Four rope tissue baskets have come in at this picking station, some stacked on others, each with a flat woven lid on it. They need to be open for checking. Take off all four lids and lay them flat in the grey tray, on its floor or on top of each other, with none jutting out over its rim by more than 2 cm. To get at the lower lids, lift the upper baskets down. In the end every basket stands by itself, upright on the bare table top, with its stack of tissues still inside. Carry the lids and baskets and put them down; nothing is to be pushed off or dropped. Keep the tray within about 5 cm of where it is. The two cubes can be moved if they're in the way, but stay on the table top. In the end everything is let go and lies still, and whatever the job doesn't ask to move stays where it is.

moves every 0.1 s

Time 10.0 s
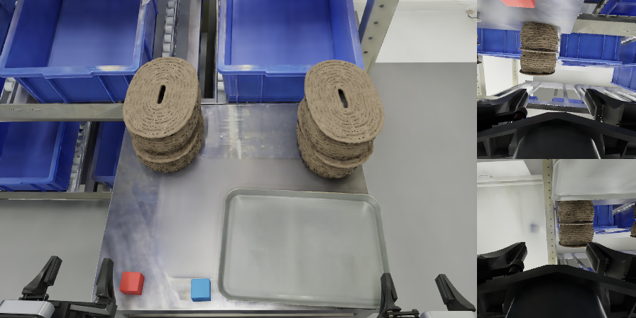C558 R573670294498521598400493500079 L426662300506508600400507505079

R499499501498500500500
R498497502496499500500
R496493507491498499500
R494486512488497499500
R490474520486496498500
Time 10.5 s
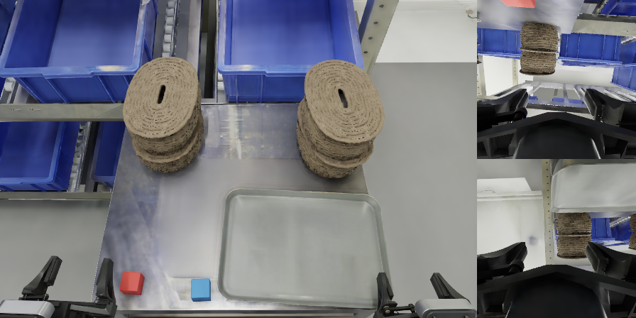C558 R572672296496535593400494498079 L426662300506508600400507505079

R487467527485495498500
R486465533485495498500
R485466536485496498500
R488472531489497498500
R490473532491498498500
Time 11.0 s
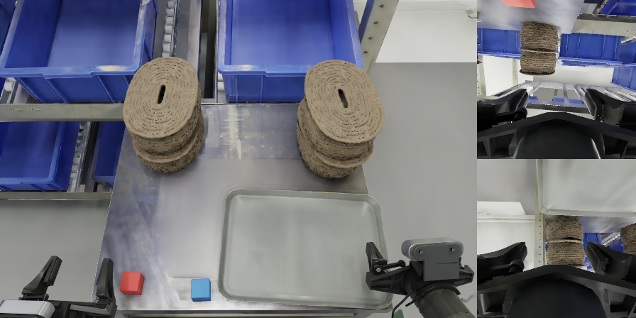C558 R566663307491557582400495492079 L426662300506508600400507505079

R489472535491498497500
R487470538491498497500
R486469539492498497500
R487469538493498497500
R488470538493499497500
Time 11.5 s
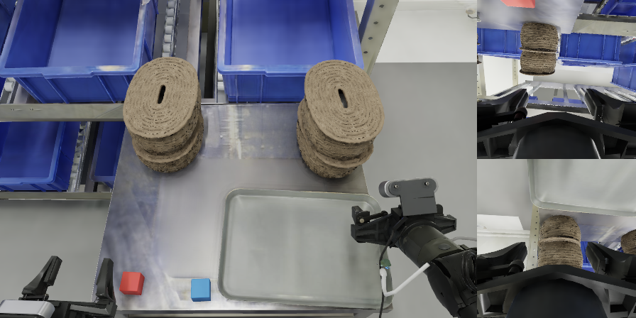C558 R560657323491570571401498490079 L426662300506508600400507505079

R488468537495499497500
R487468536496499498500
R488468536497499498500
R489467535498499498500
R488466534499499498500
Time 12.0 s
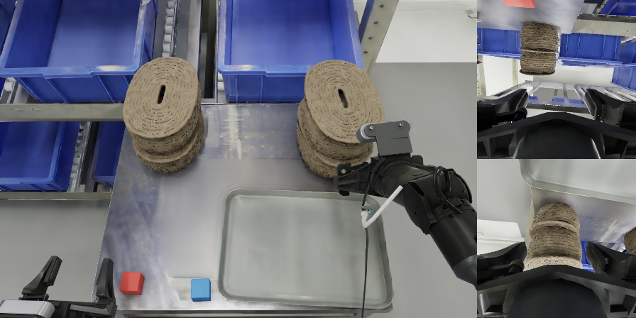C558 R555651340493577563401500489079 L426662300506508600400507505079

R488465533500500498500
R489465532
R490464532502500499500
R492463529
R493462529503501499500
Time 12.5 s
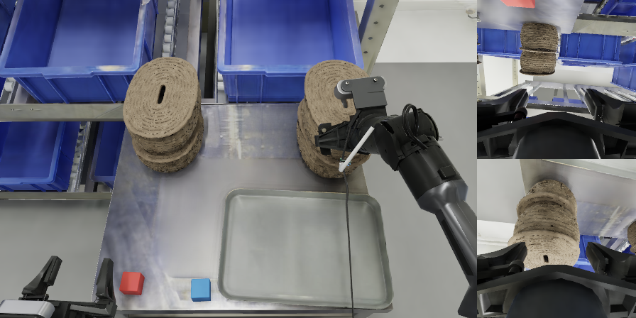C558 R548647357493580560401501488079 L426662300506508600400507505079

R492461530504501499500
R493462525505501499500
R494462525507501499500
R495461526508501500500
R497459522509502500500
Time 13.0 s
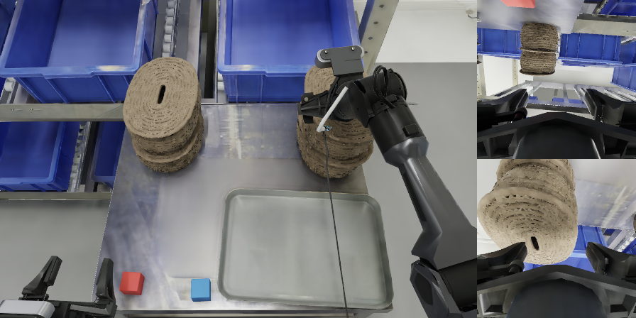C558 R542646373494580559401501488079 L426662300506508600400507505079

R499460518509502500500
R500460513509502500500
R501458510510501500500
R504457503510501501500
R505458499509501501500
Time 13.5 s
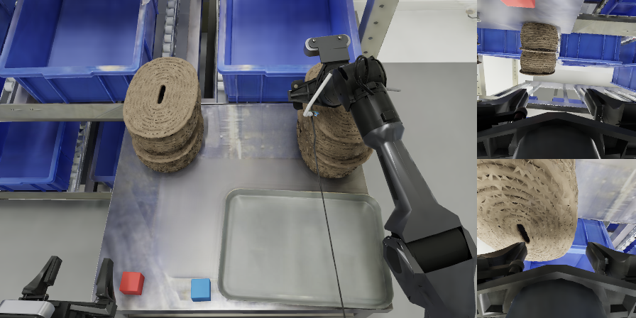C558 R539649383494579561401502489079 L426662300506508600400507505079

R506458498509502501500
R506457498509502501500
R506458496509502501500
R507456493509502500500
R507455491508501500500
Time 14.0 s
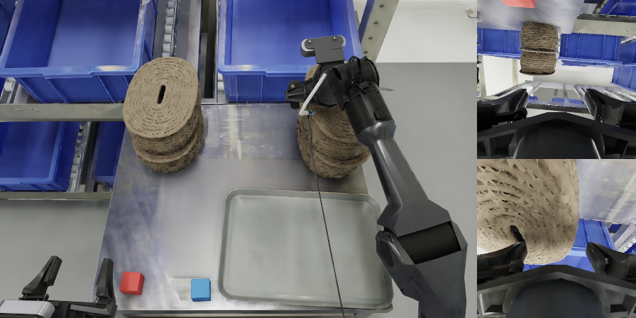C558 R538652386495579561401503489079 L426662300506508600400507505079

R508456490508501501500
R508458490508502501500
R508457489508502501500
R508456489508502501500
R508456489508502501500
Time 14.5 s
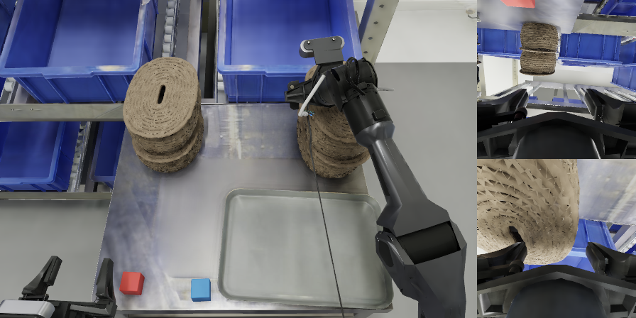C558 R538652386495579561401503488079 L426662300506508600400507505079

R508456489508502502500
R508456489507502502500
R508456489507502502500
R508458490507501501500
R507461492507501501500
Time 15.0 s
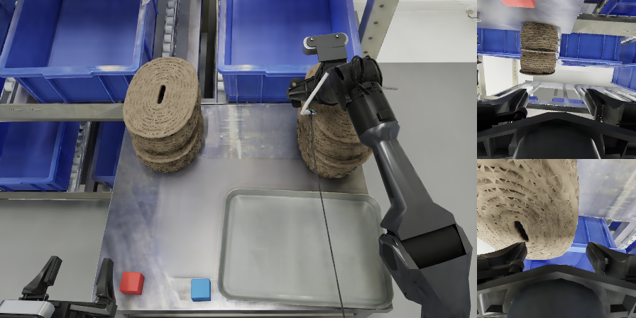C558 R539647384495577563401503489079 L426662300506508600400507505079

R505471495506501501500
R503485498503500500500
R502497500
R501502501
R501503501
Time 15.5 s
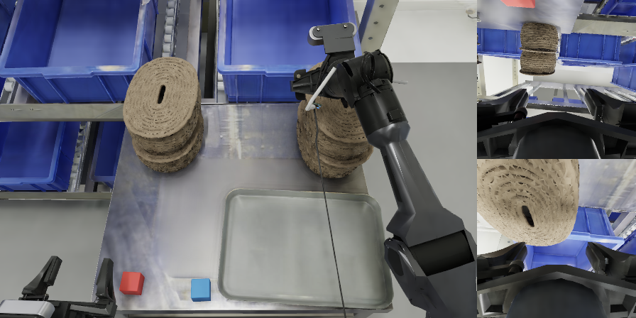C558 R540641383495575566401502490079 L426662300506508600400507505079

R501502501
R501502501
R501502501
R500502501
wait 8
R500508502498501500500
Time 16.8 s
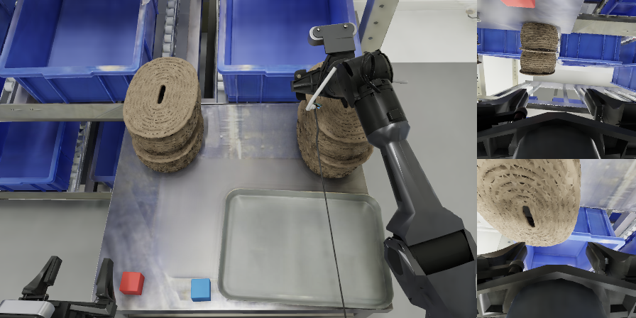C558 R540641384495575566401503490079 L426662300506508600400507505079

R501516505496501500500
R501526505497501500500
R501533503
R499531502
R499523502
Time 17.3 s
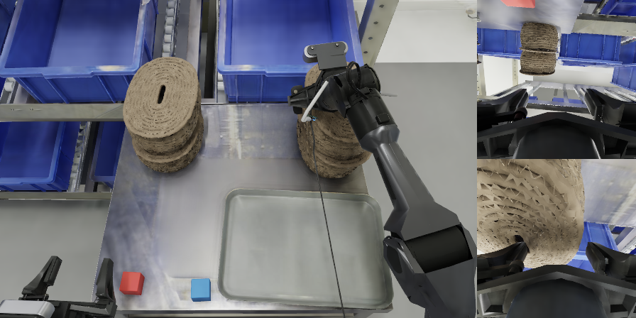C558 R540654385496578562401504489079 L426662300506508600400507505079

R500511501503501501500
R500511500
R500511500500501501491
R500510499499501501491
R499510499498501501494
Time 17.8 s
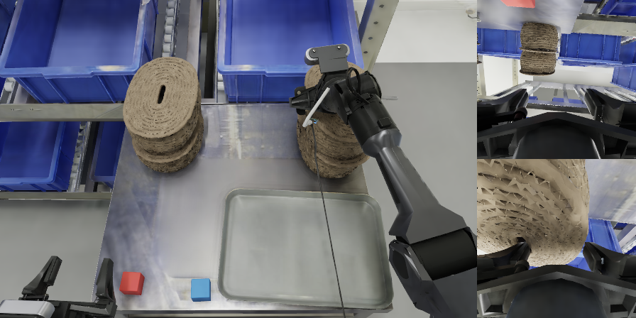C558 R541654385496575565401504490071 L426662300506508600400507505079

R498510498
R498510498
R498510498
R498509498
R498509498
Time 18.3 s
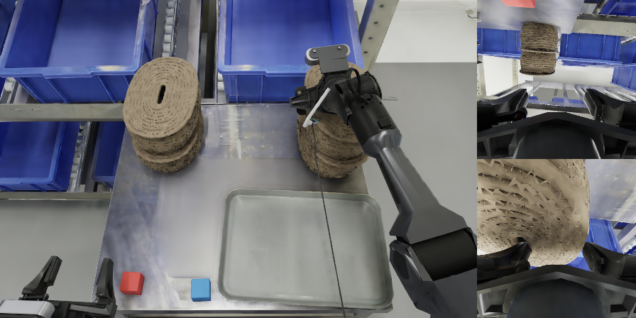C558 R541655385496575566401504490070 L426662300506508600400507505079

R498508498498501501485
R498508498498501501485
R498508498498500500486
R498508498498500500487
R498508498498500500487
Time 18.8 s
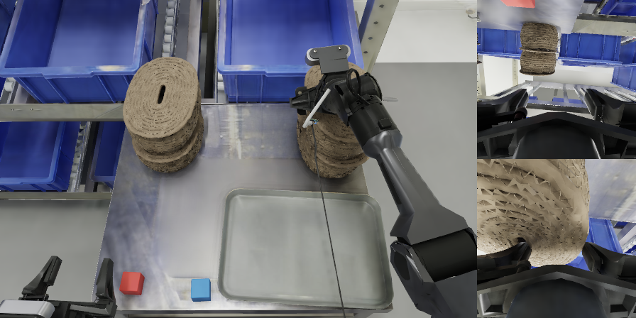C558 R541655385496575566401504490069 L426662300506508600400507505079

R498498498
R498488498
R499479497
R499471496
R499474497
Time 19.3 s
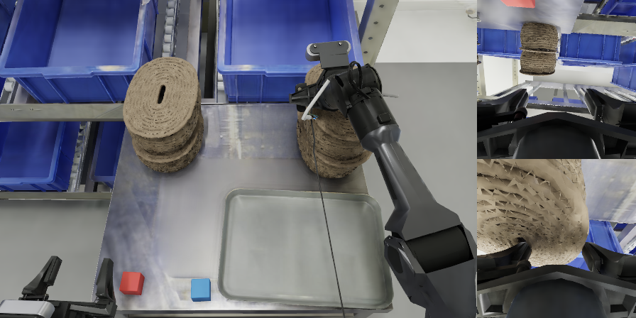C558 R541653385497578562400502492069 L426662300506508600400507505079

R499477498
R499481499503498499490
R499484500503498499490
R499484500504498500490
R498483500504498500490
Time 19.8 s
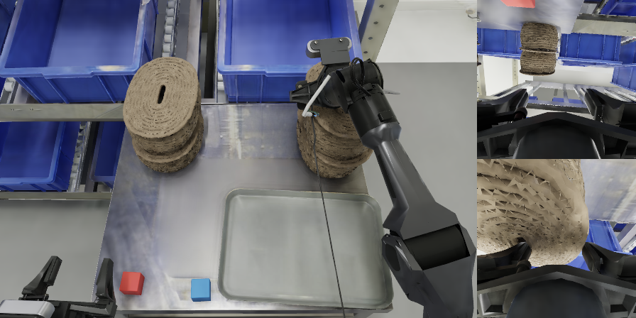C558 R541652384497579561400502492069 L426662300506508600400507505079

R499484500504498500490
R499486500504499500490
R499490500
R499493500
R500496501
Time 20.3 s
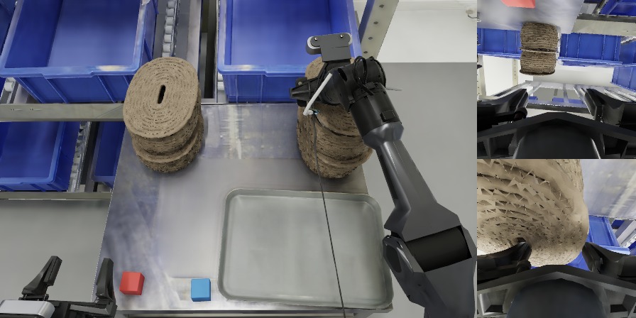C558 R540648384496577563400503491069 L426662300506508600400507505079

R500498501
R501499501
hold
R501496501
R501494501
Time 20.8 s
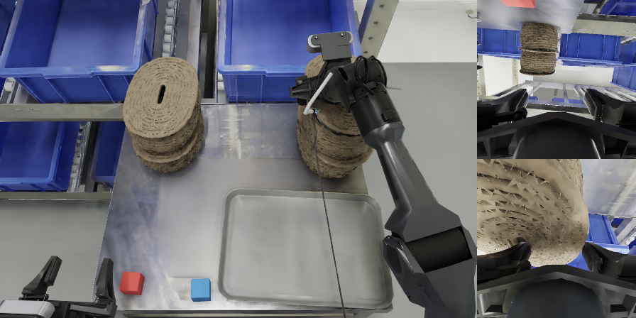C558 R540647385496576565400502491069 L426662300506508600400507505079

R498492494499499499490
R496496486497497499490
R491500474495493498490
R486500464495490498490
R487501469496492499490
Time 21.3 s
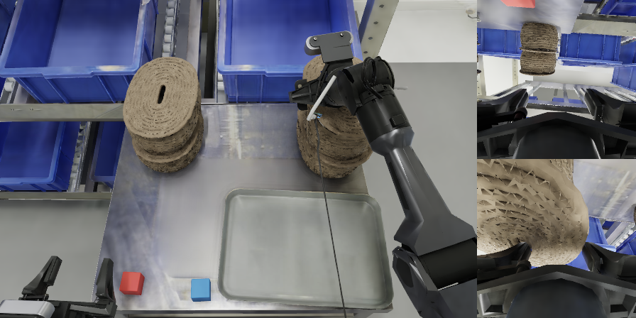C558 R538642377493577563401504484069 L426662300506508600400507505079

R485503469497491499490
R484506466498490499490
R482509461497488499490
R481510460498488500490
R482511460499487500490
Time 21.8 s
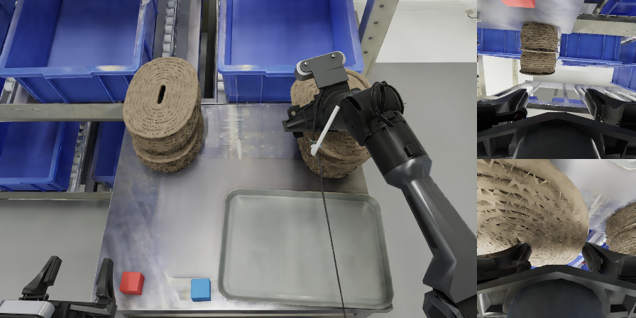C558 R532640361484577561405505470069 L426662300506508600400507505079

R482513460500487499490
R487514475499491499490
R487517475499491499490
R486520471500490499490
R484523464500487498490
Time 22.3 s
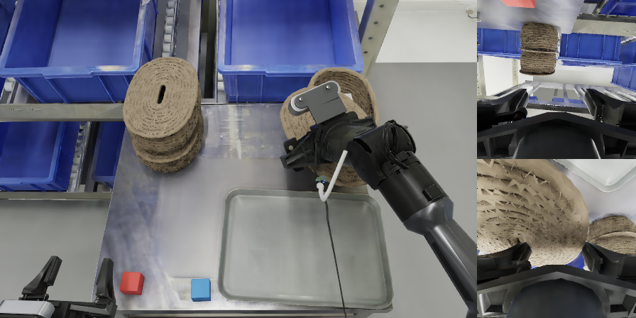C558 R528640346476575562410508456069 L426662300506508600400507505079

R487520476499490499490
R488523476500490498490
R489528473500490498490
R488533467500488498490
R490539468499490498490
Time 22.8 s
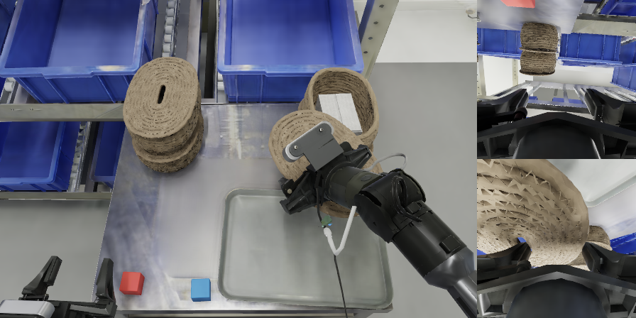C558 R525644332468572562419512443069 L426662300506508600400507505079

R492543471497492499490
R494545475496494500490
R498549480494497501490
R500552483493499502490
R502555484491501502490
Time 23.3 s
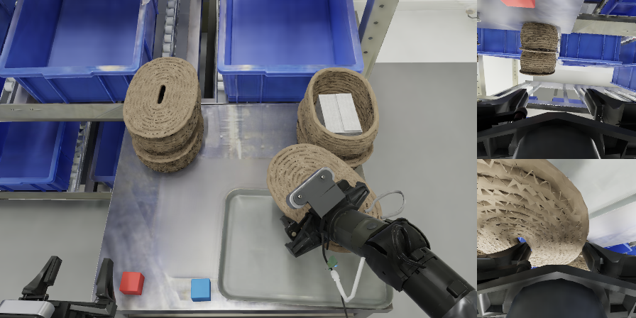C558 R526657321463572559422511438069 L426662300506508600400507505079

R500544490492501501490
R502545492492503500490
R505549492492504500490
R507557490491505501490
R506548493492504500490
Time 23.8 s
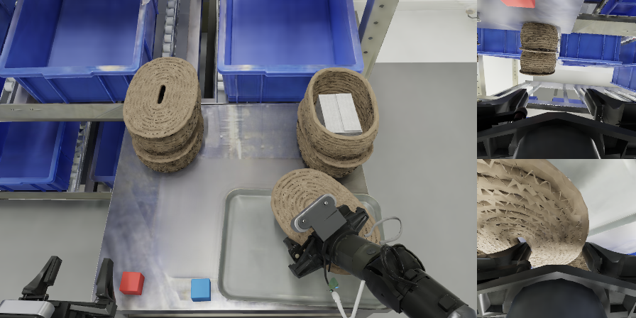C558 R528671316463573557421507439069 L426662300506508600400507505079

R507547495492504500490
R508551495492505500490
R510556494491506499490
R511562495491506498490
R511563496491506498490
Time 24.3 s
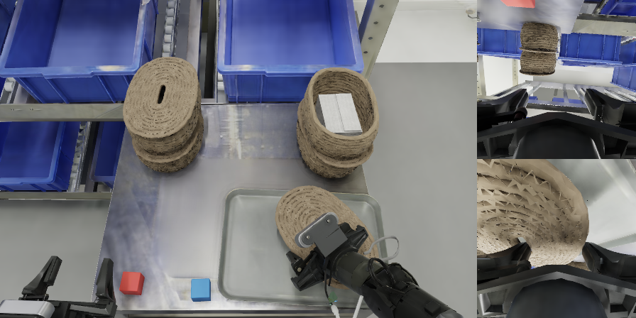C558 R530684314463574556419504442069 L426662300506508600400507505079

R509550497492504497490
R507544497493503497490
R506543498494503498490
R505541497493503498490
R506537496493503498490
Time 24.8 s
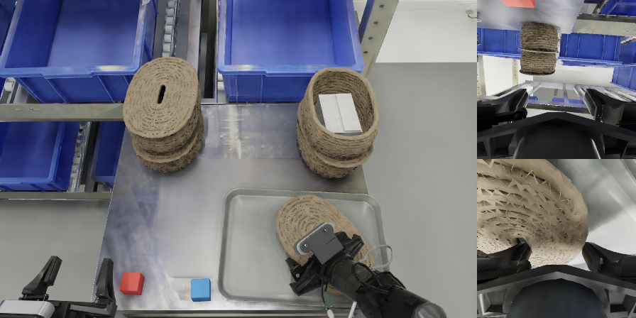C558 R531693314464574557418504442069 L426662300506508600400507505079

R506530496493503497514
R507526495493502497505
R507524495493502497500
R507524494493503497500
R507524494493503497500
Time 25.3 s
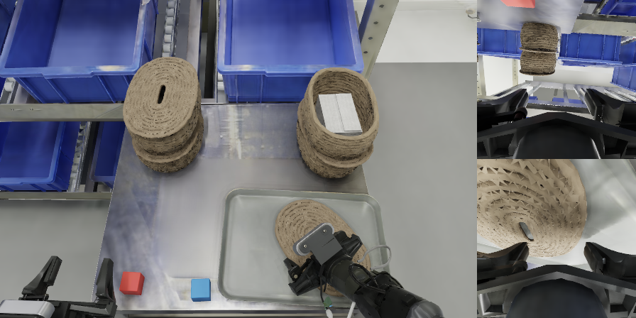C558 R530694314463573557418504442074 L426662300506508600400507505079

R508525494492503496500
R506516494493502497500
R500500500500500500500
R500500500
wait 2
R502492497498501499500
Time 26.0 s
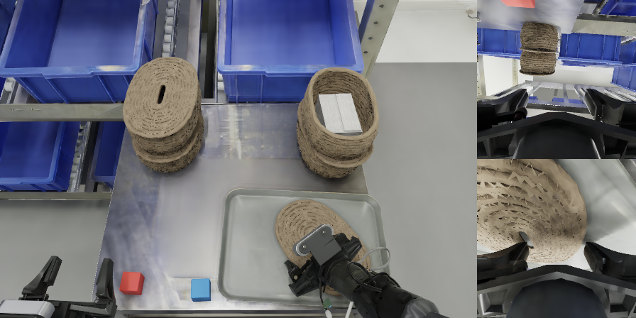C558 R531696314465575556418504443074 L426662300506508600400507505079

R504483495496501498500
R504486496496501498500
R502492498
R501498500
hold
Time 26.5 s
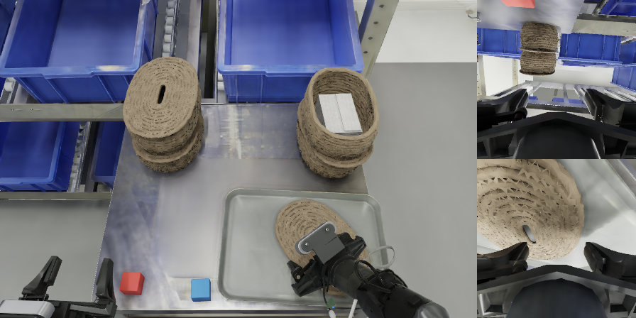C558 R532693313466577554418503443074 L426662300506508600400507505079

hold
hold
hold
hold
hold
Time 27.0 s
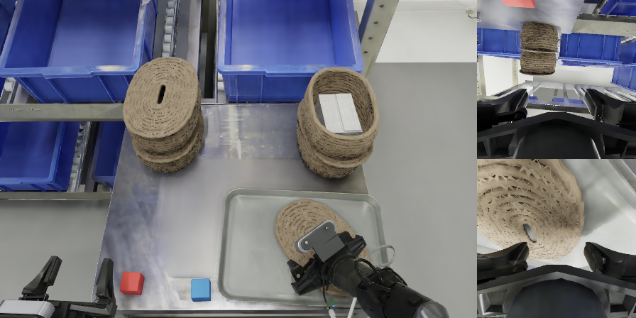C558 R532693313466577554417503444074 L426662300506508600400507505079

hold
R502495503500501500500
R504490506500503501500
R510479515500507501500
R515471521500510502500
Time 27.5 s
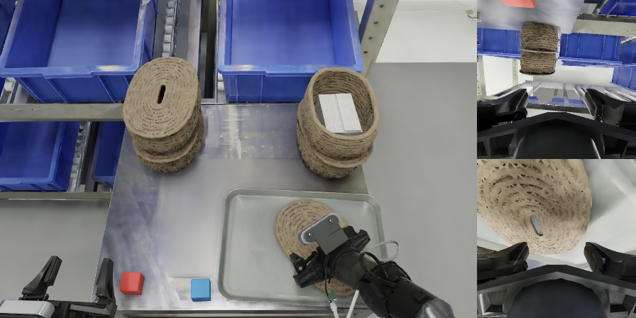C558 R534688316468577555415502448074 L426662300506508600400507505079

R521461529499513502464
R524455532499514502464
R526452534498515502478
R526452534497515503495
R526453534497515503500
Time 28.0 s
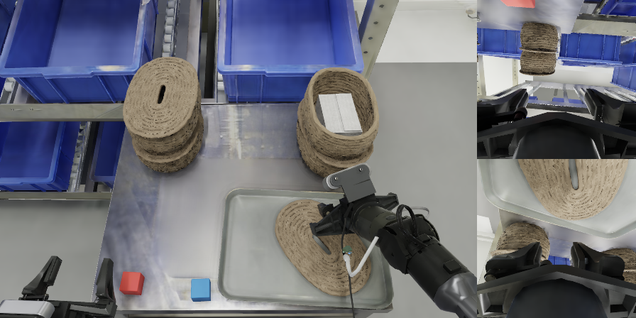C558 R544668331479576561406500467038 L426662300506508600400507505079

R525455535496514502500
R524459536495513502500
R525460538495512502500
R524463542496510501500
R522465545497509500500
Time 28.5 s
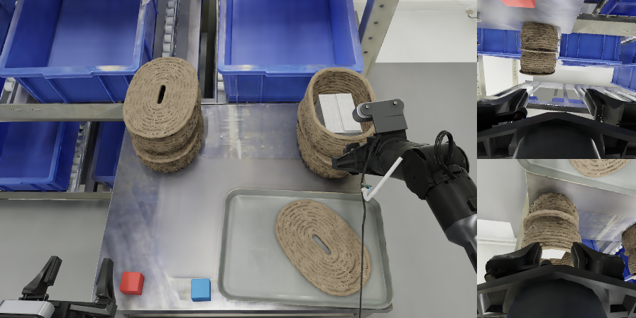C558 R555649349488578561401497485038 L426662300506508600400507505079

R518472542498506499500
R515479538499504498500
R513483532499503498500
R513485532500502497500
R513486534501501496500
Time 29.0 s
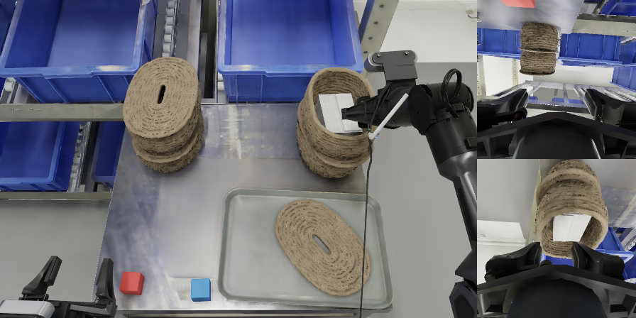C558 R561642367494580560400499492038 L426662300506508600400507505079

R512487530502501495500
R512488530503500494500
R512488529503500494500
R511488525504500495500
R510491519504500495500
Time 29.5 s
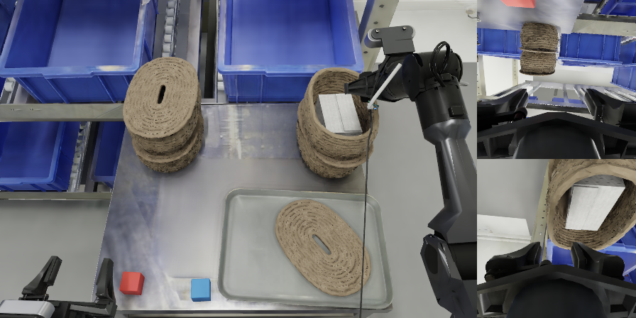C558 R566643382500579561400504494038 L426662300506508600400507505079

R508491515504499496500
R507489512505499496500
R506488509505499497500
R504485504504499497500
R503485502504499498500
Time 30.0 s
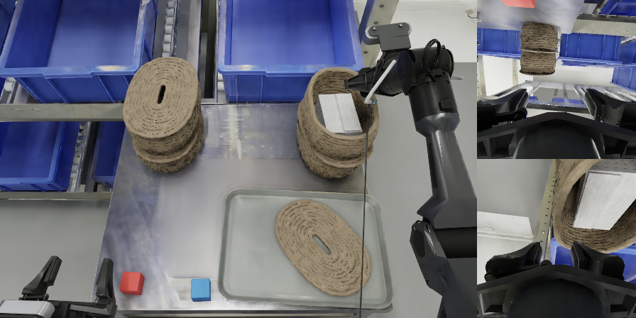C558 R568647388502579561400507494038 L426662300506508600400507505079

R502486500504499498500
R502488499504499498500
R502487499505499498500
R501488498505499498500
R501487496505499499500
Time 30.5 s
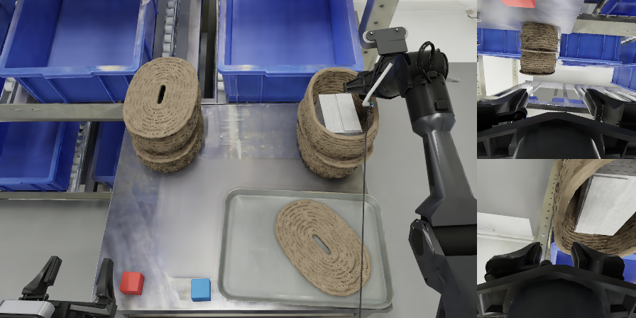C558 R568651389503580560401508494038 L426662300506508600400507505079

R500482495505499499500
R500476495506499499500
R500474495507499499500
R500474496506499499500
R500474496506499499500
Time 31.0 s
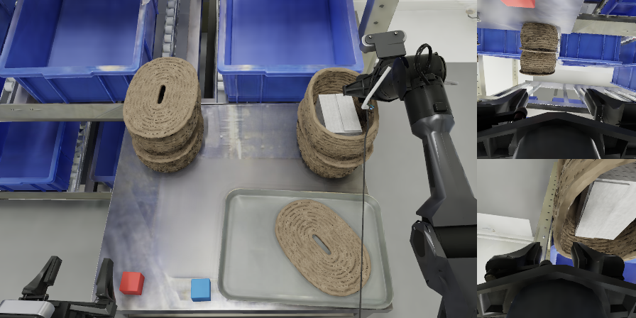C558 R568652388503580560401509494038 L426662300506508600400507505079

R500474496506499499500
R500478496505499499500
R500485498504499500500
R499494499
hold
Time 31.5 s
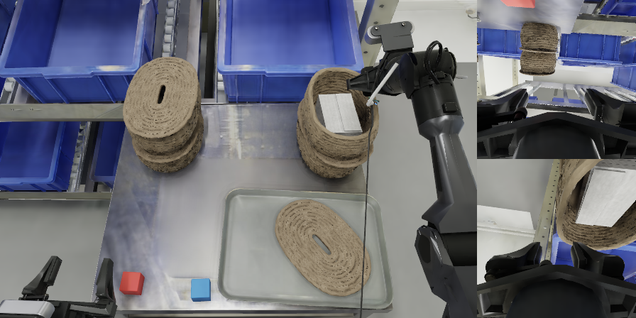C558 R569645387503576565401510494038 L426662300506508600400507505079

R499504501
R499503501
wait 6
R499510501498500500500
R499519502
R499528502
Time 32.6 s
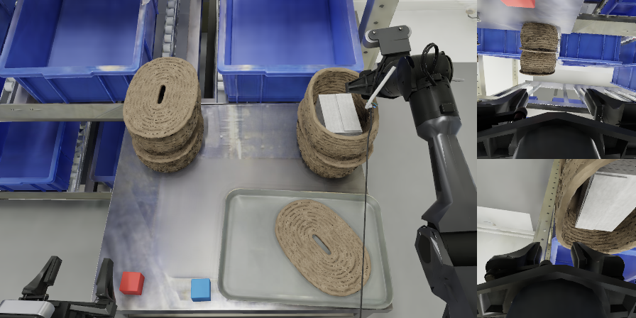C558 R568649388503577563401510493038 L426662300506508600400507505079

R499533501
R499527500
R499519499
R499511500
R500506500
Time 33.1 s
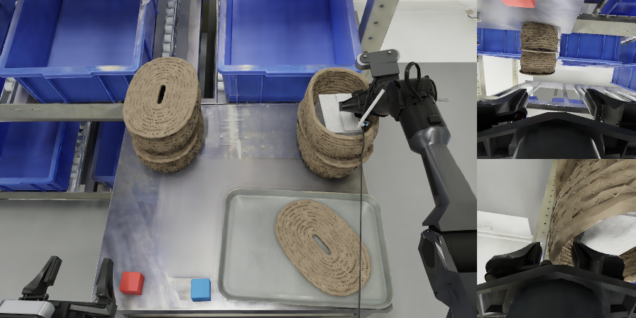C558 R568661387502578563401509492038 L426662300506508600400507505079

R500502499500501500489
R499502498499501500489
R500502498499501499495
R500502498
R500502498
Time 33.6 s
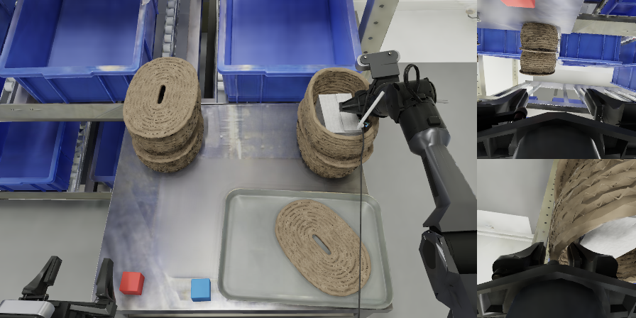C558 R568661388503577563401510493028 L426662300506508600400507505079

R499501498
R499500499499500500472
R499500499499500500472
R500500499499500500486
R500500499499500500486
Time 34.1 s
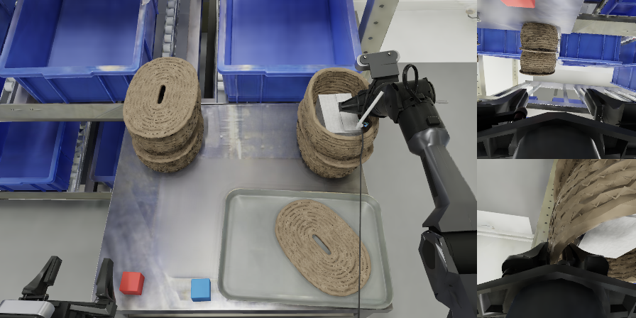C558 R568661387503577563401509494014 L426662300506508600400507505079

R500500499499500500486
R499492499
R500483500501499499490
R500476500
R500470501
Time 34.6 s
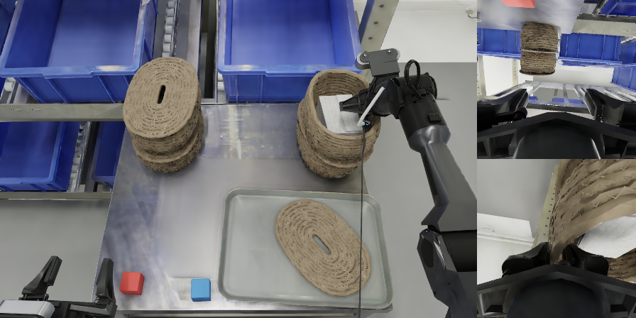C558 R568660386504580560401511492014 L426662300506508600400507505079

R499473503504500501490
R499478504505500502490
R498485505505500502490
R498488505504500502490
R498487504504500502490
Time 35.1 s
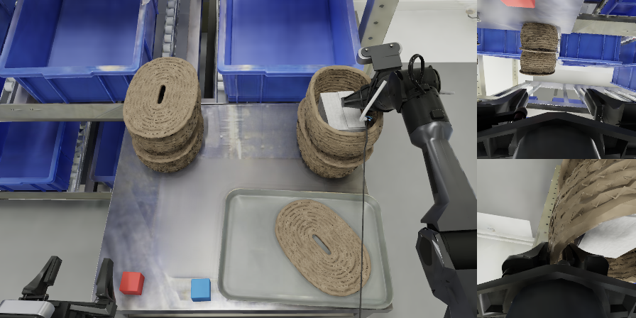C558 R569657386504580560401511492014 L426662300506508600400507505079

R498486504505500502490
R499487504505500502490
R499489503504501501490
R500490503503501501490
R500492502
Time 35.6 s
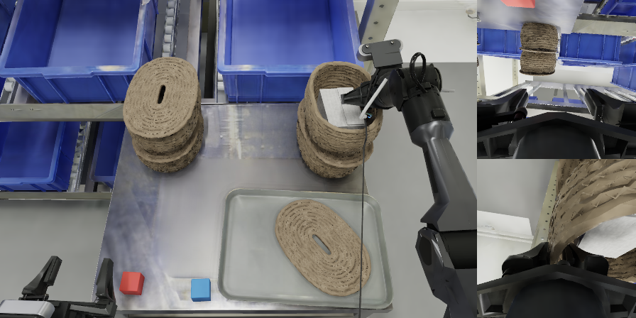C558 R568655387503579562401510492014 L426662300506508600400507505079

R500495501
hold
hold
hold
hold
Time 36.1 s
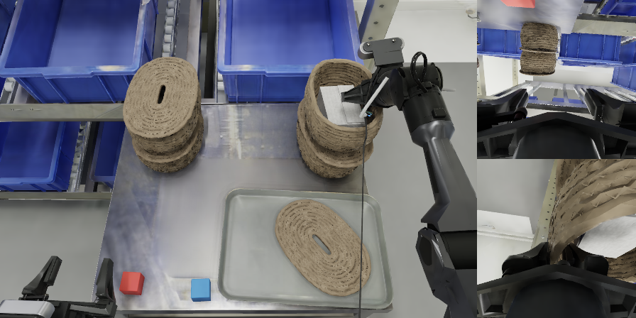C558 R568654387503578562401510493014 L426662300506508600400507505079

R501495499501500500490
R501490499
R492488497502497499490
R484487494503494498490
R471490488503490498490
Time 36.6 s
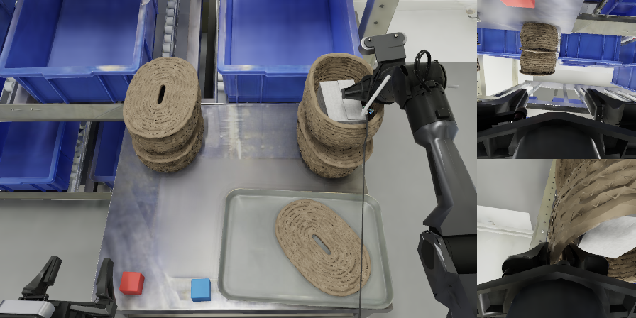C558 R566649386502576565401510492014 L426662300506508600400507505079

R462494485502488498490
R465498487501489498490
R464501486501489499490
R463503483500488499490
R461504481500488499490
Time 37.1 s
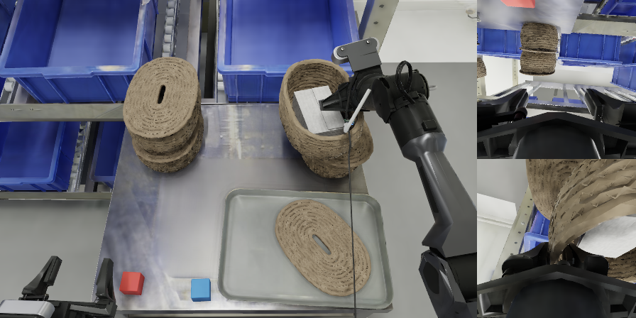C558 R551646380493574567403512477014 L426662300506508600400507505079

R459505480500487500490
R458507480500487500490
R458508479500487500490
R459509479499487499490
R459510478499487499490
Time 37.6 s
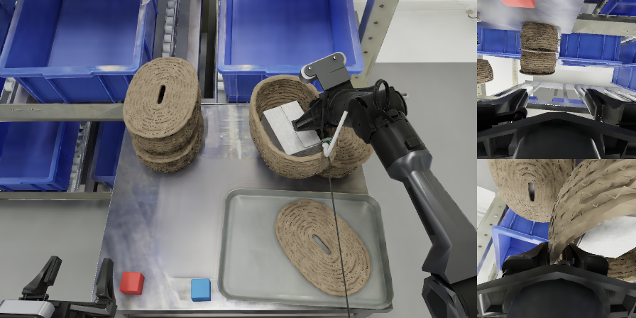C558 R535646371482573566409512461014 L426662300506508600400507505079

R459511478499487499490
R459512478498487500490
R459513478498487500490
R459513478498487500490
R458514477498487499490
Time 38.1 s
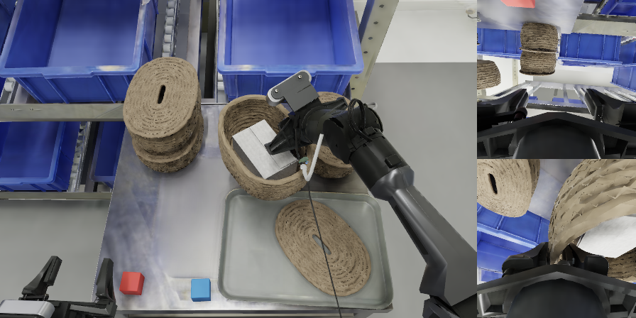C558 R519647361471573562417512446014 L426662300506508600400507505079

R458515477498487499490
R458516477498487499490
R459517478498488499490
R459517478498488499490
R459517478498488499490
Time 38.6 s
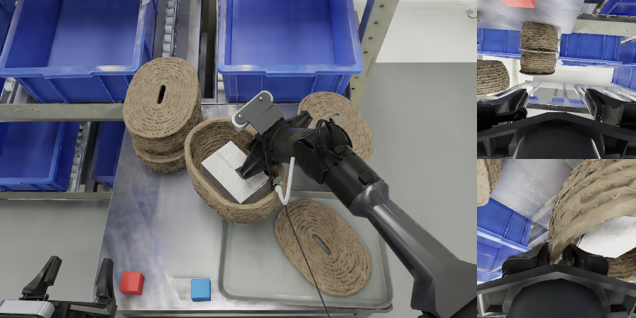C558 R503649352461573556427513433014 L426662300506508600400507505079

R457519480498488499490
R456522481498488499490
R456525483497488499490
R456528486497489499490
R455528489498490499490
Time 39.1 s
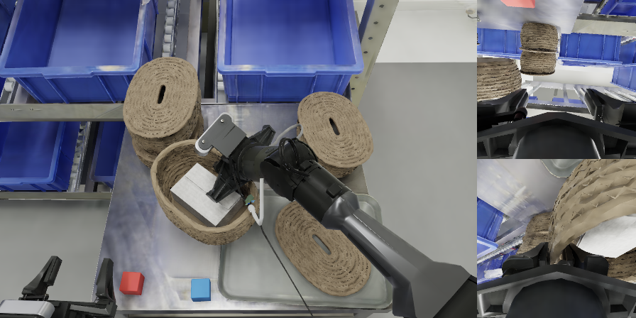C558 R487653344453574549438513422014 L426662300506508600400507505079

R455526491498491500490
R455527494499492500490
R456528496499493500490
R458529498499494500490
R461534500499495500490
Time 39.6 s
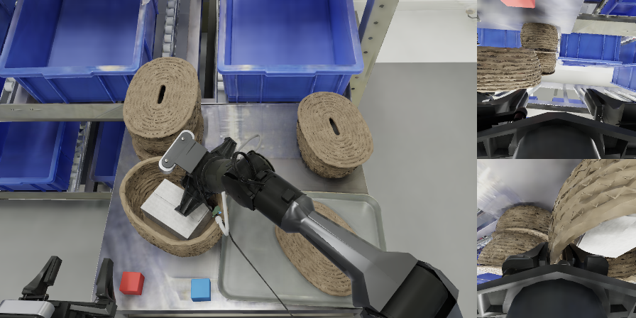C558 R470662342448574544447513416014 L426662300506508600400507505079

R464537503499496501490
R472533503
R480532504
R485530503
R488526503
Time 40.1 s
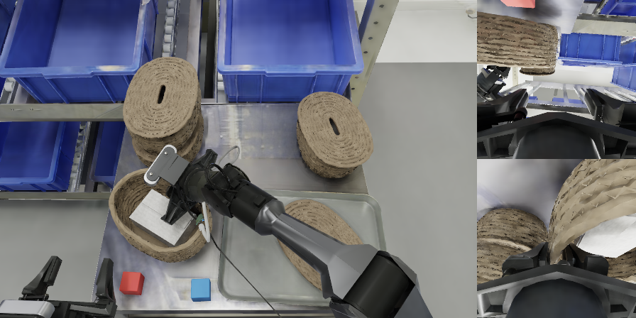C558 R462674344447573543449513415014 L426662300506508600400507505079

R492524501
R496523499
R498522498
R498520498
R498515498
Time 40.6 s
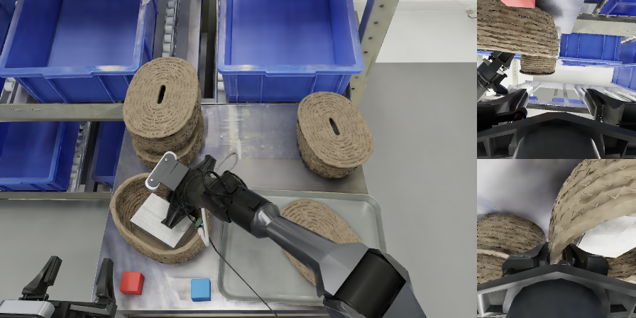C558 R461680344447573543449513415014 L426662300506508600400507505079

R498514498
R499515497
R499514497
R499513497499499500519
R499510498499499500519
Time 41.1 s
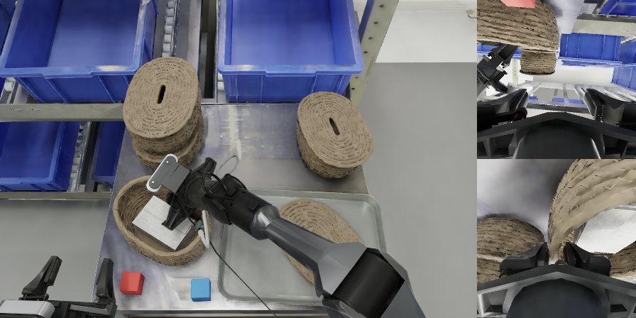C558 R460682344446572544448512415024 L426662300506508600400507505079

R499509498499499499514
R501513496498499497500
R502514496498499497500
R502513496498499497500
R502512496498499497500
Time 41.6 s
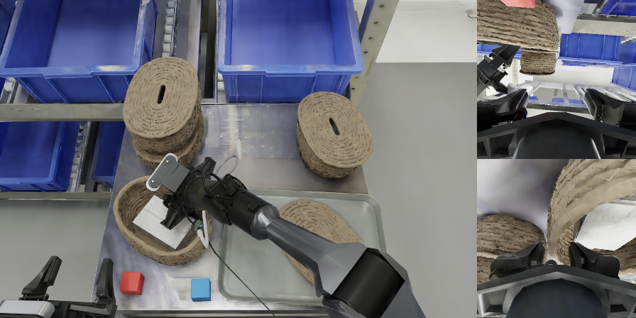C558 R460681344445571544448512415031 L426662300506508600400507505079

R502508496498499497500
R503504497498499497500
R502503497498499497500
R501502498
hold
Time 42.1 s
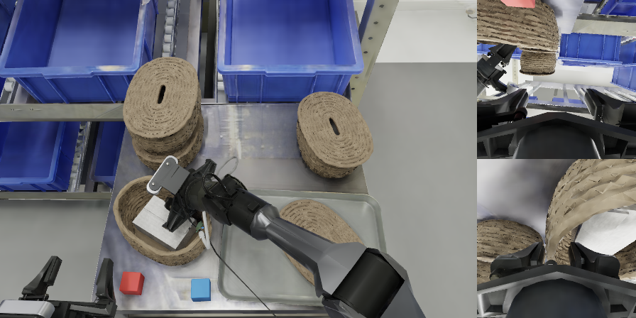C558 R461683343447573542449512415031 L426662300506508600400507505079

hold
hold
hold
hold
hold
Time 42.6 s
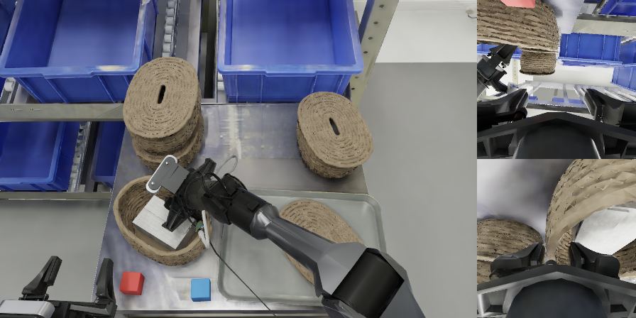C558 R461682343447574542449512415031 L426662300506508600400507505079

hold
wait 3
R500494500
R499488500
R501475499
R502463499
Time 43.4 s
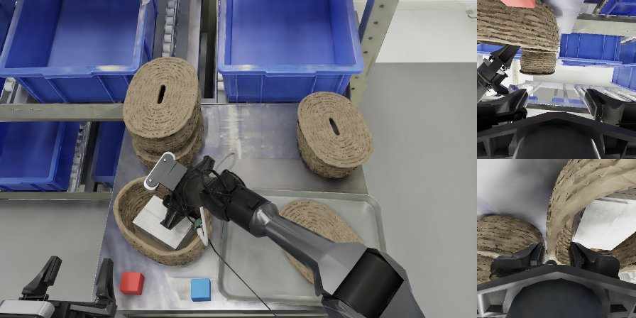C558 R460679343447574541450512414031 L426662300506508600400507505079

R511457502499503500540
R519452506498505500540
R530458512497509499533
R539467519496511498514
R539476520497511498505
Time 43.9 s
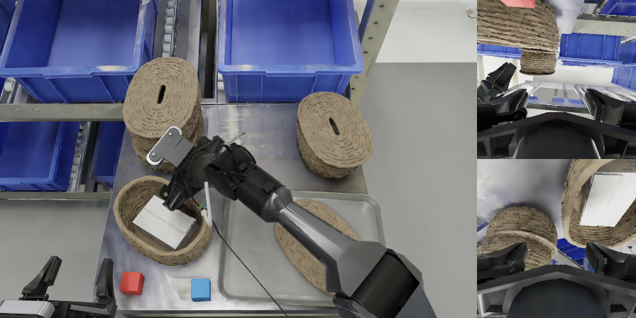C558 R467664346451577541444509418077 L426662300506508600400507505079

R540483521496512498500
R542487522496513498500
R543488523496513498500
R545490524496514498500
R546492524496514498500
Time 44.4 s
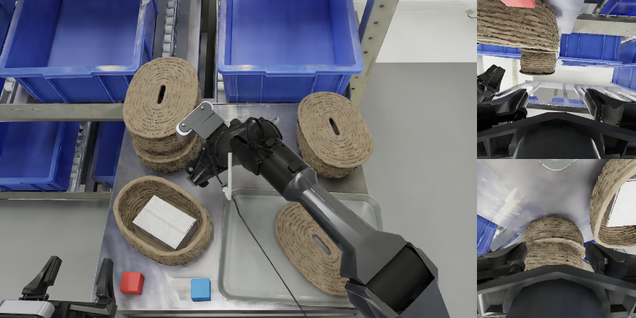C558 R482661354460581543432505427078 L426662300506508600400507505079

R546494523496514498500
R546495523497514498500
R546497523497514498500
R546497523497514499500
R546498523497514499500
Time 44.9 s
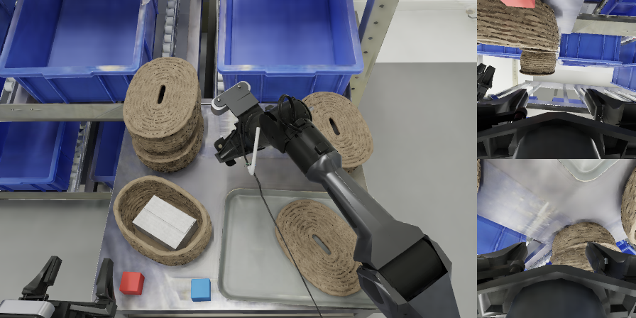C558 R498659363468583546420503439078 L426662300506508600400507505079

R547501523497515499500
R546503522497515499500
R546506522496515498500
R547508522496514498500
R547510521496514498500
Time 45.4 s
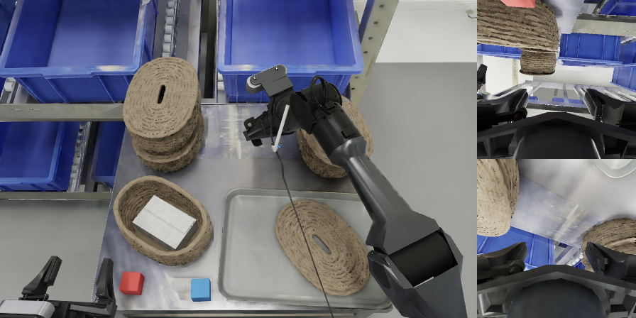C558 R515659372476584549411501455078 L426662300506508600400507505079

R547511521497514499500
R547511521497515499500
R546511520498514499500
R543511518498513499500
R538511515498511499500
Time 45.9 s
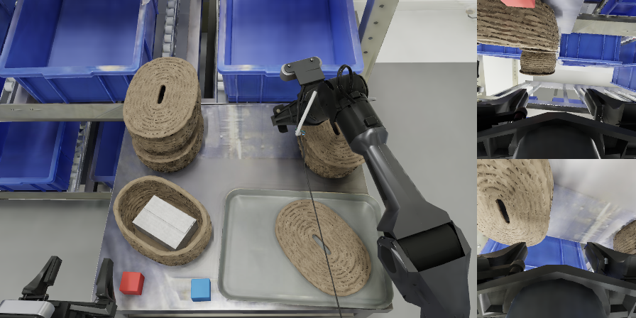C558 R530662379484585550405500470078 L426662300506508600400507505079

R532510513499510500500
R526508510499508499500
R521509509500507499500
R518510508500506499500
R516510507500505499500
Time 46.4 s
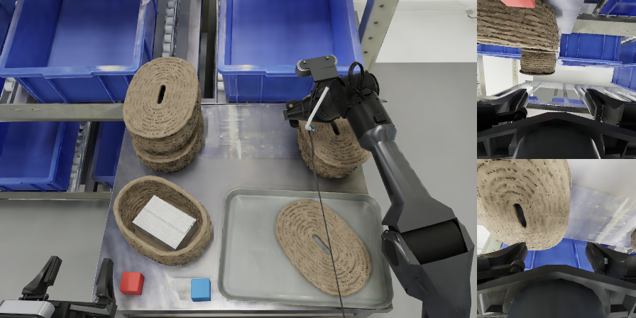C558 R537664382487585551403499477078 L426662300506508600400507505079

R516512505499504499500
R514511503499504499500
R511512502499503498500
R509513501
R508513501
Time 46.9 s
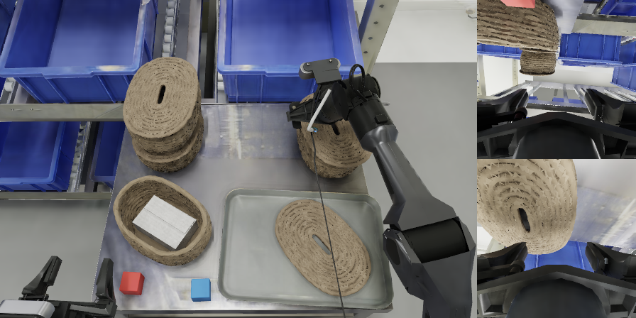C558 R538667383488585551402498479078 L426662300506508600400507505079

R507511501
R507507501
R507504500
R507504500
R507504500
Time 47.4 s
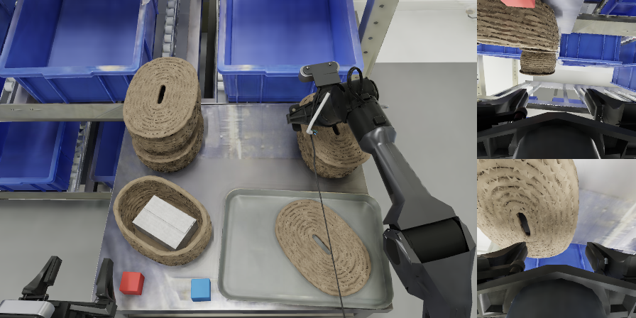C558 R539669383489586550402499480078 L426662300506508600400507505079

R506502500
R505501500
R504500500
R503499500
R501497500
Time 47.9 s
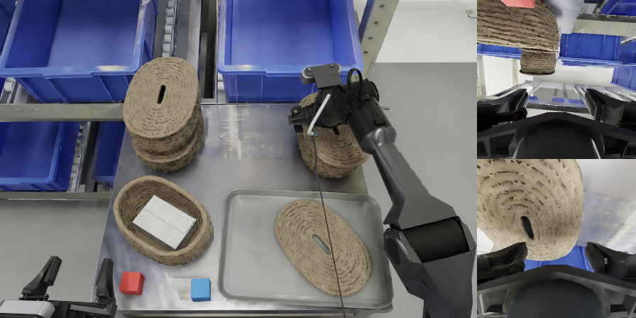C558 R540670383490586550402500481078 L426662300506508600400507505079

R500497500
R500498500
R500498500
R500498500
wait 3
R499507500
R499515500
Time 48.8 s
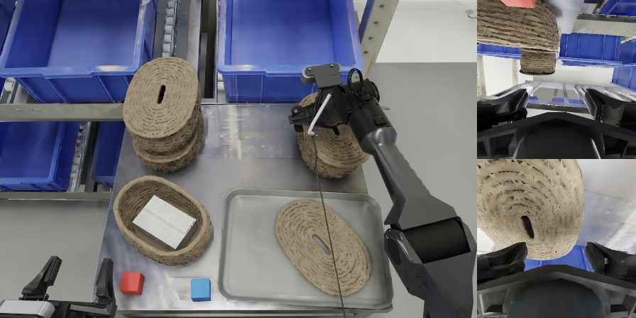C558 R540670383490586551402500481078 L426662300506508600400507505079

R499522500
R499526500
R498521500
R498516500
R498514498499500501492
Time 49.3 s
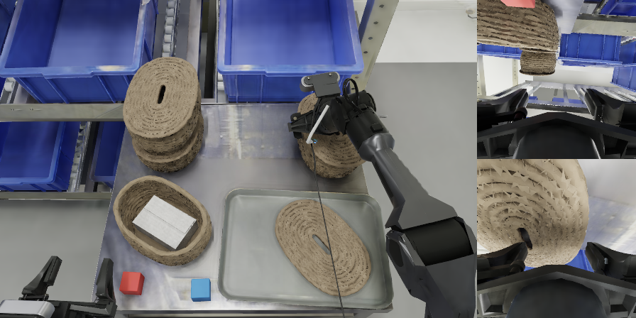C558 R541676384490584553402500481076 L426662300506508600400507505079

R498514497498500500492
R498514497497500500495
R498514496497500500500
R498511498
R498510498
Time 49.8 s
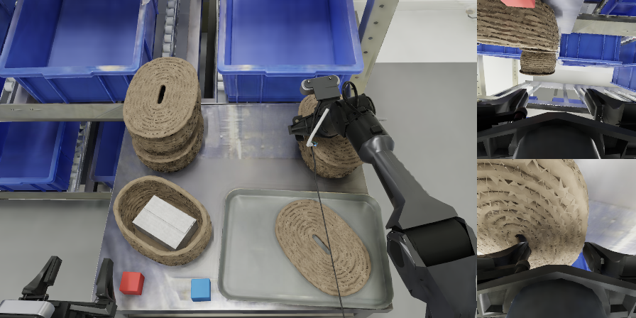C558 R541677383490585552402500481070 L426662300506508600400507505079

R497506499
R498506500
R498506499499499500484
R498505499499499500484
R498505499499499500486
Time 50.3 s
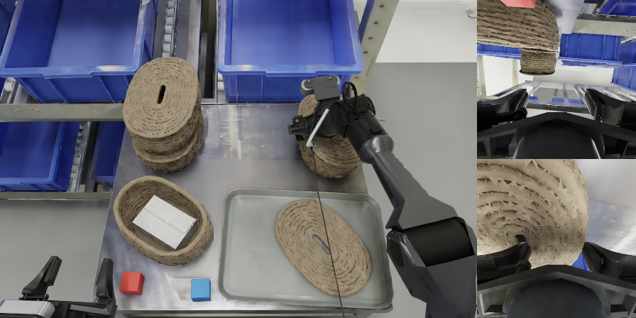C558 R541678383490585552402500481069 L426662300506508600400507505079

R498504499499500500487
R499504499499500500487
R499497499
R499489499
R499479499
R499471498
R500473497
R500476499
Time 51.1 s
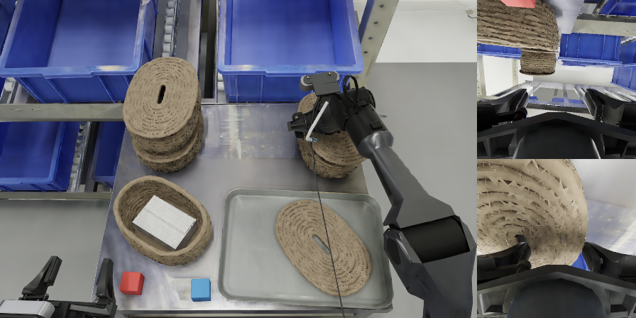C558 R540675383490587549402499482069 L426662300506508600400507505079

R500481500
R501481500
R500482501503499500490
R500482501
R500484500
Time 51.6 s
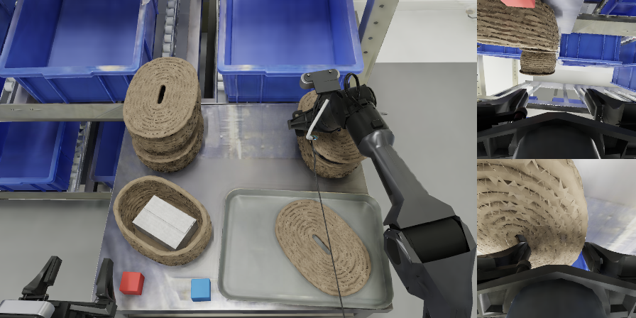C558 R540674383490586549402499481069 L426662300506508600400507505079

R501488500
R501491500
R500494500
R500497500
hold
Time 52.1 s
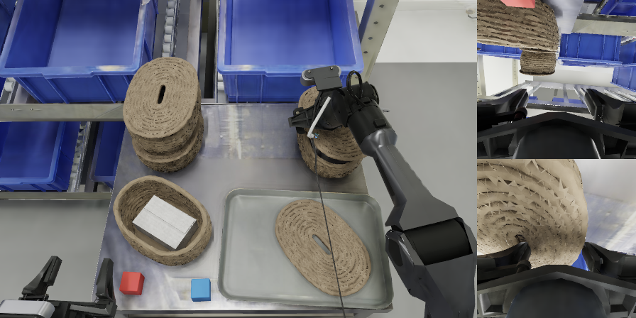C558 R540671383490586551402500481069 L426662300506508600400507505079

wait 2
R500496500
R500492499
R499491492500499500490
R497492485500497499490
R494495472500495498490
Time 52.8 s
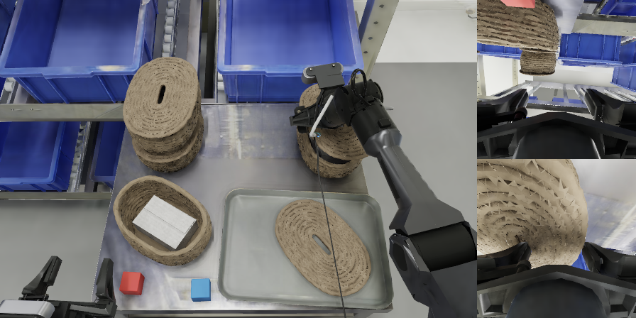C558 R540667379489585551402500479069 L426662300506508600400507505079

R491498464500493498490
R492500472500494499490
R492502472501493499490
R492504467501493499490
R492507463501493499490
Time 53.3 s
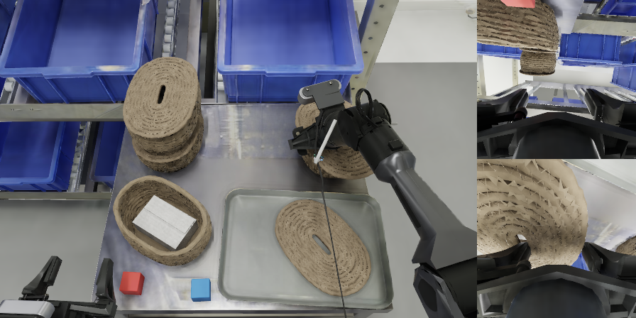C558 R537664364486585550405502470069 L426662300506508600400507505079

R491509462502492499490
R491511462502491499490
R491512462502492499490
R491515462501492499490
R491517462502491499490
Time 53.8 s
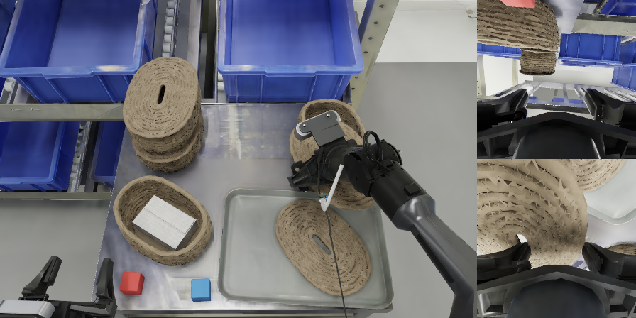C558 R534663346481583552409505459069 L426662300506508600400507505079

R492520463501491499490
R492523463501491499490
R492526463501491499490
R493529464501491499490
R494534467499493499490
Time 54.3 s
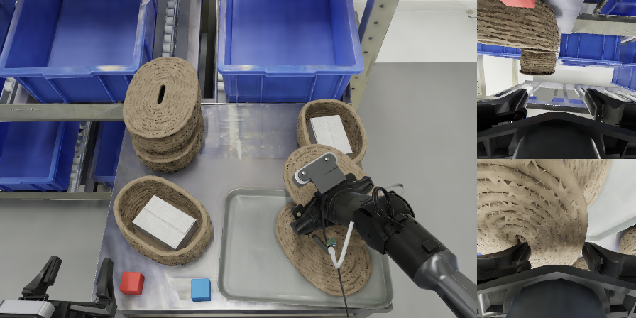C558 R532667329474581553415507447069 L426662300506508600400507505079

R495539469497495500490
R496542470496496500490
R497547474495498500490
R498550477494500500490
R499546482494501500490
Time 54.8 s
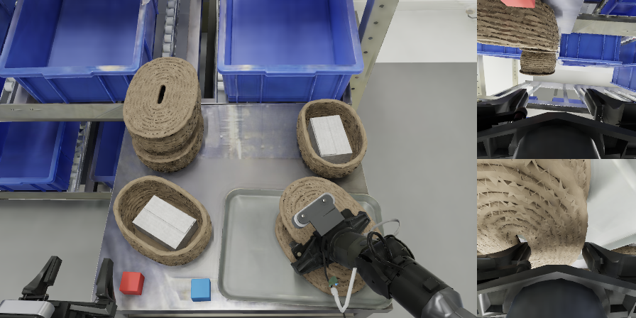C558 R532679316471582549418505443069 L426662300506508600400507505079

R501547487494502500490
R502550490495502499490
R501541494496501499490
R501541497495501498490
R500541498495500497490
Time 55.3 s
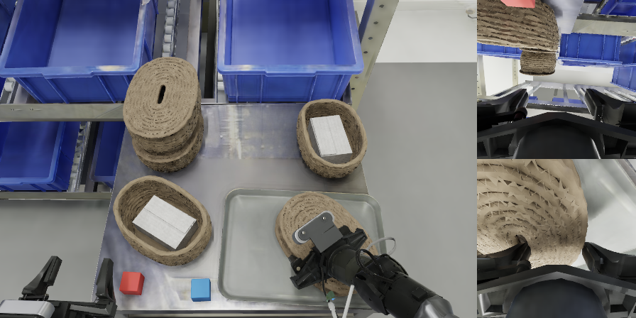C558 R532689314469581549417503444069 L426662300506508600400507505079

R501539498495500497490
R501535497495500497490
R501528497496500497514
R502524497495500498505
R502523496495500498500
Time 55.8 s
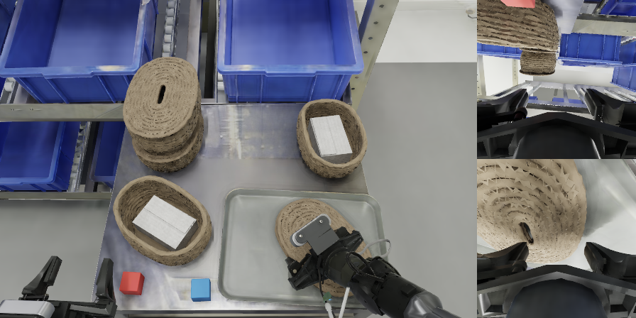C558 R531692314469581550418503444074 L426662300506508600400507505079

R503523495494500497500
R504524495494501497500
R505524495494501496500
R504515496495501497500
R503503498497501498500
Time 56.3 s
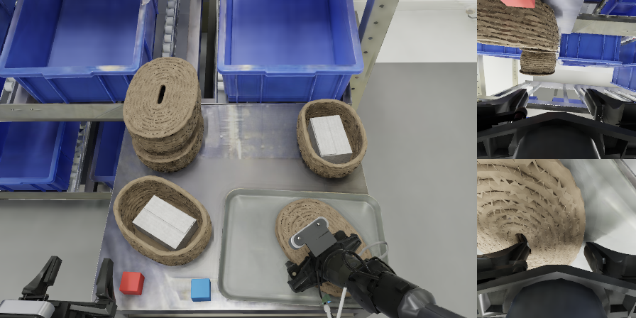C558 R532696313470583547418503443074 L426662300506508600400507505079

R501488500500501500500
R501477500
R500480501
R500488501
R500496500
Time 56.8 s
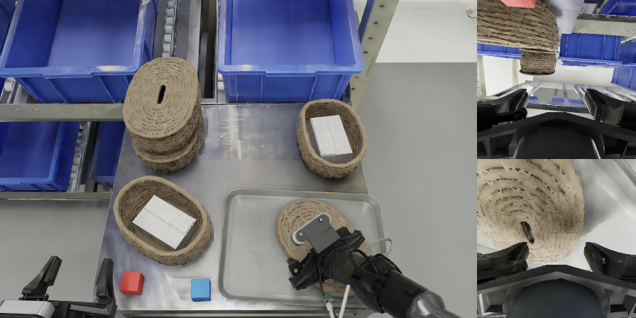C558 R532691313471583548417503444074 L426662300506508600400507505079

R500498500
R500498500
R500498500
R499498500
hold
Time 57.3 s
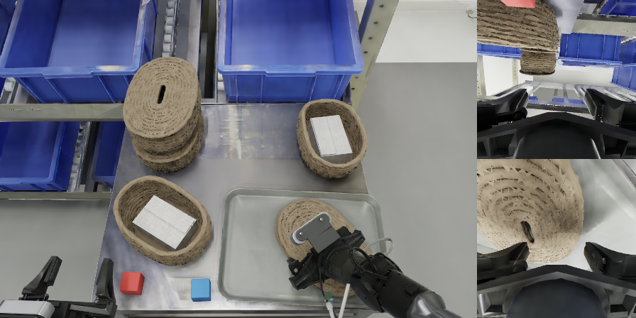C558 R532691313471583548417503444074 L426662300506508600400507505079

hold
hold
hold
R503496500 L500499501498500500500
R507492500501502500500 L501498503496500500500
R518483500501506501500 L501494508491501500500
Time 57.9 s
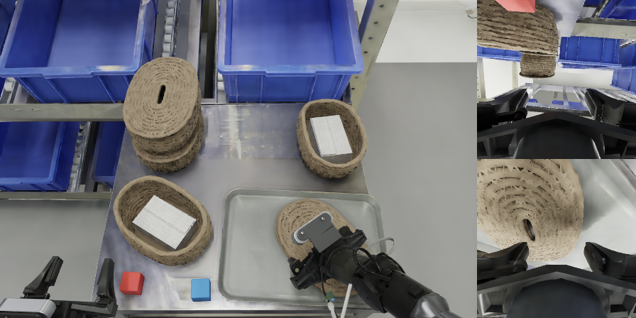C558 R533689313471583548417503445074 L426665300506512599400507505079

R527476501501510502500 L502488512487501500500
R522483501501508501500 L502479510493500500500
R523482500501509501500 L503469514495501500500
R527479499501510501500 L504468518493501500500
R531475499502512502500 L504467522491501499500
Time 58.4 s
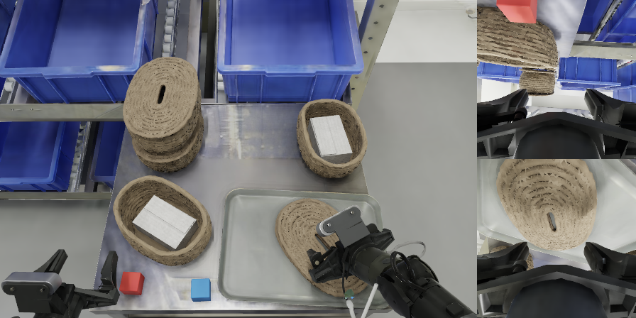C558 R543679313476580554410502456074 L426665304506533594400506504079

R533473499503512502500 L505466526491501499500
R533473499503513502500 L505466529491500499500
R532473499502513502500 L506466531491500499500
R531473498502513502500 L506464536491500499500
R532473498503514503500 L506464539490500499500
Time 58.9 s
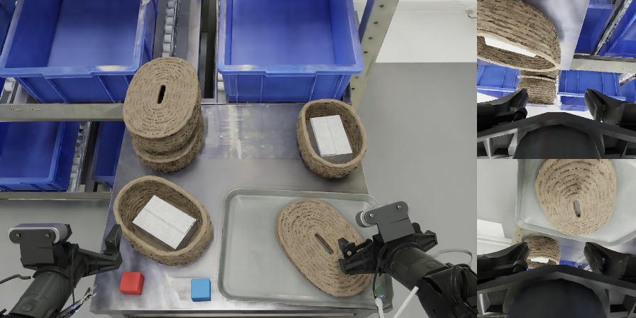C558 R556666312484576562404502473074 L428660315506551586400507502079

R531474498503514503500 L506463541491501500500
R531474498504514502500 L507463542492501500500
R530474497504513502500 L507463542493500499500
R531474497504514502500 L507463543493500499500
R521483500502509501500 L505467529497500499500
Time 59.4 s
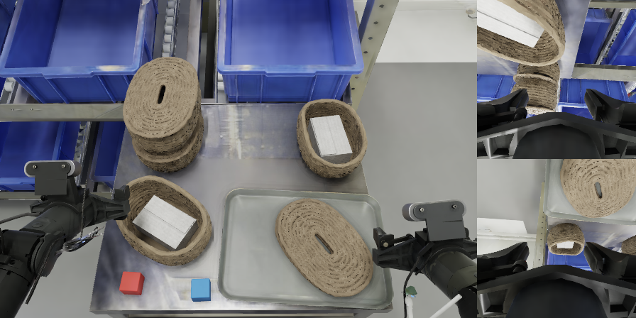C558 R568654309494571570400499492074 L430655331506567574400507501079

R519484500502509501500 L506467529498500499500
R522481499503510501500 L507465532498500499500
R527476498504513501500 L508460538498500499500
R526477499504512500500 L508459540498500498500
R523480500503511500500 L509459539499500498500
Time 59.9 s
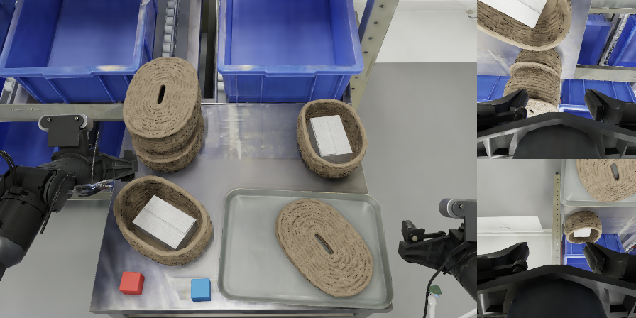C558 R577645307504567574400499507074 L432651347505575566400506500079

R520484500502510501500 L509459536499500498500
R517488501502508501500 L508457535
R513491503501506500500 L509456535502501498500
R510494504501504500500 L509456531503501498500
R506497505 L509456531504502498500
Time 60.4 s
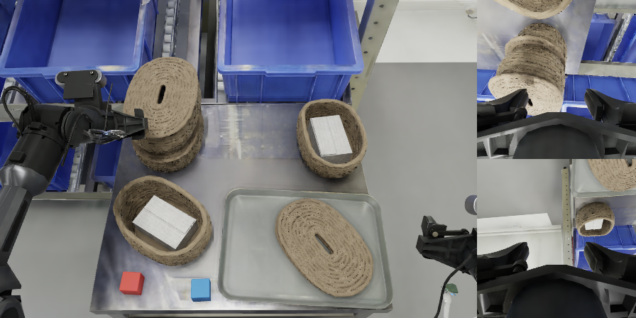C558 R582640305511565575401498516074 L435648364505579561400507500079

R504500506 L509454531505502499500
R503501506 L508454526506503499500
R503500506 L508453526507503499500
R502501506 L508452526508503499500
R502501506 L507452521509502499500
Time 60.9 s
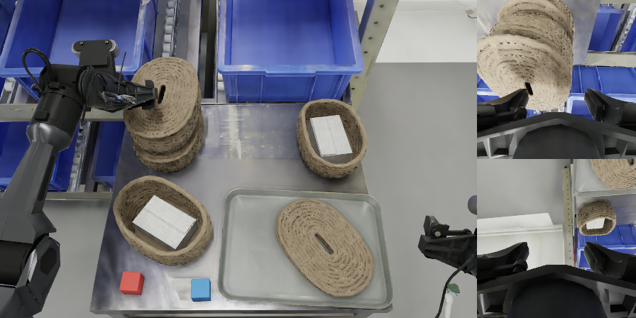C558 R583640305511565575401498517074 L438648381506580559400507502079

R502501506 L506453516510502499500
R501500505 L506452512511502499500
R501499504 L506451509511502499500
R501499504 L506449504511502499500
R500500503 L505450499510502499500
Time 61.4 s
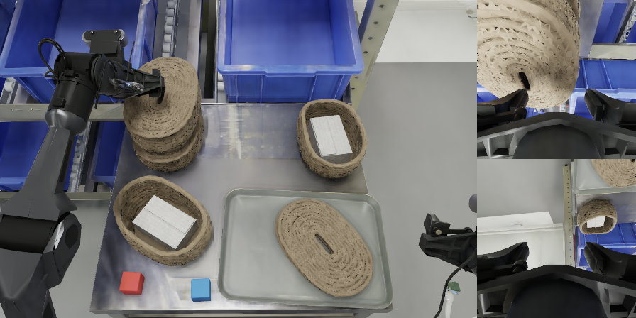C558 R583639306511564576401498517074 L439650391507579561400506503079

L505451496510502499500
L504451494511502499500
L504451494511502499500
L504449494511502499500
L504450492511501499500
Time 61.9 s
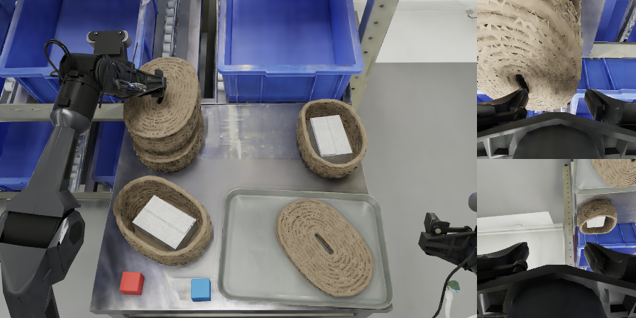C558 R583639306511565576401498517074 L439652393507579561400506504079

L503452490510501499500
L503452489510501498500
L502452488509501499500
L502452488508501499500
L502452488508501499500
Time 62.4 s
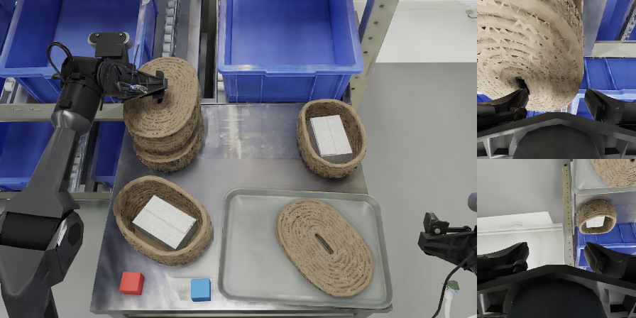C558 R583639306511565576401498516074 L440653393507578562400506504079

L502450489509501499500
L502448489509501499500
L502450490509501499500
L501458492508501499500
L501472495506500499500
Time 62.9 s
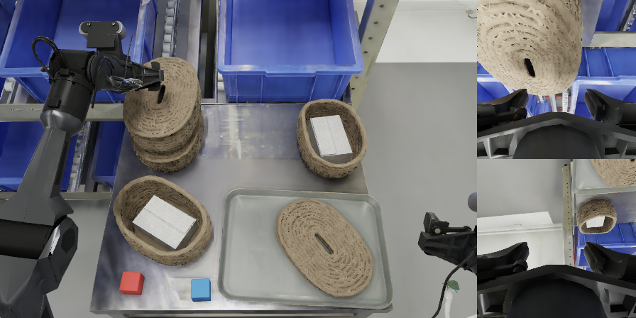C558 R583639306511565576401498516074 L440643391508574567400506505079

L501487498
L501497500
hold
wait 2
L500508503497500499500
L500517506495500499500
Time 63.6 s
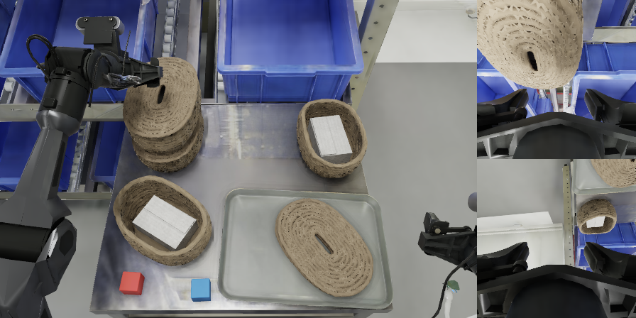C558 R583639306511565576401498517074 L440640391509573568400506506079

L500529505495500500500
L499540503496499500500
L499540503
L499533503
L499520502
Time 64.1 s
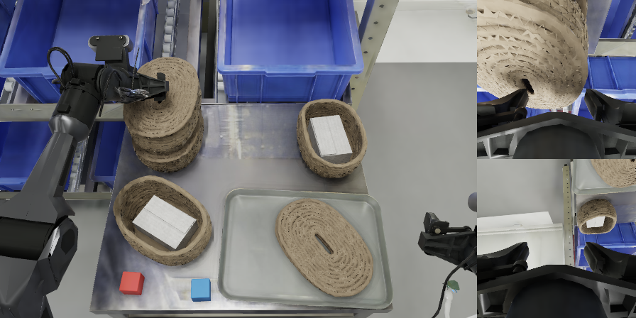C558 R583639306511565576401498517074 L441652392509575565400508505079

L498518500
L498518499498500501491
L498517498497500501491
L497517498496500501495
L498515498496500501500
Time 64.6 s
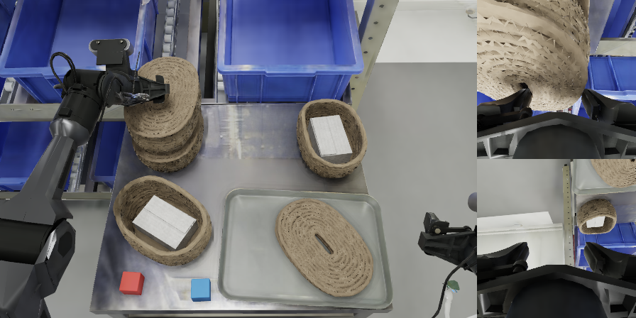C558 R583639306511565576401498517074 L441654392509574567400508505071

L498512499497500501500
L498512499497500501500
L498512499497500501500
L498511499497500501500
L498510499497500501485
L498509499497500501485
L499509499498500501487
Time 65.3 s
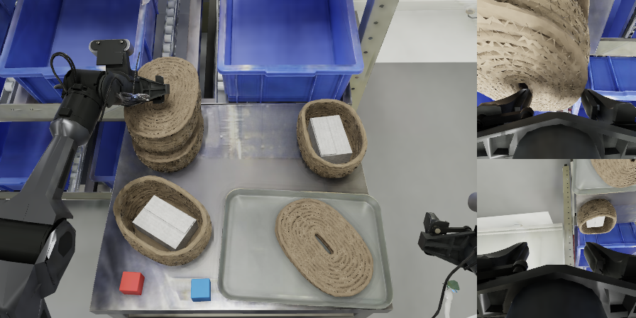C558 R583639306511565576401498517074 L441654392509574567400508505069

L499508499498500501487
L499508499498500501487
L499498499
L499488498
L499480498
L498471497
L498473498
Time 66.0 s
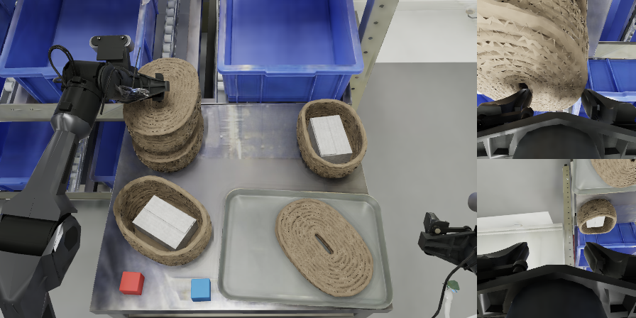C558 R583639306511565576401498517074 L441653391508578562400507505069

L499476498
L499477500505500499490
L499477501506500499490
L500477501506500499490
L500477501505500499490
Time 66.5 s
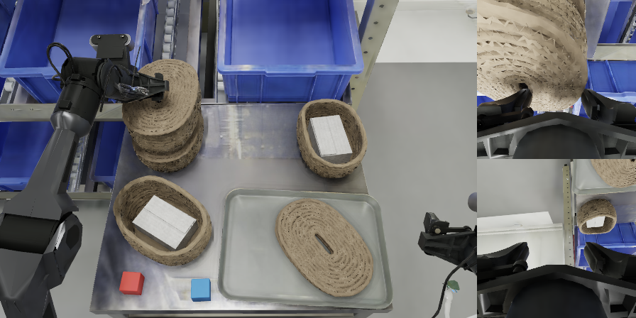C558 R583639306511565576401498517074 L441652391508579561400507505069

L500478501505500499490
L500482501504500499490
L500489500
L500494500
L500497500
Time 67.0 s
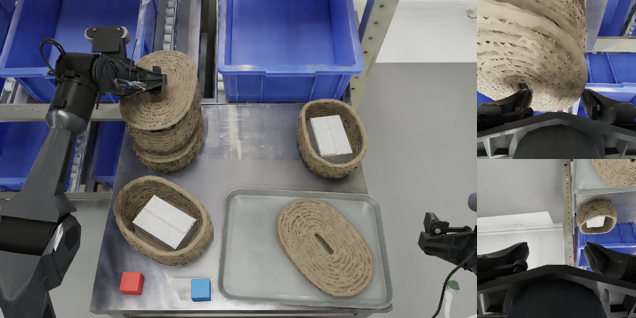C558 R583639306511565576401498517074 L441648391509576564400507505069

hold
hold
hold
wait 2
L501497500
L501494499501500501490
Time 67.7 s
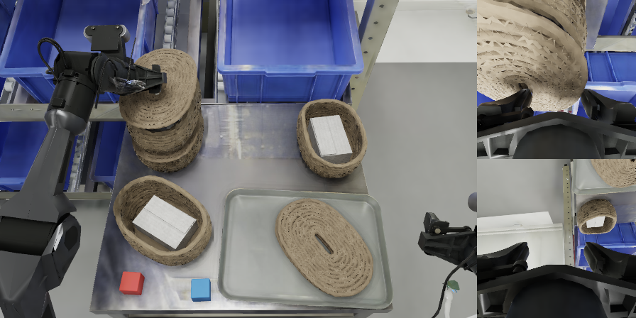C558 R583639306511565576401498517074 L441646391509576564400507505069

L509492495500502501490
L517492490500503501490
L527491484500506502490
L536492480500508502490
L534498481499508502490
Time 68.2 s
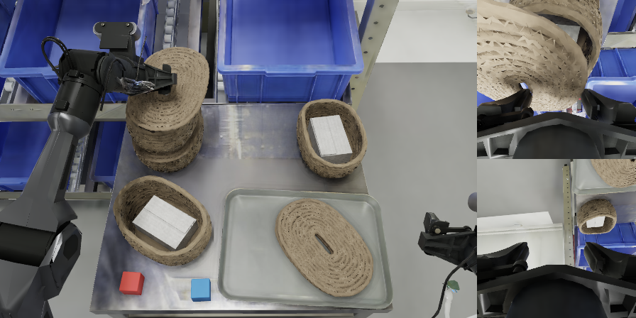C558 R583639306511565576401498517074 L450642386513575564401507512069

L534502480499508502490
L534505480499508502490
L537505479500509502490
L527504486501506502490
L528505486501507502490
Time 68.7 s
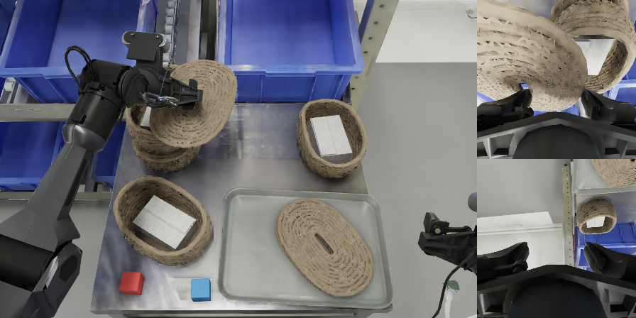C558 R583639306511565576401498517074 L463641378520576562403507523069

L530507484501508502490
L536508481501509502490
L527508487501507502490
L527510486501507502490
L530513484501507502490
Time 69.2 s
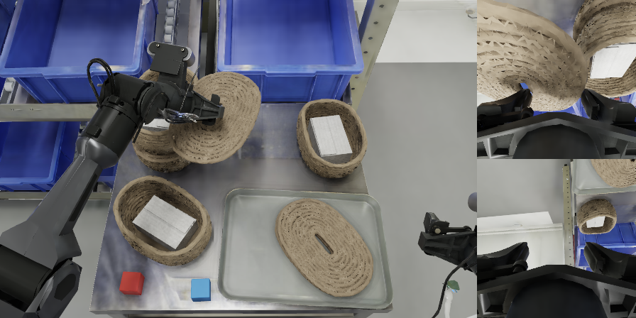C558 R583639306511565576401498517074 L475642370526576560406507533069

L535515481501509502490
L527513486500507502490
L526515486500507501490
L528518484500507501490
L534521481500508501490
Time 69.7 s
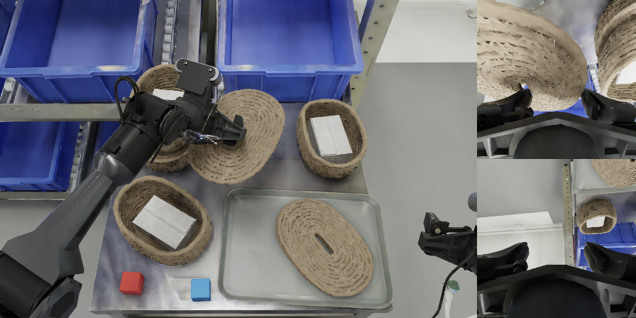C558 R583639306511565576401498517074 L487646362532576557410506543069

L528518486500507501490
L527519486500507501490
L528521484500507501490
L533524480499508501490
L526520484499506501490
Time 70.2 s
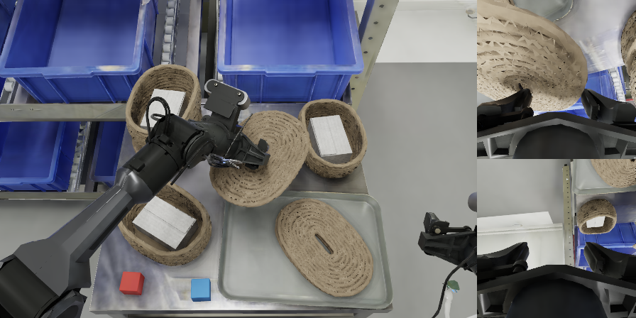C558 R583639306511565576401498517074 L498651354538576553415506553069

L526521484500506501490
L528525483500507501490
L532528479500508501490
L524523485500506501490
L524525485500506501490
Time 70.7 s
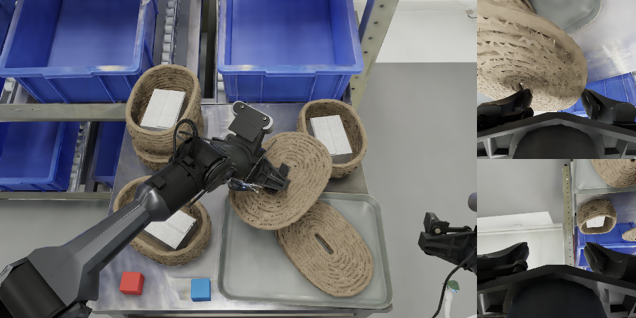C558 R583639306511565576401498517074 L509657347543575549421506561069

L526529484499506501490
L531535480499508502490
L524531485499506502490
L523533484499506502490
L525534483499506501490
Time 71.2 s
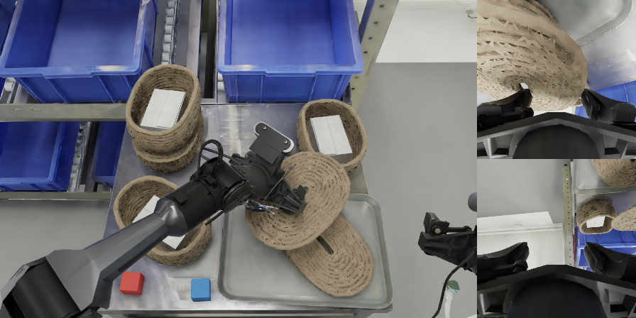C558 R583639306511565576401498517074 L518664340548575545426506567069

L529538480500507501490
L522533485499505502490
L520535485499505502490
L520538485500505501490
L521541484500506501490
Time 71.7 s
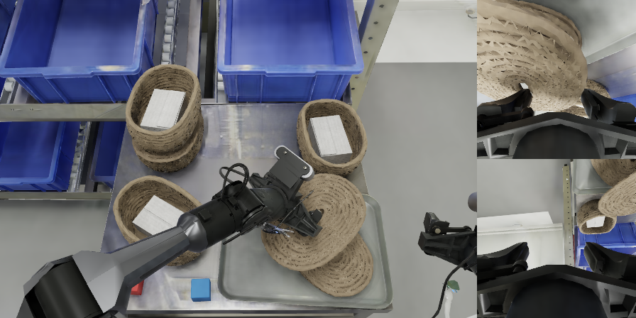C558 R583639306511565576401498517074 L527674333551575541432506573069

L519547485500505501490
L516548487500504502490
L510538491500503501490
L506534494
L503532497
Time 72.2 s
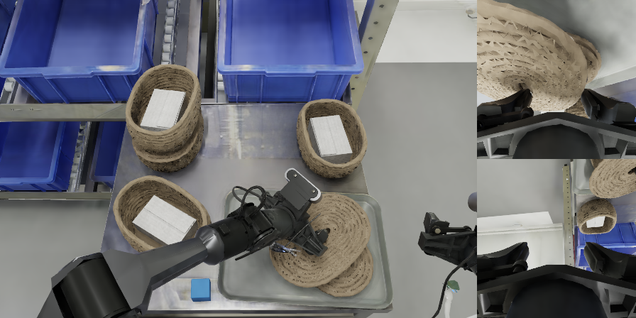C558 R583639306511565576401498517074 L531687330553575540434507575069

L502526498
L500524497
L500521497
L500518497500501502514
L500515497500501502506
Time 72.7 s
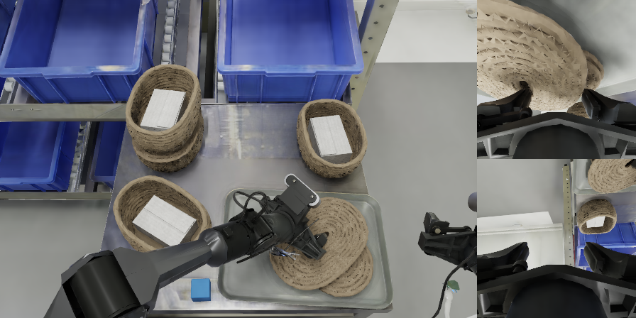C558 R583639306511565576401498517074 L532691330553575540434507575074

L500513497
L500513496
L499513496
L499513496
L499512496
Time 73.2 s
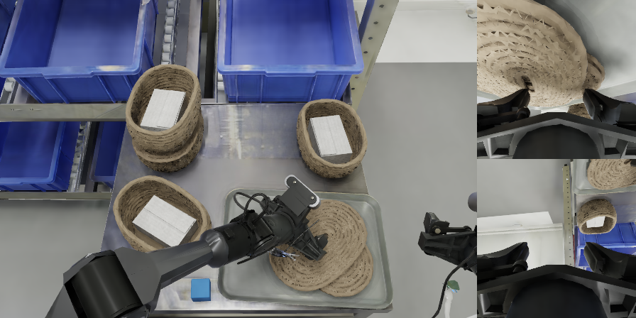C558 R583639306511565576401498517074 L532693330553575540435506576075

L499505497
L499497498
L499489498
L499481498
L499482498
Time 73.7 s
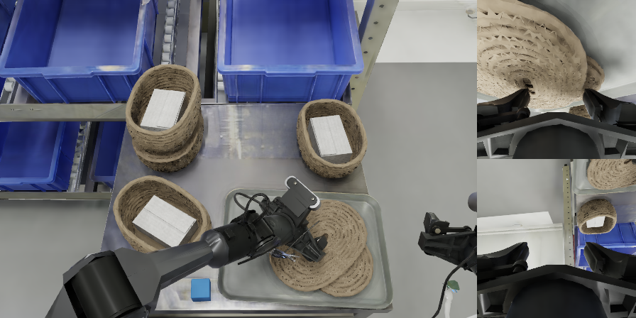C558 R583639306511565576401498517074 L531692329552576539435506576075

L501483500
L501488501
L501491500
L501491500
L501491501
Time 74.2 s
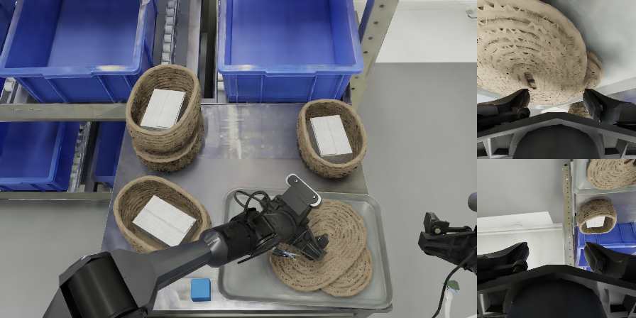C558 R583639306511565576401498517074 L531690329552576539435506576075

L500493501
L500495501
L500498500
hold
hold
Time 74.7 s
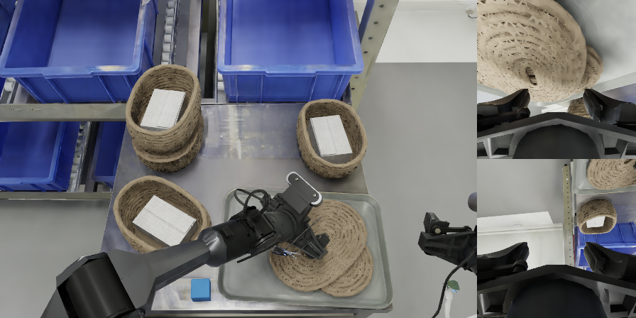C558 R583639306511565576401498517074 L531688329552576539435505576075

hold
L497496504500499500500
L494493507500498500500
L487484516500495501500
L480478525500493502500
L470470535501491502464
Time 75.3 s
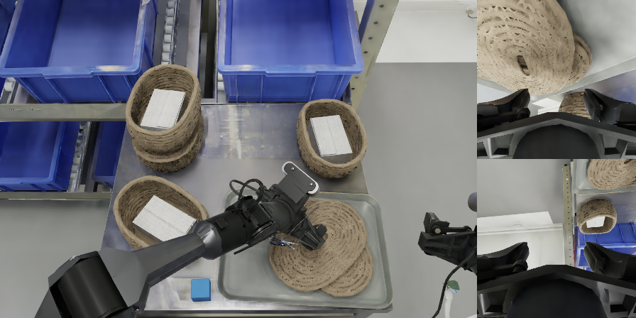C558 R583639306511565576401498517074 L528683334550576541432505573068

L464466541501489502464
L461463543501488502479
L460463542502487503500
L459463541502487503500
L458463541502487502500
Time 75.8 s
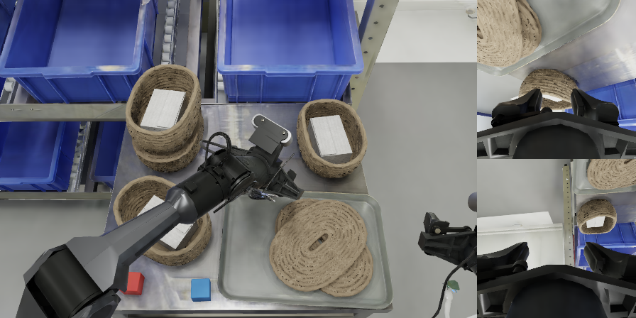C558 R583639306511565576401498517074 L514666351541576551421502561040

L457464541502486501500
L456464541503485500500
L455465541503485500500
L454468541503485500500
L457476537502486499500
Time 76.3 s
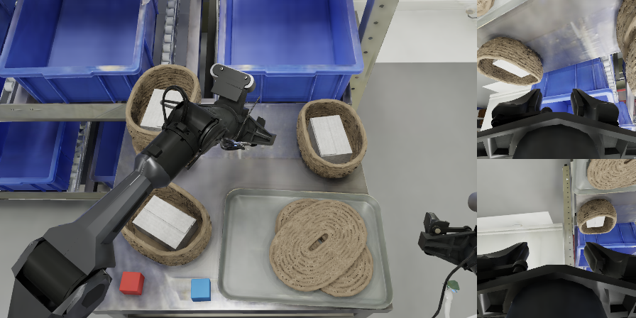C558 R583639306511565576401498517074 L497649368532572562411501545040

L461485533501486499500
L465489530500487499500
L476495521500491500500
L474497520500491499500
L470498523500489497500
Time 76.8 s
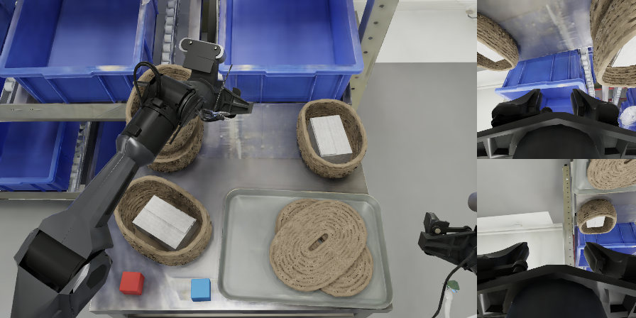C558 R583639306511565576401498517074 L485643378524570567405503532040

L467497526500487496500
L473499521500489497500
L476502518500491497500
L478504517500491497500
L479504517500491497500
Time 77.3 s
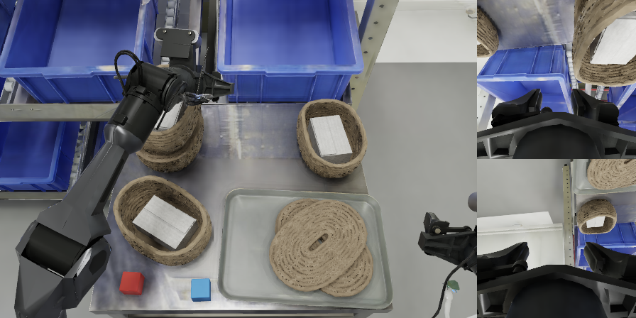C558 R583639306511565576401498517074 L476641385519569570402508519040

L480504515500492497500
L483506512500494498500
L487508510500495498500
L490509509500496498500
L492510509500496498500
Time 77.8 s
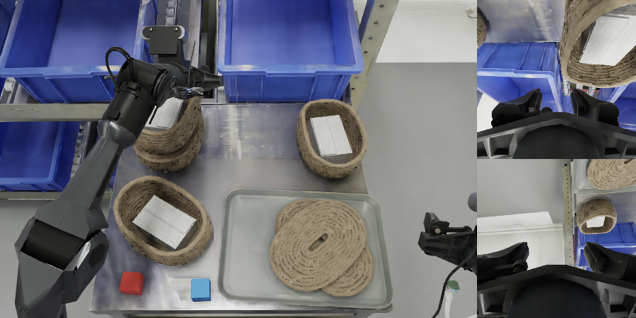C558 R583639306511565576401498517074 L470642388516569571401511512040

L494509507
L496511505
L498512504
L498512503
L498506503
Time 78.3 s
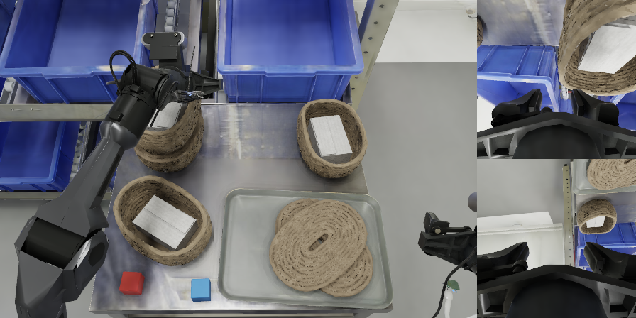C558 R583639306511565576401498517074 L470647389516570570401511511040

L498502503
L497498503
L497498503
L496498502
L497498502
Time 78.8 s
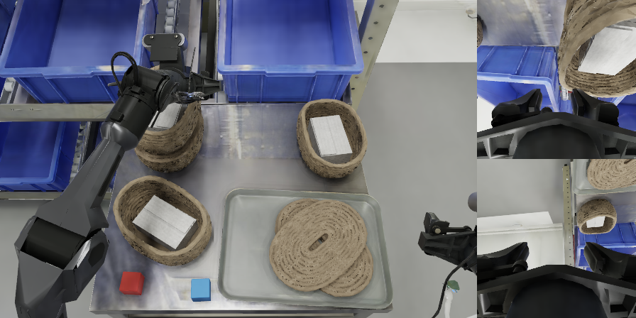C558 R583639306511565576401498517074 L470647389516570570401512511040

L497498502
L498498502
L498498501
hold
hold
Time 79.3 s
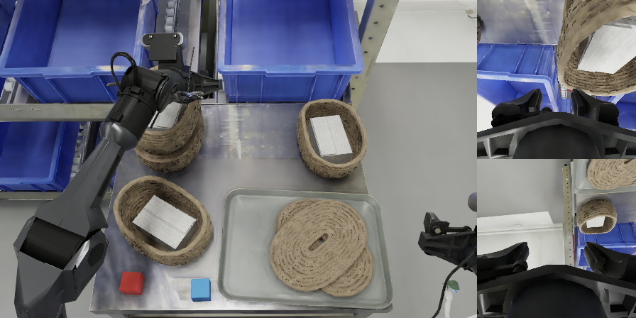C558 R583639306511565576401498517074 L469647390515569571401512510040

hold
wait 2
L499511500500501501500
L499521500
L499529500
L499532501
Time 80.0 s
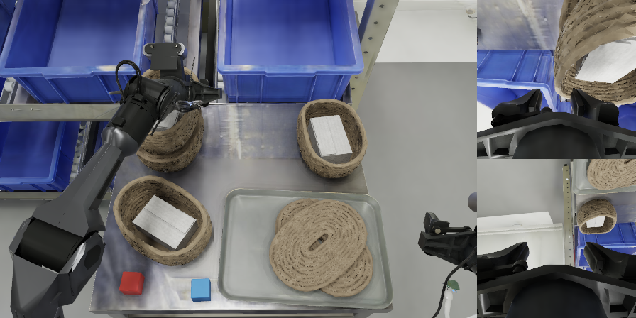C558 R583639306511565576401498517074 L469654389515569570401511511040

L500521501
L500514501
L500512500
L500508500500501500489
L500505500500501500489
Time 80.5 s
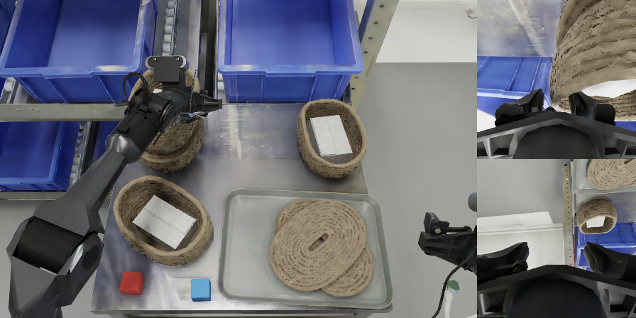C558 R583639306511565576401498517074 L468660389515569571401511511032

L500502500500500500494
hold
hold
hold
L501501500499500500472
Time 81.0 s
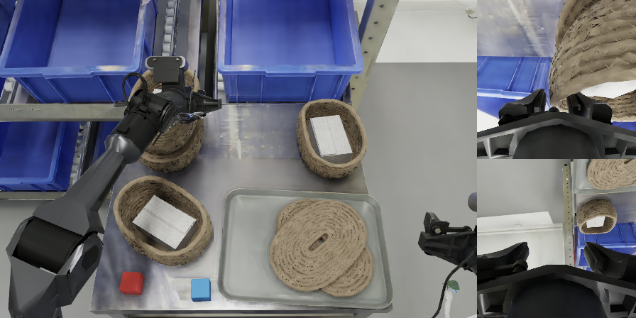C558 R583639306511565576401498517074 L468660389515569571401511511021

L500501500499500500472
L500501500499500500487
L500501500499500500488
L501501500499500500488
L501493500
L501486500500500500490
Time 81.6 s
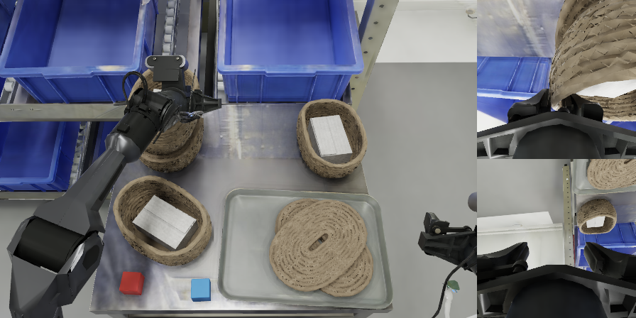C558 R583639306511565576401498517074 L468660389515570570401511510014

L500479500
L500472501
L501475502504501500490
L501481502504502500490
L501486502504502500490
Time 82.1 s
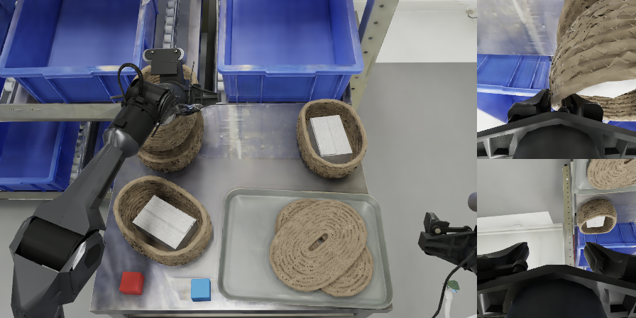C558 R583639306511565576401498517074 L468656389514572568401511509013

L501487502504502500490
L501486502504502500490
L501486503505502500490
L501487503504501500490
L501488502504501500490
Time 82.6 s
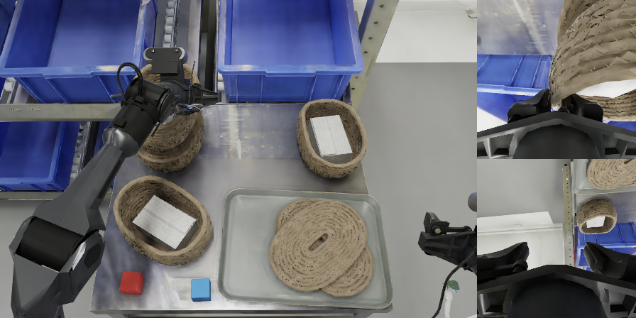C558 R583639306511565576401498517074 L468655389515571569401511510013

L501490501503500499490
L500494501
L500498501
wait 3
L499497500
L500493500
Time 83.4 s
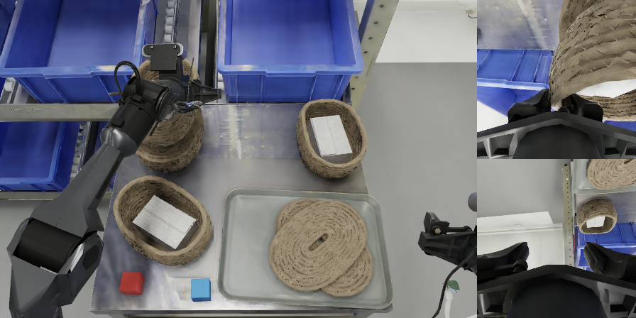C558 R583639306511565576401498517074 L469652389516569571401512511013

L508489496500501499490
L515489492499502498490
L527491488499504498490
L538489485500507498490
L537491486501507498490
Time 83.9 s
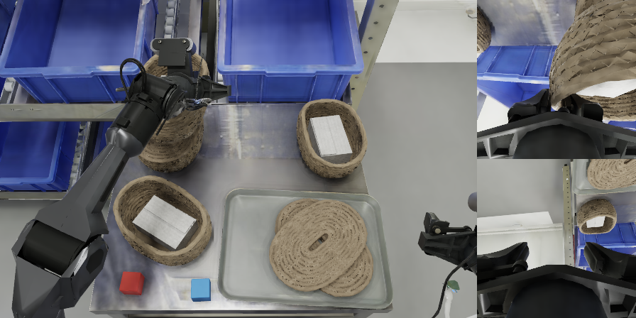C558 R583639306511565576401498517074 L476647387520567571402513515013

L538493487501507498490
L540496488501508498490
L544496489502509498490
L547503490502510499490
L549510492502511500490
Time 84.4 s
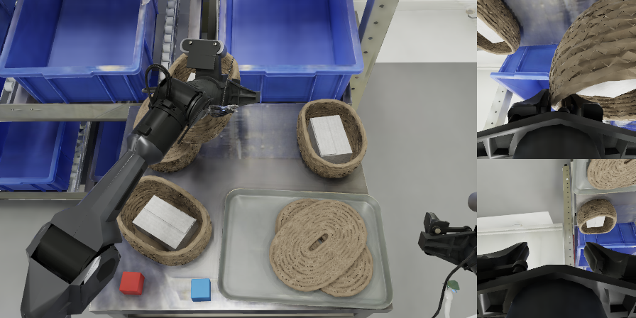C558 R583639306511565576401498517074 L492644383529564571405514527013

L547513494502511501490
L545519495501509500490
L543522496501508498490
L534520498500506498490
L527526500499504497490
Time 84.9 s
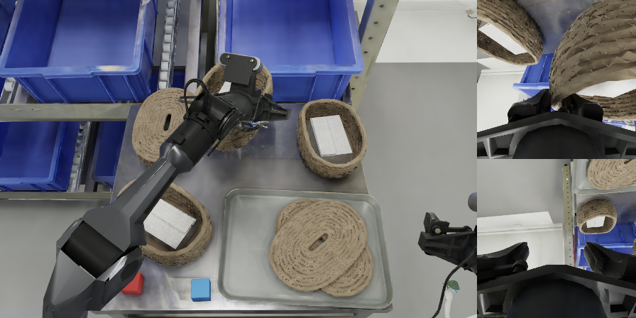C558 R583639306511565576401498517074 L507652381537563568408514537013

L523533502498503497490
L519531502499503497490
L515537502498502499490
L512542502
L510537501498502500490
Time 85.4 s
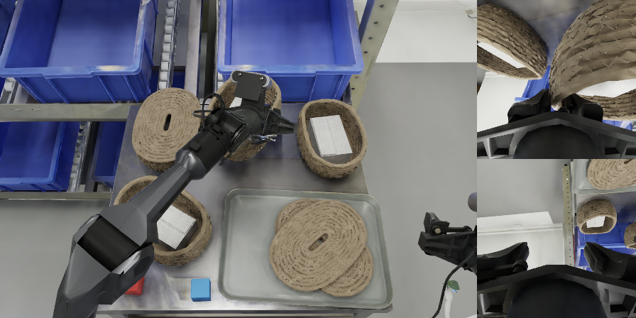C558 R583639306511565576401498517074 L512666383539564566409515539013

L507535501
L505530501
L504525500
L503517500
L502514500
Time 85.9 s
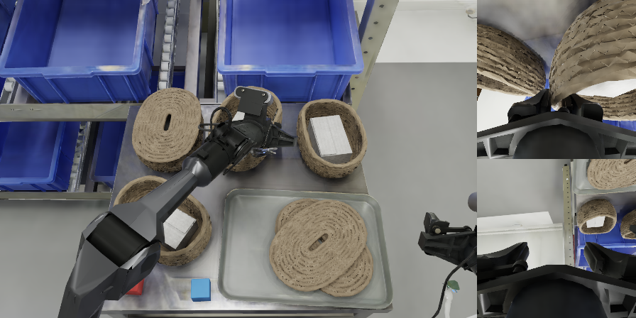C558 R583639306511565576401498517074 L513677383540565565409515540013

L502513500
L501513499
L501513499
L501510499
L501509499
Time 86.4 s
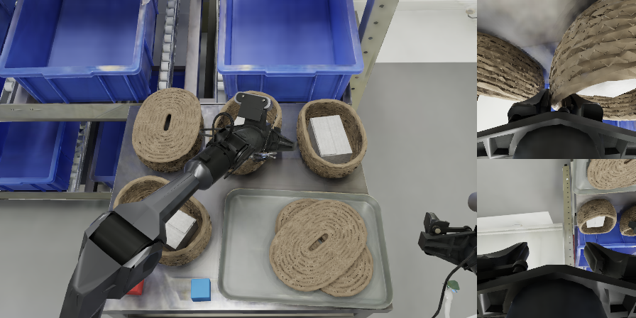C558 R583639306511565576401498517074 L514681383540564565410516540013

L501509499
L501508499
L501506498500500501520
L500505498499500501520
L500505497499500500514
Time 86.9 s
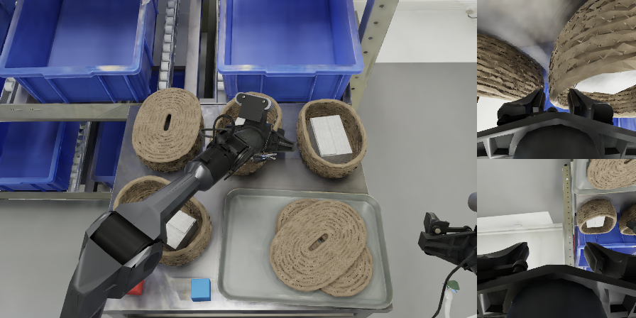C558 R583639306511565576401498517074 L514681384540563567410514541031

L500507496
L500508496497499500500
L500509496497499501500
L500508496497499501500
L499507496497500502500
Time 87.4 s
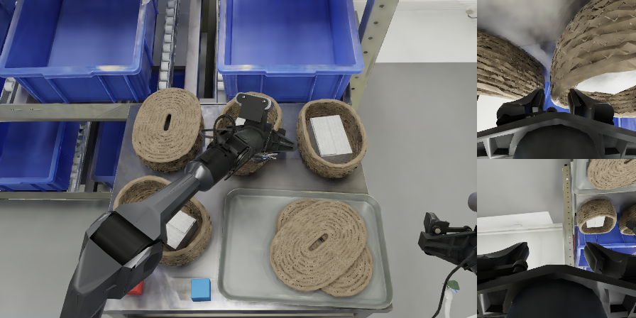C558 R583639306511565576401498517074 L514681383540563567410515540032

L498504496497500502500
L498503497497500502500
L499501498
hold
L501498501
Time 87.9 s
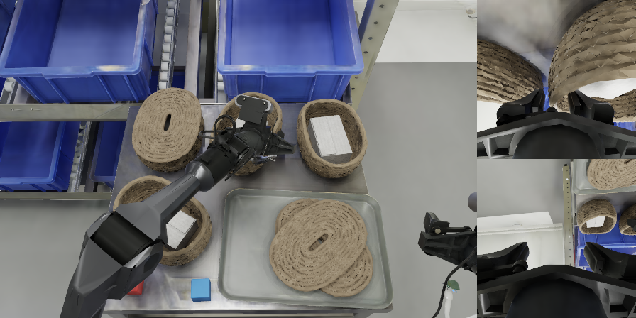C558 R583639306511565576401498517074 L513683382538566565409514539032

L501497501
L501497501
hold
hold
hold
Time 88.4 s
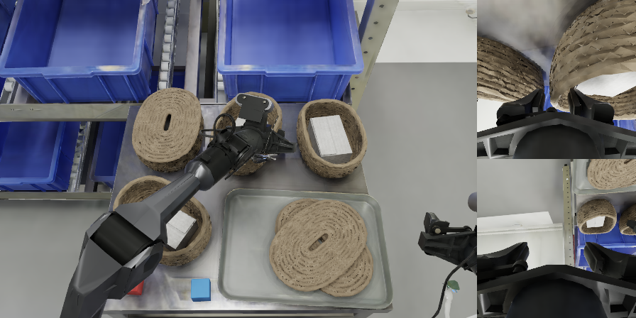C558 R583639306511565576401498517074 L513682382539565565409514540032

hold
hold
L500495500
L501489500
L499474500
L498462499
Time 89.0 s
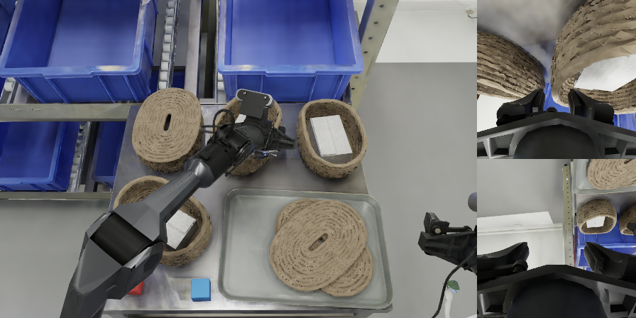C558 R583639306511565576401498517074 L514678383538566565409514540032

L487455499500499501540
L477453501499498501540
L467463503498496502532
L459474506497495503513
L457482506497495504505
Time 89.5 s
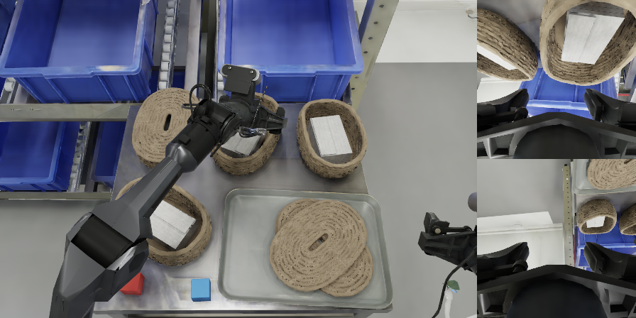C558 R583639306511565576401498517074 L504662384535568564408513536078

L457488505497495504500
L456492505497494504500
L454495505496494504500
L467500503496496503500
L466504502496495503500
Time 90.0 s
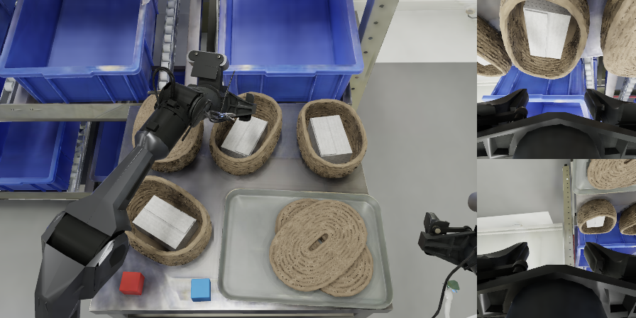C558 R583639306511565576401498517074 L487658387527572565405509529079

L462505503496495503500
L457505503495494503500
L467505502496495503500
L466507502496495503500
L463509502496495503500
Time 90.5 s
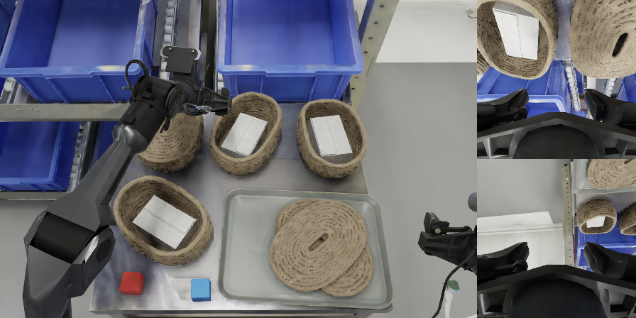C558 R583639306511565576401498517074 L474657389520574564403507522079

L457510502496494504500
L466509501496495503500
L465510501496495502500
L461512501496494502500
L457513501496494503500
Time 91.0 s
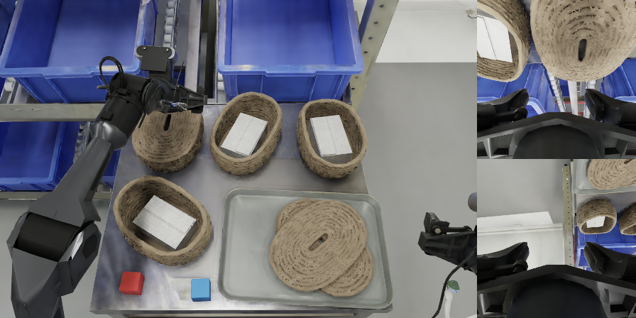C558 R583639306511565576401498517074 L459659390513576563401505515079

L467512501496495502500
L469512501497495502500
L471514500497495502500
L472515500497496502500
L475513501497497501500
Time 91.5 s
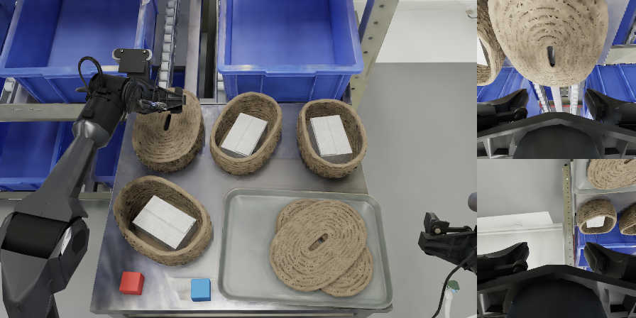C558 R583639306511565576401498517074 L447661391508578562400503509079

L478512501498497501500
L483514500498497501500
L488515499
L489514499
L491511499
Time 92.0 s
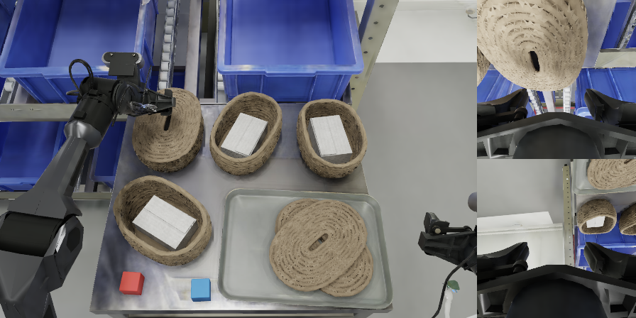C558 R583639306511565576401498517074 L441664391506579561400502506079

L494511499
L496513499
L498514499
L498513498
L498510498
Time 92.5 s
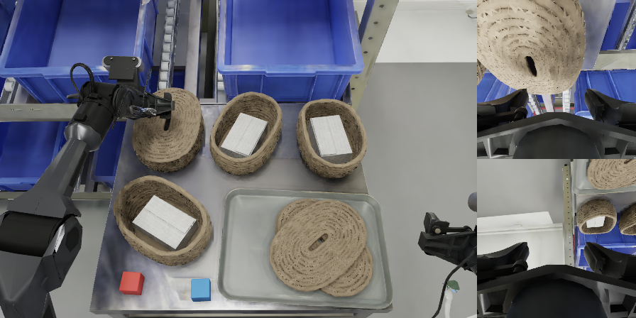C558 R583639306511565576401498517074 L441667391505579561400502507079

L498509498
L498507499
L498506499
L498506499
L498506499
L498506499
L498505499
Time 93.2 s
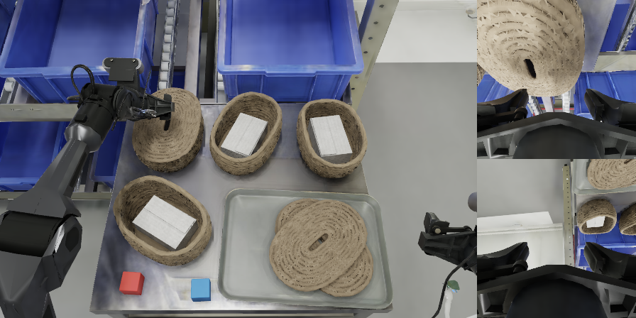C558 R583639306511565576401498517074 L440668391505579561400502506079

L499504499
L499502500
hold
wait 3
L500508500
L500516499
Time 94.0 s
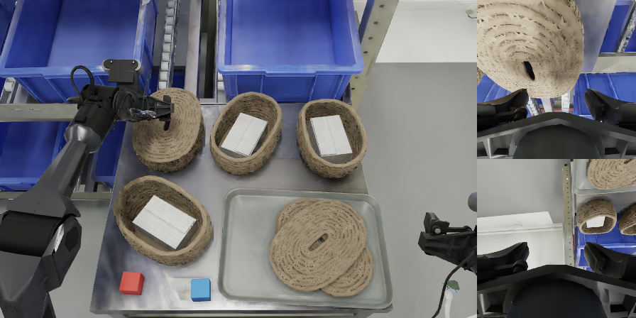C558 R583639306511565576401498517074 L440669391505579561400502506079

L500523499
L499526499
L499522500
L499519500
L499514499499499500491
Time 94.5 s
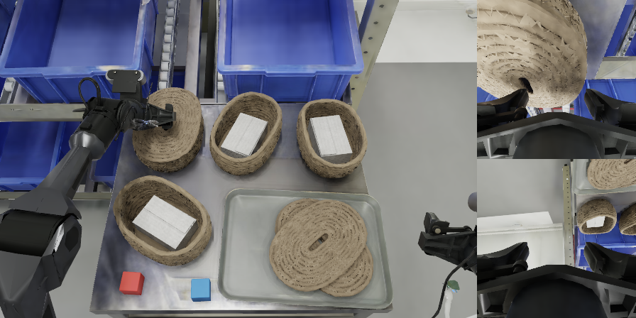C558 R583639306511565576401498517074 L440675391506578563400503506077

L498513497497499501491
L498513496496499501500
L499511496497500501500
L499509496497500501500
L499509496497500501500
L499509497497500501500
L499508497
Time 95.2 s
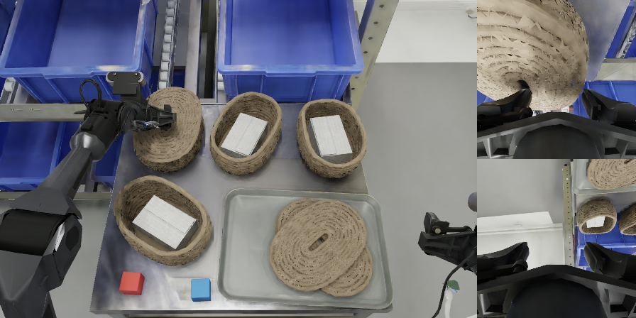C558 R583639306511565576401498517074 L440676391506578563400503505071

L499508497498500501485
L499507497498500501485
L499507497498500501487
L499507497498500501488
L499506497498500501488
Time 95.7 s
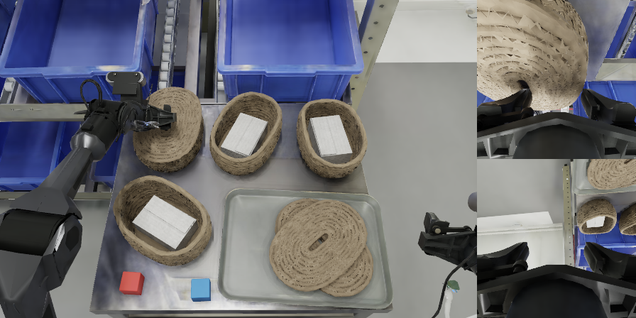C558 R583639306511565576401498517074 L440676391505578563400503505069

L499499497
L499492497
L499482497
L499474497
L500476500
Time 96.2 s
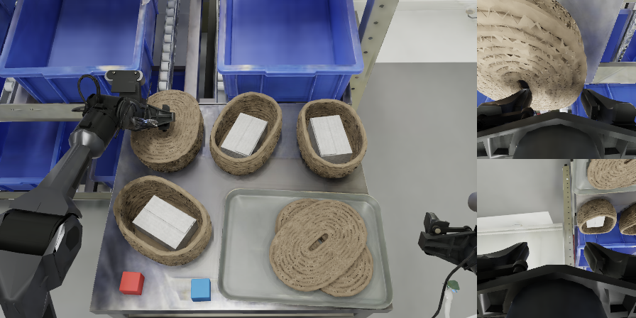C558 R583639306511565576401498517074 L439675389504581558400502504069

L501478503503501500490
L502480506505501499490
L502480507506501499490
L502480507506501499490
L502480507506501499490
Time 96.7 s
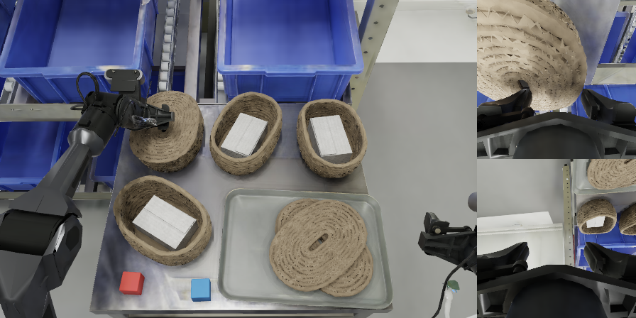C558 R583639306511565576401498517074 L439675389504582557400501505069

L502481506506501499490
L502485505505500499490
L502488504504500499490
L501490503503500499490
L501493502
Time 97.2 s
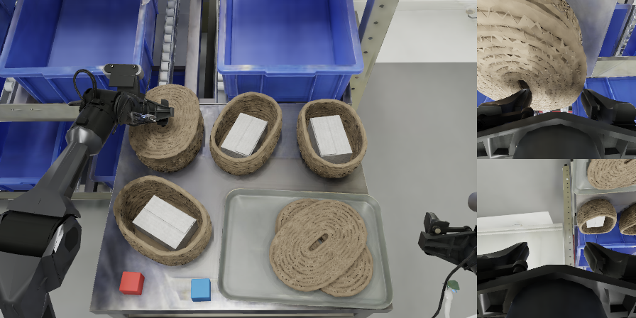C558 R583639306511565576401498517074 L440671390504580560400501505069

L501497501
hold
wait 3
L500496499
L501492499
L509490495500501499490
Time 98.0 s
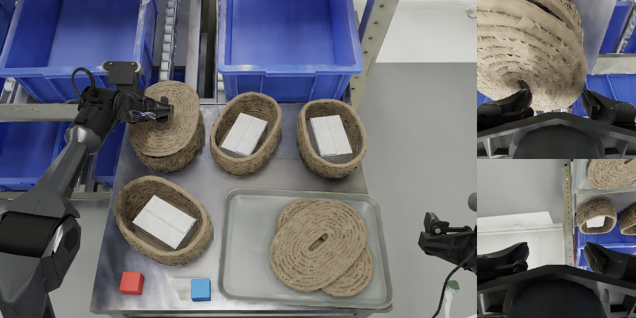C558 R583639306511565576401498517074 L440669391505579561400502505069

L516490490500503498490
L527492484500505498490
L537496479500507498490
L533500482500506499490
L534502482500507499490
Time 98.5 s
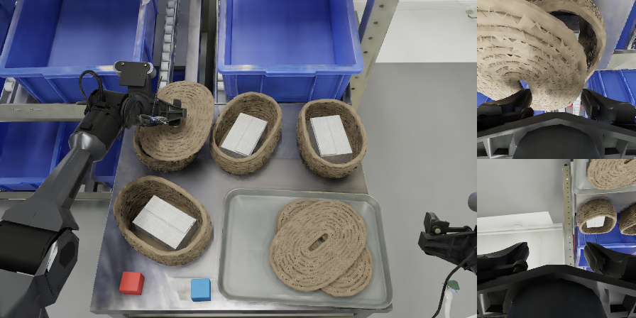C558 R583639306511565576401498517074 L450664385511577562401504513069

L535503480499507499490
L538504478499508499490
L540505476499509499490
L540506476500509499490
L539507476499509499490
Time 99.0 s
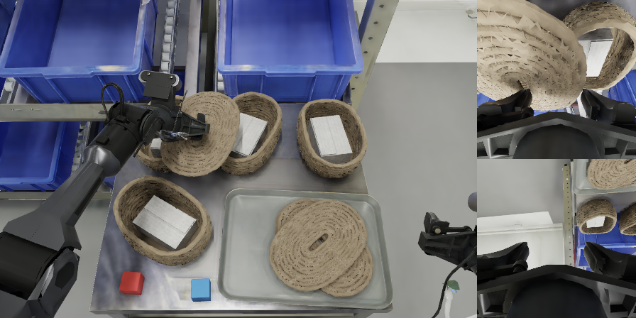C558 R583639306511565576401498517074 L465663376519577561403505524069

L539507476499509499490
L539508475499510500490
L538509474499510500490
L538510474499510500490
L538511473499510500490
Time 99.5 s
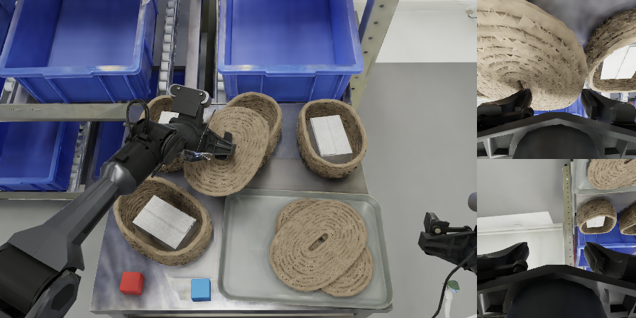C558 R583639306511564576401498517074 L480663366528576559407506537069

L538511474499510501490
L538512473499510501490
L538512473499511501490
L536513473499511501490
L536513473499510501490
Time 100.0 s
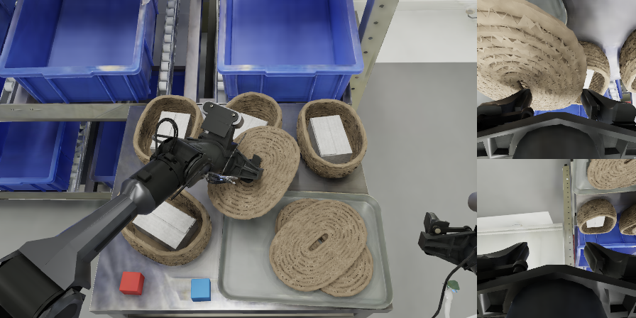C558 R583639306511564576401498517074 L496665355537576554414506550069

L536514472499510501490
L536514472499510501490
L535516473499510501490
L535518473499510501490
L535519473499510502490
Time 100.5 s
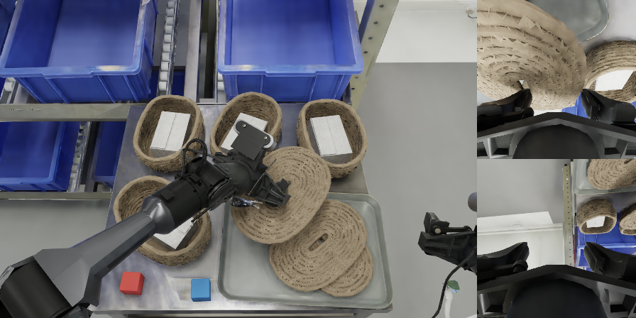C558 R583639306511564576401498517074 L510666344545574549422506562069

L536524474498510502490
L536529474498510502490
L535530476498509502490
L533533477499509502490
L532538479499508502490
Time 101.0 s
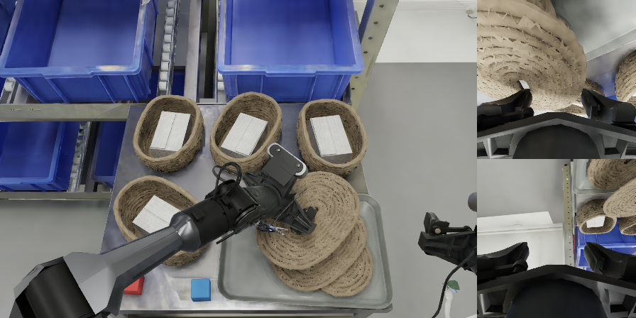C558 R583639306511564576401498517074 L525673334551574543431506572069

L526535483499506501490
L519539487498504502490
L514542490499503502490
L509535493499502502490
L504534495
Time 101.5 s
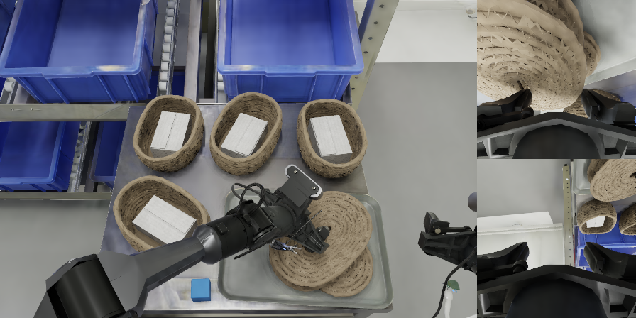C558 R583639306511564576401498517074 L531683330553574540434507575069

L501532497
L500526498
L499524498
L498521498
L498518498499501502514
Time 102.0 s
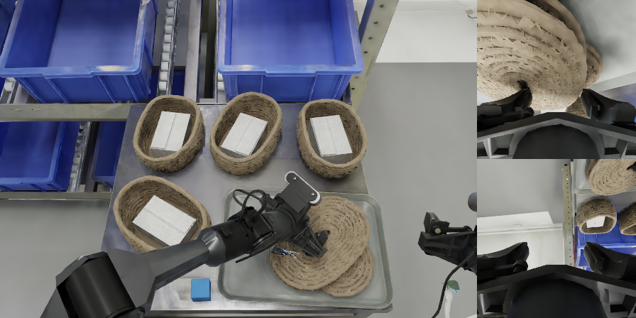C558 R583639306511564576401498517074 L532689330554574540435507575070

L498516498499501502506
L498514498
L498515498498500503500
L497516497498500503500
L497516498498500503500
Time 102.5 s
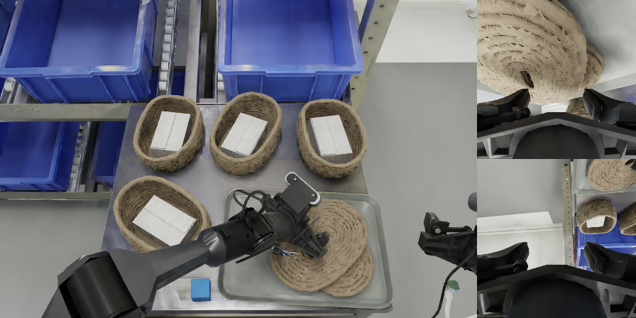C558 R583639306511564576401498517074 L532690330554574540435506576074

L497513498498500503500
L497505498
L498496499
L498487499
L498479499
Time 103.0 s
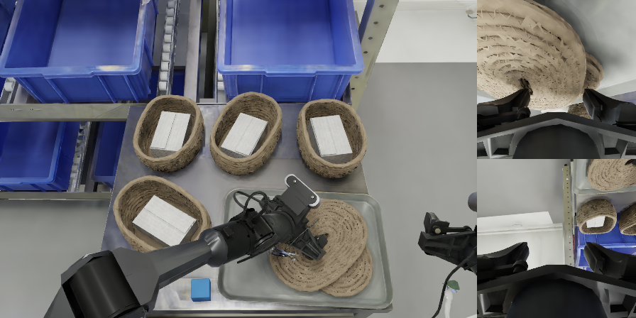C558 R583639306511564576401498517074 L531691329552576539435506576074

L499479499
L501483500
L501489500
L501492500
L501492501
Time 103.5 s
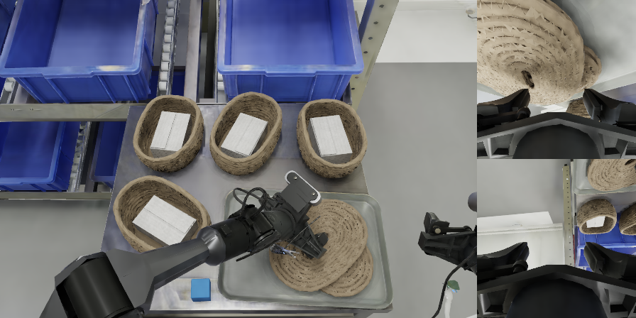C558 R583639306511564576401498517074 L531688329552576539435506575074

L501492501
L501493500
L501495500
L500498500
hold
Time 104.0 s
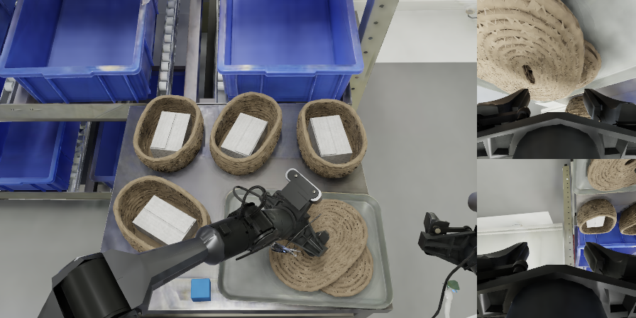C558 R583639306511564576401498517074 L531686329552576539435506576074

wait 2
L496497500
L493494500
L481488500500498501500
L471485499499497502500
L458479500499495502500
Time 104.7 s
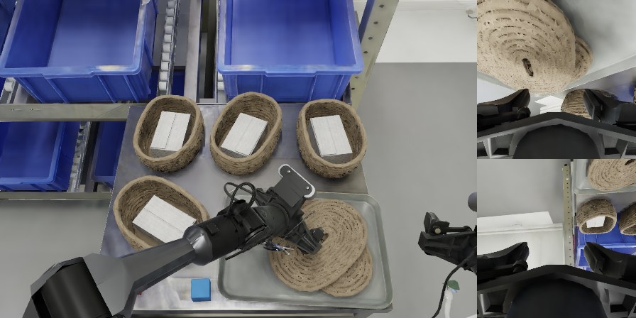C558 R583639306511564576401498517074 L526680329552575541434506575074

L450475501499494502500
L446472500500493502500
L446472500500493502500
L446473499500492501500
L445475499501492501500
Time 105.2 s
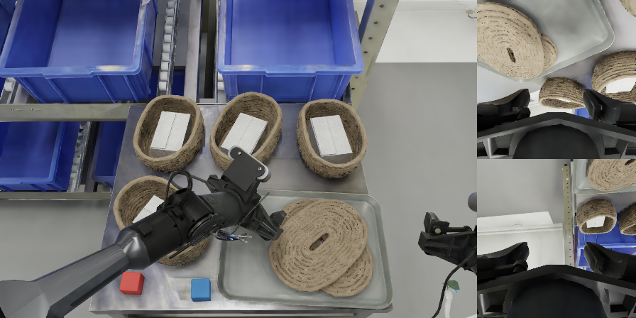C558 R583639306511564576401498517074 L504663330548573548426505567074

L446476499502492500500
L446477500502491500500
L447477500503491500500
L448478500503490500500
L449479500504490499500
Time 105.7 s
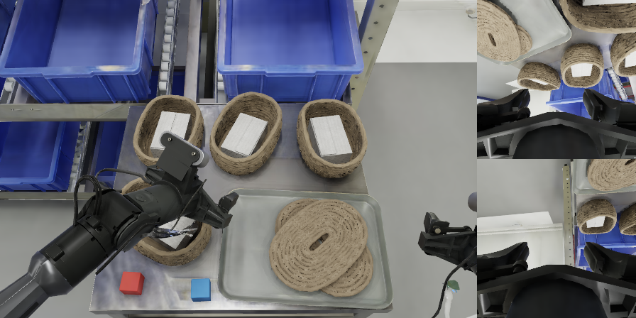C558 R583639306511564576401498517074 L482646329544567560418503557074

L450480500504489499500
L456485501504490500500
L463489502503491500500
L474497504501494501500
L483503505500496502500
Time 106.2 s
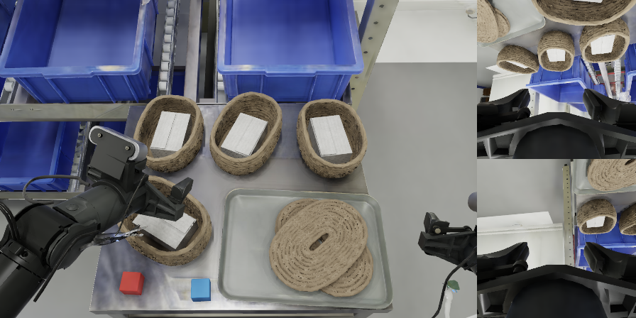C558 R583639306511564576401498517074 L464633328538558572411501546074

L493510506498498502500
L499514507497499502500
L502516508496500502500
L502517508496500502500
L503516508496500502500
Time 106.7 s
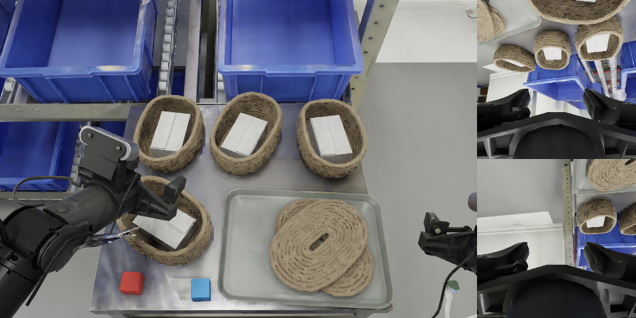C558 R583639306511564576401498517074 L462632327537558573410501545074

L504516507496500502500
L504515507497500501500
L503511505
L502505504
L501500502
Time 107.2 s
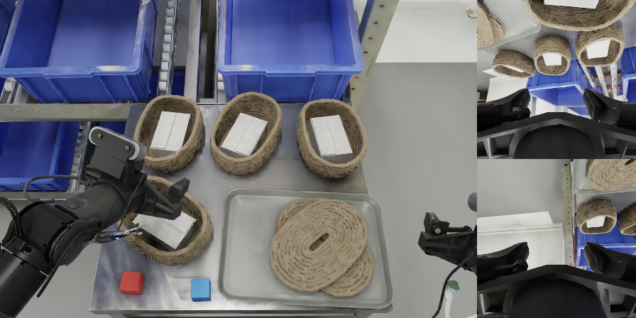C558 R583639306511564576401498517074 L463637329536561571410501545074

hold
hold
hold
hold
hold
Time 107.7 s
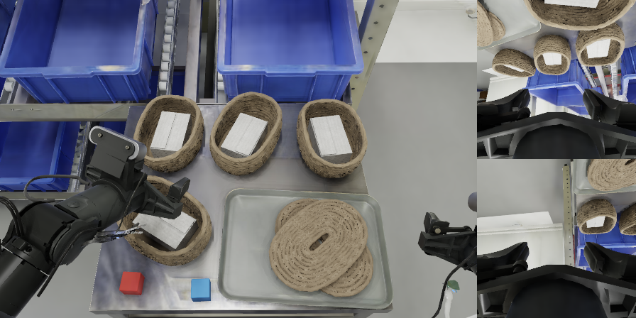C558 R583639306511564576401498517074 L463636329536561571410501544074

hold
hold
hold
hold
hold
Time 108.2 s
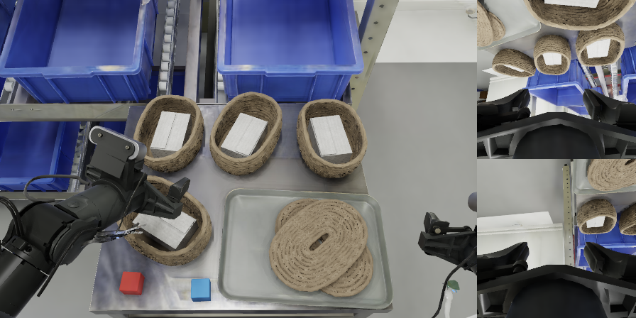C558 R583639306511564576401498517074 L463636329536561571410501545074

hold
hold
hold
hold
hold
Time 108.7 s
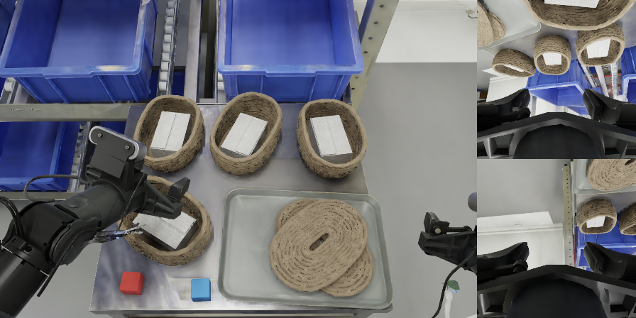C558 R583639306511564576401498517074 L463636329536561571410501545074

done
